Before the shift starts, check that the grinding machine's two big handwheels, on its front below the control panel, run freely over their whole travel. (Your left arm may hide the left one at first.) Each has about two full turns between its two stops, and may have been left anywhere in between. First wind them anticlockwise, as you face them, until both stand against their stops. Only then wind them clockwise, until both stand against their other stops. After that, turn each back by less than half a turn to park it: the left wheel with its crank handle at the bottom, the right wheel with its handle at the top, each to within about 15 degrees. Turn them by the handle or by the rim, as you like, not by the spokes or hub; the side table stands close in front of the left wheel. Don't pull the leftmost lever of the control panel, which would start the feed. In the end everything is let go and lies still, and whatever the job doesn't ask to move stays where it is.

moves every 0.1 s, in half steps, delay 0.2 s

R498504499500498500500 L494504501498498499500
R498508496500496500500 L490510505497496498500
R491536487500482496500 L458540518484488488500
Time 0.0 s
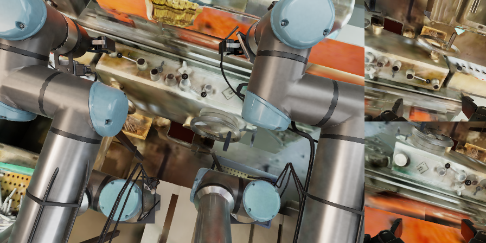C570 R541628349501587549400501500088 L439631351498588547400499498088

R485560476502470494500 L427568532472478480500
R473608461503448488493 L378618553450462463493
R462646447504428483493 L336658571432448450493
R452684441504410479480 L307696583415434436480
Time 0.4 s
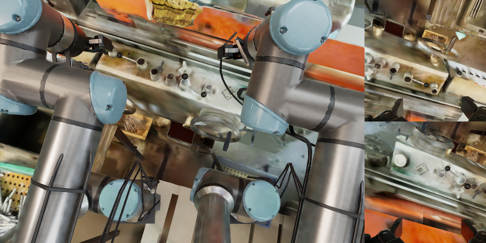C570 R541631348500587549400502495088 L437634352499590543400501495088

R444710436504396474480 L288722590404424427480
R440722438506390473472 L296730586400418422472
R439728442506386473473 L310730578399416421474
R440722452504390474473 L342718565400416422475
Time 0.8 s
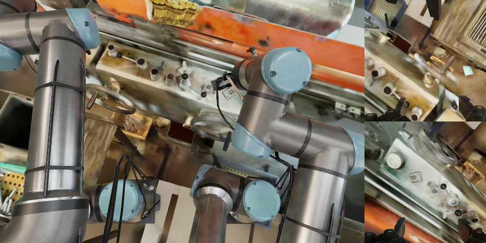C570 R536649342491587548407509465081 L418653361512598515406516471080

R441716462504394474476 L373704554403420426476
R442702475505402477484 L413684539408426432486
R442694482504406479487 L446668529413430435486
R447674494505420482500 L481644514426440445500
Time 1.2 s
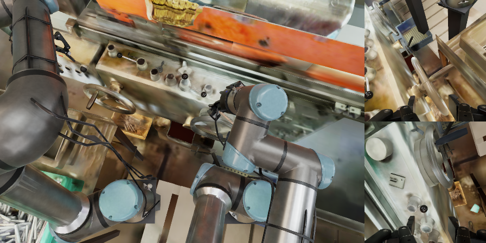C570 R528679335479588541438521424050 L395683371547586482433522429049

R451658502502430485500 L508622505436448452500
R460628507502448489500 L525594497452462464500
R466602509501462491500 L533570493464472475500
R476570508500476496500 L529548492477482483500
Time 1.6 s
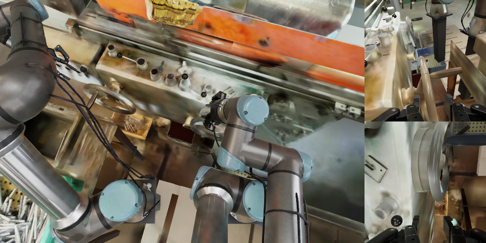C570 R522701334473590534470526408041 L391701374572564473458509410040

R484548506500486496500 L523530493485488490500
R491528504499492497500 L516518494492494495500
R494516501 L509510496495496497500
R497508501 L504506498
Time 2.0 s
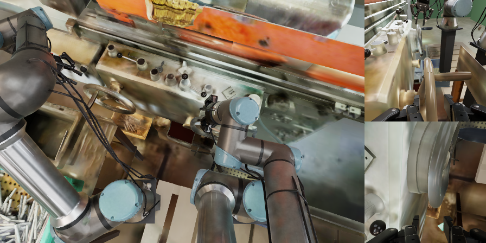C570 R519710335471590531482527405041 L395707373579555473466501406040

R500504500 L503504499
hold
hold
hold
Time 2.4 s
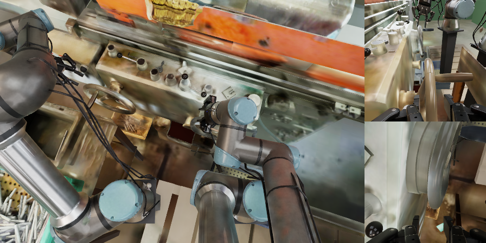C570 R518712336471591530484527405041 L396708373580553473468500405040

hold
R504508500 L505510496
R510516499 L510516495
R523538498 L525536490
R534556498 L539552487
R536562499 L542556486
R536562499 L542554486
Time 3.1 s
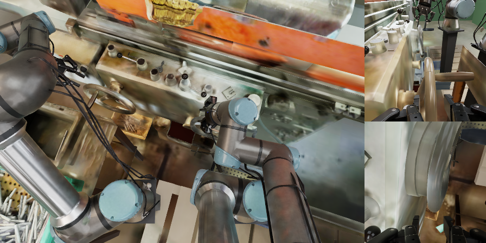C570 R519713335471591530484527405041 L396710372580553473468500405040

R524542499 L529536492
R513522499 L515518495
R504510500 L507506500
hold
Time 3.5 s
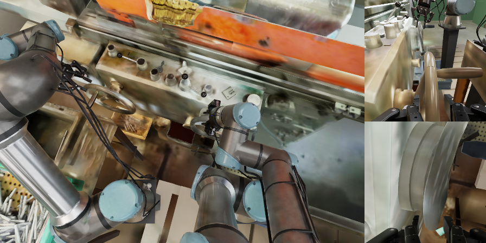C570 R524721335471591530484527405041 L402717370580553473468500405040

L500496500
L500496500
R500500500502500501479 L500496500502500501480
R500500500502500501479 L500496500502500501480
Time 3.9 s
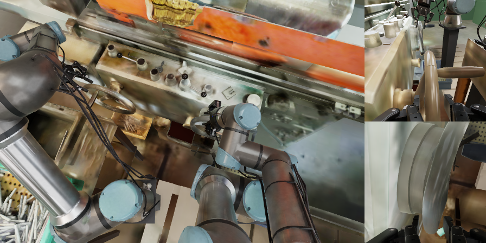C570 R524721335471591530484527405041 L402718370580553473468500405040

R498500499500500500479 L499496502502500501480
L499496502
R500498500500500500492 L499496502500500500495
L501496503
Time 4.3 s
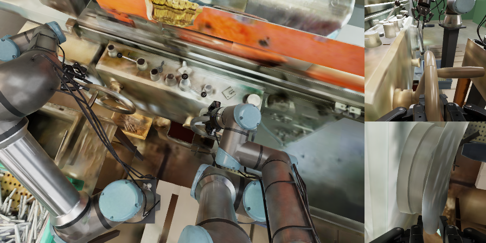C570 R524722335471591531484527405024 L402718370580553473468500405023

L501496503
L501496503
L501496503
L499496502
L499496502
L499496502
L498498503
L498498503
L498498503
L498498503
L498498503
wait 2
L498498503
R494504501499500494492 L492502505
R488508504496500488492 L487508506
R482512505495498482492 L481512507
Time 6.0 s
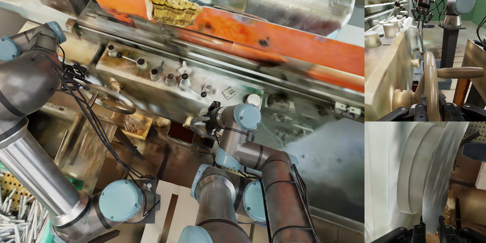C570 R524722335471591531484527405020 L402718370580553472468499405021

R479516508492498479490 L477518509
R479518508491498477490 L476520508501500498500
R481516507491498480490 L479518508
R482516505491498477490 L480520506
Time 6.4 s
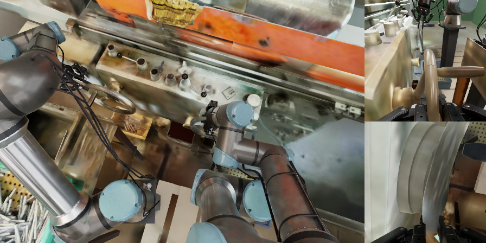C570 R523723336476593529486526405020 L401719370581552472468499405021

R482518505491498477490 L480520506
R485514505491500480490 L482518505
R485516505492500479490 L482520505
R485518505492500476490 L481522507
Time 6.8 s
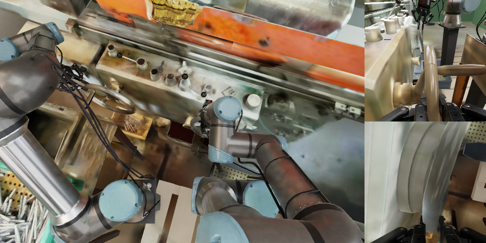C570 R520725337485596525489523403020 L399721371581552472468499405021

R488516504494500480490 L484520506
R487518506492500479490 L482522505
R485520505492500476490 L484524506
R488516504492500479490 L485522505
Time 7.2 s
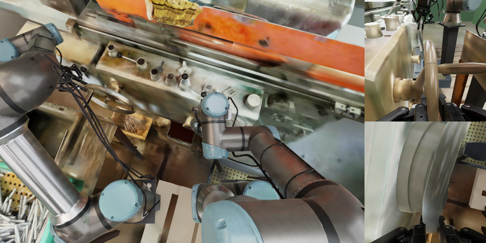C570 R519727337493597522491521403020 L397723372581552472468499405021

R488518504492500476490 L485524505
R488520504490500475490 L485526505
R491518504492498479490 L488522504
R491520504492498476490 L488524504
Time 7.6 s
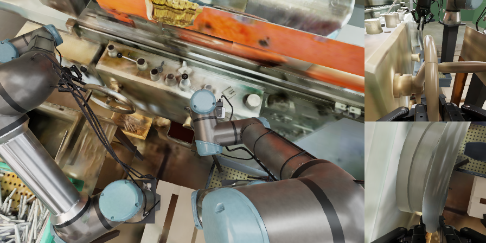C570 R517729338503598518493518402020 L395726372581552472468499405021

R491522504491498473490 L488526504503502502500
R491518504493500477490 L489524502
R491520504492500476490 L488526504
R492522502491500473490 L489528502
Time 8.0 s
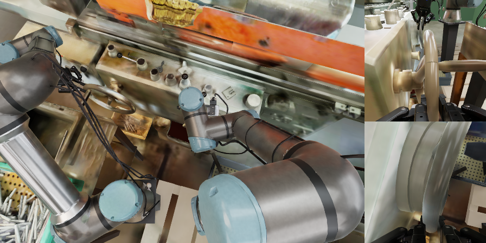C570 R516731338511598515495516401020 L394728373581552472468499405021

R493518503491500477490 L491524504
R493522503490500475490 L491526504
R493522503491500473490 L492528502
R494520501493500477490 L493524503
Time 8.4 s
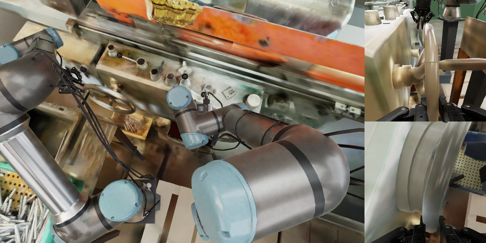C570 R515734339523597511496512401020 L393731373581552472468500405021

R494522501493500474490 L493528503
R494522501491500473490 L494528501
R496520502492500476490 L494526501
R497522501490500475490 L496528502
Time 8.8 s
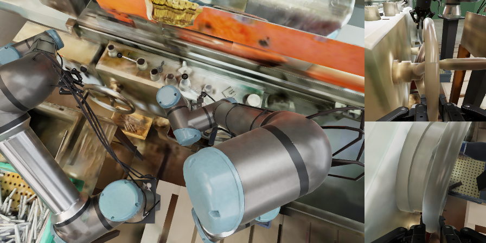C570 R514737339533594508497509400020 L392734373580553472468500405021

R497524501491500473490 L497530501501500503500
R497520501492500479490 L497526501
R497522501492500476490 L497528501
R500524500491500473490 L497530501
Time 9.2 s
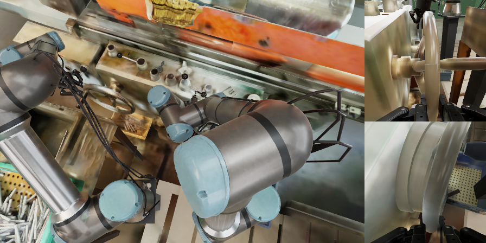C570 R514740339543590504498506400020 L392737374580553473468500405021

R500520500492500479490 L500526500
R500522500492500476490 L500528500
R500524500490500475490 L501528498
R500520500492500479490 L501526498
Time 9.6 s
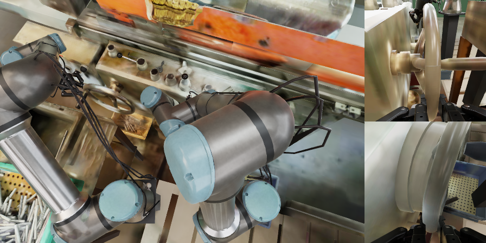C570 R514742339551586502498503400020 L391740374580553473468499405021

R503522499492500476490 L503528499
R503522499491500473490 L504530498
R503520499492500479490 L504526498
R503522499492500476490 L506528499
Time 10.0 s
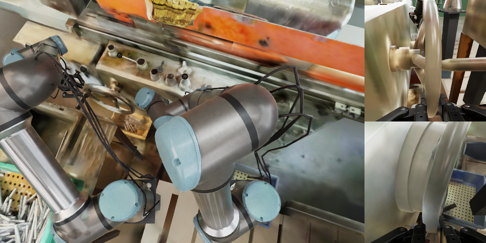C570 R514745339560580498498499400020 L391743374580554473468500405021

R504522498490500475490 L507528497
R504520498492498479490 L507524497
R506520499492498476490 L507526497
R506522499490498475490 L509528496
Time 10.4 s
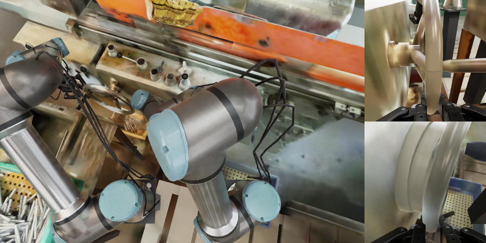C570 R514748339567574495498496400020 L392746374580554473468500405021

R506520499492500479490 L508524498
R507520497491500477490 L509526496502500501500
R507518497492500479490 L509524496
R506514499495500482490 L507520497
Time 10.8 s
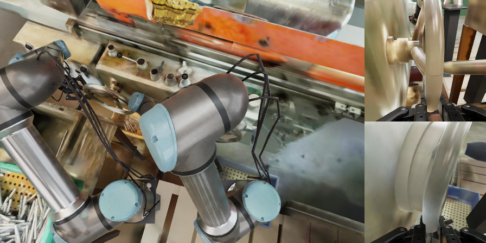C570 R515751339574567493498492400020 L392749373580554473468500405021

R503508499496500488490 L507514497
R503504499497500493490 L504510498
R500502500 L504506498
L503504499
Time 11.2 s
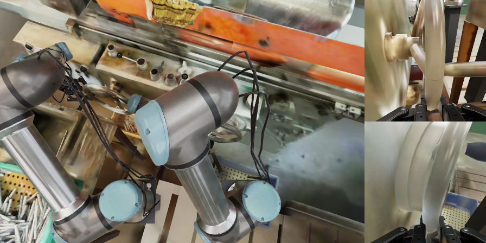C570 R516752338579561492497490401020 L393751373580554473468500405021

L503504499
L503502499
hold
R500500500500500500520 L503502499500500500520
R500500500500500500520 L503502499500500500520
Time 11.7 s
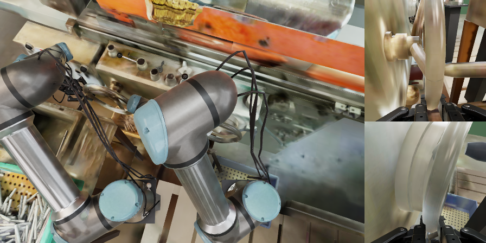C570 R516753338580560491497489401020 L393751373579555473468500405021

R500500500500500500520 L503502499500500500520
R500500500500500500520 L503502499500500500520
R500500500500500500512 L499502497500502500505
hold
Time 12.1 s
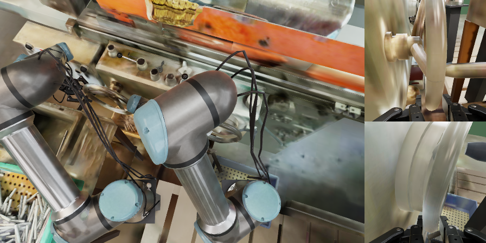C570 R516753338580560491497489401028 L394751373580554473468500405035

hold
hold
hold
hold
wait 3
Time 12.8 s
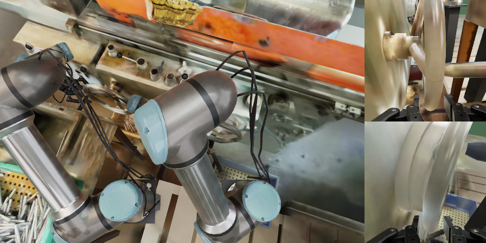C570 R516753338580560491497489401040 L394751373579554473467500405040

hold
R471506505501500503500 L477498509499498502500
R444512509502500504500 L454498516501498503500
R426502512506500516500 L434454522502498508500
R417490516511500528500 L420414525505498515500
R436462514517500544500 L451342514507500523500
R456434513521498556500 L485282502509500530500
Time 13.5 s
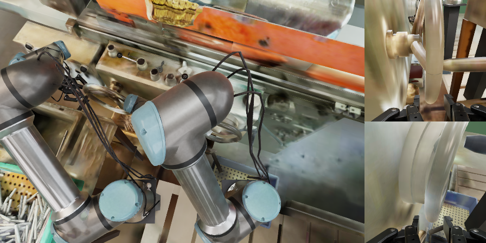C570 R511754339578562492497490401040 L389750375579556473468500405040

R476416508525498566500 L552256478512500534500
R488406507526498571500 L609250456512498536500
R499402502526498574500 L670290435512498536500
R506402499526500574500 L713332420512498536500
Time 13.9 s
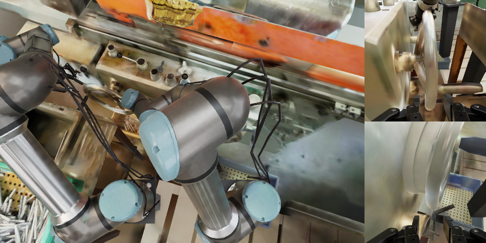C570 R505749340566575496499496400040 L385732376573563475467500405040

R527416496525500568500 L722410416512498534500
R543430492523500560500 L718474419511500531500
R561460489518500547500 L665528439508500524500
R572484487513500535500 L614562459505500518500
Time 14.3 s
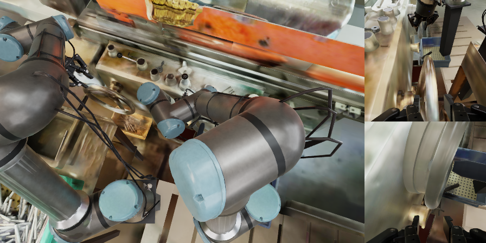C570 R505736340537593506498507400040 L409706368561576479468500405040

R559498490509500520500 L562556478502500511500
R542504494504500509500 L524540492
R524504496 L507522497
R513502499 L498510499
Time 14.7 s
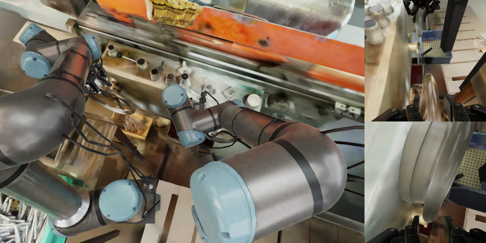C570 R512733339523597511496512401040 L425710362555581481467500406040

R507502500 L498506499
hold
R502500501500500500480 L499502497500498500480
R502498501500500500480 L501500498500498500480
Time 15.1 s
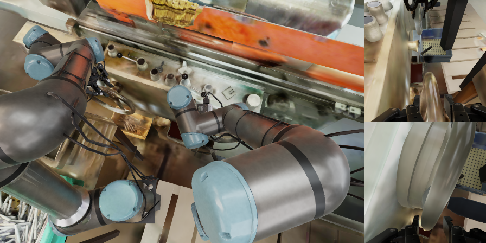C570 R515734338521597511496512401040 L426713362554582481467500406040

R502498501500500500480 L501500498501498498480
hold
R502498501500500500493 L500498500501500498495
hold
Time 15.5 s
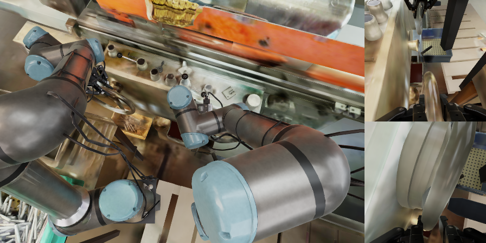C570 R515734338521597511497512401027 L426713362554582481468499405026

hold
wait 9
R499504502500502496492 L493496503499500494491
R497506501498502492492 L487492506495500490491
R497510501498502489492 L480492506494500484491
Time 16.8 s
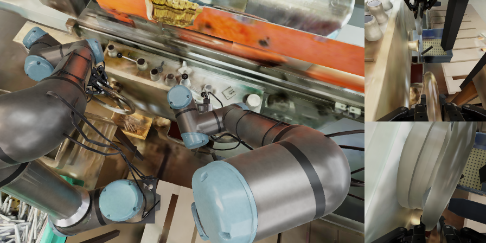C570 R515734338521597511497512401021 L426713362554582481468500405021

R496512502495500485490 L476490508493500481490
R496514502495500482490 L473490509494500480490
R496512502495500485490 L476492508495500482490
R497512501495500485490 L476492508496500483490
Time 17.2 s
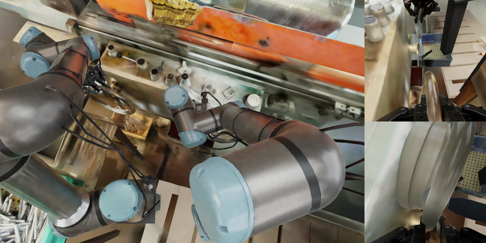C570 R515735339525596510496511401020 L424713363559578479467500405021

R497514501495500485490 L473494509496500483490
R497512501496500488490 L479494508497500486490
R497512501496500488490 L472494511496500488490
R500500500500500500490 L500500500500500500490
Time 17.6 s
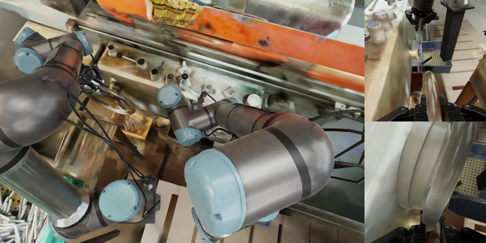C570 R514736339531595508497510400020 L422712363564573478467500405021

R500500500500500500490
L503500499
L506500499
L506500499
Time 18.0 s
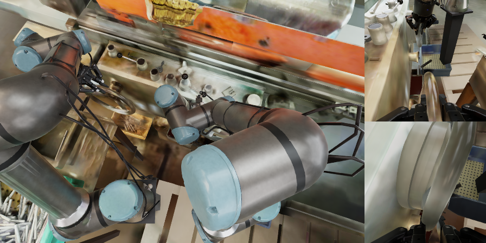C570 R514737339534594507497508400020 L421712363566571476467499406021

L506500499
L506500499
L503500499
hold
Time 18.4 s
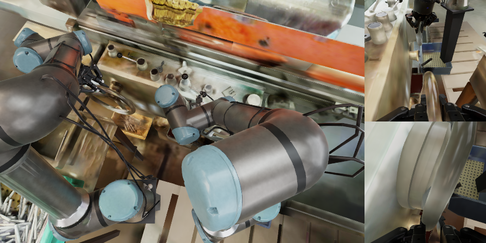C570 R514737339533594507497509400020 L422712363565572477467500405021

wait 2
L500498500502500504490
L497498501505500508490
L496498502503500507490
L494498501
L493498503502498501490
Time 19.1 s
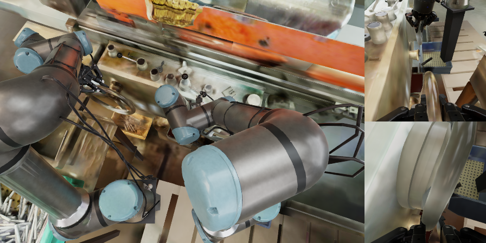C570 R514737339533594507497509400020 L422712363564573478467500405021

L493498503
L500500500500500500490
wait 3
R500506500498500492490 L500500500500500500519
R497514501495500485490 L500500500500500500519
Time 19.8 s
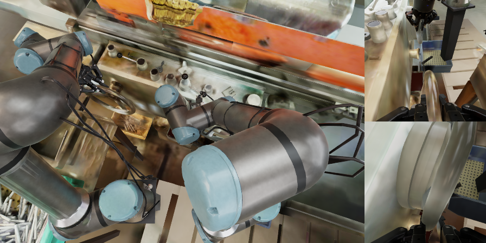C570 R514737339533594507497509400020 L421712363564574478468500405021

R497520501493500477490 L500500500500500500519
R496526502491500473490 L500500500500500500519
R497528501491500470490 L500500500500500500509
R499522502492500476490
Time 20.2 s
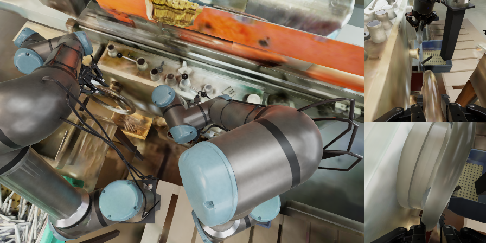C570 R514738339538592506498507400020 L421713363564574478468500405036

R499524502491500473490
R500526500491500473490
R500520500493500477490
R500522500492500476490
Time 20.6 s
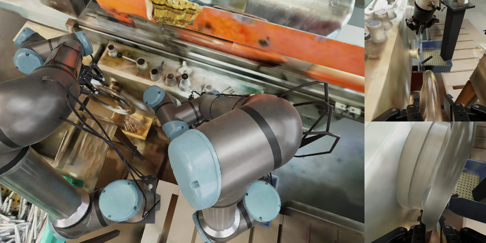C570 R514741339547588503498504400020 L421713363564574478468500405040

R502524501493500474490
R502520501492500479490
R503524499492500476490
R503526499490500475490
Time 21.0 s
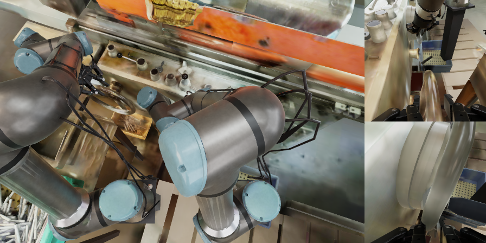C570 R514744339557582499498500400020 L421713363564574478468500405040

R503520499492500479490
R504522500492500476490
R506524499492498476490
R506520499494498480490
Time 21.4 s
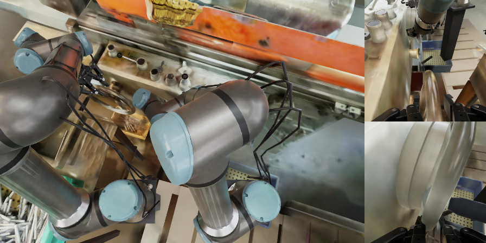C570 R514747339564576496498497400021 L421713363564574478468500405040

R506522499493498477490
R508524498492500476490
R506520499492500479490
R507520497492500479490
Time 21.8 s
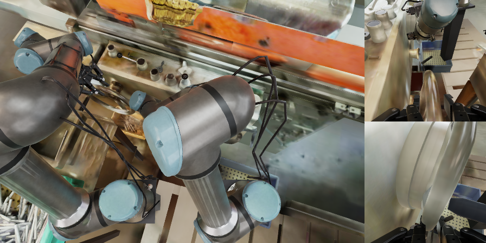C570 R515749339571570494498494400020 L421713363564574478468500405040

R508520498492500479490
R506516499495500482490
R506510499496500488490
R503506499498500492490
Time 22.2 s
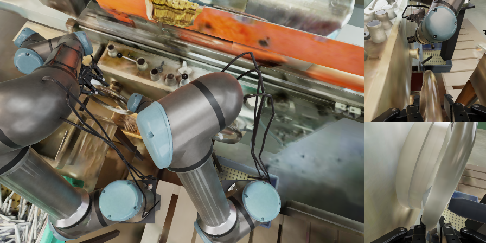C570 R515752338577563492497491400020 L421713363564574478468500405040

hold
hold
hold
hold
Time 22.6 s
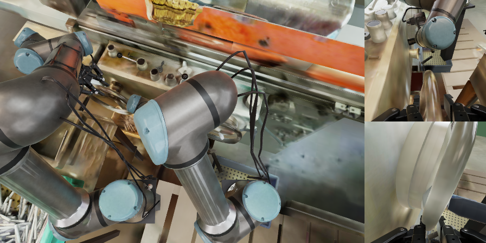C570 R516752338580560491497489401021 L421713363564574478468500405040

hold
hold
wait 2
R500500500499500502520
R500500500499500502520
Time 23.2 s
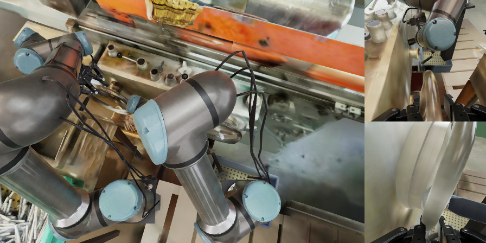C570 R516753338580559491497489401020 L421713363564574478468500405040

R500500500499500502520
R500500500500500500520
R500500500502500501512
hold
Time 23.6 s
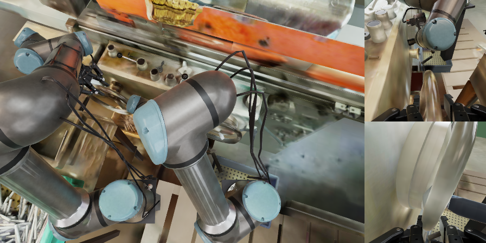C570 R516753338580559491497489401029 L421713363564574478468500405040

hold
hold
hold
hold
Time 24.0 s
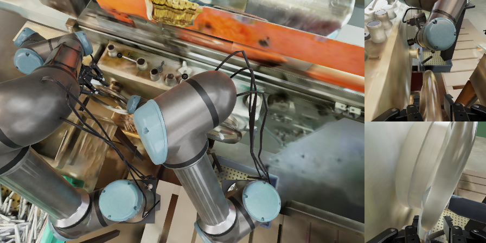C570 R516753338580559491497489401040 L421713363564574478468500405040

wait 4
R471502505502500508500
R441504510505500515500
R415470517515498543500
R401434522525498568500
R429380514538496600500
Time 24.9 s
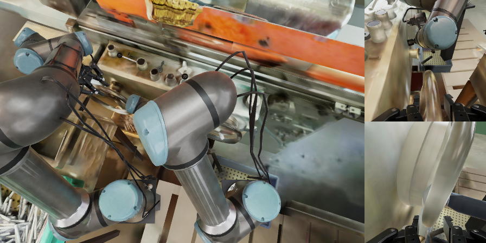C570 R515753339579561492497490400040 L421713363564574478468500405040

R461336506547494623500
R506318494553494636500
R540312485558494639500
R578344478559496635500
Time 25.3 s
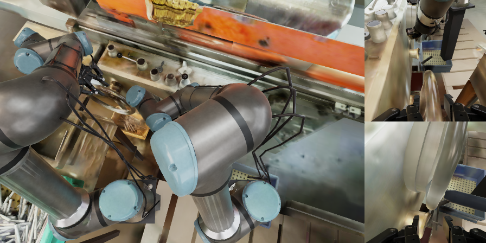C570 R505741341550586502498503400040 L421713363564574478468500405040

R604376474559498628500
R609436475546500603500
R606486480534502581500
R572510487519502548500
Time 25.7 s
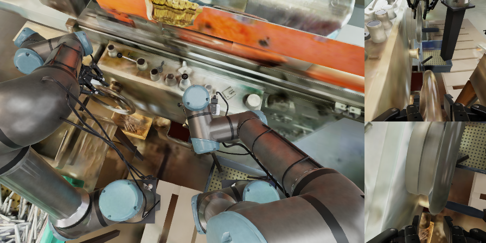C570 R513721338495597522491521403040 L421713363564574478468500405040

R543522492507500523500
R519516496501500510500
R507512497
R502508497
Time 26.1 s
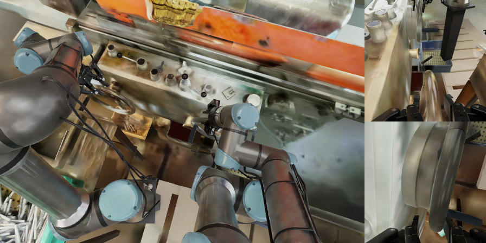C570 R524720336472591532484528405040 L421713363564574478468500405040

R501506498
R501504498499500502479
R498502499499500502479
R498502499499500502479
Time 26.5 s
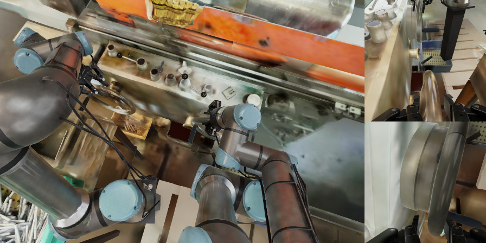C570 R524721336471591531484527405040 L421713363564574478468500405040

hold
R498502499500500500492
hold
hold
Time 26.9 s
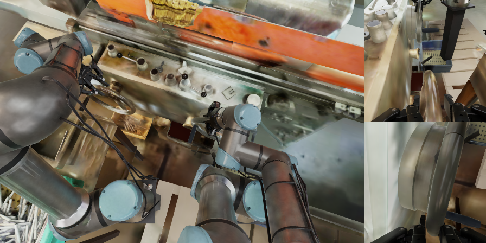C570 R524722335471591531484527405021 L421713363564574478468500405040

hold
hold
hold
hold
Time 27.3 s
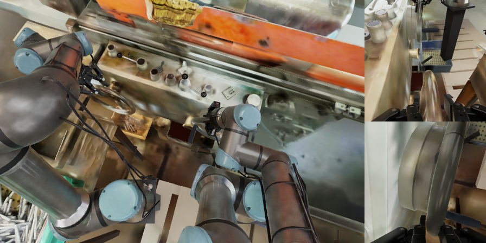C570 R524722335471591531484527405020 L421713363564574478468500405040

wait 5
R495504504497500493500
R490508505496498488500
R484512506494498484500
R480516509492498479500
R479518508490498475500
R483516508491498480500
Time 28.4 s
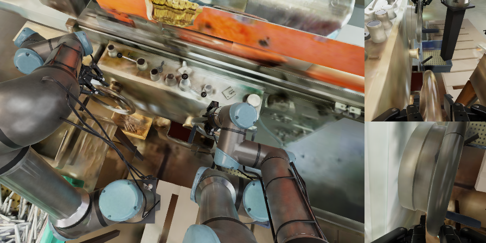C570 R523722336474592529485526405021 L421713363564574478468500405040

R483516508492498479500
R483518508491498477500
R486516507493500481500
R484518506492500479500
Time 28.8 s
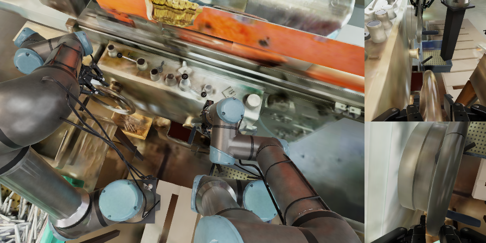C570 R521724336483595526488524404021 L421713363564574478468500405040

R484520506492500476500
R487516506492500479500
R487518506491500477500
R487520506492500476500
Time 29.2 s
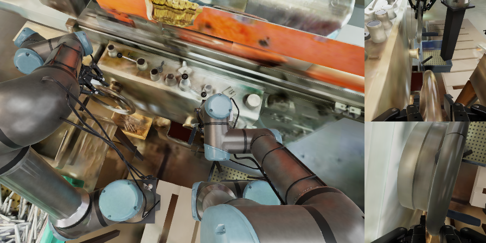C570 R519726337490597523490522403021 L421713363564574478468500405040

R487518506492500479500
R487520506492498476500
R487522506490498475500
R490520505492498479500
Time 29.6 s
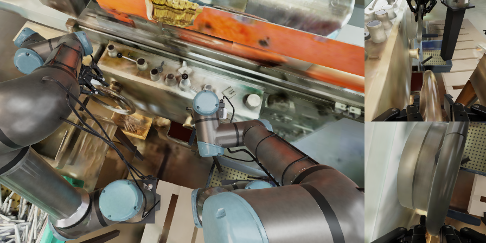C570 R518729337501598519492519402021 L421713363564574478468500405040

R490522505492500476500
R490524505491500473500
R491520504492500479500
R491522504492500476500
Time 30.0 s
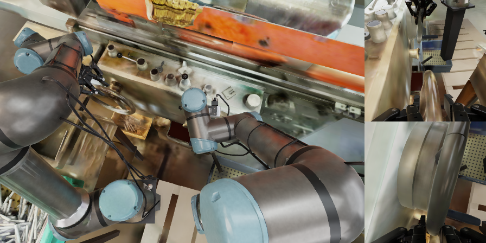C570 R516731338509598516494517402021 L421713363564574478468500405040

R491524504491500473500
R492520505493500477500
R492524505492500476500
R492524505491500473500
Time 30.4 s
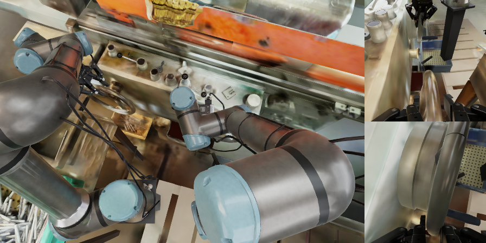C570 R515733338520597512496513401021 L421713363564574478468500405040

R493522503491500477500
R493524503490500475500
R493526503491500473500
R496522502493500477500
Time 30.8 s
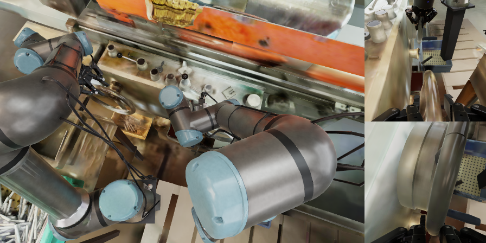C570 R515736339529595509497511401021 L421713363564574478468500405040

R496524502492500476500
R496526502491500473500
R496522502491498477500
R497524501490498475500
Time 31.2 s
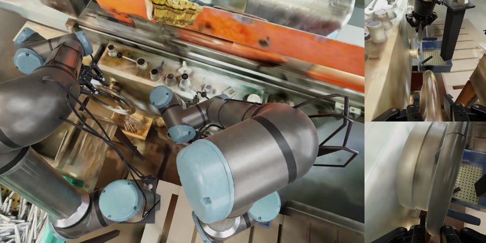C570 R514738339539592506498507400021 L421713363564574478468500405040

R499526502491498473500
R499522502492500479500
R499526502492500476500
R500526500491500473500
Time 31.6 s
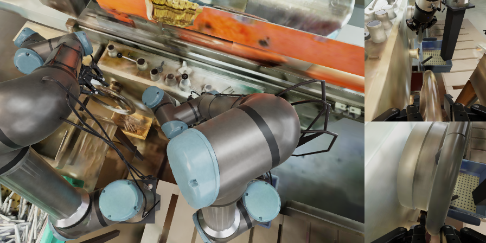C570 R514741339548588503498504400021 L421713363564574478468500405040

R500524500492500479500
R502526501492500476500
R503526499490500475500
R502524501492500479500
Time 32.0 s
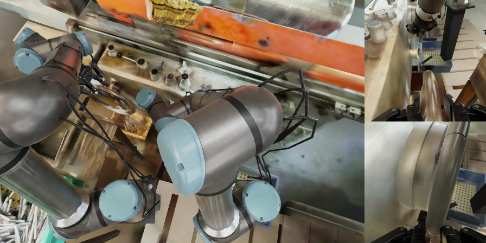C570 R514744339558582499499500400021 L421713363564574478468500405040

R503524499492500476500
R504526500491500473500
R503522499492500479500
R506524499492500476500
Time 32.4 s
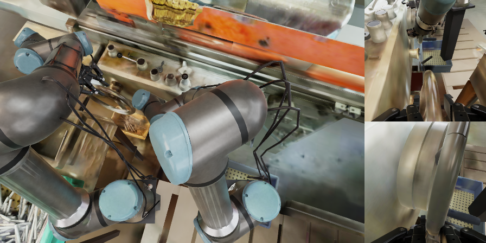C570 R514747339565576497498497400021 L421713363564574478468500405040

R506526499490500475500
R506524499492500479500
R506524499491500477500
R508524498491500477500
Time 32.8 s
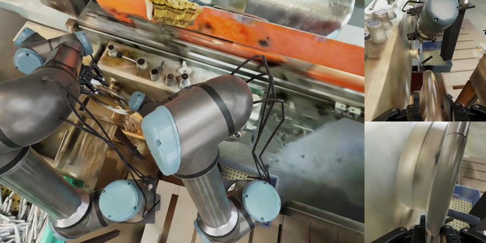C570 R515749338573568494498494400021 L421713363564574478468500405040

R506518499494500484500
R504514500496498488500
R502508501497498493500
R502506501
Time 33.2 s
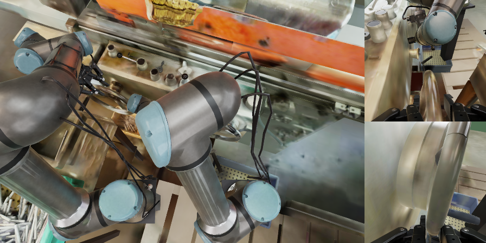C570 R516752338578562492497491400021 L421713363564574478468500405040

R500504500
hold
hold
hold
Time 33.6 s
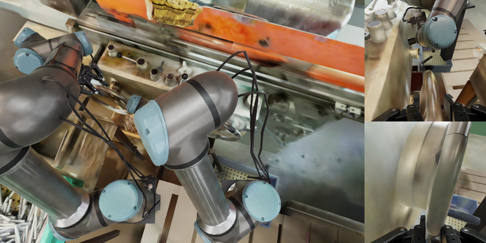C570 R516752338579560492497490401021 L421713363564574478468500405040

R500504500500500500520
R500504500500500500520
R500504500500500500520
R500504500500500500520
R500502500498500499508
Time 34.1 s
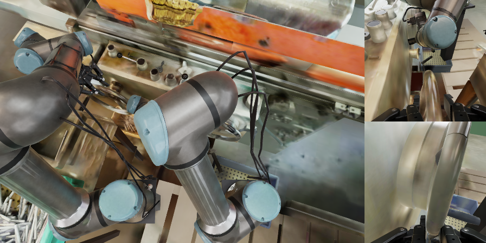C570 R516752338579560492497490401021 L421713363564574478468500405040

hold
hold
hold
hold
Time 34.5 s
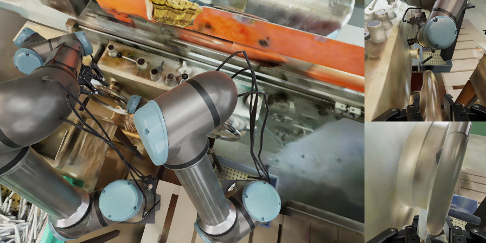C570 R516753338579560492497490401040 L421713363564574478468500405040

hold
hold
hold
hold
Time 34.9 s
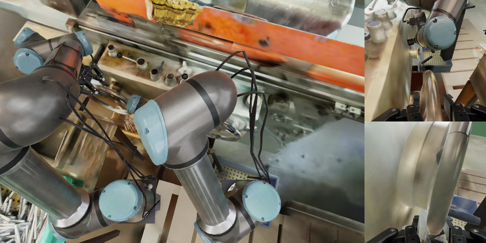C570 R516753338580560491497489401040 L421713363564574478468500405040

hold
R471502505505500508500
R440502512506500516500
R415470517517500544500
R401434522526498571500
R428390516534498595500
R461358509542496612500
R511354498544496616500
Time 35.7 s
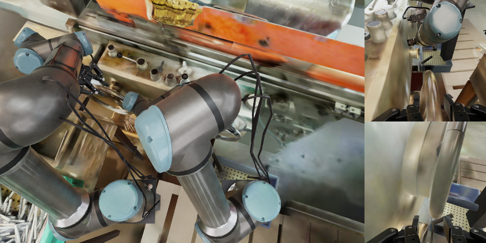C570 R508750340570571495498495400040 L421713363564574478468500405040

R548360488546496617500
R576402482539498599500
R591440480532500580500
R572474484521500549500
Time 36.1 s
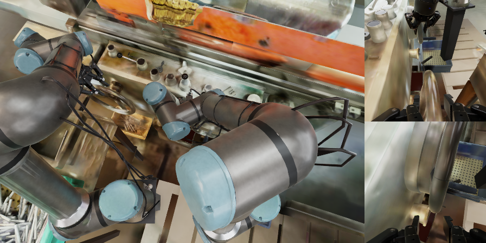C570 R507734340529595509497510401040 L421713363564574478468500405040

R549496491510500525500
R525504495504500509500
R511504498
R504504500
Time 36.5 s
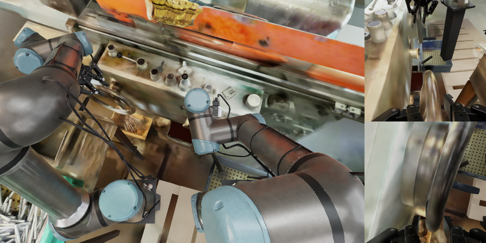C570 R516729338505598518493518402040 L421713363564574478468500405040

hold
R502502501500500500479
R502500501500500500479
R500500500500500500479
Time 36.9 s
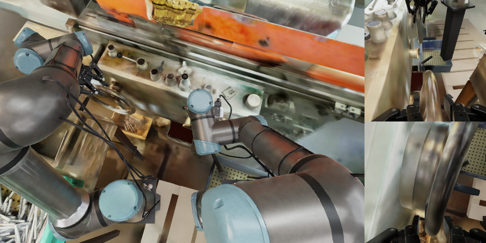C570 R517730338504598518493518402040 L421713363564574478468500405040

hold
R500500500500500500492
R500496500
hold
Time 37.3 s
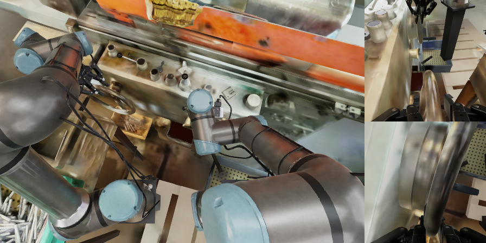C570 R517730338504598517493517402020 L421713363564574478468500405040

hold
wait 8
R494508501497500493493
R492514502495500485493
R489520502492500479493
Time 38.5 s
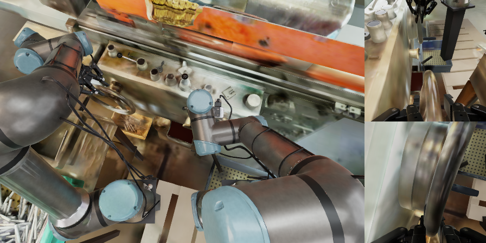C570 R517729337504598518493518402020 L421713363564574478468500405040

R488524504490500475490
R488528504489500472490
R489524502492500476490
R489524502490500475490
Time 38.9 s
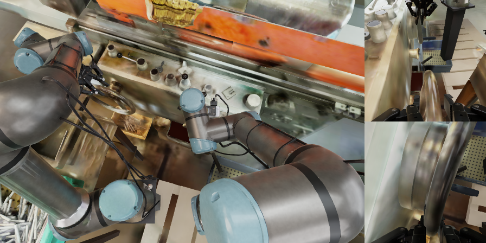C570 R516731338512598515495516401020 L421713363564574478468500405040

R491526504491500473490
R492522502492500479490
R492524502492500476490
R492526502490500475490
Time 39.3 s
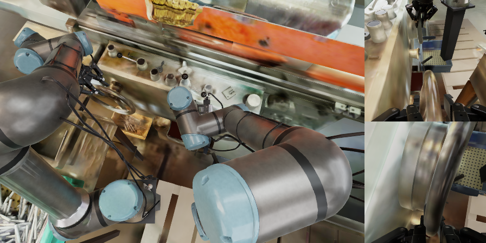C570 R515734338523597512496513401020 L421713363564574478468500405040

R492522502492500479490
R494526501492500476490
R494528501490500475490
R494524501492500479490
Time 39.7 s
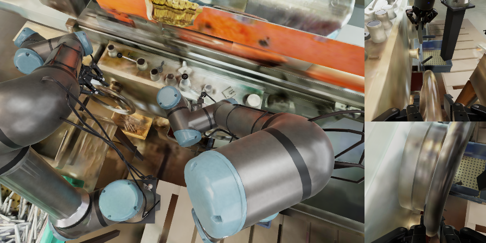C570 R514736338532594509497510401020 L421713363564574478468500405040

R494526501489500476490
R496528500490500475490
R497524501491500477490
R497526501492500476490
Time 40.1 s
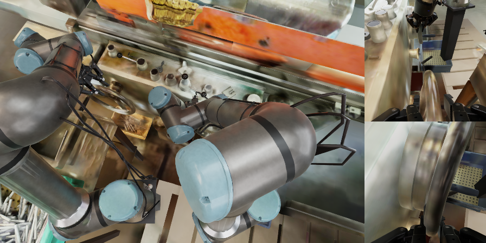C570 R514739338540591506498507400020 L421713363564574478468500405040

R497528501490500475490
R498524499492500479490
R498526499491500477490
R500528500490500475490
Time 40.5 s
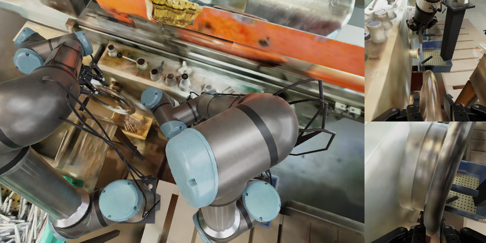C570 R514742339551586502498504400020 L421713363564574478468500405040

R500524500491500480490
R501528498491500477490
R501530498490500475490
R501526498492500479490
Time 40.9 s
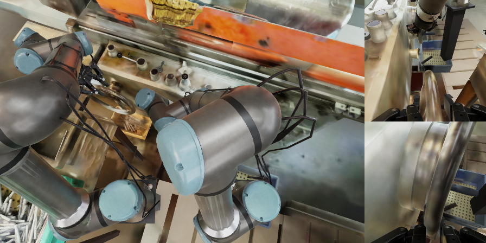C570 R514744339559581499499500400020 L421713363564574478468500405040

R500500500500500500490
R500500500500500500490
hold
hold
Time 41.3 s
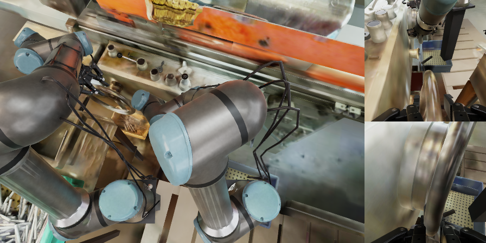C570 R514746338565576497499498400020 L421713363564574478468500405040

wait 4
R500504500498500503490
R500506500
R500506500497500501490
R500506500
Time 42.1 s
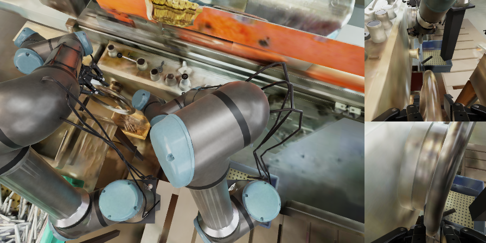C570 R514746338564577498499498400020 L421713363564574478468500405040

R500508500
R500508500498502496490
R500508500
R500500500500500500490
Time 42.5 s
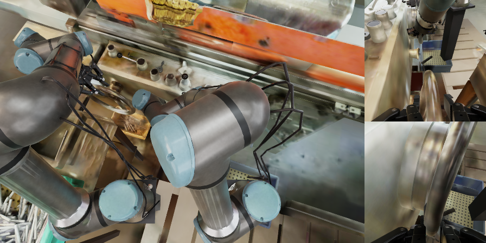C570 R514746338563577497499498400020 L421713363564574478468500405040

hold
hold
hold
hold
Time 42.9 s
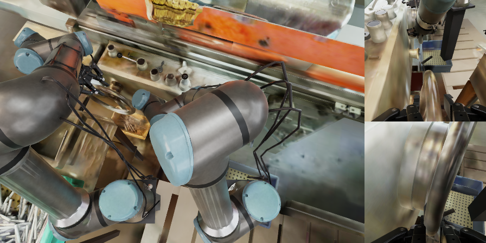C570 R514746338564577497499497400020 L421713363564574478468500405040

hold
hold
hold
hold
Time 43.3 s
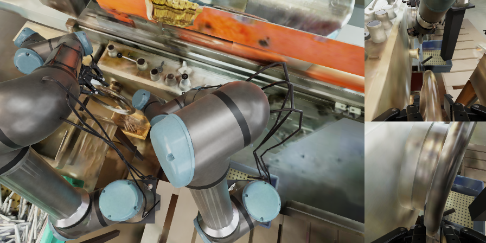C570 R514746338564577498499498400020 L421713363564574478468500405040

R500504500
R500506500
R500508500
R500508500497502498490
R500510500
R500510500496502495490
R501510498
R501510498499500494490
R501508498
R503508499499500494490
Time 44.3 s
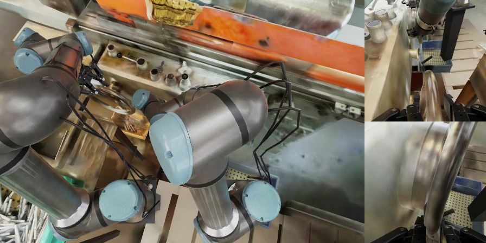C570 R514746338564576496498497400020 L421713363564574478468500405040

R503510499497500493490
R503510499497500493490
R503510499497500493490
R501510498496500495490
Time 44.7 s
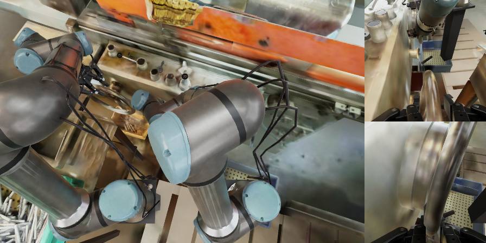C570 R514747338566575497499497400020 L421713363564574478468500405040

R503508499496500495490
R503508499496500495490
R503508499497500493490
R503510499497500493490
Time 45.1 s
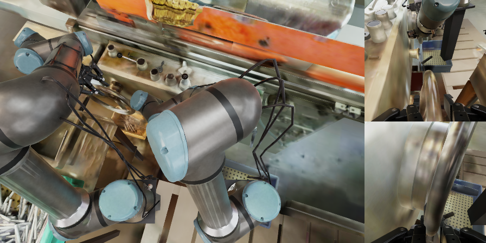C570 R514747338567574496499496400020 L421713363564574478468500405040

R503510499497500493490
R503510499499500494490
R503508499
R503508499499500494490
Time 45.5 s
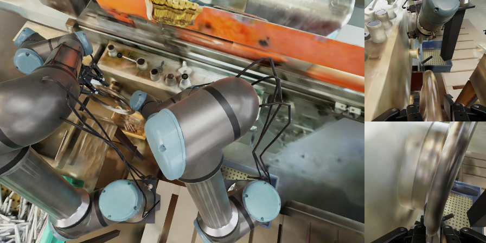C570 R514748338569572495499495400020 L421713363564574478468500405040

R503508499497500493490
R503508499497500493490
R503510499497502493490
R503510499497502493490
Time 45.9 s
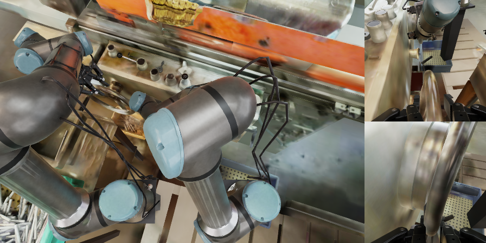C570 R514748338570571495499495400020 L421713363564574478468500405040

R503510499496502495490
R503510499
R503508499496500495490
R503508499
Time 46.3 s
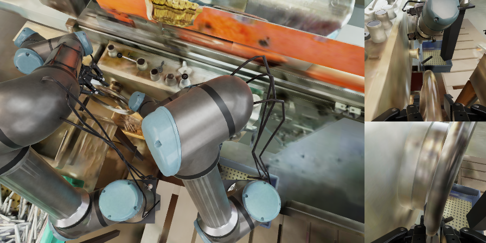C570 R515749338572570494498494400020 L421713363564574478468500405040

R503508499497500493490
R503508499497500493490
R503510499497500493490
R503510499499500494490
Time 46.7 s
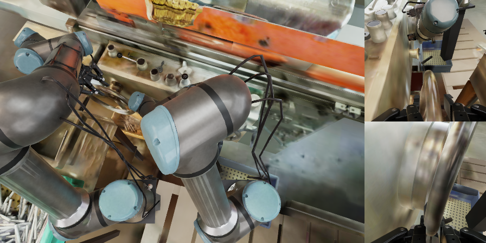C570 R515749338573568494498493400020 L421713363564574478468500405040

R503510499499500494490
R503510499
R503508499499500494490
R500500500500500500490
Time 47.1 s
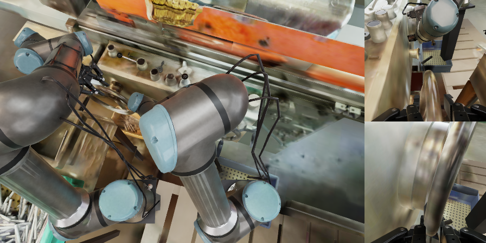C570 R515750338574567493498492400020 L421713363564574478468500405040

hold
hold
hold
hold
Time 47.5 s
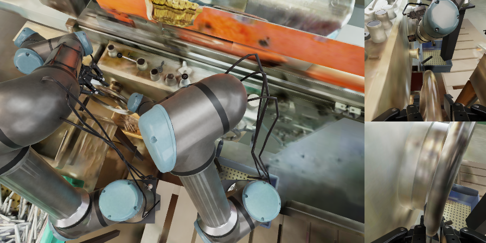C570 R515750338575566494498492400020 L421713363564574478468500405040

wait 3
L496476502
L490452505499500497500
L457440515498500492500
L426436526495500485500
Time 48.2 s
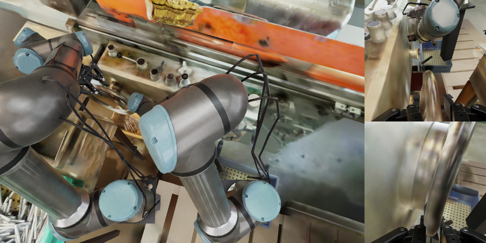C570 R515750338574567494498493400020 L421712363564574478468500405040

L390470539493500477500
L362506545491500473500
L354546547491500470500
L354576547490500467500
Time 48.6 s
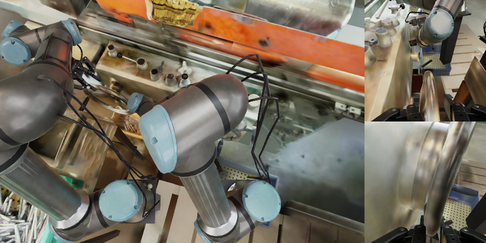C570 R515750338574567494498493400020 L414706366568570477468500405040

L381604538492500469500
L410622530491500470500
L454616516493500477500
L492602505495500482500
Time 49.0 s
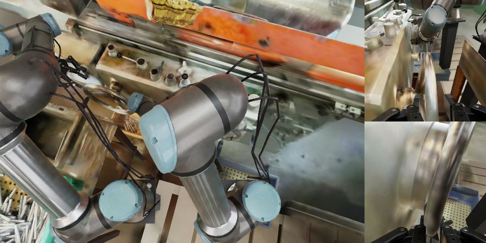C570 R515750338574567494498493400020 L397713372576560474467500405040

L508568498496500491500
L515538495
L512518496499500497480
L509508496500500500480
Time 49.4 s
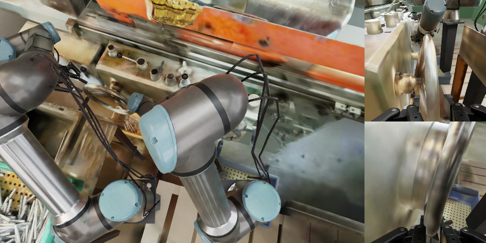C570 R515750338574567494498493400020 L394725373580553472468500405040

L506504499500500500480
L504502500
L503500499500500500495
hold
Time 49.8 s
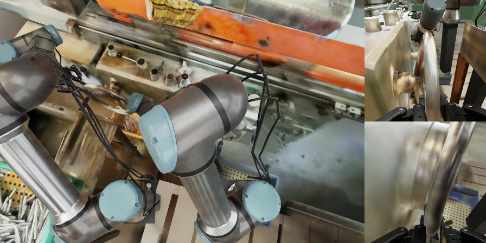C570 R515750338574567494498493400020 L395727373581552472468500405023

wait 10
R500500500 L503498499
R500500500501500503490 L504496500
R499492502504500509490 L508488498
R496486502505500518490 L514478497
R493474503511500531490 L524464492
R493464503514500542490 L533454490
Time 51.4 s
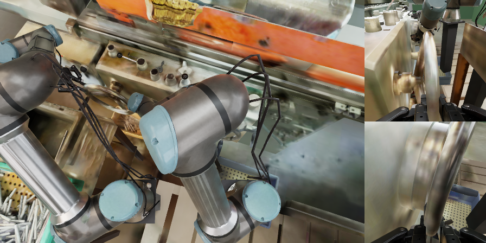C570 R515749338574567494498493400020 L395727373580553472468500405021

R493452503519500552490 L545446486
R496444502521500561490 L554442482501500503500
R499440502522500566490 L563442479501500506500
R503436499524500570490 L569446478504500509500
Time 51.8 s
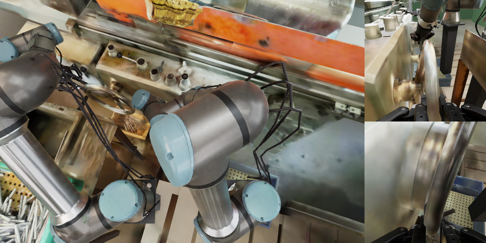C570 R514746338564577497499497400020 L397723372580553472467500405021

R508436498524500570490 L576452475505500515500
R512436496526500571490 L578460474507500519500
R518438495526500571490 L581468473508500524500
R522440495526500571490 L584476473509500530500
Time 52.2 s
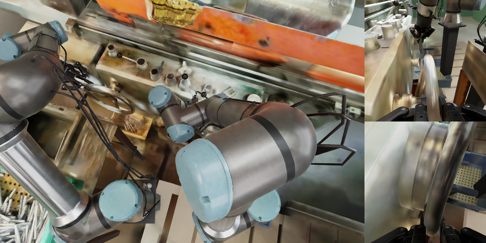C570 R514739338540591505498506400020 L404716369579555473467500405021

R526442493525500568490 L584486473512500536500
R530444491526500567490 L585494471514498542500
R535448489526502564490 L584504473517498548500
R540450490525502561490 L584512473519498552500
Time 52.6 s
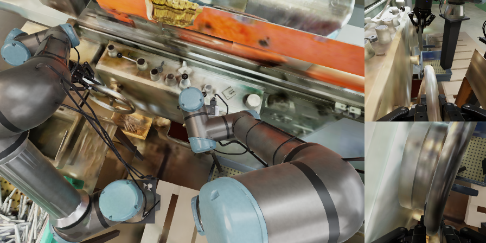C570 R516730338508598516494517402020 L415712366571566476467500405021

R543456489524504558490 L580520475521498556500
R545460489522504554490 L574526476522500559500
R543468489519504548490 L565528480519500555500
R540474490516504541490 L554530482519500552500
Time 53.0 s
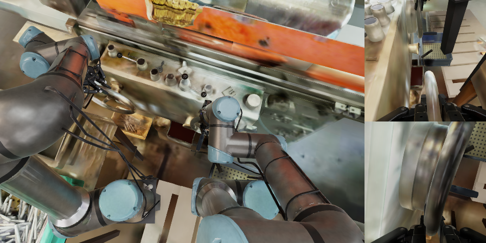C570 R520725336485596525489523403020 L424712363558579480468500405021

R531484492511504531490 L541524488515500540500
R523490493508504521490 L529520492511500531500
R517494496503502514521 L517512496507500519520
R510498499502502508521 L508506498504500509520
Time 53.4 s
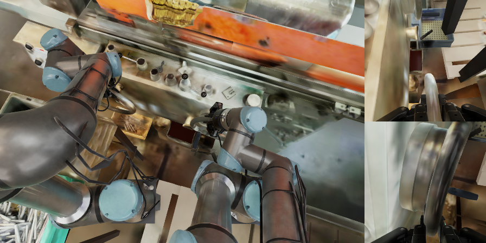C570 R525720334466588533483528406020 L432716360536592487468500405021

R507500500501502503521 L504502500502500504520
R504500500499502502521 L502500501502500501519
R480478502497500493513 L504476498498500496505
R459456505495500485500 L507450497498500492500
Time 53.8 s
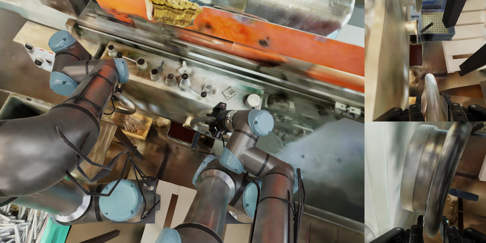C570 R527720334463586534481529406028 L433717360531594489467500405035

R421464516490500460500 L467418510493500477500
R419474519491502459500 L466424512495500478500
R383496535487502435500 L428408523490500467500
R375558539478500405500 L369438542485498453500
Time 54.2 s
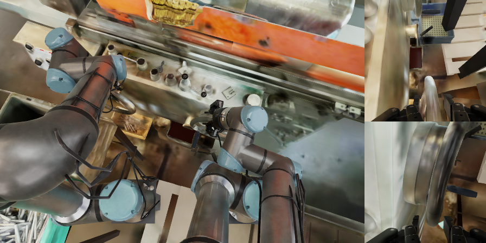C570 R523716335469589532483528405041 L433712360534593488468500405040

R368616539467498372500 L310460559482498439500
R393666534458496354500 L281516569479498429500
R420698525450494345500 L268564573477498424500
R476700511448494351500 L305620561478498427500
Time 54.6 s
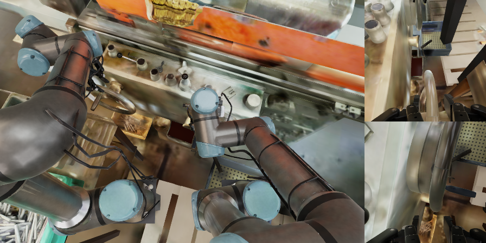C570 R512719338495597523490522403041 L423705363547587484468500405040

R525692497447496357500 L346660549479500429500
R567642488456500387500 L413656528483500444500
R593596481466502412500 L469638511486500458500
R576550485478502448500 L500590500492500476500
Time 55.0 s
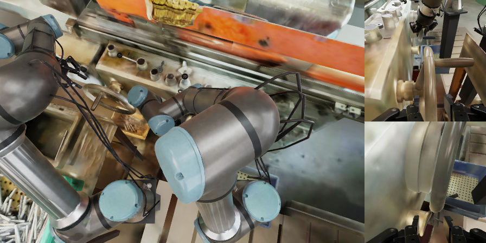C570 R505744340559581500499500400041 L395716372573564475468500405040

R552520488490502475500 L514548497496500488500
R530506493495502490479 L513520499498500496479
R517502496498502496479 L508506498498500499479
R509502496498500499479 L507504500500500500479
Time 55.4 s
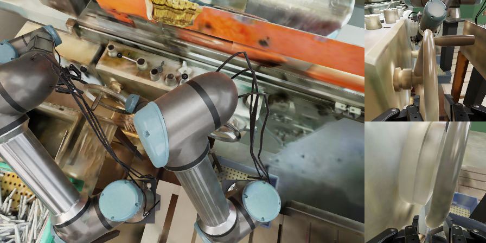C570 R514752339578562492497491400041 L393728373580553473468500405040

R507502497 L504502500
R504502498498500499492 L503500499500500500494
hold
hold
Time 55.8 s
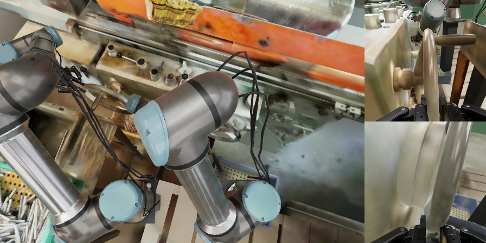C570 R515752338579561492497490401020 L394729373580553473468500405021

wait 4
R503502499
R503502499
R503502499
R503502499
R503502499
R503502499
R503502499
R503502499
R503502499
R503502499501500503493 L503498499
R503500499501500503493 L504496500
R500492500504500512493 L508488498
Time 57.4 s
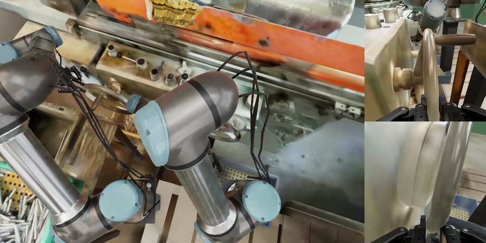C570 R515752338579561492497490401020 L394729373580553473468500405021

R494484501507500519490 L514478497
R492470502511500531490 L523462493
R491460504515500543490 L533450490
R491448504519500555490 L545440486
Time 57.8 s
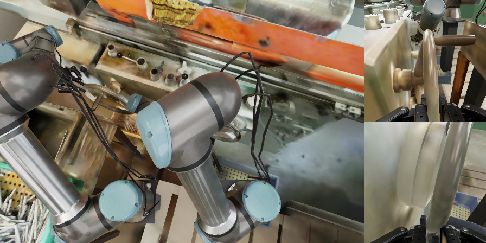C570 R515752338577563492498491400020 L394728373580553473468500405021

R492440502521500563490 L554436482
R496434502525500568490 L563438479501500503500
R500432500526500571490 L570440476501500506500
R507430497526500574490 L576448475504500512500
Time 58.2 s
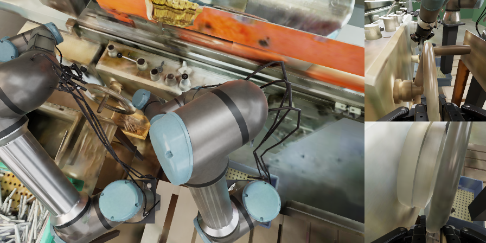C570 R514747339564577497499497400020 L398722372580553473468501405021

R511430498526498574490 L581456473505500518500
R518432495526498574490 L584466473507500523500
R521434492526498574490 L587474472508500529500
R527436491528500572490 L588484471511500535500
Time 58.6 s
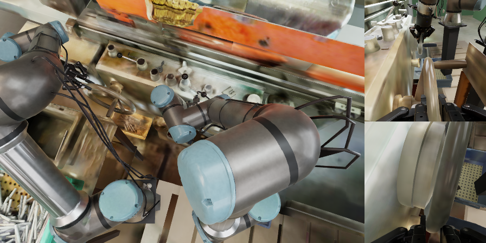C570 R514737339533594507497508400020 L407714368578557474468500405021

R533438490528500572490 L588492471514500542500
R538442489527502569490 L587504472517500548500
R544446487526502567490 L587512472519500555500
R546452487525504561490 L581520473522498559500
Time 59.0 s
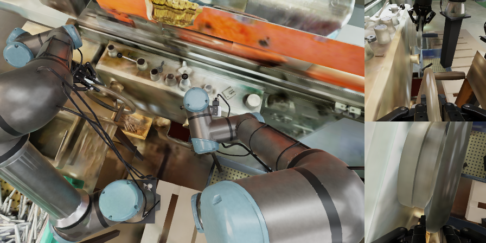C570 R516730338507598516494517402020 L416712365571566476468500405021

R549458486526504557490 L577528476522498562500
R546466487521504549490 L565530480523498557500
R544474487518504542490 L556532483520500553500
R534482491513504532490 L541526488516500541500
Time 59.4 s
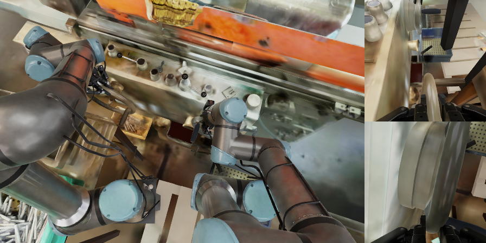C570 R522723336477593527487525404020 L427713361551584482468500405021

R527490491509504523490 L529522492511500531500
R518494495506504513521 L517514496507500519520
R511498498501502506521 L508508498504500509520
R507500497501502503521 L503504499501500506520
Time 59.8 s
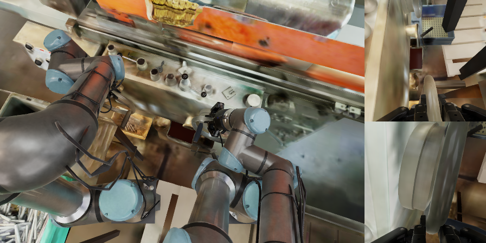C570 R526720335464587533482529406020 L433717360534593488468500405021

R503502499499500502521 L502502501501500503520
R480478502497500493512 L504476498499500497506
R459456505495500485500 L507450497497500493500
R421466516488500459500 L467416510493500477500
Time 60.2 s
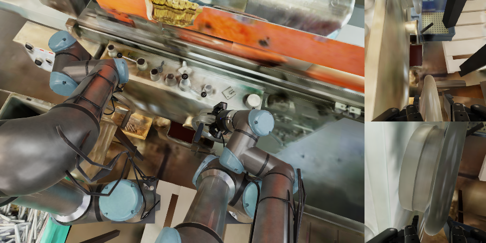C570 R527720334463586534481529406041 L433717360531594489468500405041

R418474521491502459500 L465424513494500480500
R380496535488502433500 L427408525491500466500
R373558540480500402500 L367438541487498454500
R365616540469496371500 L311460558482498439500
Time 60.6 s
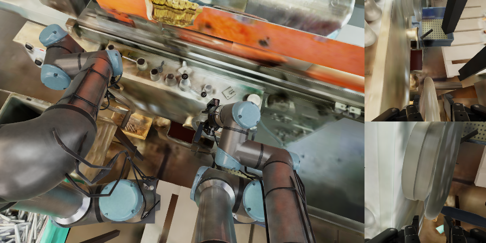C570 R520716335473592530484526405041 L431710360537592487468500405041

R393666534457494352500 L281516569479498429500
R420698525451494343500 L270564571477498424500
R477700509449494349500 L306618562478498427500
R527692498448496355500 L346660549479500429500
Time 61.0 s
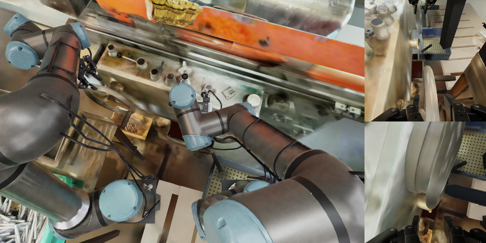C570 R509724339510598517493518402041 L416704365553583482468500405041

R567642488457498385500 L413656528482500443500
R593596481466502412500 L469638511486500458500
R576550485478502448500 L499590502492500476500
R552518488489502476500 L514548497496500488500
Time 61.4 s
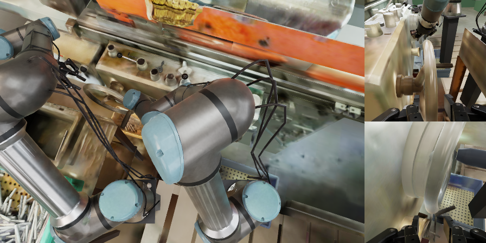C570 R508749340570572496499496400041 L393720373576559474468500405041

R530506493494502491479 L513520499498500496479
R515500498498500499479 L508508498498500499479
R509502496498500499479 L506504499500500500479
R504500500 L503502499
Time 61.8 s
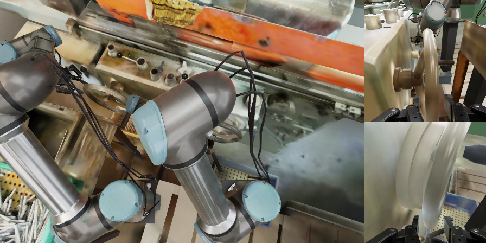C570 R515753338580560491497490401041 L393728373581553473468500405041

R502500501500500500492 L503502499500500500494
hold
hold
hold
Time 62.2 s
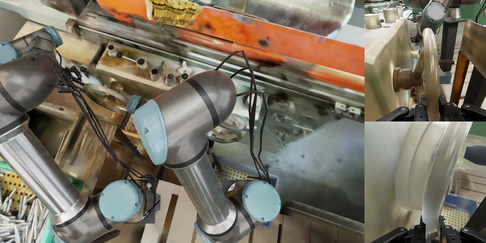C570 R516753338580560491497490401020 L394729373580553473468500405021

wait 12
L503498499
R501498498501500503500 L504496500
R498490499504500512500 L508488498
R496484500507500519500 L512478496
R492470502510500533500 L523464493
R489460502515500543500 L530452491
R491448504519500555500 L542444486
R492438502523500564500 L550438485
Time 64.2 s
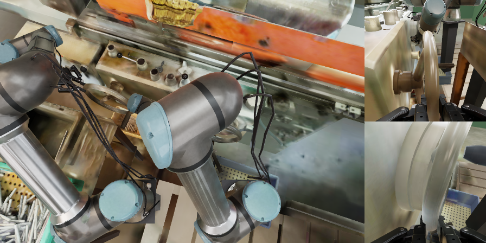C570 R515751339575566493498492400020 L395727373580553473468500405021

R496432500524500570500 L560438481501500503500
R500430500525500573500 L566442478501500506500
R507430497526498574500 L572448477502500511500
R510430495526498574500 L576454475505500515500
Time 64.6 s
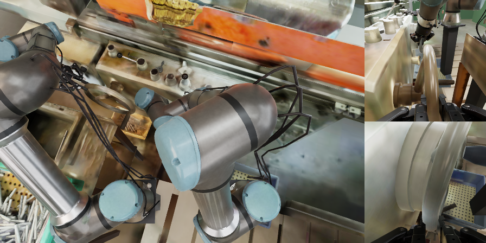C570 R514744339556583500499501400020 L400719371580553473468500405021

R516432494528498575500 L578464474506500520500
R521434492528500575500 L581470473508500524500
R527436491526500574500 L582480472511500531500
R531438489528500572500 L584488473514500537500
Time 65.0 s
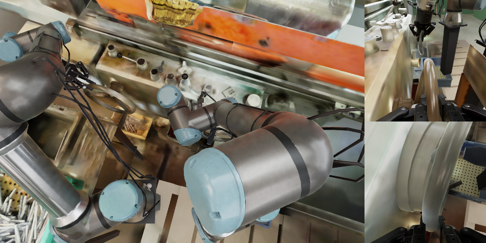C570 R514735339527596510497511401020 L409714368577558474468500405021

R536442488527500569500 L584498473517500544500
R542446486526502567500 L584506473518500550500
R545452486526502564500 L581514473518500554500
R547456485524504558500 L577520476520498558500
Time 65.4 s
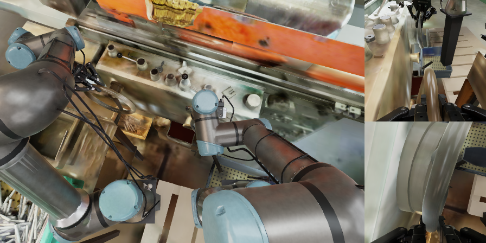C570 R518728338496598520492520402021 L418712364567570477468500405021

R545464486522504552500 L566524478518498554500
R542472486517504544500 L557526482518498550500
R531482489513504532500 L541522488514500537500
R523488491508504524500 L530518491511500528500
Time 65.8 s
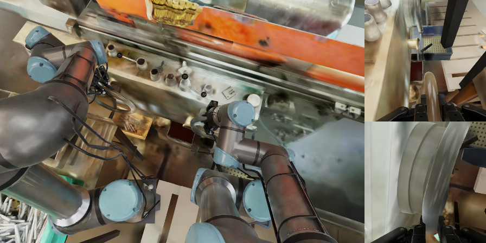C570 R524722336473592530485526405021 L428714361549585483468500405021

R513494494505502515520 L518512495506500516520
R507498497502502508520 L510508499504500509520
R502500497501500503520 L504504500502500504520
R501500498499500502520 L502502501501500503520
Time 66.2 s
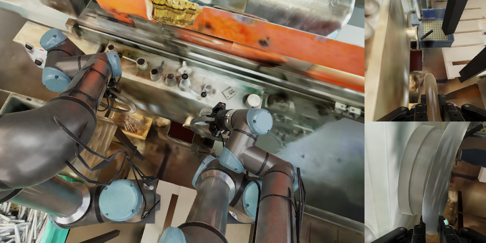C570 R527720335463587534481529406020 L432716360538592487468500405021

R480478502497500493508 L503474499499500497506
R459456505495500485500 L504450498497500493500
R421464516490500460500 L465420511494500480500
R416474520492502457500 L464428512494500480500
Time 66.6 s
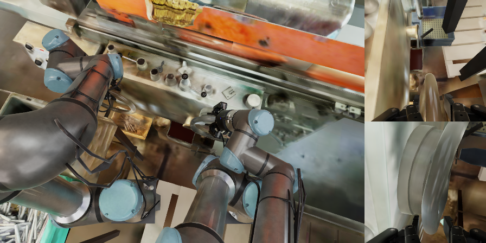C570 R527719334463587534481528406040 L432716360537592487468500405041

R380496535490502434500 L426416524491500470500
R373558540480500402500 L372446541487500456500
R365616540467496372500 L319472557483498444500
R393666534456494353500 L292524566482498436500
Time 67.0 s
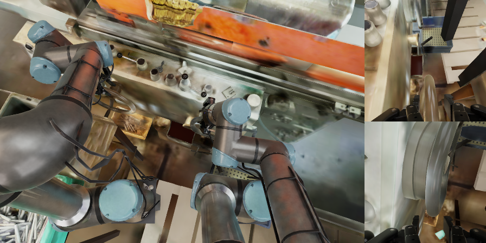C570 R517716336480594528486526404041 L427707361544588485468500405041

R420698525450494345500 L281570569479498432500
R477700509448494348500 L316620558479498432500
R528692497448496355500 L354658547479500437500
R568642486457498385500 L420652525483500449500
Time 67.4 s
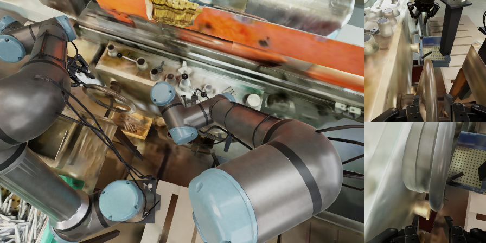C570 R506730340526596512496513401041 L408706368562576479468500405041

R593596481466500412500 L473634509487500461500
R576550485478500448500 L503588499493500477500
R552518488490502475500 L514546497498500489500
R530506493496502491479 L511520498499500497479
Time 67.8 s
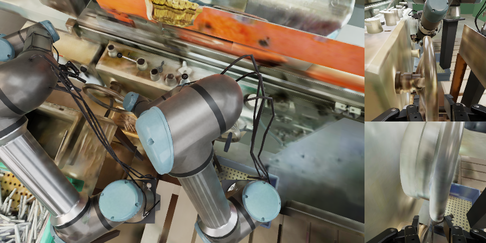C570 R511751339575566494498492400041 L393724373579555473468500405041

R515500498499502497479 L508508498500500500479
R509502496498502499479 L506504499500500500479
R504500500 L504500500
R502500501500500500492 L503498499500500500494
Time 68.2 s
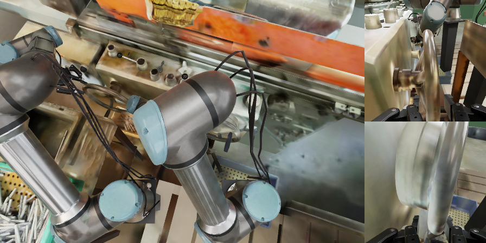C570 R515753338580560491497490401041 L394729373581553473468500405041

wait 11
R501500498501500503500 L503496499
R500498500 L504494500
R497490501504500512500 L508486498
R494482501508500521500 L512476496
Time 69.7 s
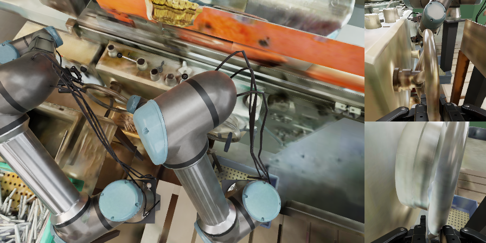C570 R516753338580560491497490401020 L394729373580553473468500405021

R491466504512500536500 L523462493
R488454504517500548500 L530450491
R488440504522500562500 L542442486
R491430504525500573500 L551436483
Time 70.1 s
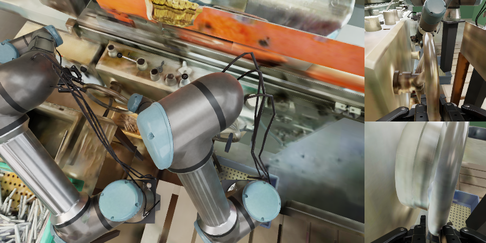C570 R515751338574567493498492400020 L395727372580553473468500405021

R494424501528498579500 L562436480501500503500
R501420498530498583500 L569440478501500506500
R509420496532498584500 L576448475504500512500
R515422495532498584500 L578454474505500518500
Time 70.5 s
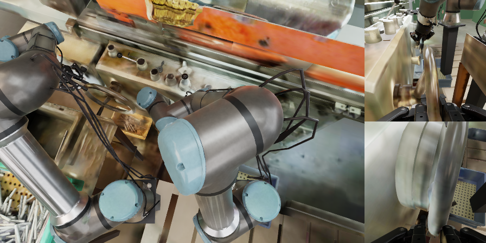C570 R514744339556583499498500400020 L399720371580553473468500405021

R521424492532498584500 L582464472507500523500
R527426491530500583500 L585472471509500527500
R534430488531500581500 L587482472512500534500
R539434487530502579500 L588490471513500539500
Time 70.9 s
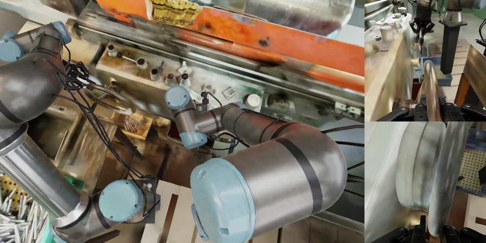C570 R515734338523597511497512401020 L408714368577558474468500405021

R545442486529502573500 L587500472516500546500
R549448486530504569500 L584508473518500550500
R546458487524504558500 L572514477517500548500
R544466487521504549500 L562518480516500546500
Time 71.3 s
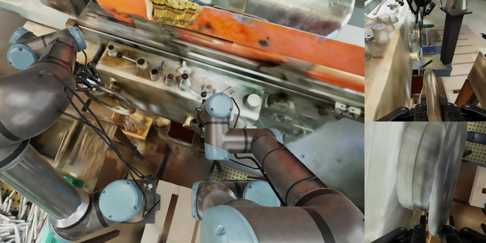C570 R520725337486596524489522403020 L419712364566572477467500405021

R534478488515504536500 L547516485512498536500
R524484492512504526500 L534514491509500527500
R515492495506502516520 L520510494506500516520
R507496497504502509520 L511506498504500509520
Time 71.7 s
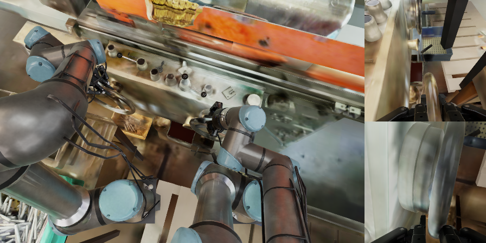C570 R526721335467589532483528405020 L427713362551584482467500405021

R503498499501500506520 L506504499502500504520
R500500500501500503520 L504502500501500503520
R480476502499500494508 L500476500499500497506
R460454503496500488500 L500450500499500494500
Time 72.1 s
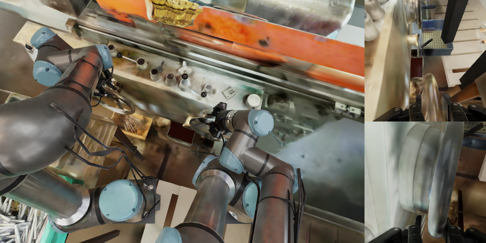C570 R527720334463586534481529406033 L429714361547587484467500405035

R421460516490500463500 L465428511494500484500
R426468519492500464500 L464436512495500485500
R394486532489502443500 L433430524492500476500
R386542537482500417500 L389460536489498465500
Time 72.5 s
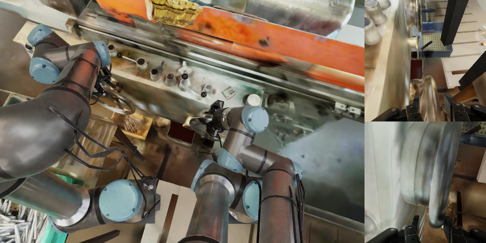C570 R523717334468589532483528405041 L428710361549586483467500405041

R378594539471498389500 L346486549487498454500
R396638533463496372500 L324528556484498447500
R413666528457494363500 L316562558483498444500
R460674515455494367500 L345600550482500446500
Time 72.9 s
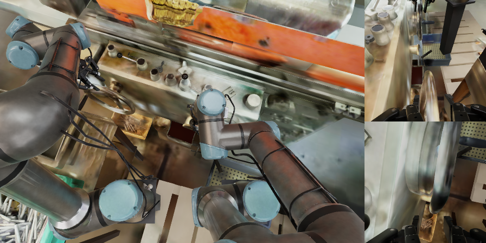C570 R512720338497598522490521403041 L416704365559578479468500405041

R504672505455496374500 L374630541483500449500
R545634493462498400500 L428628523486500458500
R575596486470500424500 L473616509490500467500
R565552487481500455500 L499578502496500481500
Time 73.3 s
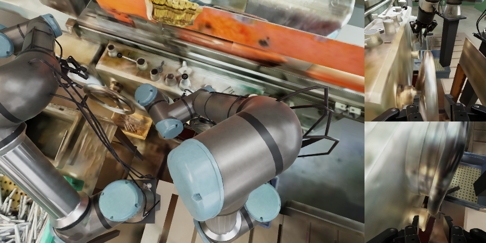C570 R506740340549587503499504400041 L397714372575561474468500405041

R547522490490502479500 L511542498498500492500
R528508494495502492478 L510520499499500497479
R514502497498502499478 L508508498500500500479
R507502497500500500478 L506504499500500500479
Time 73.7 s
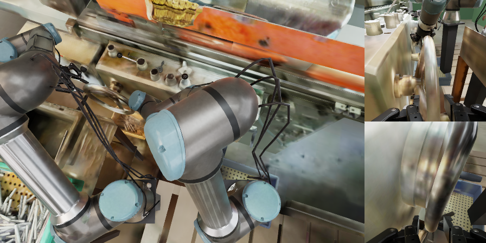C570 R513748339568573496499496400041 L395724373581552473468500405041

L503502499
R502500501500500500492 L503500499500500500494
hold
hold
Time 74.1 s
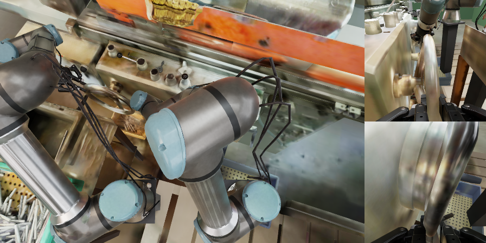C570 R514748338568573495498495400020 L395726372581552473468500405021

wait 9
R500498500502500501500 L503498499
R499496502502500504500 L504496500
R499488502504500512500 L510488499
R496480502508500521500 L515478495
R496466502512500536500 L526466493
R496454502518500550500 L535454489
R499440502523500564500 L548446483501500503500
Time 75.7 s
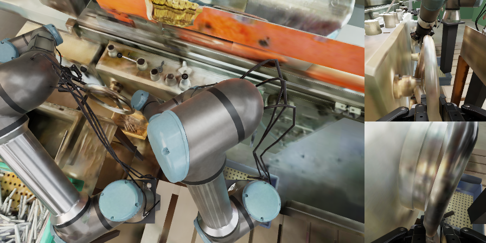C570 R514747338565576497499497400020 L396725372580553473468500405021

R502430501526500574500 L560442481
R508424498529498580500 L569444478502500508500
R514422497530498583500 L574448476504500512500
R523424493532498584500 L580458475505500518500
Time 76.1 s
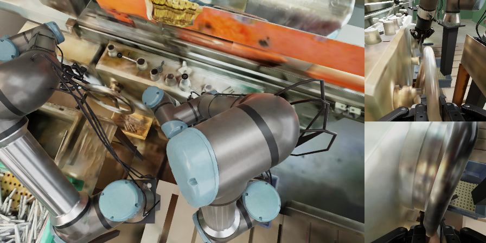C570 R514740339544590503498505400020 L401719370580553473468500405021

R529426492533500583500 L584466473508500524500
R535430489532500580500 L585476471509500530500
R541434488532502577500 L587484472512500536500
R546440487530502572500 L585494471514500542500
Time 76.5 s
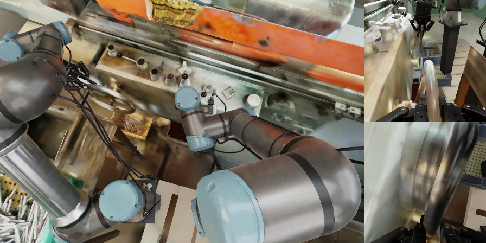C570 R516732338514598513495514401020 L409714368577558474468500405021

R551446487530504569500 L584502473516498546500
R548456488524504558500 L574508476516498546500
R545466489521506549500 L565512480515500543500
R534476491515504536500 L547512485512500534500
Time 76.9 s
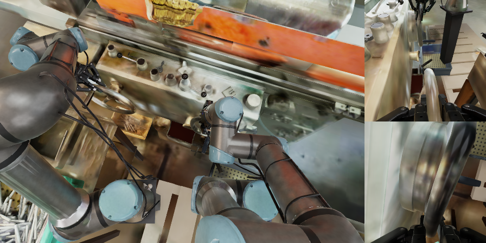C570 R522724336480594526488524404020 L420712364565573478467500405021

R526484493512504526500 L534512491510500525500
R517490496506502516521 L520508494506500516520
R508496498504502509521 L511504498504500509520
R504498500501500506521 L506502499502500504520
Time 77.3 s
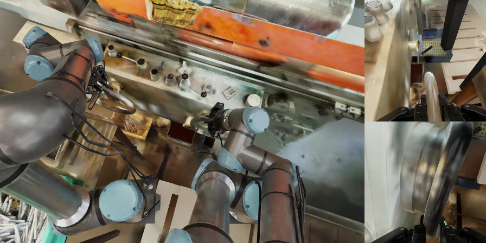C570 R526720334465588533482528406020 L426713362553583482468500405021

R502498501501500503521 L503502499502500501519
R479478503497500493508 L499476502499500497506
R459454505495500485500 L496452502499500494500
R420464518490500460500 L458432514495500485500
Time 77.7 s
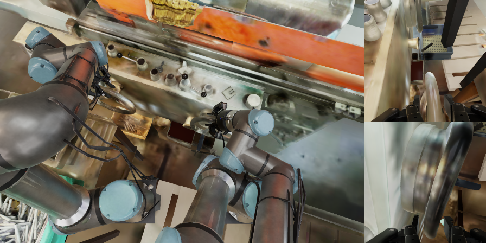C570 R527720334463586534481529406041 L427713362551584483468500405041

R418474521491502459500 L460438515495500485500
R379494537490502434500 L426434524492500479500
R373558540480500402500 L382470536491500470500
R365614540469496371500 L339500551487500461500
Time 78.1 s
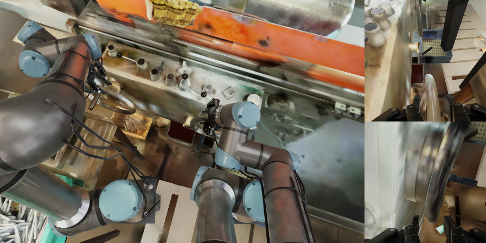C570 R520716335473592530484526405041 L424707363555582481468500405040

R391666533456494353500 L320546559487500454500
R420698525450494345500 L315584560485500450500
R476700511448494348500 L348622548485498453500
R525692497448496355500 L383650539484498454500
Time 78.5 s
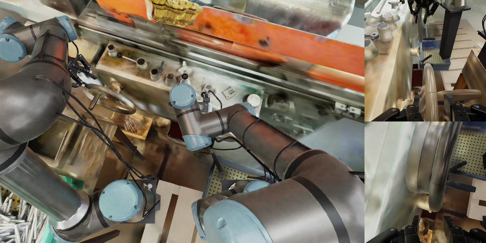C570 R509724339510598517493518402041 L411705367564574478467500405040

R567642488457498385500 L439640521488500464500
R592594483466500412500 L484622506491500473500
R575548484478500448500 L506580499495500482500
R551518490489502476500 L515542495498500492500
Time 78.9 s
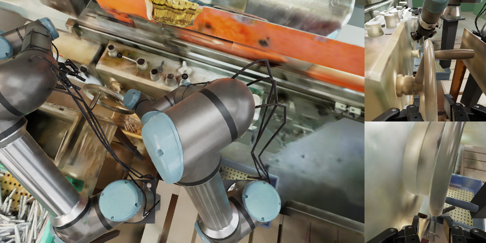C570 R507747340566575497499497400041 L393719373577558474468500405040

R529504495495502492479 L512518496499500497479
R514500497498502499479 L509508496500500500479
R507500497500500500479 L507504497500500500479
L504500500
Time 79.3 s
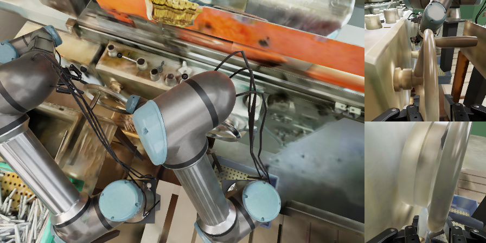C570 R515753338580560491497489401041 L393728373580553473468500405040

R500500500500500500492 L502498501500500500494
hold
hold
hold
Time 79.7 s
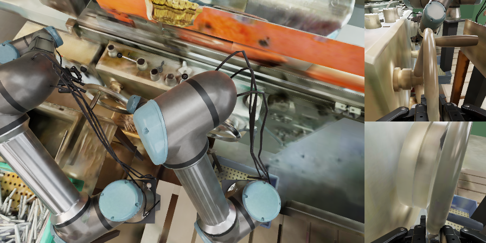C570 R516753338580560491497489401020 L394729373580553473468500405021

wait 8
R500500500502500501500 L503498499
R500498500502500504500 L503496499
R496490502504500512500 L508486498
R493480503508500521500 L511478498
R491466504512500536500 L520464494
R487454506518500550500 L530452491
R488440504524500563500 L542442486
R490430505528500572500 L551436483
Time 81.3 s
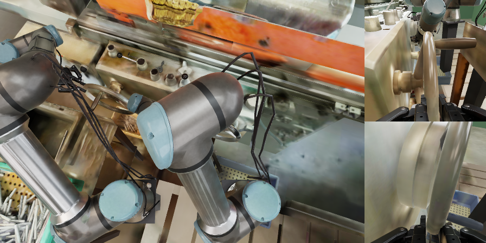C570 R515751338574566493498492400020 L395726372580553472467500405021

R496424502528498579500 L562438480501500503500
R500420500530498583500 L569442478503500507500
R508420498532498584500 L574450476504500512500
R515420495532498584500 L578456474506500516500
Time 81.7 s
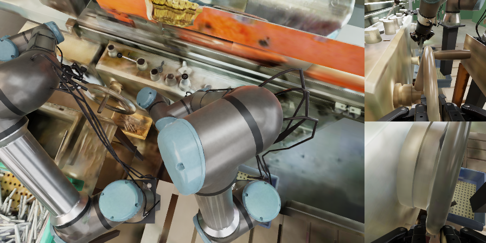C570 R514743339552585501498502400020 L400719371580553473468500405021

R523422493532498584500 L581466473508500521500
R529424492532498584500 L584474473509500527500
R535430489532500580500 L587484472512500534500
R541434488532502577500 L587494472515500540500
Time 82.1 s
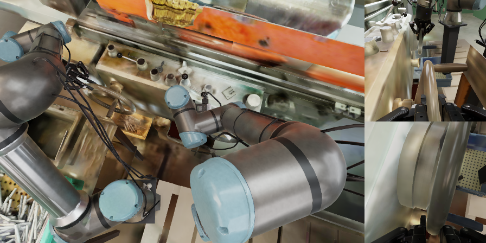C570 R515735338523597510496512401020 L408714368577558474468500405021

R546440487530502572500 L584504473516498546500
R549446486530504569500 L581510473518498550500
R500500500500500500500 L500500500500500500500
R500500500500500500500 L500500500500500500500
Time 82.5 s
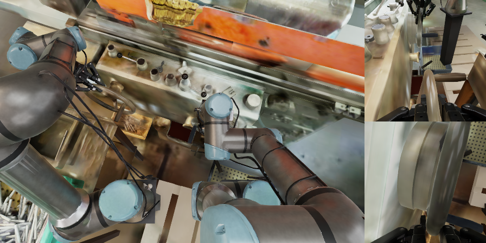C570 R520725337486596524490522403020 L418711364567570477467500405021

R488510504496500488500 L489498502499500494500
R487508506496500488500 L490496501
R491506504497500493500 L494496501
R493502503 L497498501
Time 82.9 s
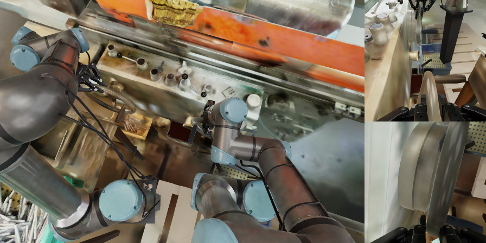C570 R522724336481595526488524404020 L420711364566571477467499406021

R496502502 L502506504
L507516507
L510524511
L499522513
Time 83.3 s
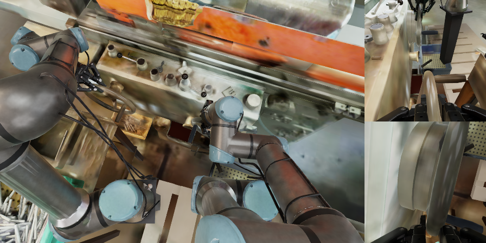C570 R521724336483595525488523403020 L419711364567571477467500406021

L496514510
L493506503
L492504502
L492496497
L492496497
R502500501500500500521 L493496496500500500520
R502500501501500498521 L495496497500500500520
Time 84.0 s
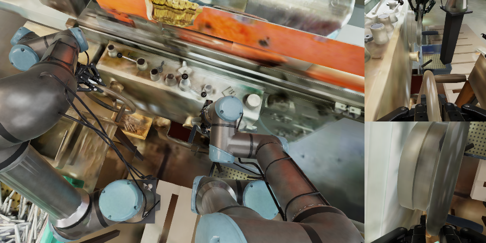C570 R521725336483595525488523403020 L419712364567571477467500405021

R502500501501500498521 L495496497500500500520
R500500500500500500521 L500500500500500500520
R500500500500500500508 L500500500500500500505
hold
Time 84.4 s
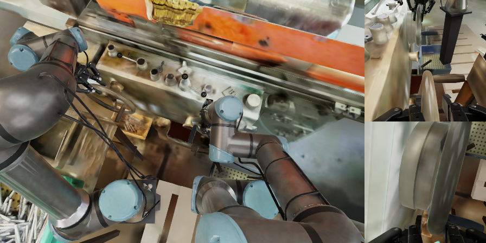C570 R521724337483595525488523403037 L419711364567570476467499405038

hold
R478482500499500497500 L492480505499500497500
R460464500497500493500 L485460509
R440464502494500484500 L454452520498500489500
R427470506493500474500 L427452529495500482500
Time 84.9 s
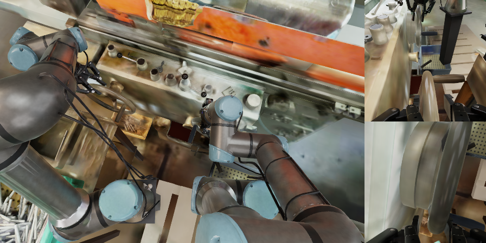C570 R520724337483595525488523403041 L419711364567570476467499405040

R438498508489500465500 L401484536493500477500
R451526509488500459500 L384514540492498471500
R477548507486500458500 L391552537492498471500
R497564505485498457500 L401580532491498470500
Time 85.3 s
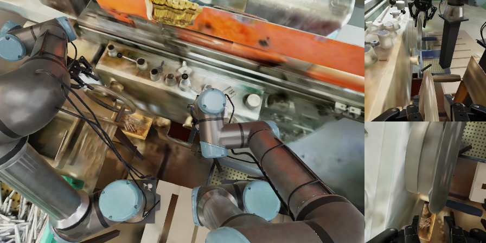C570 R512720338491597522490521403041 L411706367571566475467499406040

R524568499487498465500 L437592521493500474500
R544568495488500471500 L467596510494500480500
R542548494493500481500 L491570504497500486500
R534530495496500491500 L503542499499500494500
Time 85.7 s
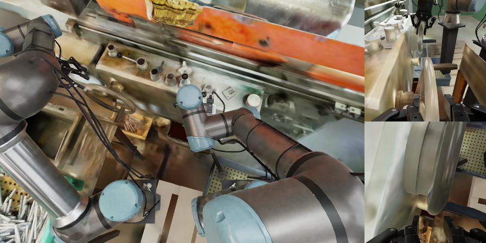C570 R511727339508598516494517402041 L400713371579556473468499405040

R522516495 L506522499
R514508497 L504510498
R509504496 L504506498
R507504497 L503504499
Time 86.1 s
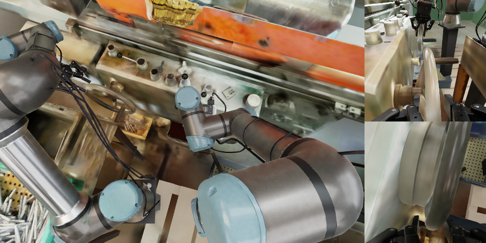C570 R515731338513598514495515401041 L399719371581552472468500405040

R505502496
R502502497
R502502497
R502502497
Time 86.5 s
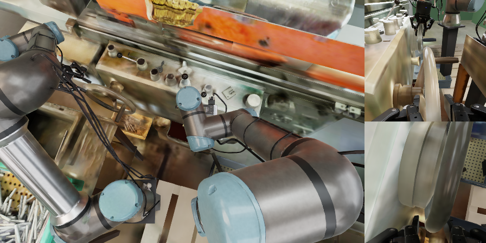C570 R515732338513598514495515401041 L400720371580552472468500405040

R502502497
R502502497
R502502497
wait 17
R499500502500500500478 L500500500500500500479
R500500500500500500478 L500500500500500500479
R500500500500500500478 L500500500500500500479
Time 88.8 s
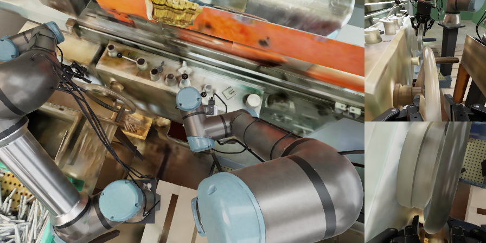C570 R516732338513598514495515401041 L400720371580553472468500405040

hold
R500500500500500500492 L500500500500500500494
hold
hold
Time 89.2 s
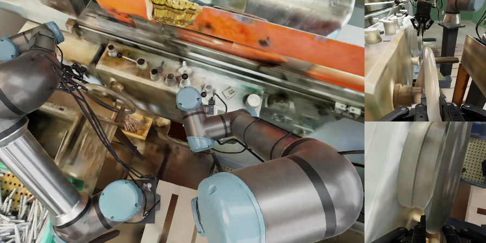C570 R516732338513598514495515401020 L400720371580553472468500405021

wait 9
R501498498 L502498501
R501498498501500503500 L503498499
R506490499504500512500 L509492496
R508484498507500519500 L515486495
R515472495513500532500 L527476491501500503500
R520462494518500542500 L539468487501500506500
R530456491522500552500 L551464483504500509500
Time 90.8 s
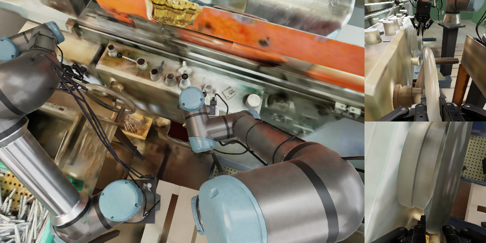C570 R516731338511598515495515401020 L400720371580553472468500405021

R537450490524502558500 L561462479504500512500
R544452487526502559500 L566466478505500515500
R546454487526504557500 L570472476505500518500
R546462487523504550500 L564480477506498520500
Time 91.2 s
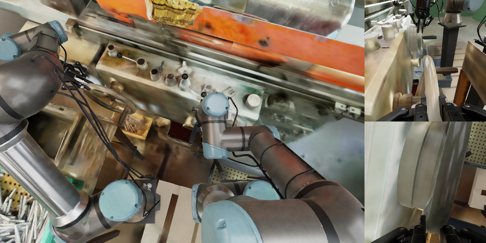C570 R519727337492597521491521403020 L404716369579555473467500405021

R541470488518506542500 L558486480506500520500
R533480490513504532500 L546494484505500518500
R524486492509504523500 L534498488503500514500
R515492495506502513521 L521500492502500508520
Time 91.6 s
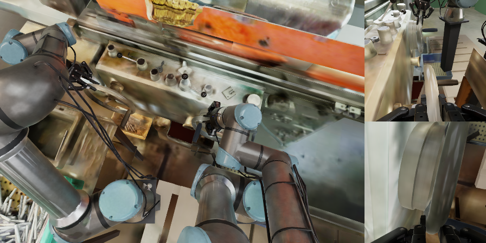C570 R525721335469590531483527405020 L413712366574563475468500405021

R508496498503502507521 L512502496500500504520
R504498498502500504521 L508502498499500502520
R503500499502500501521 L506502499500500500520
R480478502498500492508 L494480501498500499505
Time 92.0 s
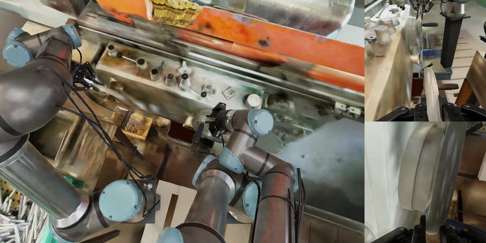C570 R527720334463586534480528406027 L415712366571566476468500405028

R459454505496500483500 L483458504
R420464518491500459500 L454454513497500493500
R418472521492500457500 L455460514
R382494536490502434500 L432468521498500492500
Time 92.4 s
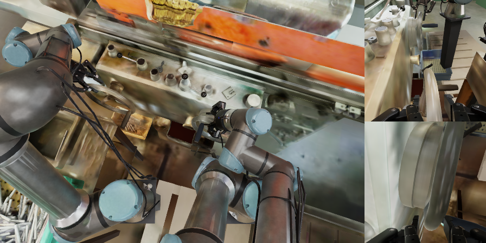C570 R525718334465588533481528406041 L415710366571566476468500405041

R374556541480498402500 L412506527496500488500
R367614541469496371500 L390538534495500485500
R393664534459494353500 L384570537492500483500
R419696527451492343500 L384592537493500481500
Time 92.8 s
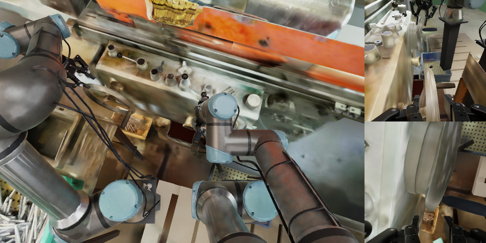C570 R514718337489596524488523403041 L407706368573563475468500405040

R476696511450494347500 L408612529493500481500
R526688500449496356500 L434624522493500481500
R566638490459498386500 L474614507494500487500
R592592483468500413500 L507598497495500490500
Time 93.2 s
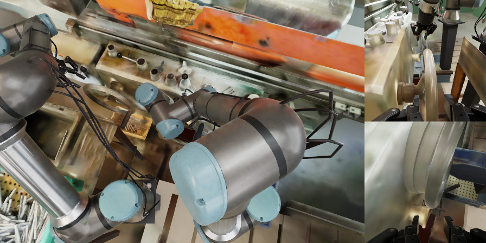C570 R505739340548588503498505400041 L394715373578557474468500405040

R573546485480500449500 L519564493497500493500
R551516490489500476500 L521536492
R528502497496500491479 L516520494499500497480
R513498499499500497479 L510510495498500499480
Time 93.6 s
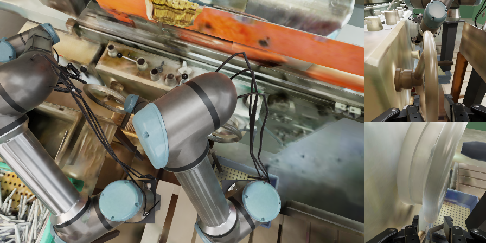C570 R513753338578562492498490400041 L392727374580553473468500405040

R507498500500500500479 L507506497500500500480
L506504499
R502498501500500500492 L503502499500500500495
hold
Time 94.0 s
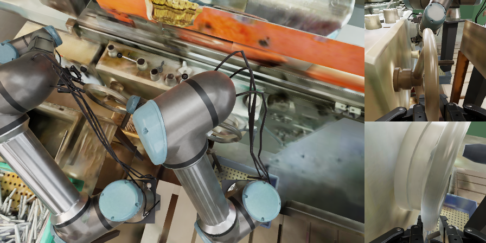C570 R516753338580559491497489401024 L393728373581553473468500405023

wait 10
R501496498501500503500 L503498499500500500492
R500494500 L503496499500500500492
R497486501506500513500 L507486497500500500492
R494480501508500521500 L509478496
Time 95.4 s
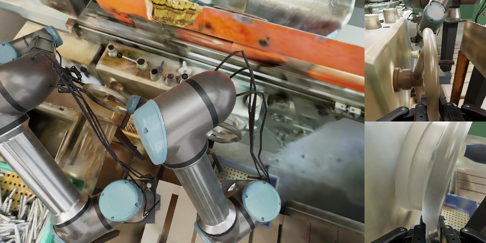C570 R516753338580560491497489401020 L394729373581553473468500405021

R491464504514500537500 L520464494
R488452504518500550500 L528452489
R488438504522500562500 L539442487
R491428504526498571500 L548436483
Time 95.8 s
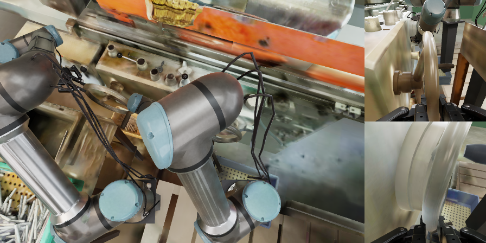C570 R515751339574566493498492400020 L395726372580553473467500405021

R496422502529498578500 L558438480500500504490
R501418498530498583500 L566440478500500507490
R509418496532498584500 L573448475504500512490
R515418495532498584500 L576456475506498516490
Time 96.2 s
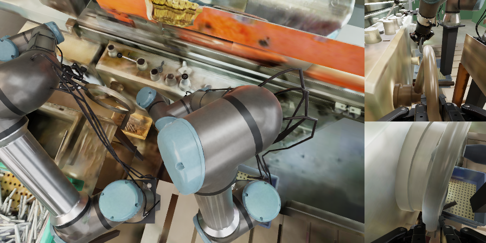C570 R513743339553585501498502400020 L400719371580553473467500405021

R523422493532498584500 L579466472508498521490
R530424491532498584500 L582474472509498527490
R536428488532500580500 L585484471512500534490
R542432486533502578500 L585492471515500540490
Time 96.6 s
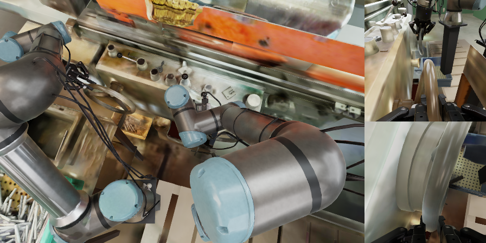C570 R515733339519597512496513401020 L409713368577559474468500405021

R547440485532502573500 L582502472516500546490
R550446485531504567500 L579510472517500551490
R547456485526504557500 L569516478518500550490
R545466486521504549500 L560518481516500546490
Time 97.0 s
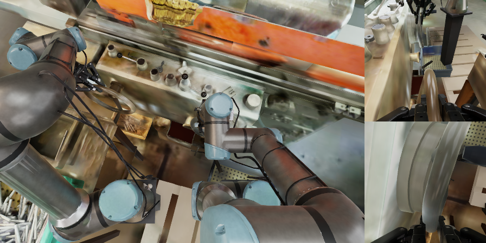C570 R520725337486596524489522403020 L419712364566571477468500405021

R534476488515504536500 L542518486512500536490
R524484492512502526500 L530514491511498528490
R515492495506502516520 L518510495505498518520
R507496497504500509520 L508506498504500509520
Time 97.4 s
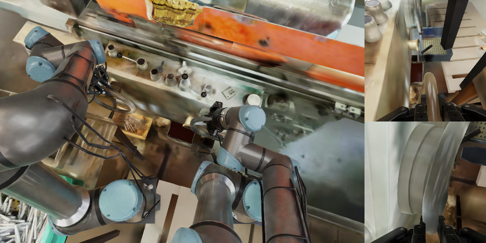C570 R525721335468589532483527405020 L427713362553583482467500405021

R503498499502500504520 L503504499501500506520
R501500498501500503520 L500502500501500503520
R480478502498500492508 L500478500499500497509
R459454505496500483500 L500452500499500494500
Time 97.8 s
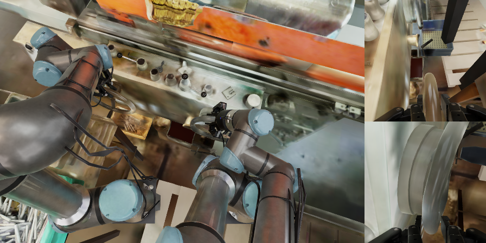C570 R527720334462586534481529406033 L429714361547587484468500405031

R421464516491500459500 L473432509495500482500
R418472521492502457500 L472438511495500485500
R382494536490502434500 L448434519493498477500
R373556540480500402500 L412458529491498466500
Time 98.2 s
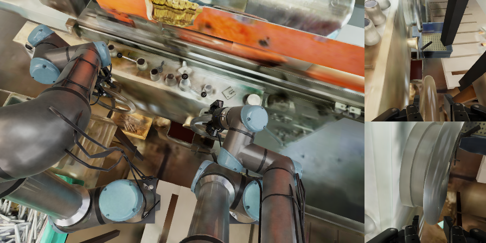C570 R523717335468590531483527405041 L428710361549585483467500405040

R367614541469496371500 L376476542487498456500
R393664534459494353500 L356504548486498448500
R420696525451492343500 L345526550483500444500
R476696511449494349500 L359560546482500446500
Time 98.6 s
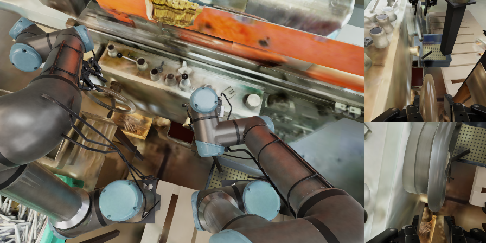C570 R512719338495597522489522403041 L422704363557580480468500405040

R524688499449496356500 L380584540483500449500
R566638490459498386500 L423594524486500458500
R592592483466500412500 L461594513489500469500
R575546486480500449500 L488568504495500482500
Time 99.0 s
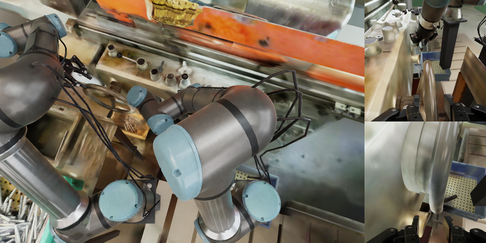C570 R505742340555584501499502400041 L404708369573563475468500405040

R551516490490500475500 L500542500498500492500
R528502497496500491478 L503520499499500497479
R513498499499500497478 L503510499500500500479
R507498500500500500478 L501506498500500500479
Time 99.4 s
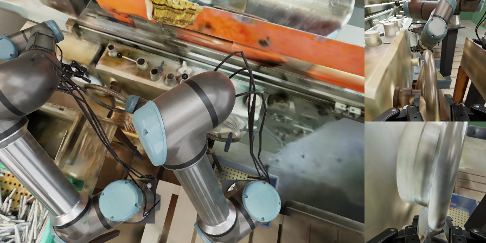C570 R514753338580560492497490401041 L400718371580553472468500405040

L500504500
R502498501502500501492 L500502500500500500494
hold
hold
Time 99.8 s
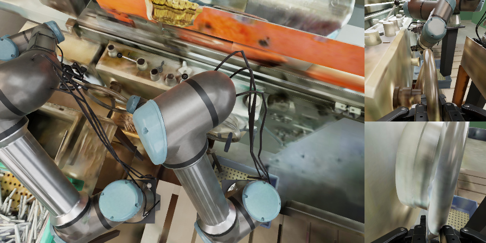C570 R516753338580559491497489401020 L400719371580553472467500405021

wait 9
R500496500
R500496500501500503500 L503500499
R496488502504500512500 L508494498
R493480503508500521500 L515488495502500501500
R491466504512500536500 L527480491502500504500
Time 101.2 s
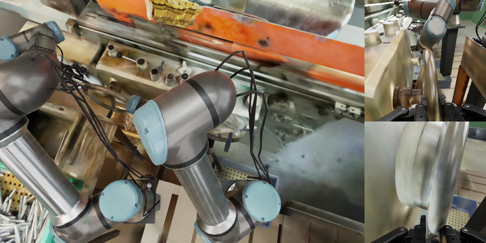C570 R516753338580560492497490401020 L400719371580553472467500405021

R488452504518500550500 L536474488501498506500
R488440504522500562500 L548470483504498509500
R491428504526498571500 L558468480504498512500
R496424502529498578500 L564470477505500518500
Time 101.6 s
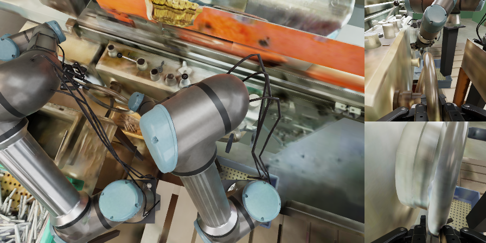C570 R514749338571570494498494400020 L403717370580554473468500405021

R502420501529498580500 L570474476506500520500
R508420498530498583500 L573482475507500526500
R515420495530498583500 L573488475509500530500
R523422493531498581500 L573496475512500536500
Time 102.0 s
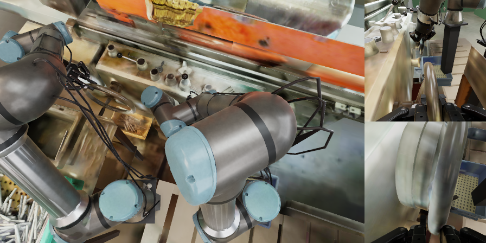C570 R513741339545589503498504400020 L410713367576560474468500405021

R529424492531500581500 L573502475515500540500
R535430489532500580500 L573508475516500546500
R541434488532502577500 L570514476517500548500
R546440487530502572500 L567520476517498551500
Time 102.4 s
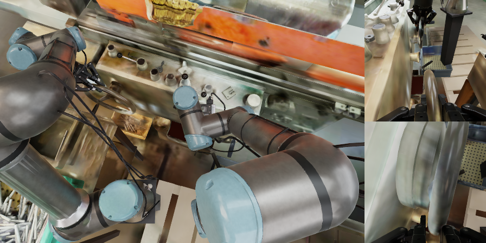C570 R516731338511598514495515401020 L419711364567571477468500405021

R500500500500500500500 L500500500500500500500
R500500500500500500500
R489510502494500487500 L491496504498500492500
R487500499496500488500 L488494504498500492500
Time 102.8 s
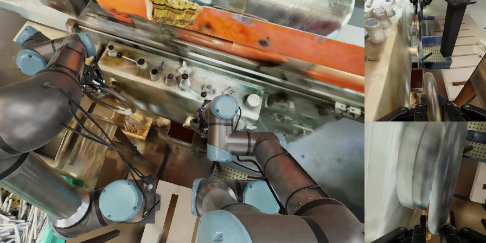C570 R520725337486596523489522403020 L423712363560577479467500405021

R489494498499500494500 L488496504
R492490497 L492498505
R500494504 L495500504
R508502510 L498508506
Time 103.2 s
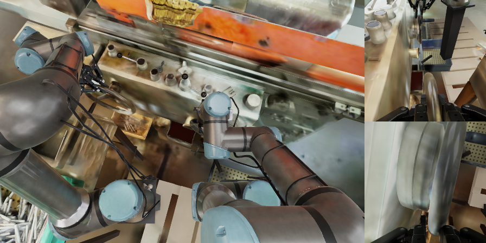C570 R519726337491597521490520403020 L422712363563575478467500406021

R514508516 L500510507
R516506515 L500510507
R513498509 L498502503
R513496506 L495494497
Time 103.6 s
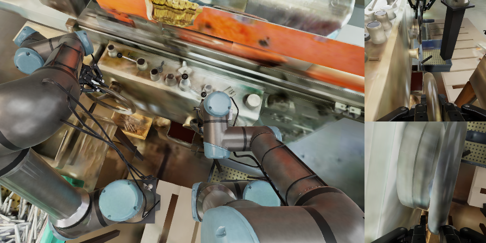C570 R519726337490597521491520402020 L422712363563575478467500406021

R512496508 L493486493
R510496506 L491484492
R510496506 L491486492
R508496505 L491488492
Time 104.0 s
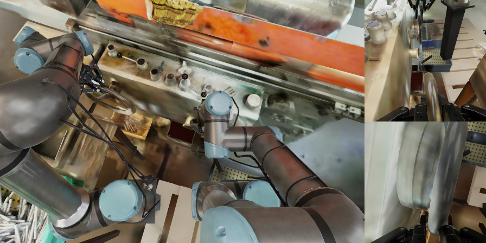C570 R519726337490597521491520402020 L422712363563575478467500406021

R508496505 L491490492
R507496507 L491488492
R507496507502500497521 L491488492500500500520
R507496507502500497521 L491490492500500500520
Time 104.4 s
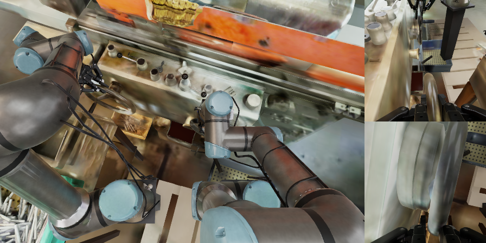C570 R519726337490597520491520402020 L422711363563574478467500406021

R500500500500500500521 L500500500500500500520
R500500500500500500521 L500500500500500500520
R495502497499500502508 L499500502500500500505
R495502497
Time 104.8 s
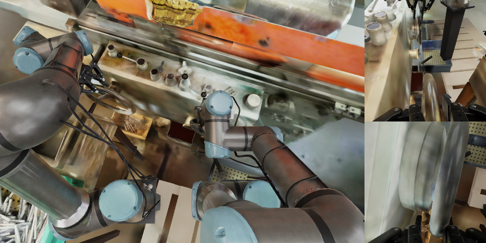C570 R520725337490597521491520402037 L422711363563574478467500406038

hold
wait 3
R476486501499500494500 L496480502
R452470505496500491500 L492462502499500497500
R427480510494500472500 L473450509498500489500
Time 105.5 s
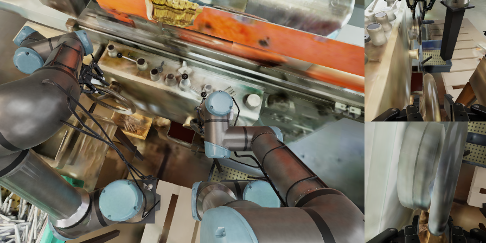C570 R519726337490597520491520402041 L422711363563574478467500406040

R408494517490498456500 L453444515495500482500
R419532519485498438500 L433464524493498474500
R433566519481498426500 L419488527491498470500
R467588515478498422500 L419518527491498470500
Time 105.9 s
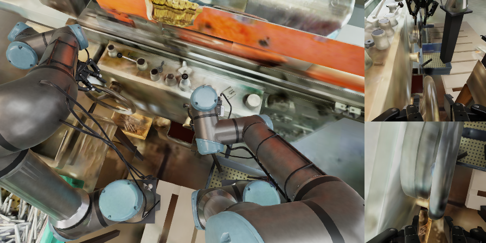C570 R512724338499599517492517402041 L419706364566572477467500406040

R495602508477498424500 L422542526491498470500
R529592502482498436500 L444558517492500476500
R555578495483500449500 L465570511494500480500
R551548495490500467500 L485554505496500488500
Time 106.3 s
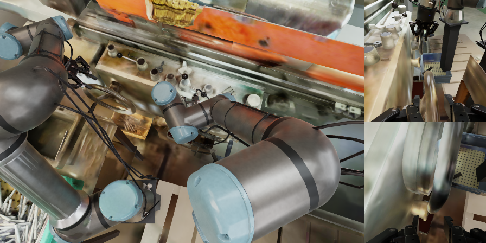C570 R506732339526596509497510401041 L411706367573563475468500405040

R538524496495500485500 L497536501497500493500
R523510498499500494500 L503520499
R514502500 L503510499
R509500501 L503504499
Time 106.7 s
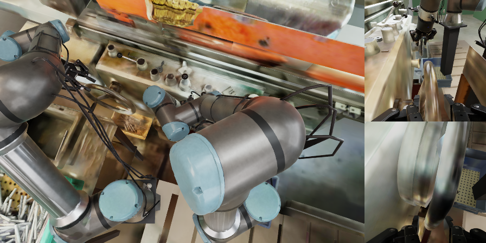C570 R512740339544590503498505400041 L407713368578557474468500405040

R506500502 L501504498
R503498502
R502498504
R501498503
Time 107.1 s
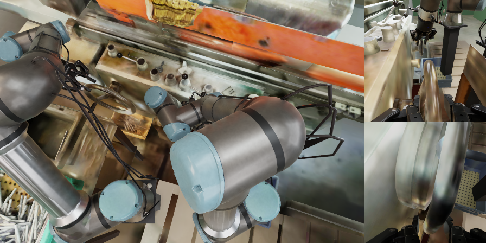C570 R513741338544590503498504400041 L407714369578557474468500405040

R501498503
R501498503
R501498503
R501498503
hold
hold
hold
hold
hold
L502498501
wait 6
R500500500
R502498501
R503498502
R503498502
hold
hold
hold
hold
R500500500501500498478 L500502500500500500479
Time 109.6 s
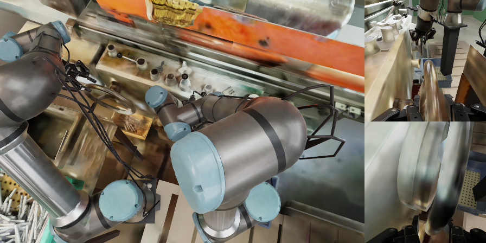C570 R514740339544590504498505400041 L407714368578557473468500405040

R500500500501500498478 L500502500500500500479
R500500500501500498478 L500502500500500500479
hold
R498502499500500500492 L500500500500500500495
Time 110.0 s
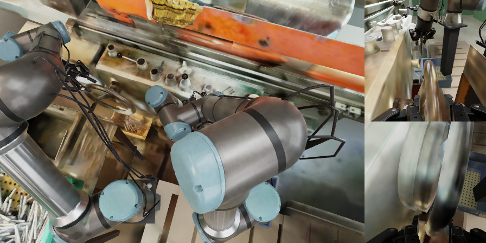C570 R514740339544590504498505400034 L407714368578557473468500405033

R498500499
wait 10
R498496499501500506500 L506498499
R498490499502500511500 L509496496501500503500
R498488499505500515500 L513494494
R499486497505500518500 L518494495502500504500
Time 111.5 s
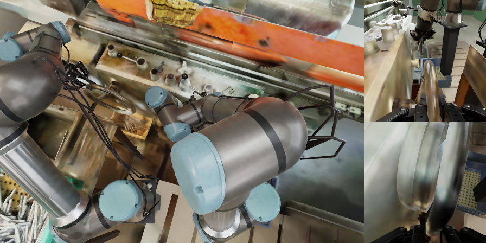C570 R514740339545589504498505400020 L407714368578557473468500405021

R499486497505500518500 L519494493501500506500
R501484498505500518500 L519494493
R501486498505500518500 L519494493501500506500
R501486498504500519500 L519494493501500506500
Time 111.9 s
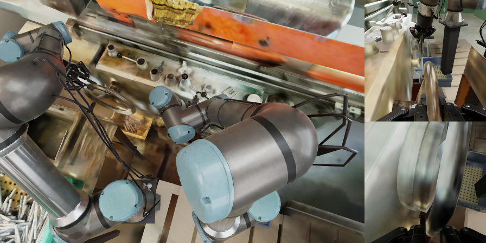C570 R514738339539592506498507400020 L409713368577558474468500405021

R501486498504500519500 L519496493503502507500
R501486498504500519500 L519496493503502507500
R501486498505500518500 L519496493503502507500
R502486497505500518500 L519496493503500507500
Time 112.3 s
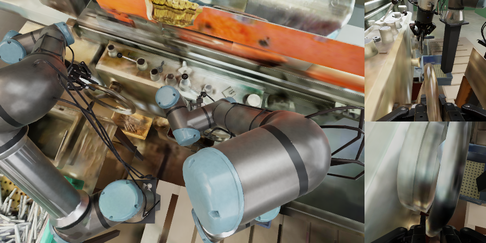C570 R514736338532594508497510401020 L411713367576560475468500405021

R502486497505500518500 L519498493501500506500
R502484497505500518500 L519498493500500507500
R504486498505500518500 L519498493502500508500
R504486498505500518500 L519498493502500508500
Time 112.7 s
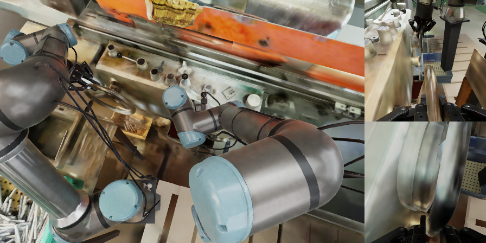C570 R515735338526596510496512401020 L413712366574563475468500405021

R504486498505500518500 L519500493502500508500
R504486498505500518500 L519500493502500508500
R504486498505498518500 L519500493502500508500
R504486498505498518500 L519500493502502508500
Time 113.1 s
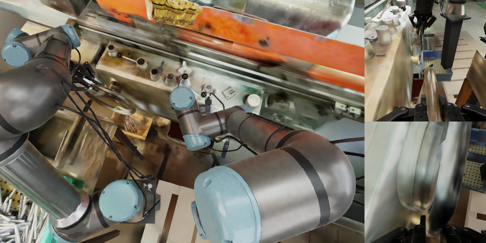C570 R516733338518597513495514401020 L415712366572565476468500405021

R505486496505498518500 L519502493502502508500
R505486496505500518500 L519502493504502509500
R505486496505500518500 L519502493504500509500
R505486496505500518500 L519502493504500509500
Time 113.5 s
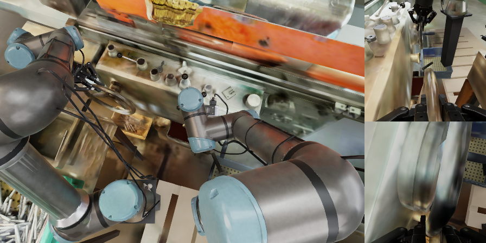C570 R516731338511598515495516401020 L417711365569568477468500405021

R505486496505500518500 L519504493504500509500
R505488496505500518500 L519504493502500511500
R505488496505500518500 L519504493502500511500
R505488496505500518500 L519504493502500511500
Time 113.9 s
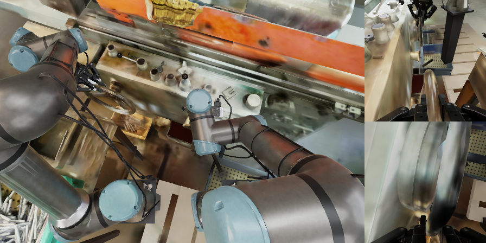C570 R517729338504598518493518402020 L419711364567571478468501405021

R507488497505500518500 L519504493502502511500
R507488497505500518500 L519506493502502511500
R507488497505500518500 L518506495504502512500
R508488495505500518500 L518506495504500512500
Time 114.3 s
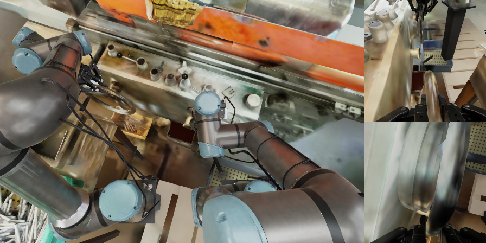C570 R518728337498598520492520402020 L421712364563575479468500405021

R508488495505500515500 L518506495504500512500
R508488495505500515500 L518508495504500512500
R500500500500500500500 L500500500500500500500
R500500500500500500500
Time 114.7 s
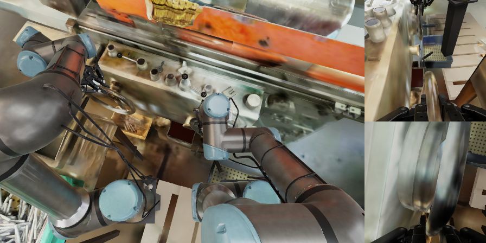C570 R519726337492597522491522403020 L423712363560578480468500405021

R499504502 L491494499
R502504501 L484488499
R504502500 L481488500
R504500500 L484498506
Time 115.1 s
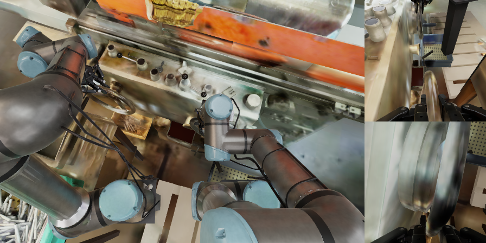C570 R520726337490597523490522403020 L423712363559578481468500405021

R506498499 L491508511
R505498496 L496518514
R503498495 L500520514
R502498497 L499510509
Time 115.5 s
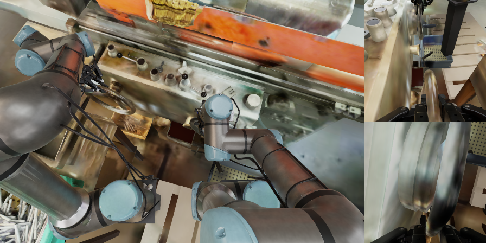C570 R519726337490597523490522403020 L421711363560578480468500405021

L501500503
R501502498 L498494496
R500504500 L496486491
R502506501 L494478484
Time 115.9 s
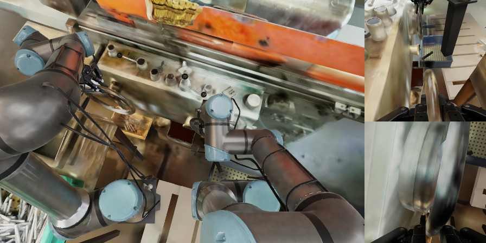C570 R520725337491597523490522403020 L421712364560577480468500405021

R502506501500500500520 L494478484502500501520
R500500500500500500520 L500500500500500500520
R500500500500500500520 L500500500500500500520
R501498498500500500521 L500500500500500500520
R499498497500500500508 L500500500500500500505
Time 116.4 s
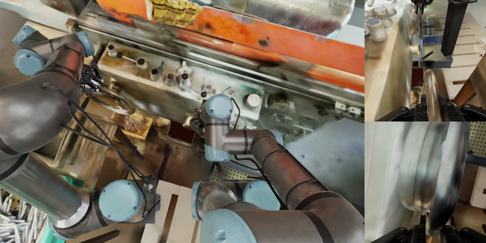C570 R520725337490597524490523403020 L421711364560578480468500405021

hold
hold
hold
hold
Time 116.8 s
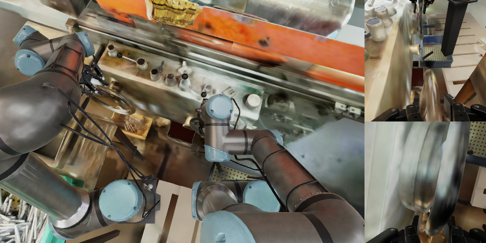C570 R520725337490597524490523403040 L421711364560578480468500405041

L500500500499500497500
L500504500495500492500
L500504500495502490500
L499504502496502491500
L499502502497502493500
hold
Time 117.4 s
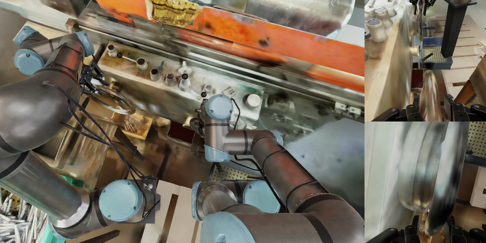C570 R520725336490597524490523403041 L421712363562576479468500405041

hold
hold
hold
hold
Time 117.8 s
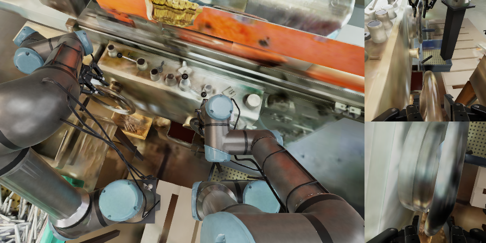C570 R520725336490597524490523403041 L421712363563574478468499405041

L498500499501500498479
L498500499501500498479
L500500500500500500479
hold
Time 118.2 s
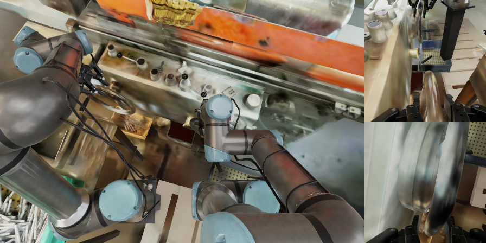C570 R520725336490597524490523403041 L421712364563574478468500405041

L500500500500500500494
hold
hold
hold
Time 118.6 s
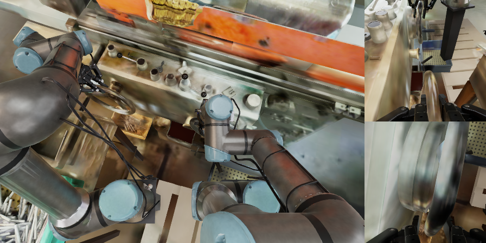C570 R520725336490597524490523403041 L421712364564574478468500405021

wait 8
L503502499501500503500
L504502498
L506502499502500504500
L507502497
L509502496501500506500
L509502496
L509502496
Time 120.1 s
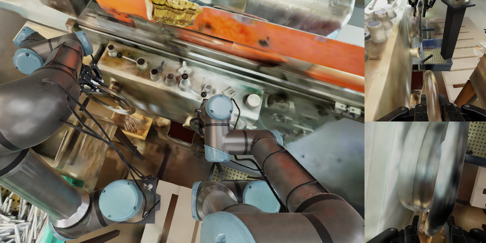C570 R520725336490597524490523403041 L421712364563575479468500405021

L509502496501500506500
L509502496
L509502496
L509502496501500506500
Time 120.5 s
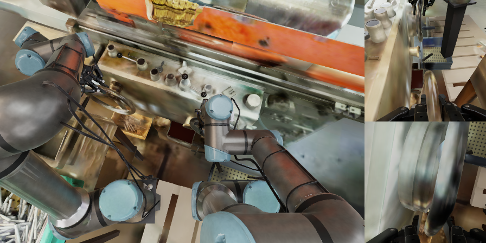C570 R520725336490597524490523403041 L422712363561576479468500405021

L509502496
L509502496
L509502496500500504500
L509502496500500504500
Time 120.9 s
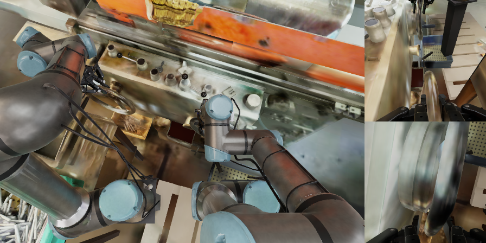C570 R520725336490597524490523403041 L423712363560578480468501405021

L500500500500500500500
hold
hold
hold
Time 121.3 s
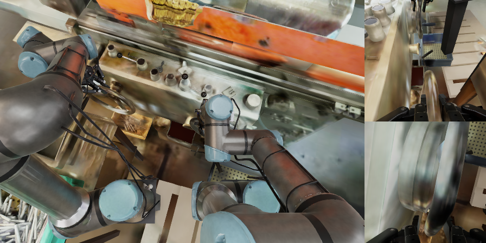C570 R520725336490597524490523403041 L423712363559579481468501405021

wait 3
R499502502499500502500
R498502503500500504500
R498502503
R498502503
hold
hold
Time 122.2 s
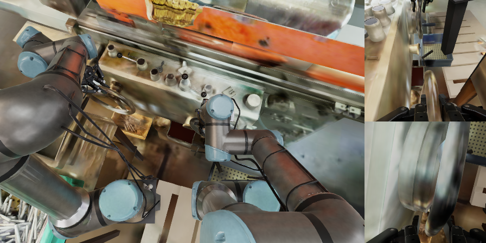C570 R520725337489597523490522403041 L423712363559579481468501405021

hold
hold
R500502500499500502479
R501502498499500502479
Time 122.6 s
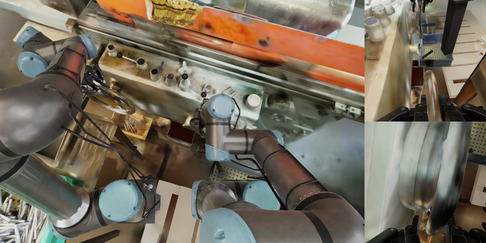C570 R520725337489597523490522403041 L423712363559579481468501405021

R501502498499500502479
hold
R501500498500500500492
hold
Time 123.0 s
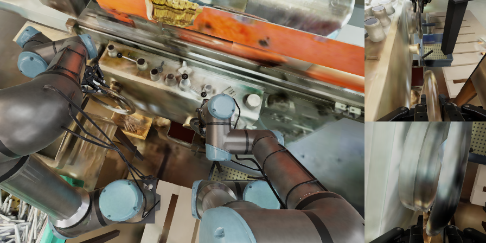C570 R520726337488597523490522403024 L423712363559579481468501405021

hold
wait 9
R503496499501500506492 L503500499500500500520
R506492499504500509492 L503500499500500500520
R508490498504500512492 L503500499500500500520
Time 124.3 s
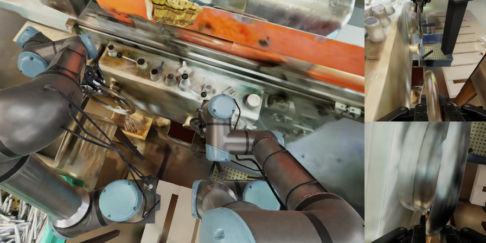C570 R520726337488596523490522403020 L423712363559579481468501405021

R509490496505500515490 L503500499500500500520
R509490496505500515490 L501500498500500500506
R500500500500500500490 L500500500
hold
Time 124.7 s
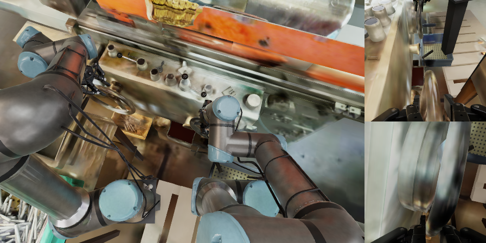C570 R520725336485596524489523403020 L423712363559579481468501405041

R501498498
R499496497
R499498497
R494498506
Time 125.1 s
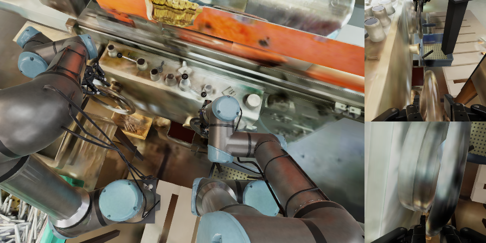C570 R520725336485596524489523403020 L423712363559579481468501405041

R493498507
R492498509
R485504512
R485502512
R488502511
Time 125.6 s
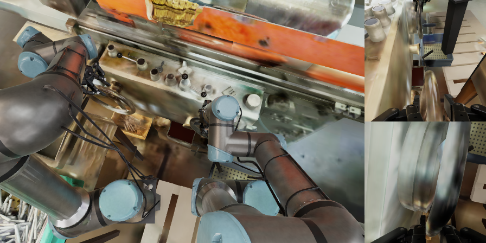C570 R520725336485596524489523403020 L423712363559579481468501405041

R491498511
R492496509
R492496509
R492496509502500501520
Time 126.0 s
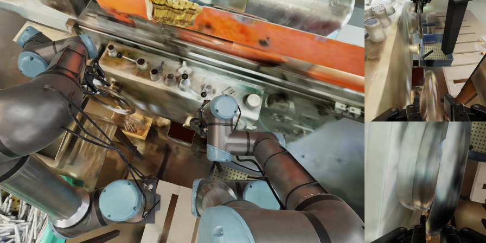C570 R519726337485596523489522403020 L423712363559579481468501405041

R492496509502500501520
R494496510503500502520
R495496508503500502520
R496500502499500502511
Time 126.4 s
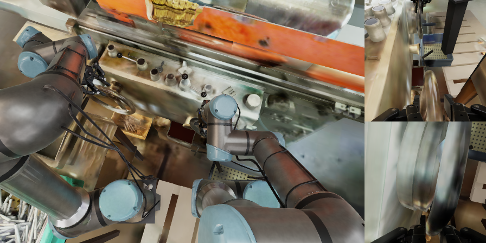C570 R519726337486596523489522403020 L423712363559579481468501405041

hold
hold
hold
hold
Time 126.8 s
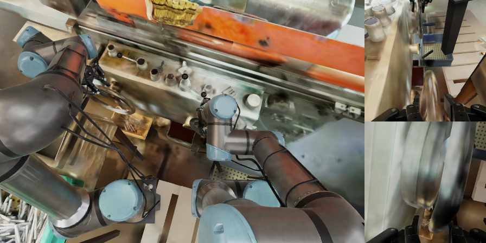C570 R519725338485596525489523403040 L423712363559579481468501405041

hold
hold
hold
hold
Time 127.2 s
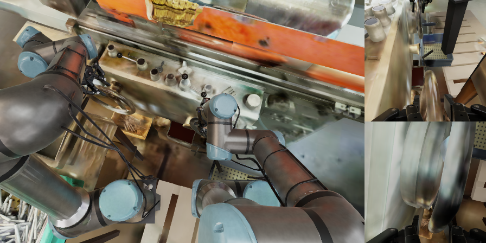C570 R518725338485596524489522403040 L423712363559579481468501405041

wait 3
R487480499502500501500
R472460496503500502500
R472440492508500510500
R477428488511500516500
R509448487512500522500
R537474486513502525500
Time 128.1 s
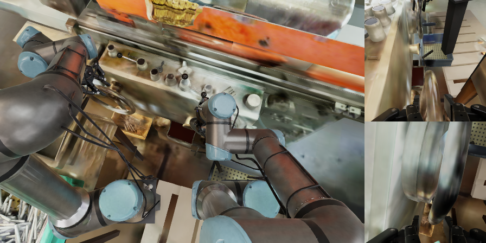C570 R516722338483595525488523403040 L423712363559579481468501405041

R558508487511502524500
R567532488509502520500
R550534492506500513500
R532528494503500507500
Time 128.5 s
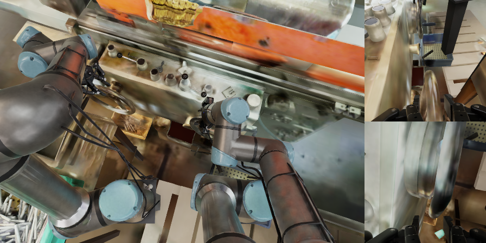C570 R519717336474592530485527405040 L423712363559579481468501405041

R517518496
R508510498
R503506499
R503504499
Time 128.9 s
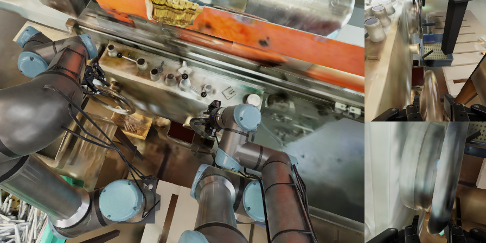C570 R524721335471590531484528405040 L423712363559579481468501405041

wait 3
L500500500496500495500
L500500500496500495500
L500500500496500495500
hold
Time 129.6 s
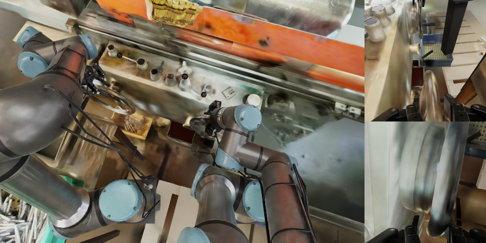C570 R524721335471590531484528405040 L423712363559578480468501405041

hold
hold
hold
hold
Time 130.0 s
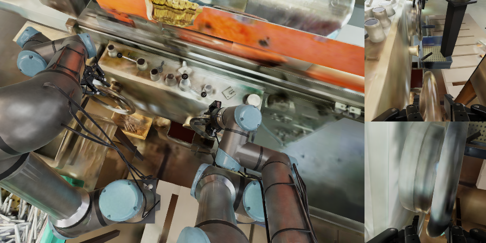C570 R524722335471590531484528405040 L423712363560577479468500405041

hold
R497500501
R497500501497500501500
hold
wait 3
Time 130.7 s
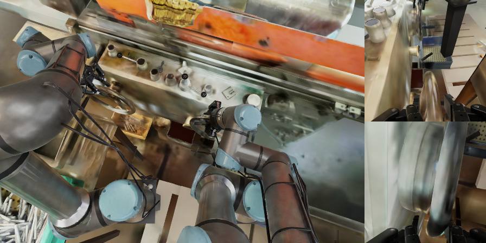C570 R524722335470590531484527405040 L423712363561577479468500405041

hold
hold
R500500500501500498479 L500500500500500500479
R500500500501500498479 L500500500500500500479
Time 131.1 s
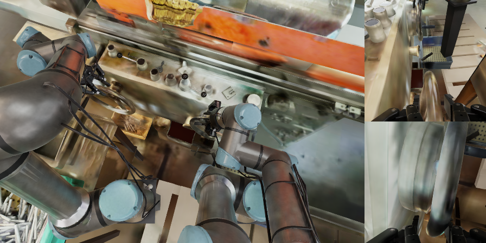C570 R524722335470591530484526405040 L423712363560577479468500405041

R500500500501500498479 L500500500500500500479
hold
R500500500500500500493 L500500500500500500494
hold
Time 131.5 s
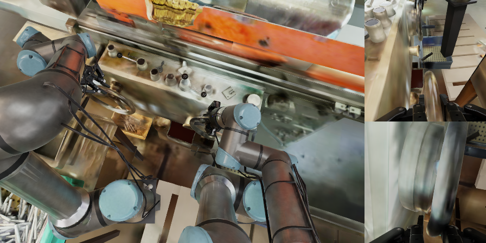C570 R524722335471591530484527405024 L423712363560577479468500405023

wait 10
L497500501
R497502501499500497500 L496498502499500497500
R493506503498500492500 L488498504496500491500
R487510506495500485500 L479496508495500485500
R479518508492498476500 L464496512492500476500
R469524511490498467500 L450496515491500470500
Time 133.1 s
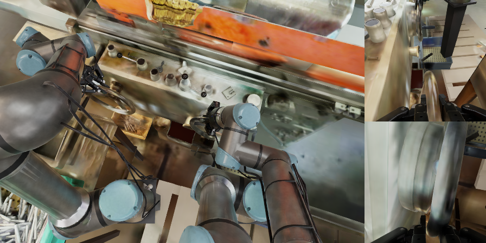C570 R524722335472591530485526405020 L422712363561576479468500405021

R464532512485498457500 L437502521488500466500
R460540515483498449500 L427506525488500464500
R460546515481498440500 L422514526488498466500
R461550513479498437500 L419522527491498470500
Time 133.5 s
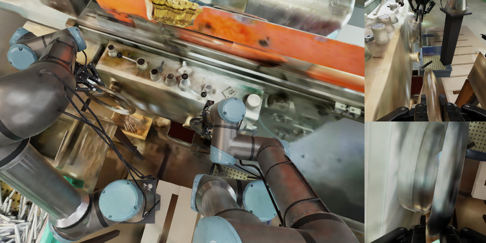C570 R521724336481595526488524404020 L418712365568569476467500405021

R466554512479498432500 L422530526492498476500
R470556509479498432500 L424538525494500480500
R476558508479498429500 L427546525495500485500
R479560508479498429500 L431552522498500489500
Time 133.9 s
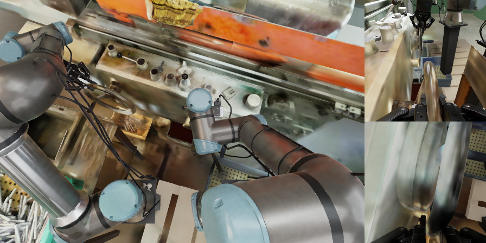C570 R517730338505598517493517402020 L409714368577558474468500405021

R485562505479500429500 L437560521499500494500
R488564504479500429500 L440566519
R493564503478500431500 L446572518
R497564501478498431500 L453576515
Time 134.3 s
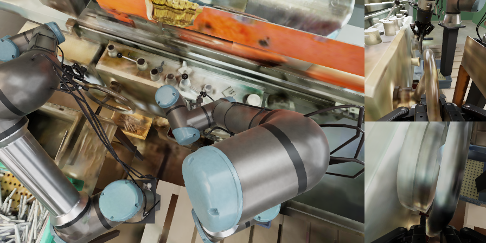C570 R514738339537593506498507400020 L400720371581552473468500405021

R503562499478498434500 L461578513
R507560497479498437500 L467580510501500503500
R509554496482498443500 L476574508
R512546496482500450500 L482566505
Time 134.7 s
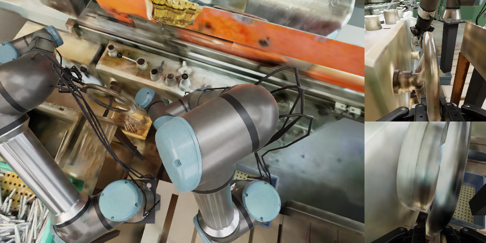C570 R514745339559581498498499400020 L395728373581552473468500405021

R509536496486500463500 L491552504
R509526496491500473500 L494538501
R506516499494500484520 L497524501
R503508499498500492520 L497514501
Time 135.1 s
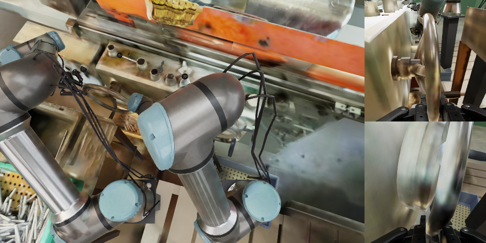C570 R515751338577564492497491400020 L392737374580553473468500405021

R500504500500500496520 L500508500
R500502500501500498520 L500504500
R471504505503500507508
R441504510504500512500
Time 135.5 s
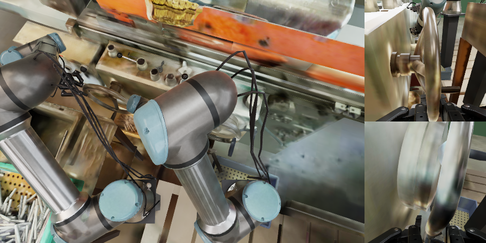C570 R516753338580560491497489401037 L392739374580553473468500405021

R419476515513498539500
R404444520522498562500
R429394514535496591500
R457354508543496611500
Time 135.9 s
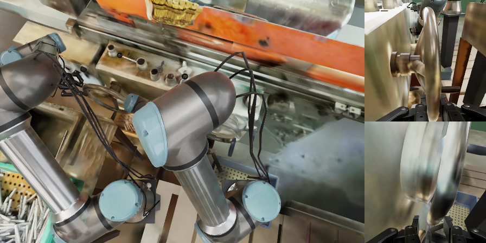C570 R512753339578563492497491400041 L392739374580553473468500405021

R497334498549496624500
R525326490551496628500
R560352481552496623500
R586378477551496618500
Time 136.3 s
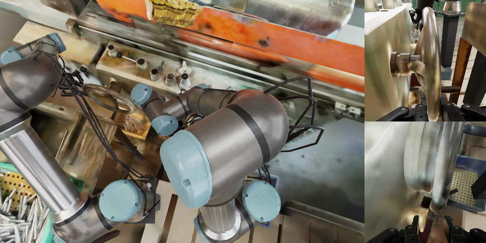C570 R504738340542591504498506400041 L392739374580553473468500405021

R596432476540498594500
R599476478529500573500
R571502486518500542500
R544514490508500521500
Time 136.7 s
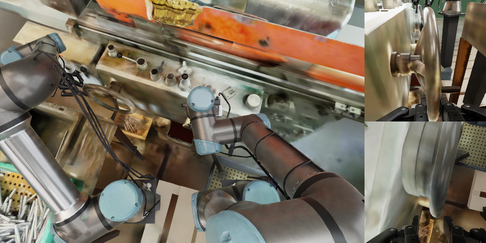C570 R514723338494597521491521403041 L392739374580553473468500405021

R522514495502500508500
R509510496
R504506498
R501504498
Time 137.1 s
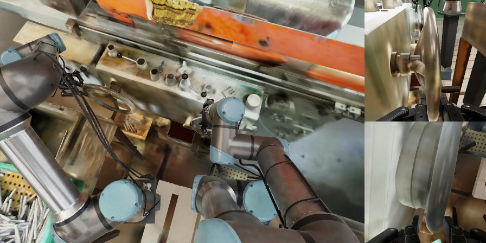C570 R521723336481595526488524404041 L392739374580553473468500405021

R501502498500500500478
R501502498500500500478
R501502498500500500478
hold
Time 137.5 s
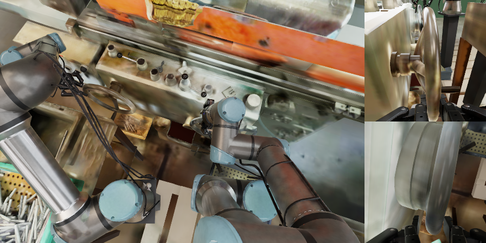C570 R521724336481595526488524404041 L392739374580553473468500405021

R498500499500500500492
hold
hold
hold
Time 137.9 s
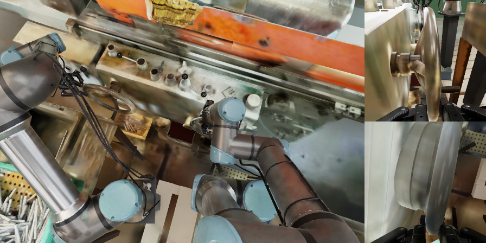C570 R521724336481595526488524404020 L392739374580553473468500405021

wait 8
R498502499499500497500
R497504501
R491510504496500488500
R485516505493500481500
R476528508488500466500
R469538511483498452500
R465550511479498437500
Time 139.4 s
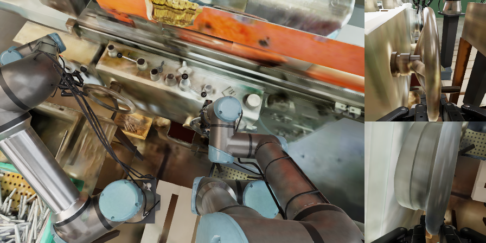C570 R520725337485596525489523403020 L392739374580553473468500405021

R464560512476498426500
R467568510474498417500
R472574511473498412500
R480578506472498411500
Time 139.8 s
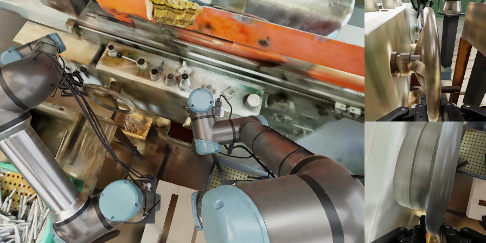C570 R516730338508598516494516402020 L392739374580553473468500405021

R487580506472498411500
R494580501472498413500
R501578498473498416500
R507568497476500426500
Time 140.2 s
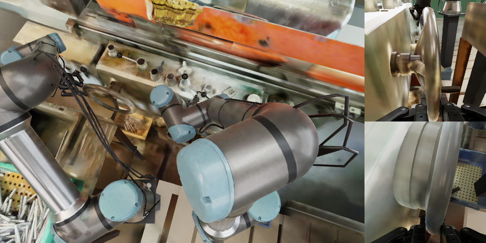C570 R514740339543590504498505400020 L392739374580553473468500405021

R509560496477500436500
R509544496483500452500
R509532496487500465500
R506520499492500479500
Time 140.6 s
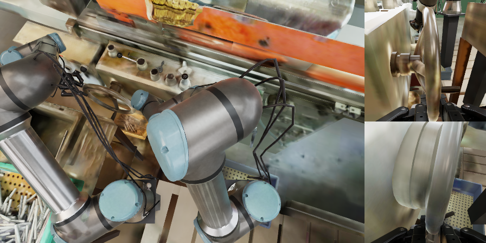C570 R514748339569572495498495400020 L392739374580553473468500405021

R503510499496500488500
R501504498
hold
hold
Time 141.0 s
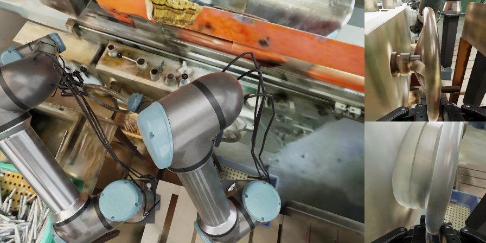C570 R515751338576564492497491400020 L392739374580553473468500405021

hold
hold
R500500500500500500520 L500502500502500501520
R500500500500500500520 L500502500502500501520
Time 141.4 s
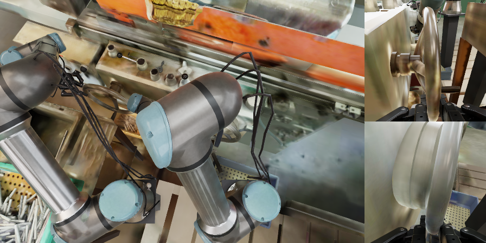C570 R515751338577563492497491400020 L392739374580553473468500405021

R500500500500500500520 L500502500502500501520
R500500500500500500520 L500500500500500500520
R500500500500500500508 L500498500500500500506
hold
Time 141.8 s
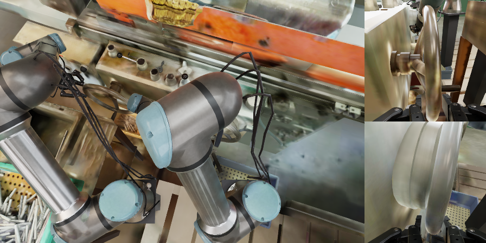C570 R515751338577563492497491400033 L392739374580554473468500405034

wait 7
R498500499
R497500501 L497500501
R494500501 L496500500
R485498505 L486494503
R475496505 L475490505
R460482507 L459476509
R448468507 L448466512
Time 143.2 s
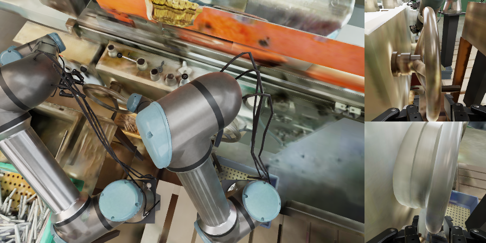C570 R515751339577563492497491400041 L391738374580554473468500405041

R442436501 L442444508
R439410495 L442424506
R441368484 L446400499
R445336474 L452380493
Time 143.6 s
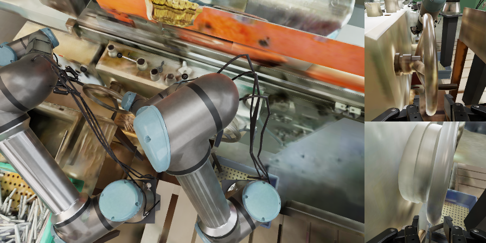C570 R510749339577563492497491400041 L386735375580554473468500405041

R454302461499500497531 L461358487499500502531
R460278451499500497531 L469344482501500503531
R471282448499500497540 L480350480501500503540
R478294448500500500540 L486360477502500501540
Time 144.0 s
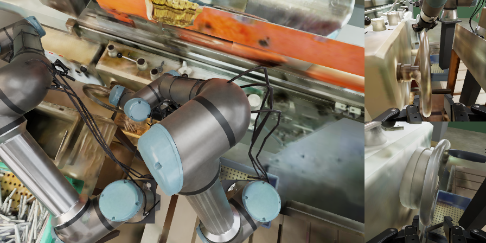C570 R503730336577563492497491400041 L380720375580554473468500405041

R486342458500500500534 L493394481500500500532
R492386469500500500519 L495424485500502500517
R496428481500500500509 L496454491500502500508
R498458489500500500508 L499476494500502500507
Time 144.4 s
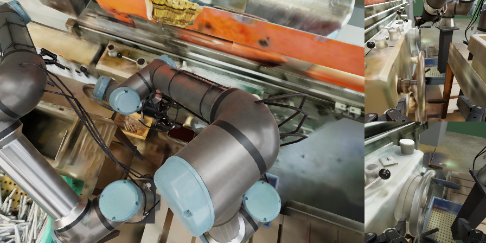C570 R500706331578562492497490401080 L378704373580554473468500405080

R499478494 L499488497
R498488499 L499496497
R500494500
R500496500
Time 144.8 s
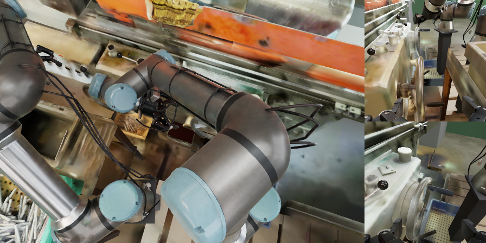C570 R499700329578562492497490401088 L378699372580554473468500405088

hold
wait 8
R498506503500500500495
R497512505500500500495
R489538517501500503483
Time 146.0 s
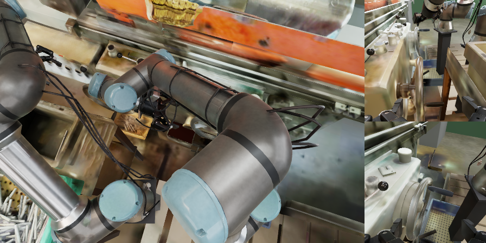C570 R499699329578562492497490401088 L377699372579554473467500405088

R484562528502500504483
R481596540506500513473
R480622549508500521474
R489636550512500536472
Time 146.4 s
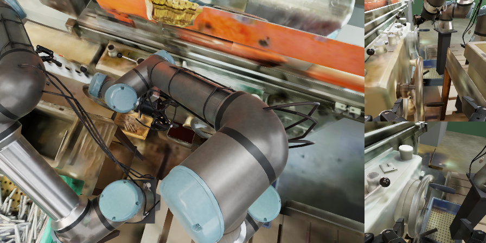C570 R498703331577563492497491400078 L377699372579554473467500405088

R497644550516500546474
R512638541519500552481
R523630534519498555484
R539612525518500550493
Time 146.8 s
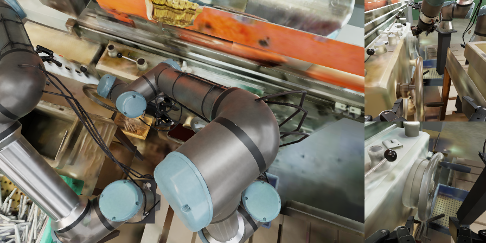C570 R497718336568573495498495400052 L377699372579554473467500405088

R549600517515500543495
R561582508511500528500
R573570501506500516500
R576552496503500507500
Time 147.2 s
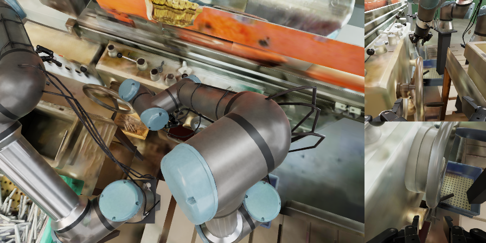C570 R500733339552586501499502400041 L377699372579554473467500405088

R575540493
R561526494
R548514495
R530506498
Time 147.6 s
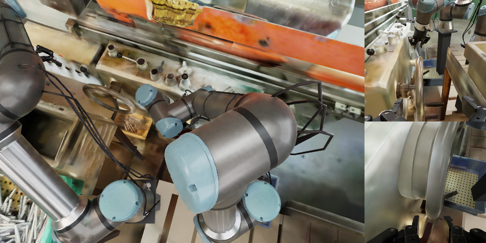C570 R508739339547588502498504400041 L377699372579554473467500405088

R517502499
R509500501500500500479
R503500502500500500479
R502500501500500500479
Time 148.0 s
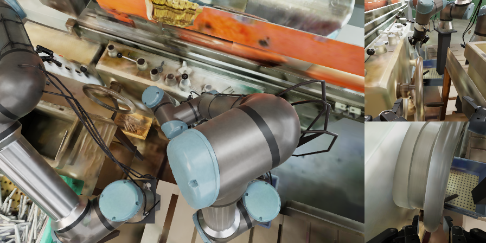C570 R513741339547588502498503400041 L377699372579554473467500405088

hold
R502500501500500500492
hold
hold
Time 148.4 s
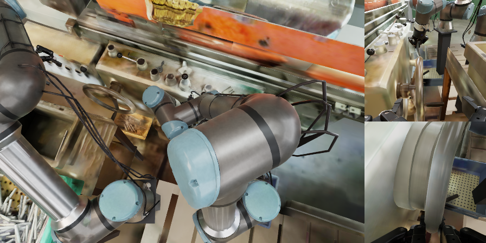C570 R514741339547588503499504400020 L377699372579554473467500405088

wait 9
R501502498
R501502498499500497500
R500506500497500493500
R500510500498500489500
R500518500495500482500
R500524500493500477500
R503528499491500473500
R503530499491500470500
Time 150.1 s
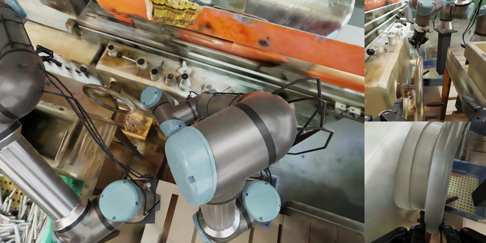C570 R514742339551586502499503400020 L377699372579554473467500405088

R504528498489500472500
R504526498491500473500
R504522498492500479500
R504518498494500484500
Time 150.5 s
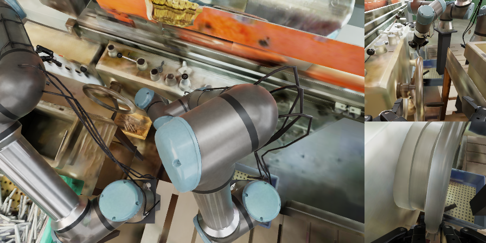C570 R514745339559581499499500400020 L377699372579554473467500405088

R503512499495500490500
R503508499497500493500
R501504498
hold
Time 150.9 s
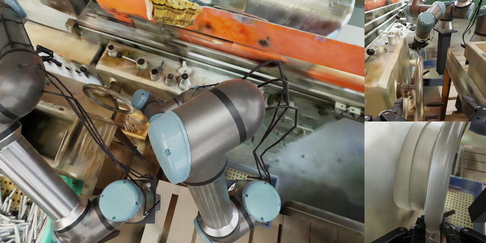C570 R514747339565576497499497400020 L377699372579554473467500405088

hold
hold
hold
R501502498500500500520
R501502498500500500520
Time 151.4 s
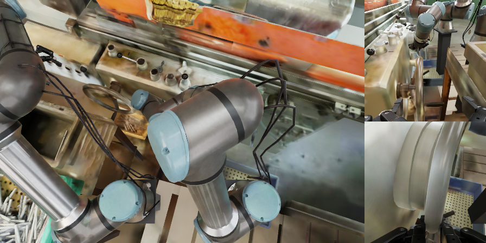C570 R514747339566575496498496400020 L377699372579554473467500405088

R501502498500500500520
R501502498500500500520
R500502500500500500508
hold
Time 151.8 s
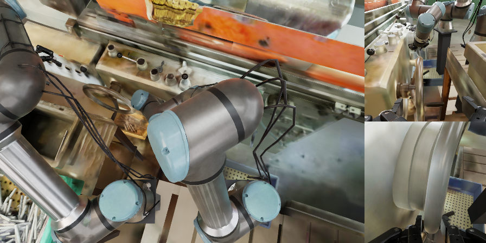C570 R514747339566575496498496400036 L377699372579554473467500405088

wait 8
R499498502
R496498502
R485496505
R474492507
R460478507
R448462507
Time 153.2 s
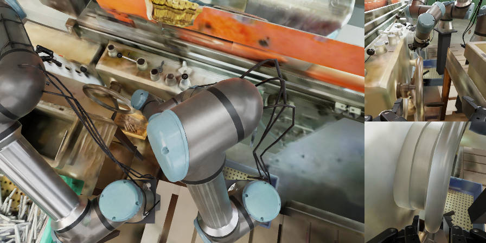C570 R514747339566575496498496400040 L377699372579554473467500405088

R441434500498500496500
R438410493497500493500
R442374482495500485500
R449348472492500479500
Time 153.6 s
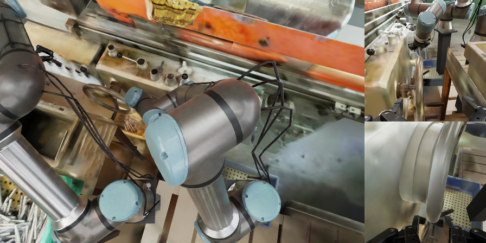C570 R508743340567574496498496400040 L377699372579554473467500405088

R458318459492500476532
R467298448491500473532
R477302447495500478540
R486314448496500483540
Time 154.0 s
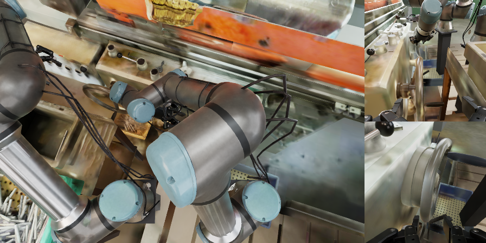C570 R502727337572569493498493400040 L377699372579554473467500405088

R493358460498500489534
R495398471499500494519
R497436482499500497509
R498464489500500500508
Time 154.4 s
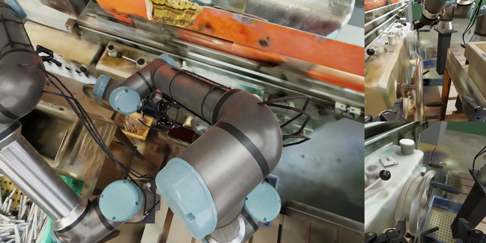C570 R499706331577563492497490400080 L377699372579554473467500405088

R499480494
R499490497
R499494497
R499496497
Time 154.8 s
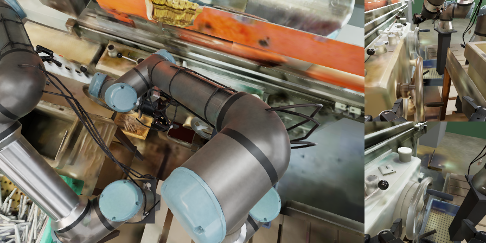C570 R499700329578562491497490401088 L377699372579554473467500405088

R498496499
hold
hold
hold
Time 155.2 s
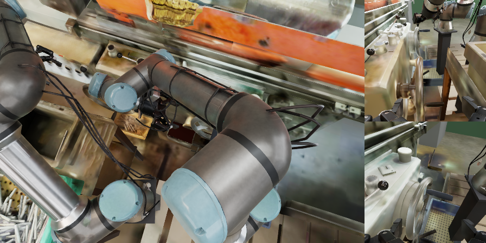C570 R499700329578562491497490401088 L377699372579554473467500405088

hold
hold
hold
hold
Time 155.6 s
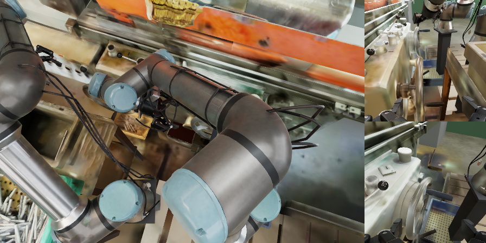C570 R499699329578562492497490401088 L377699372579554473467500405088

hold
hold
hold
hold
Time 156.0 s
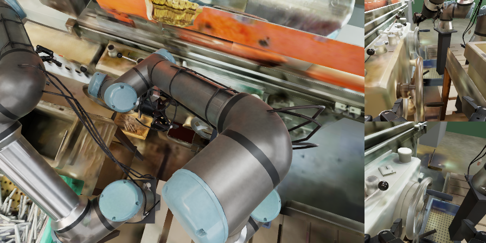C570 R499699329578562492497490401088 L377699372579554473467500405088

done
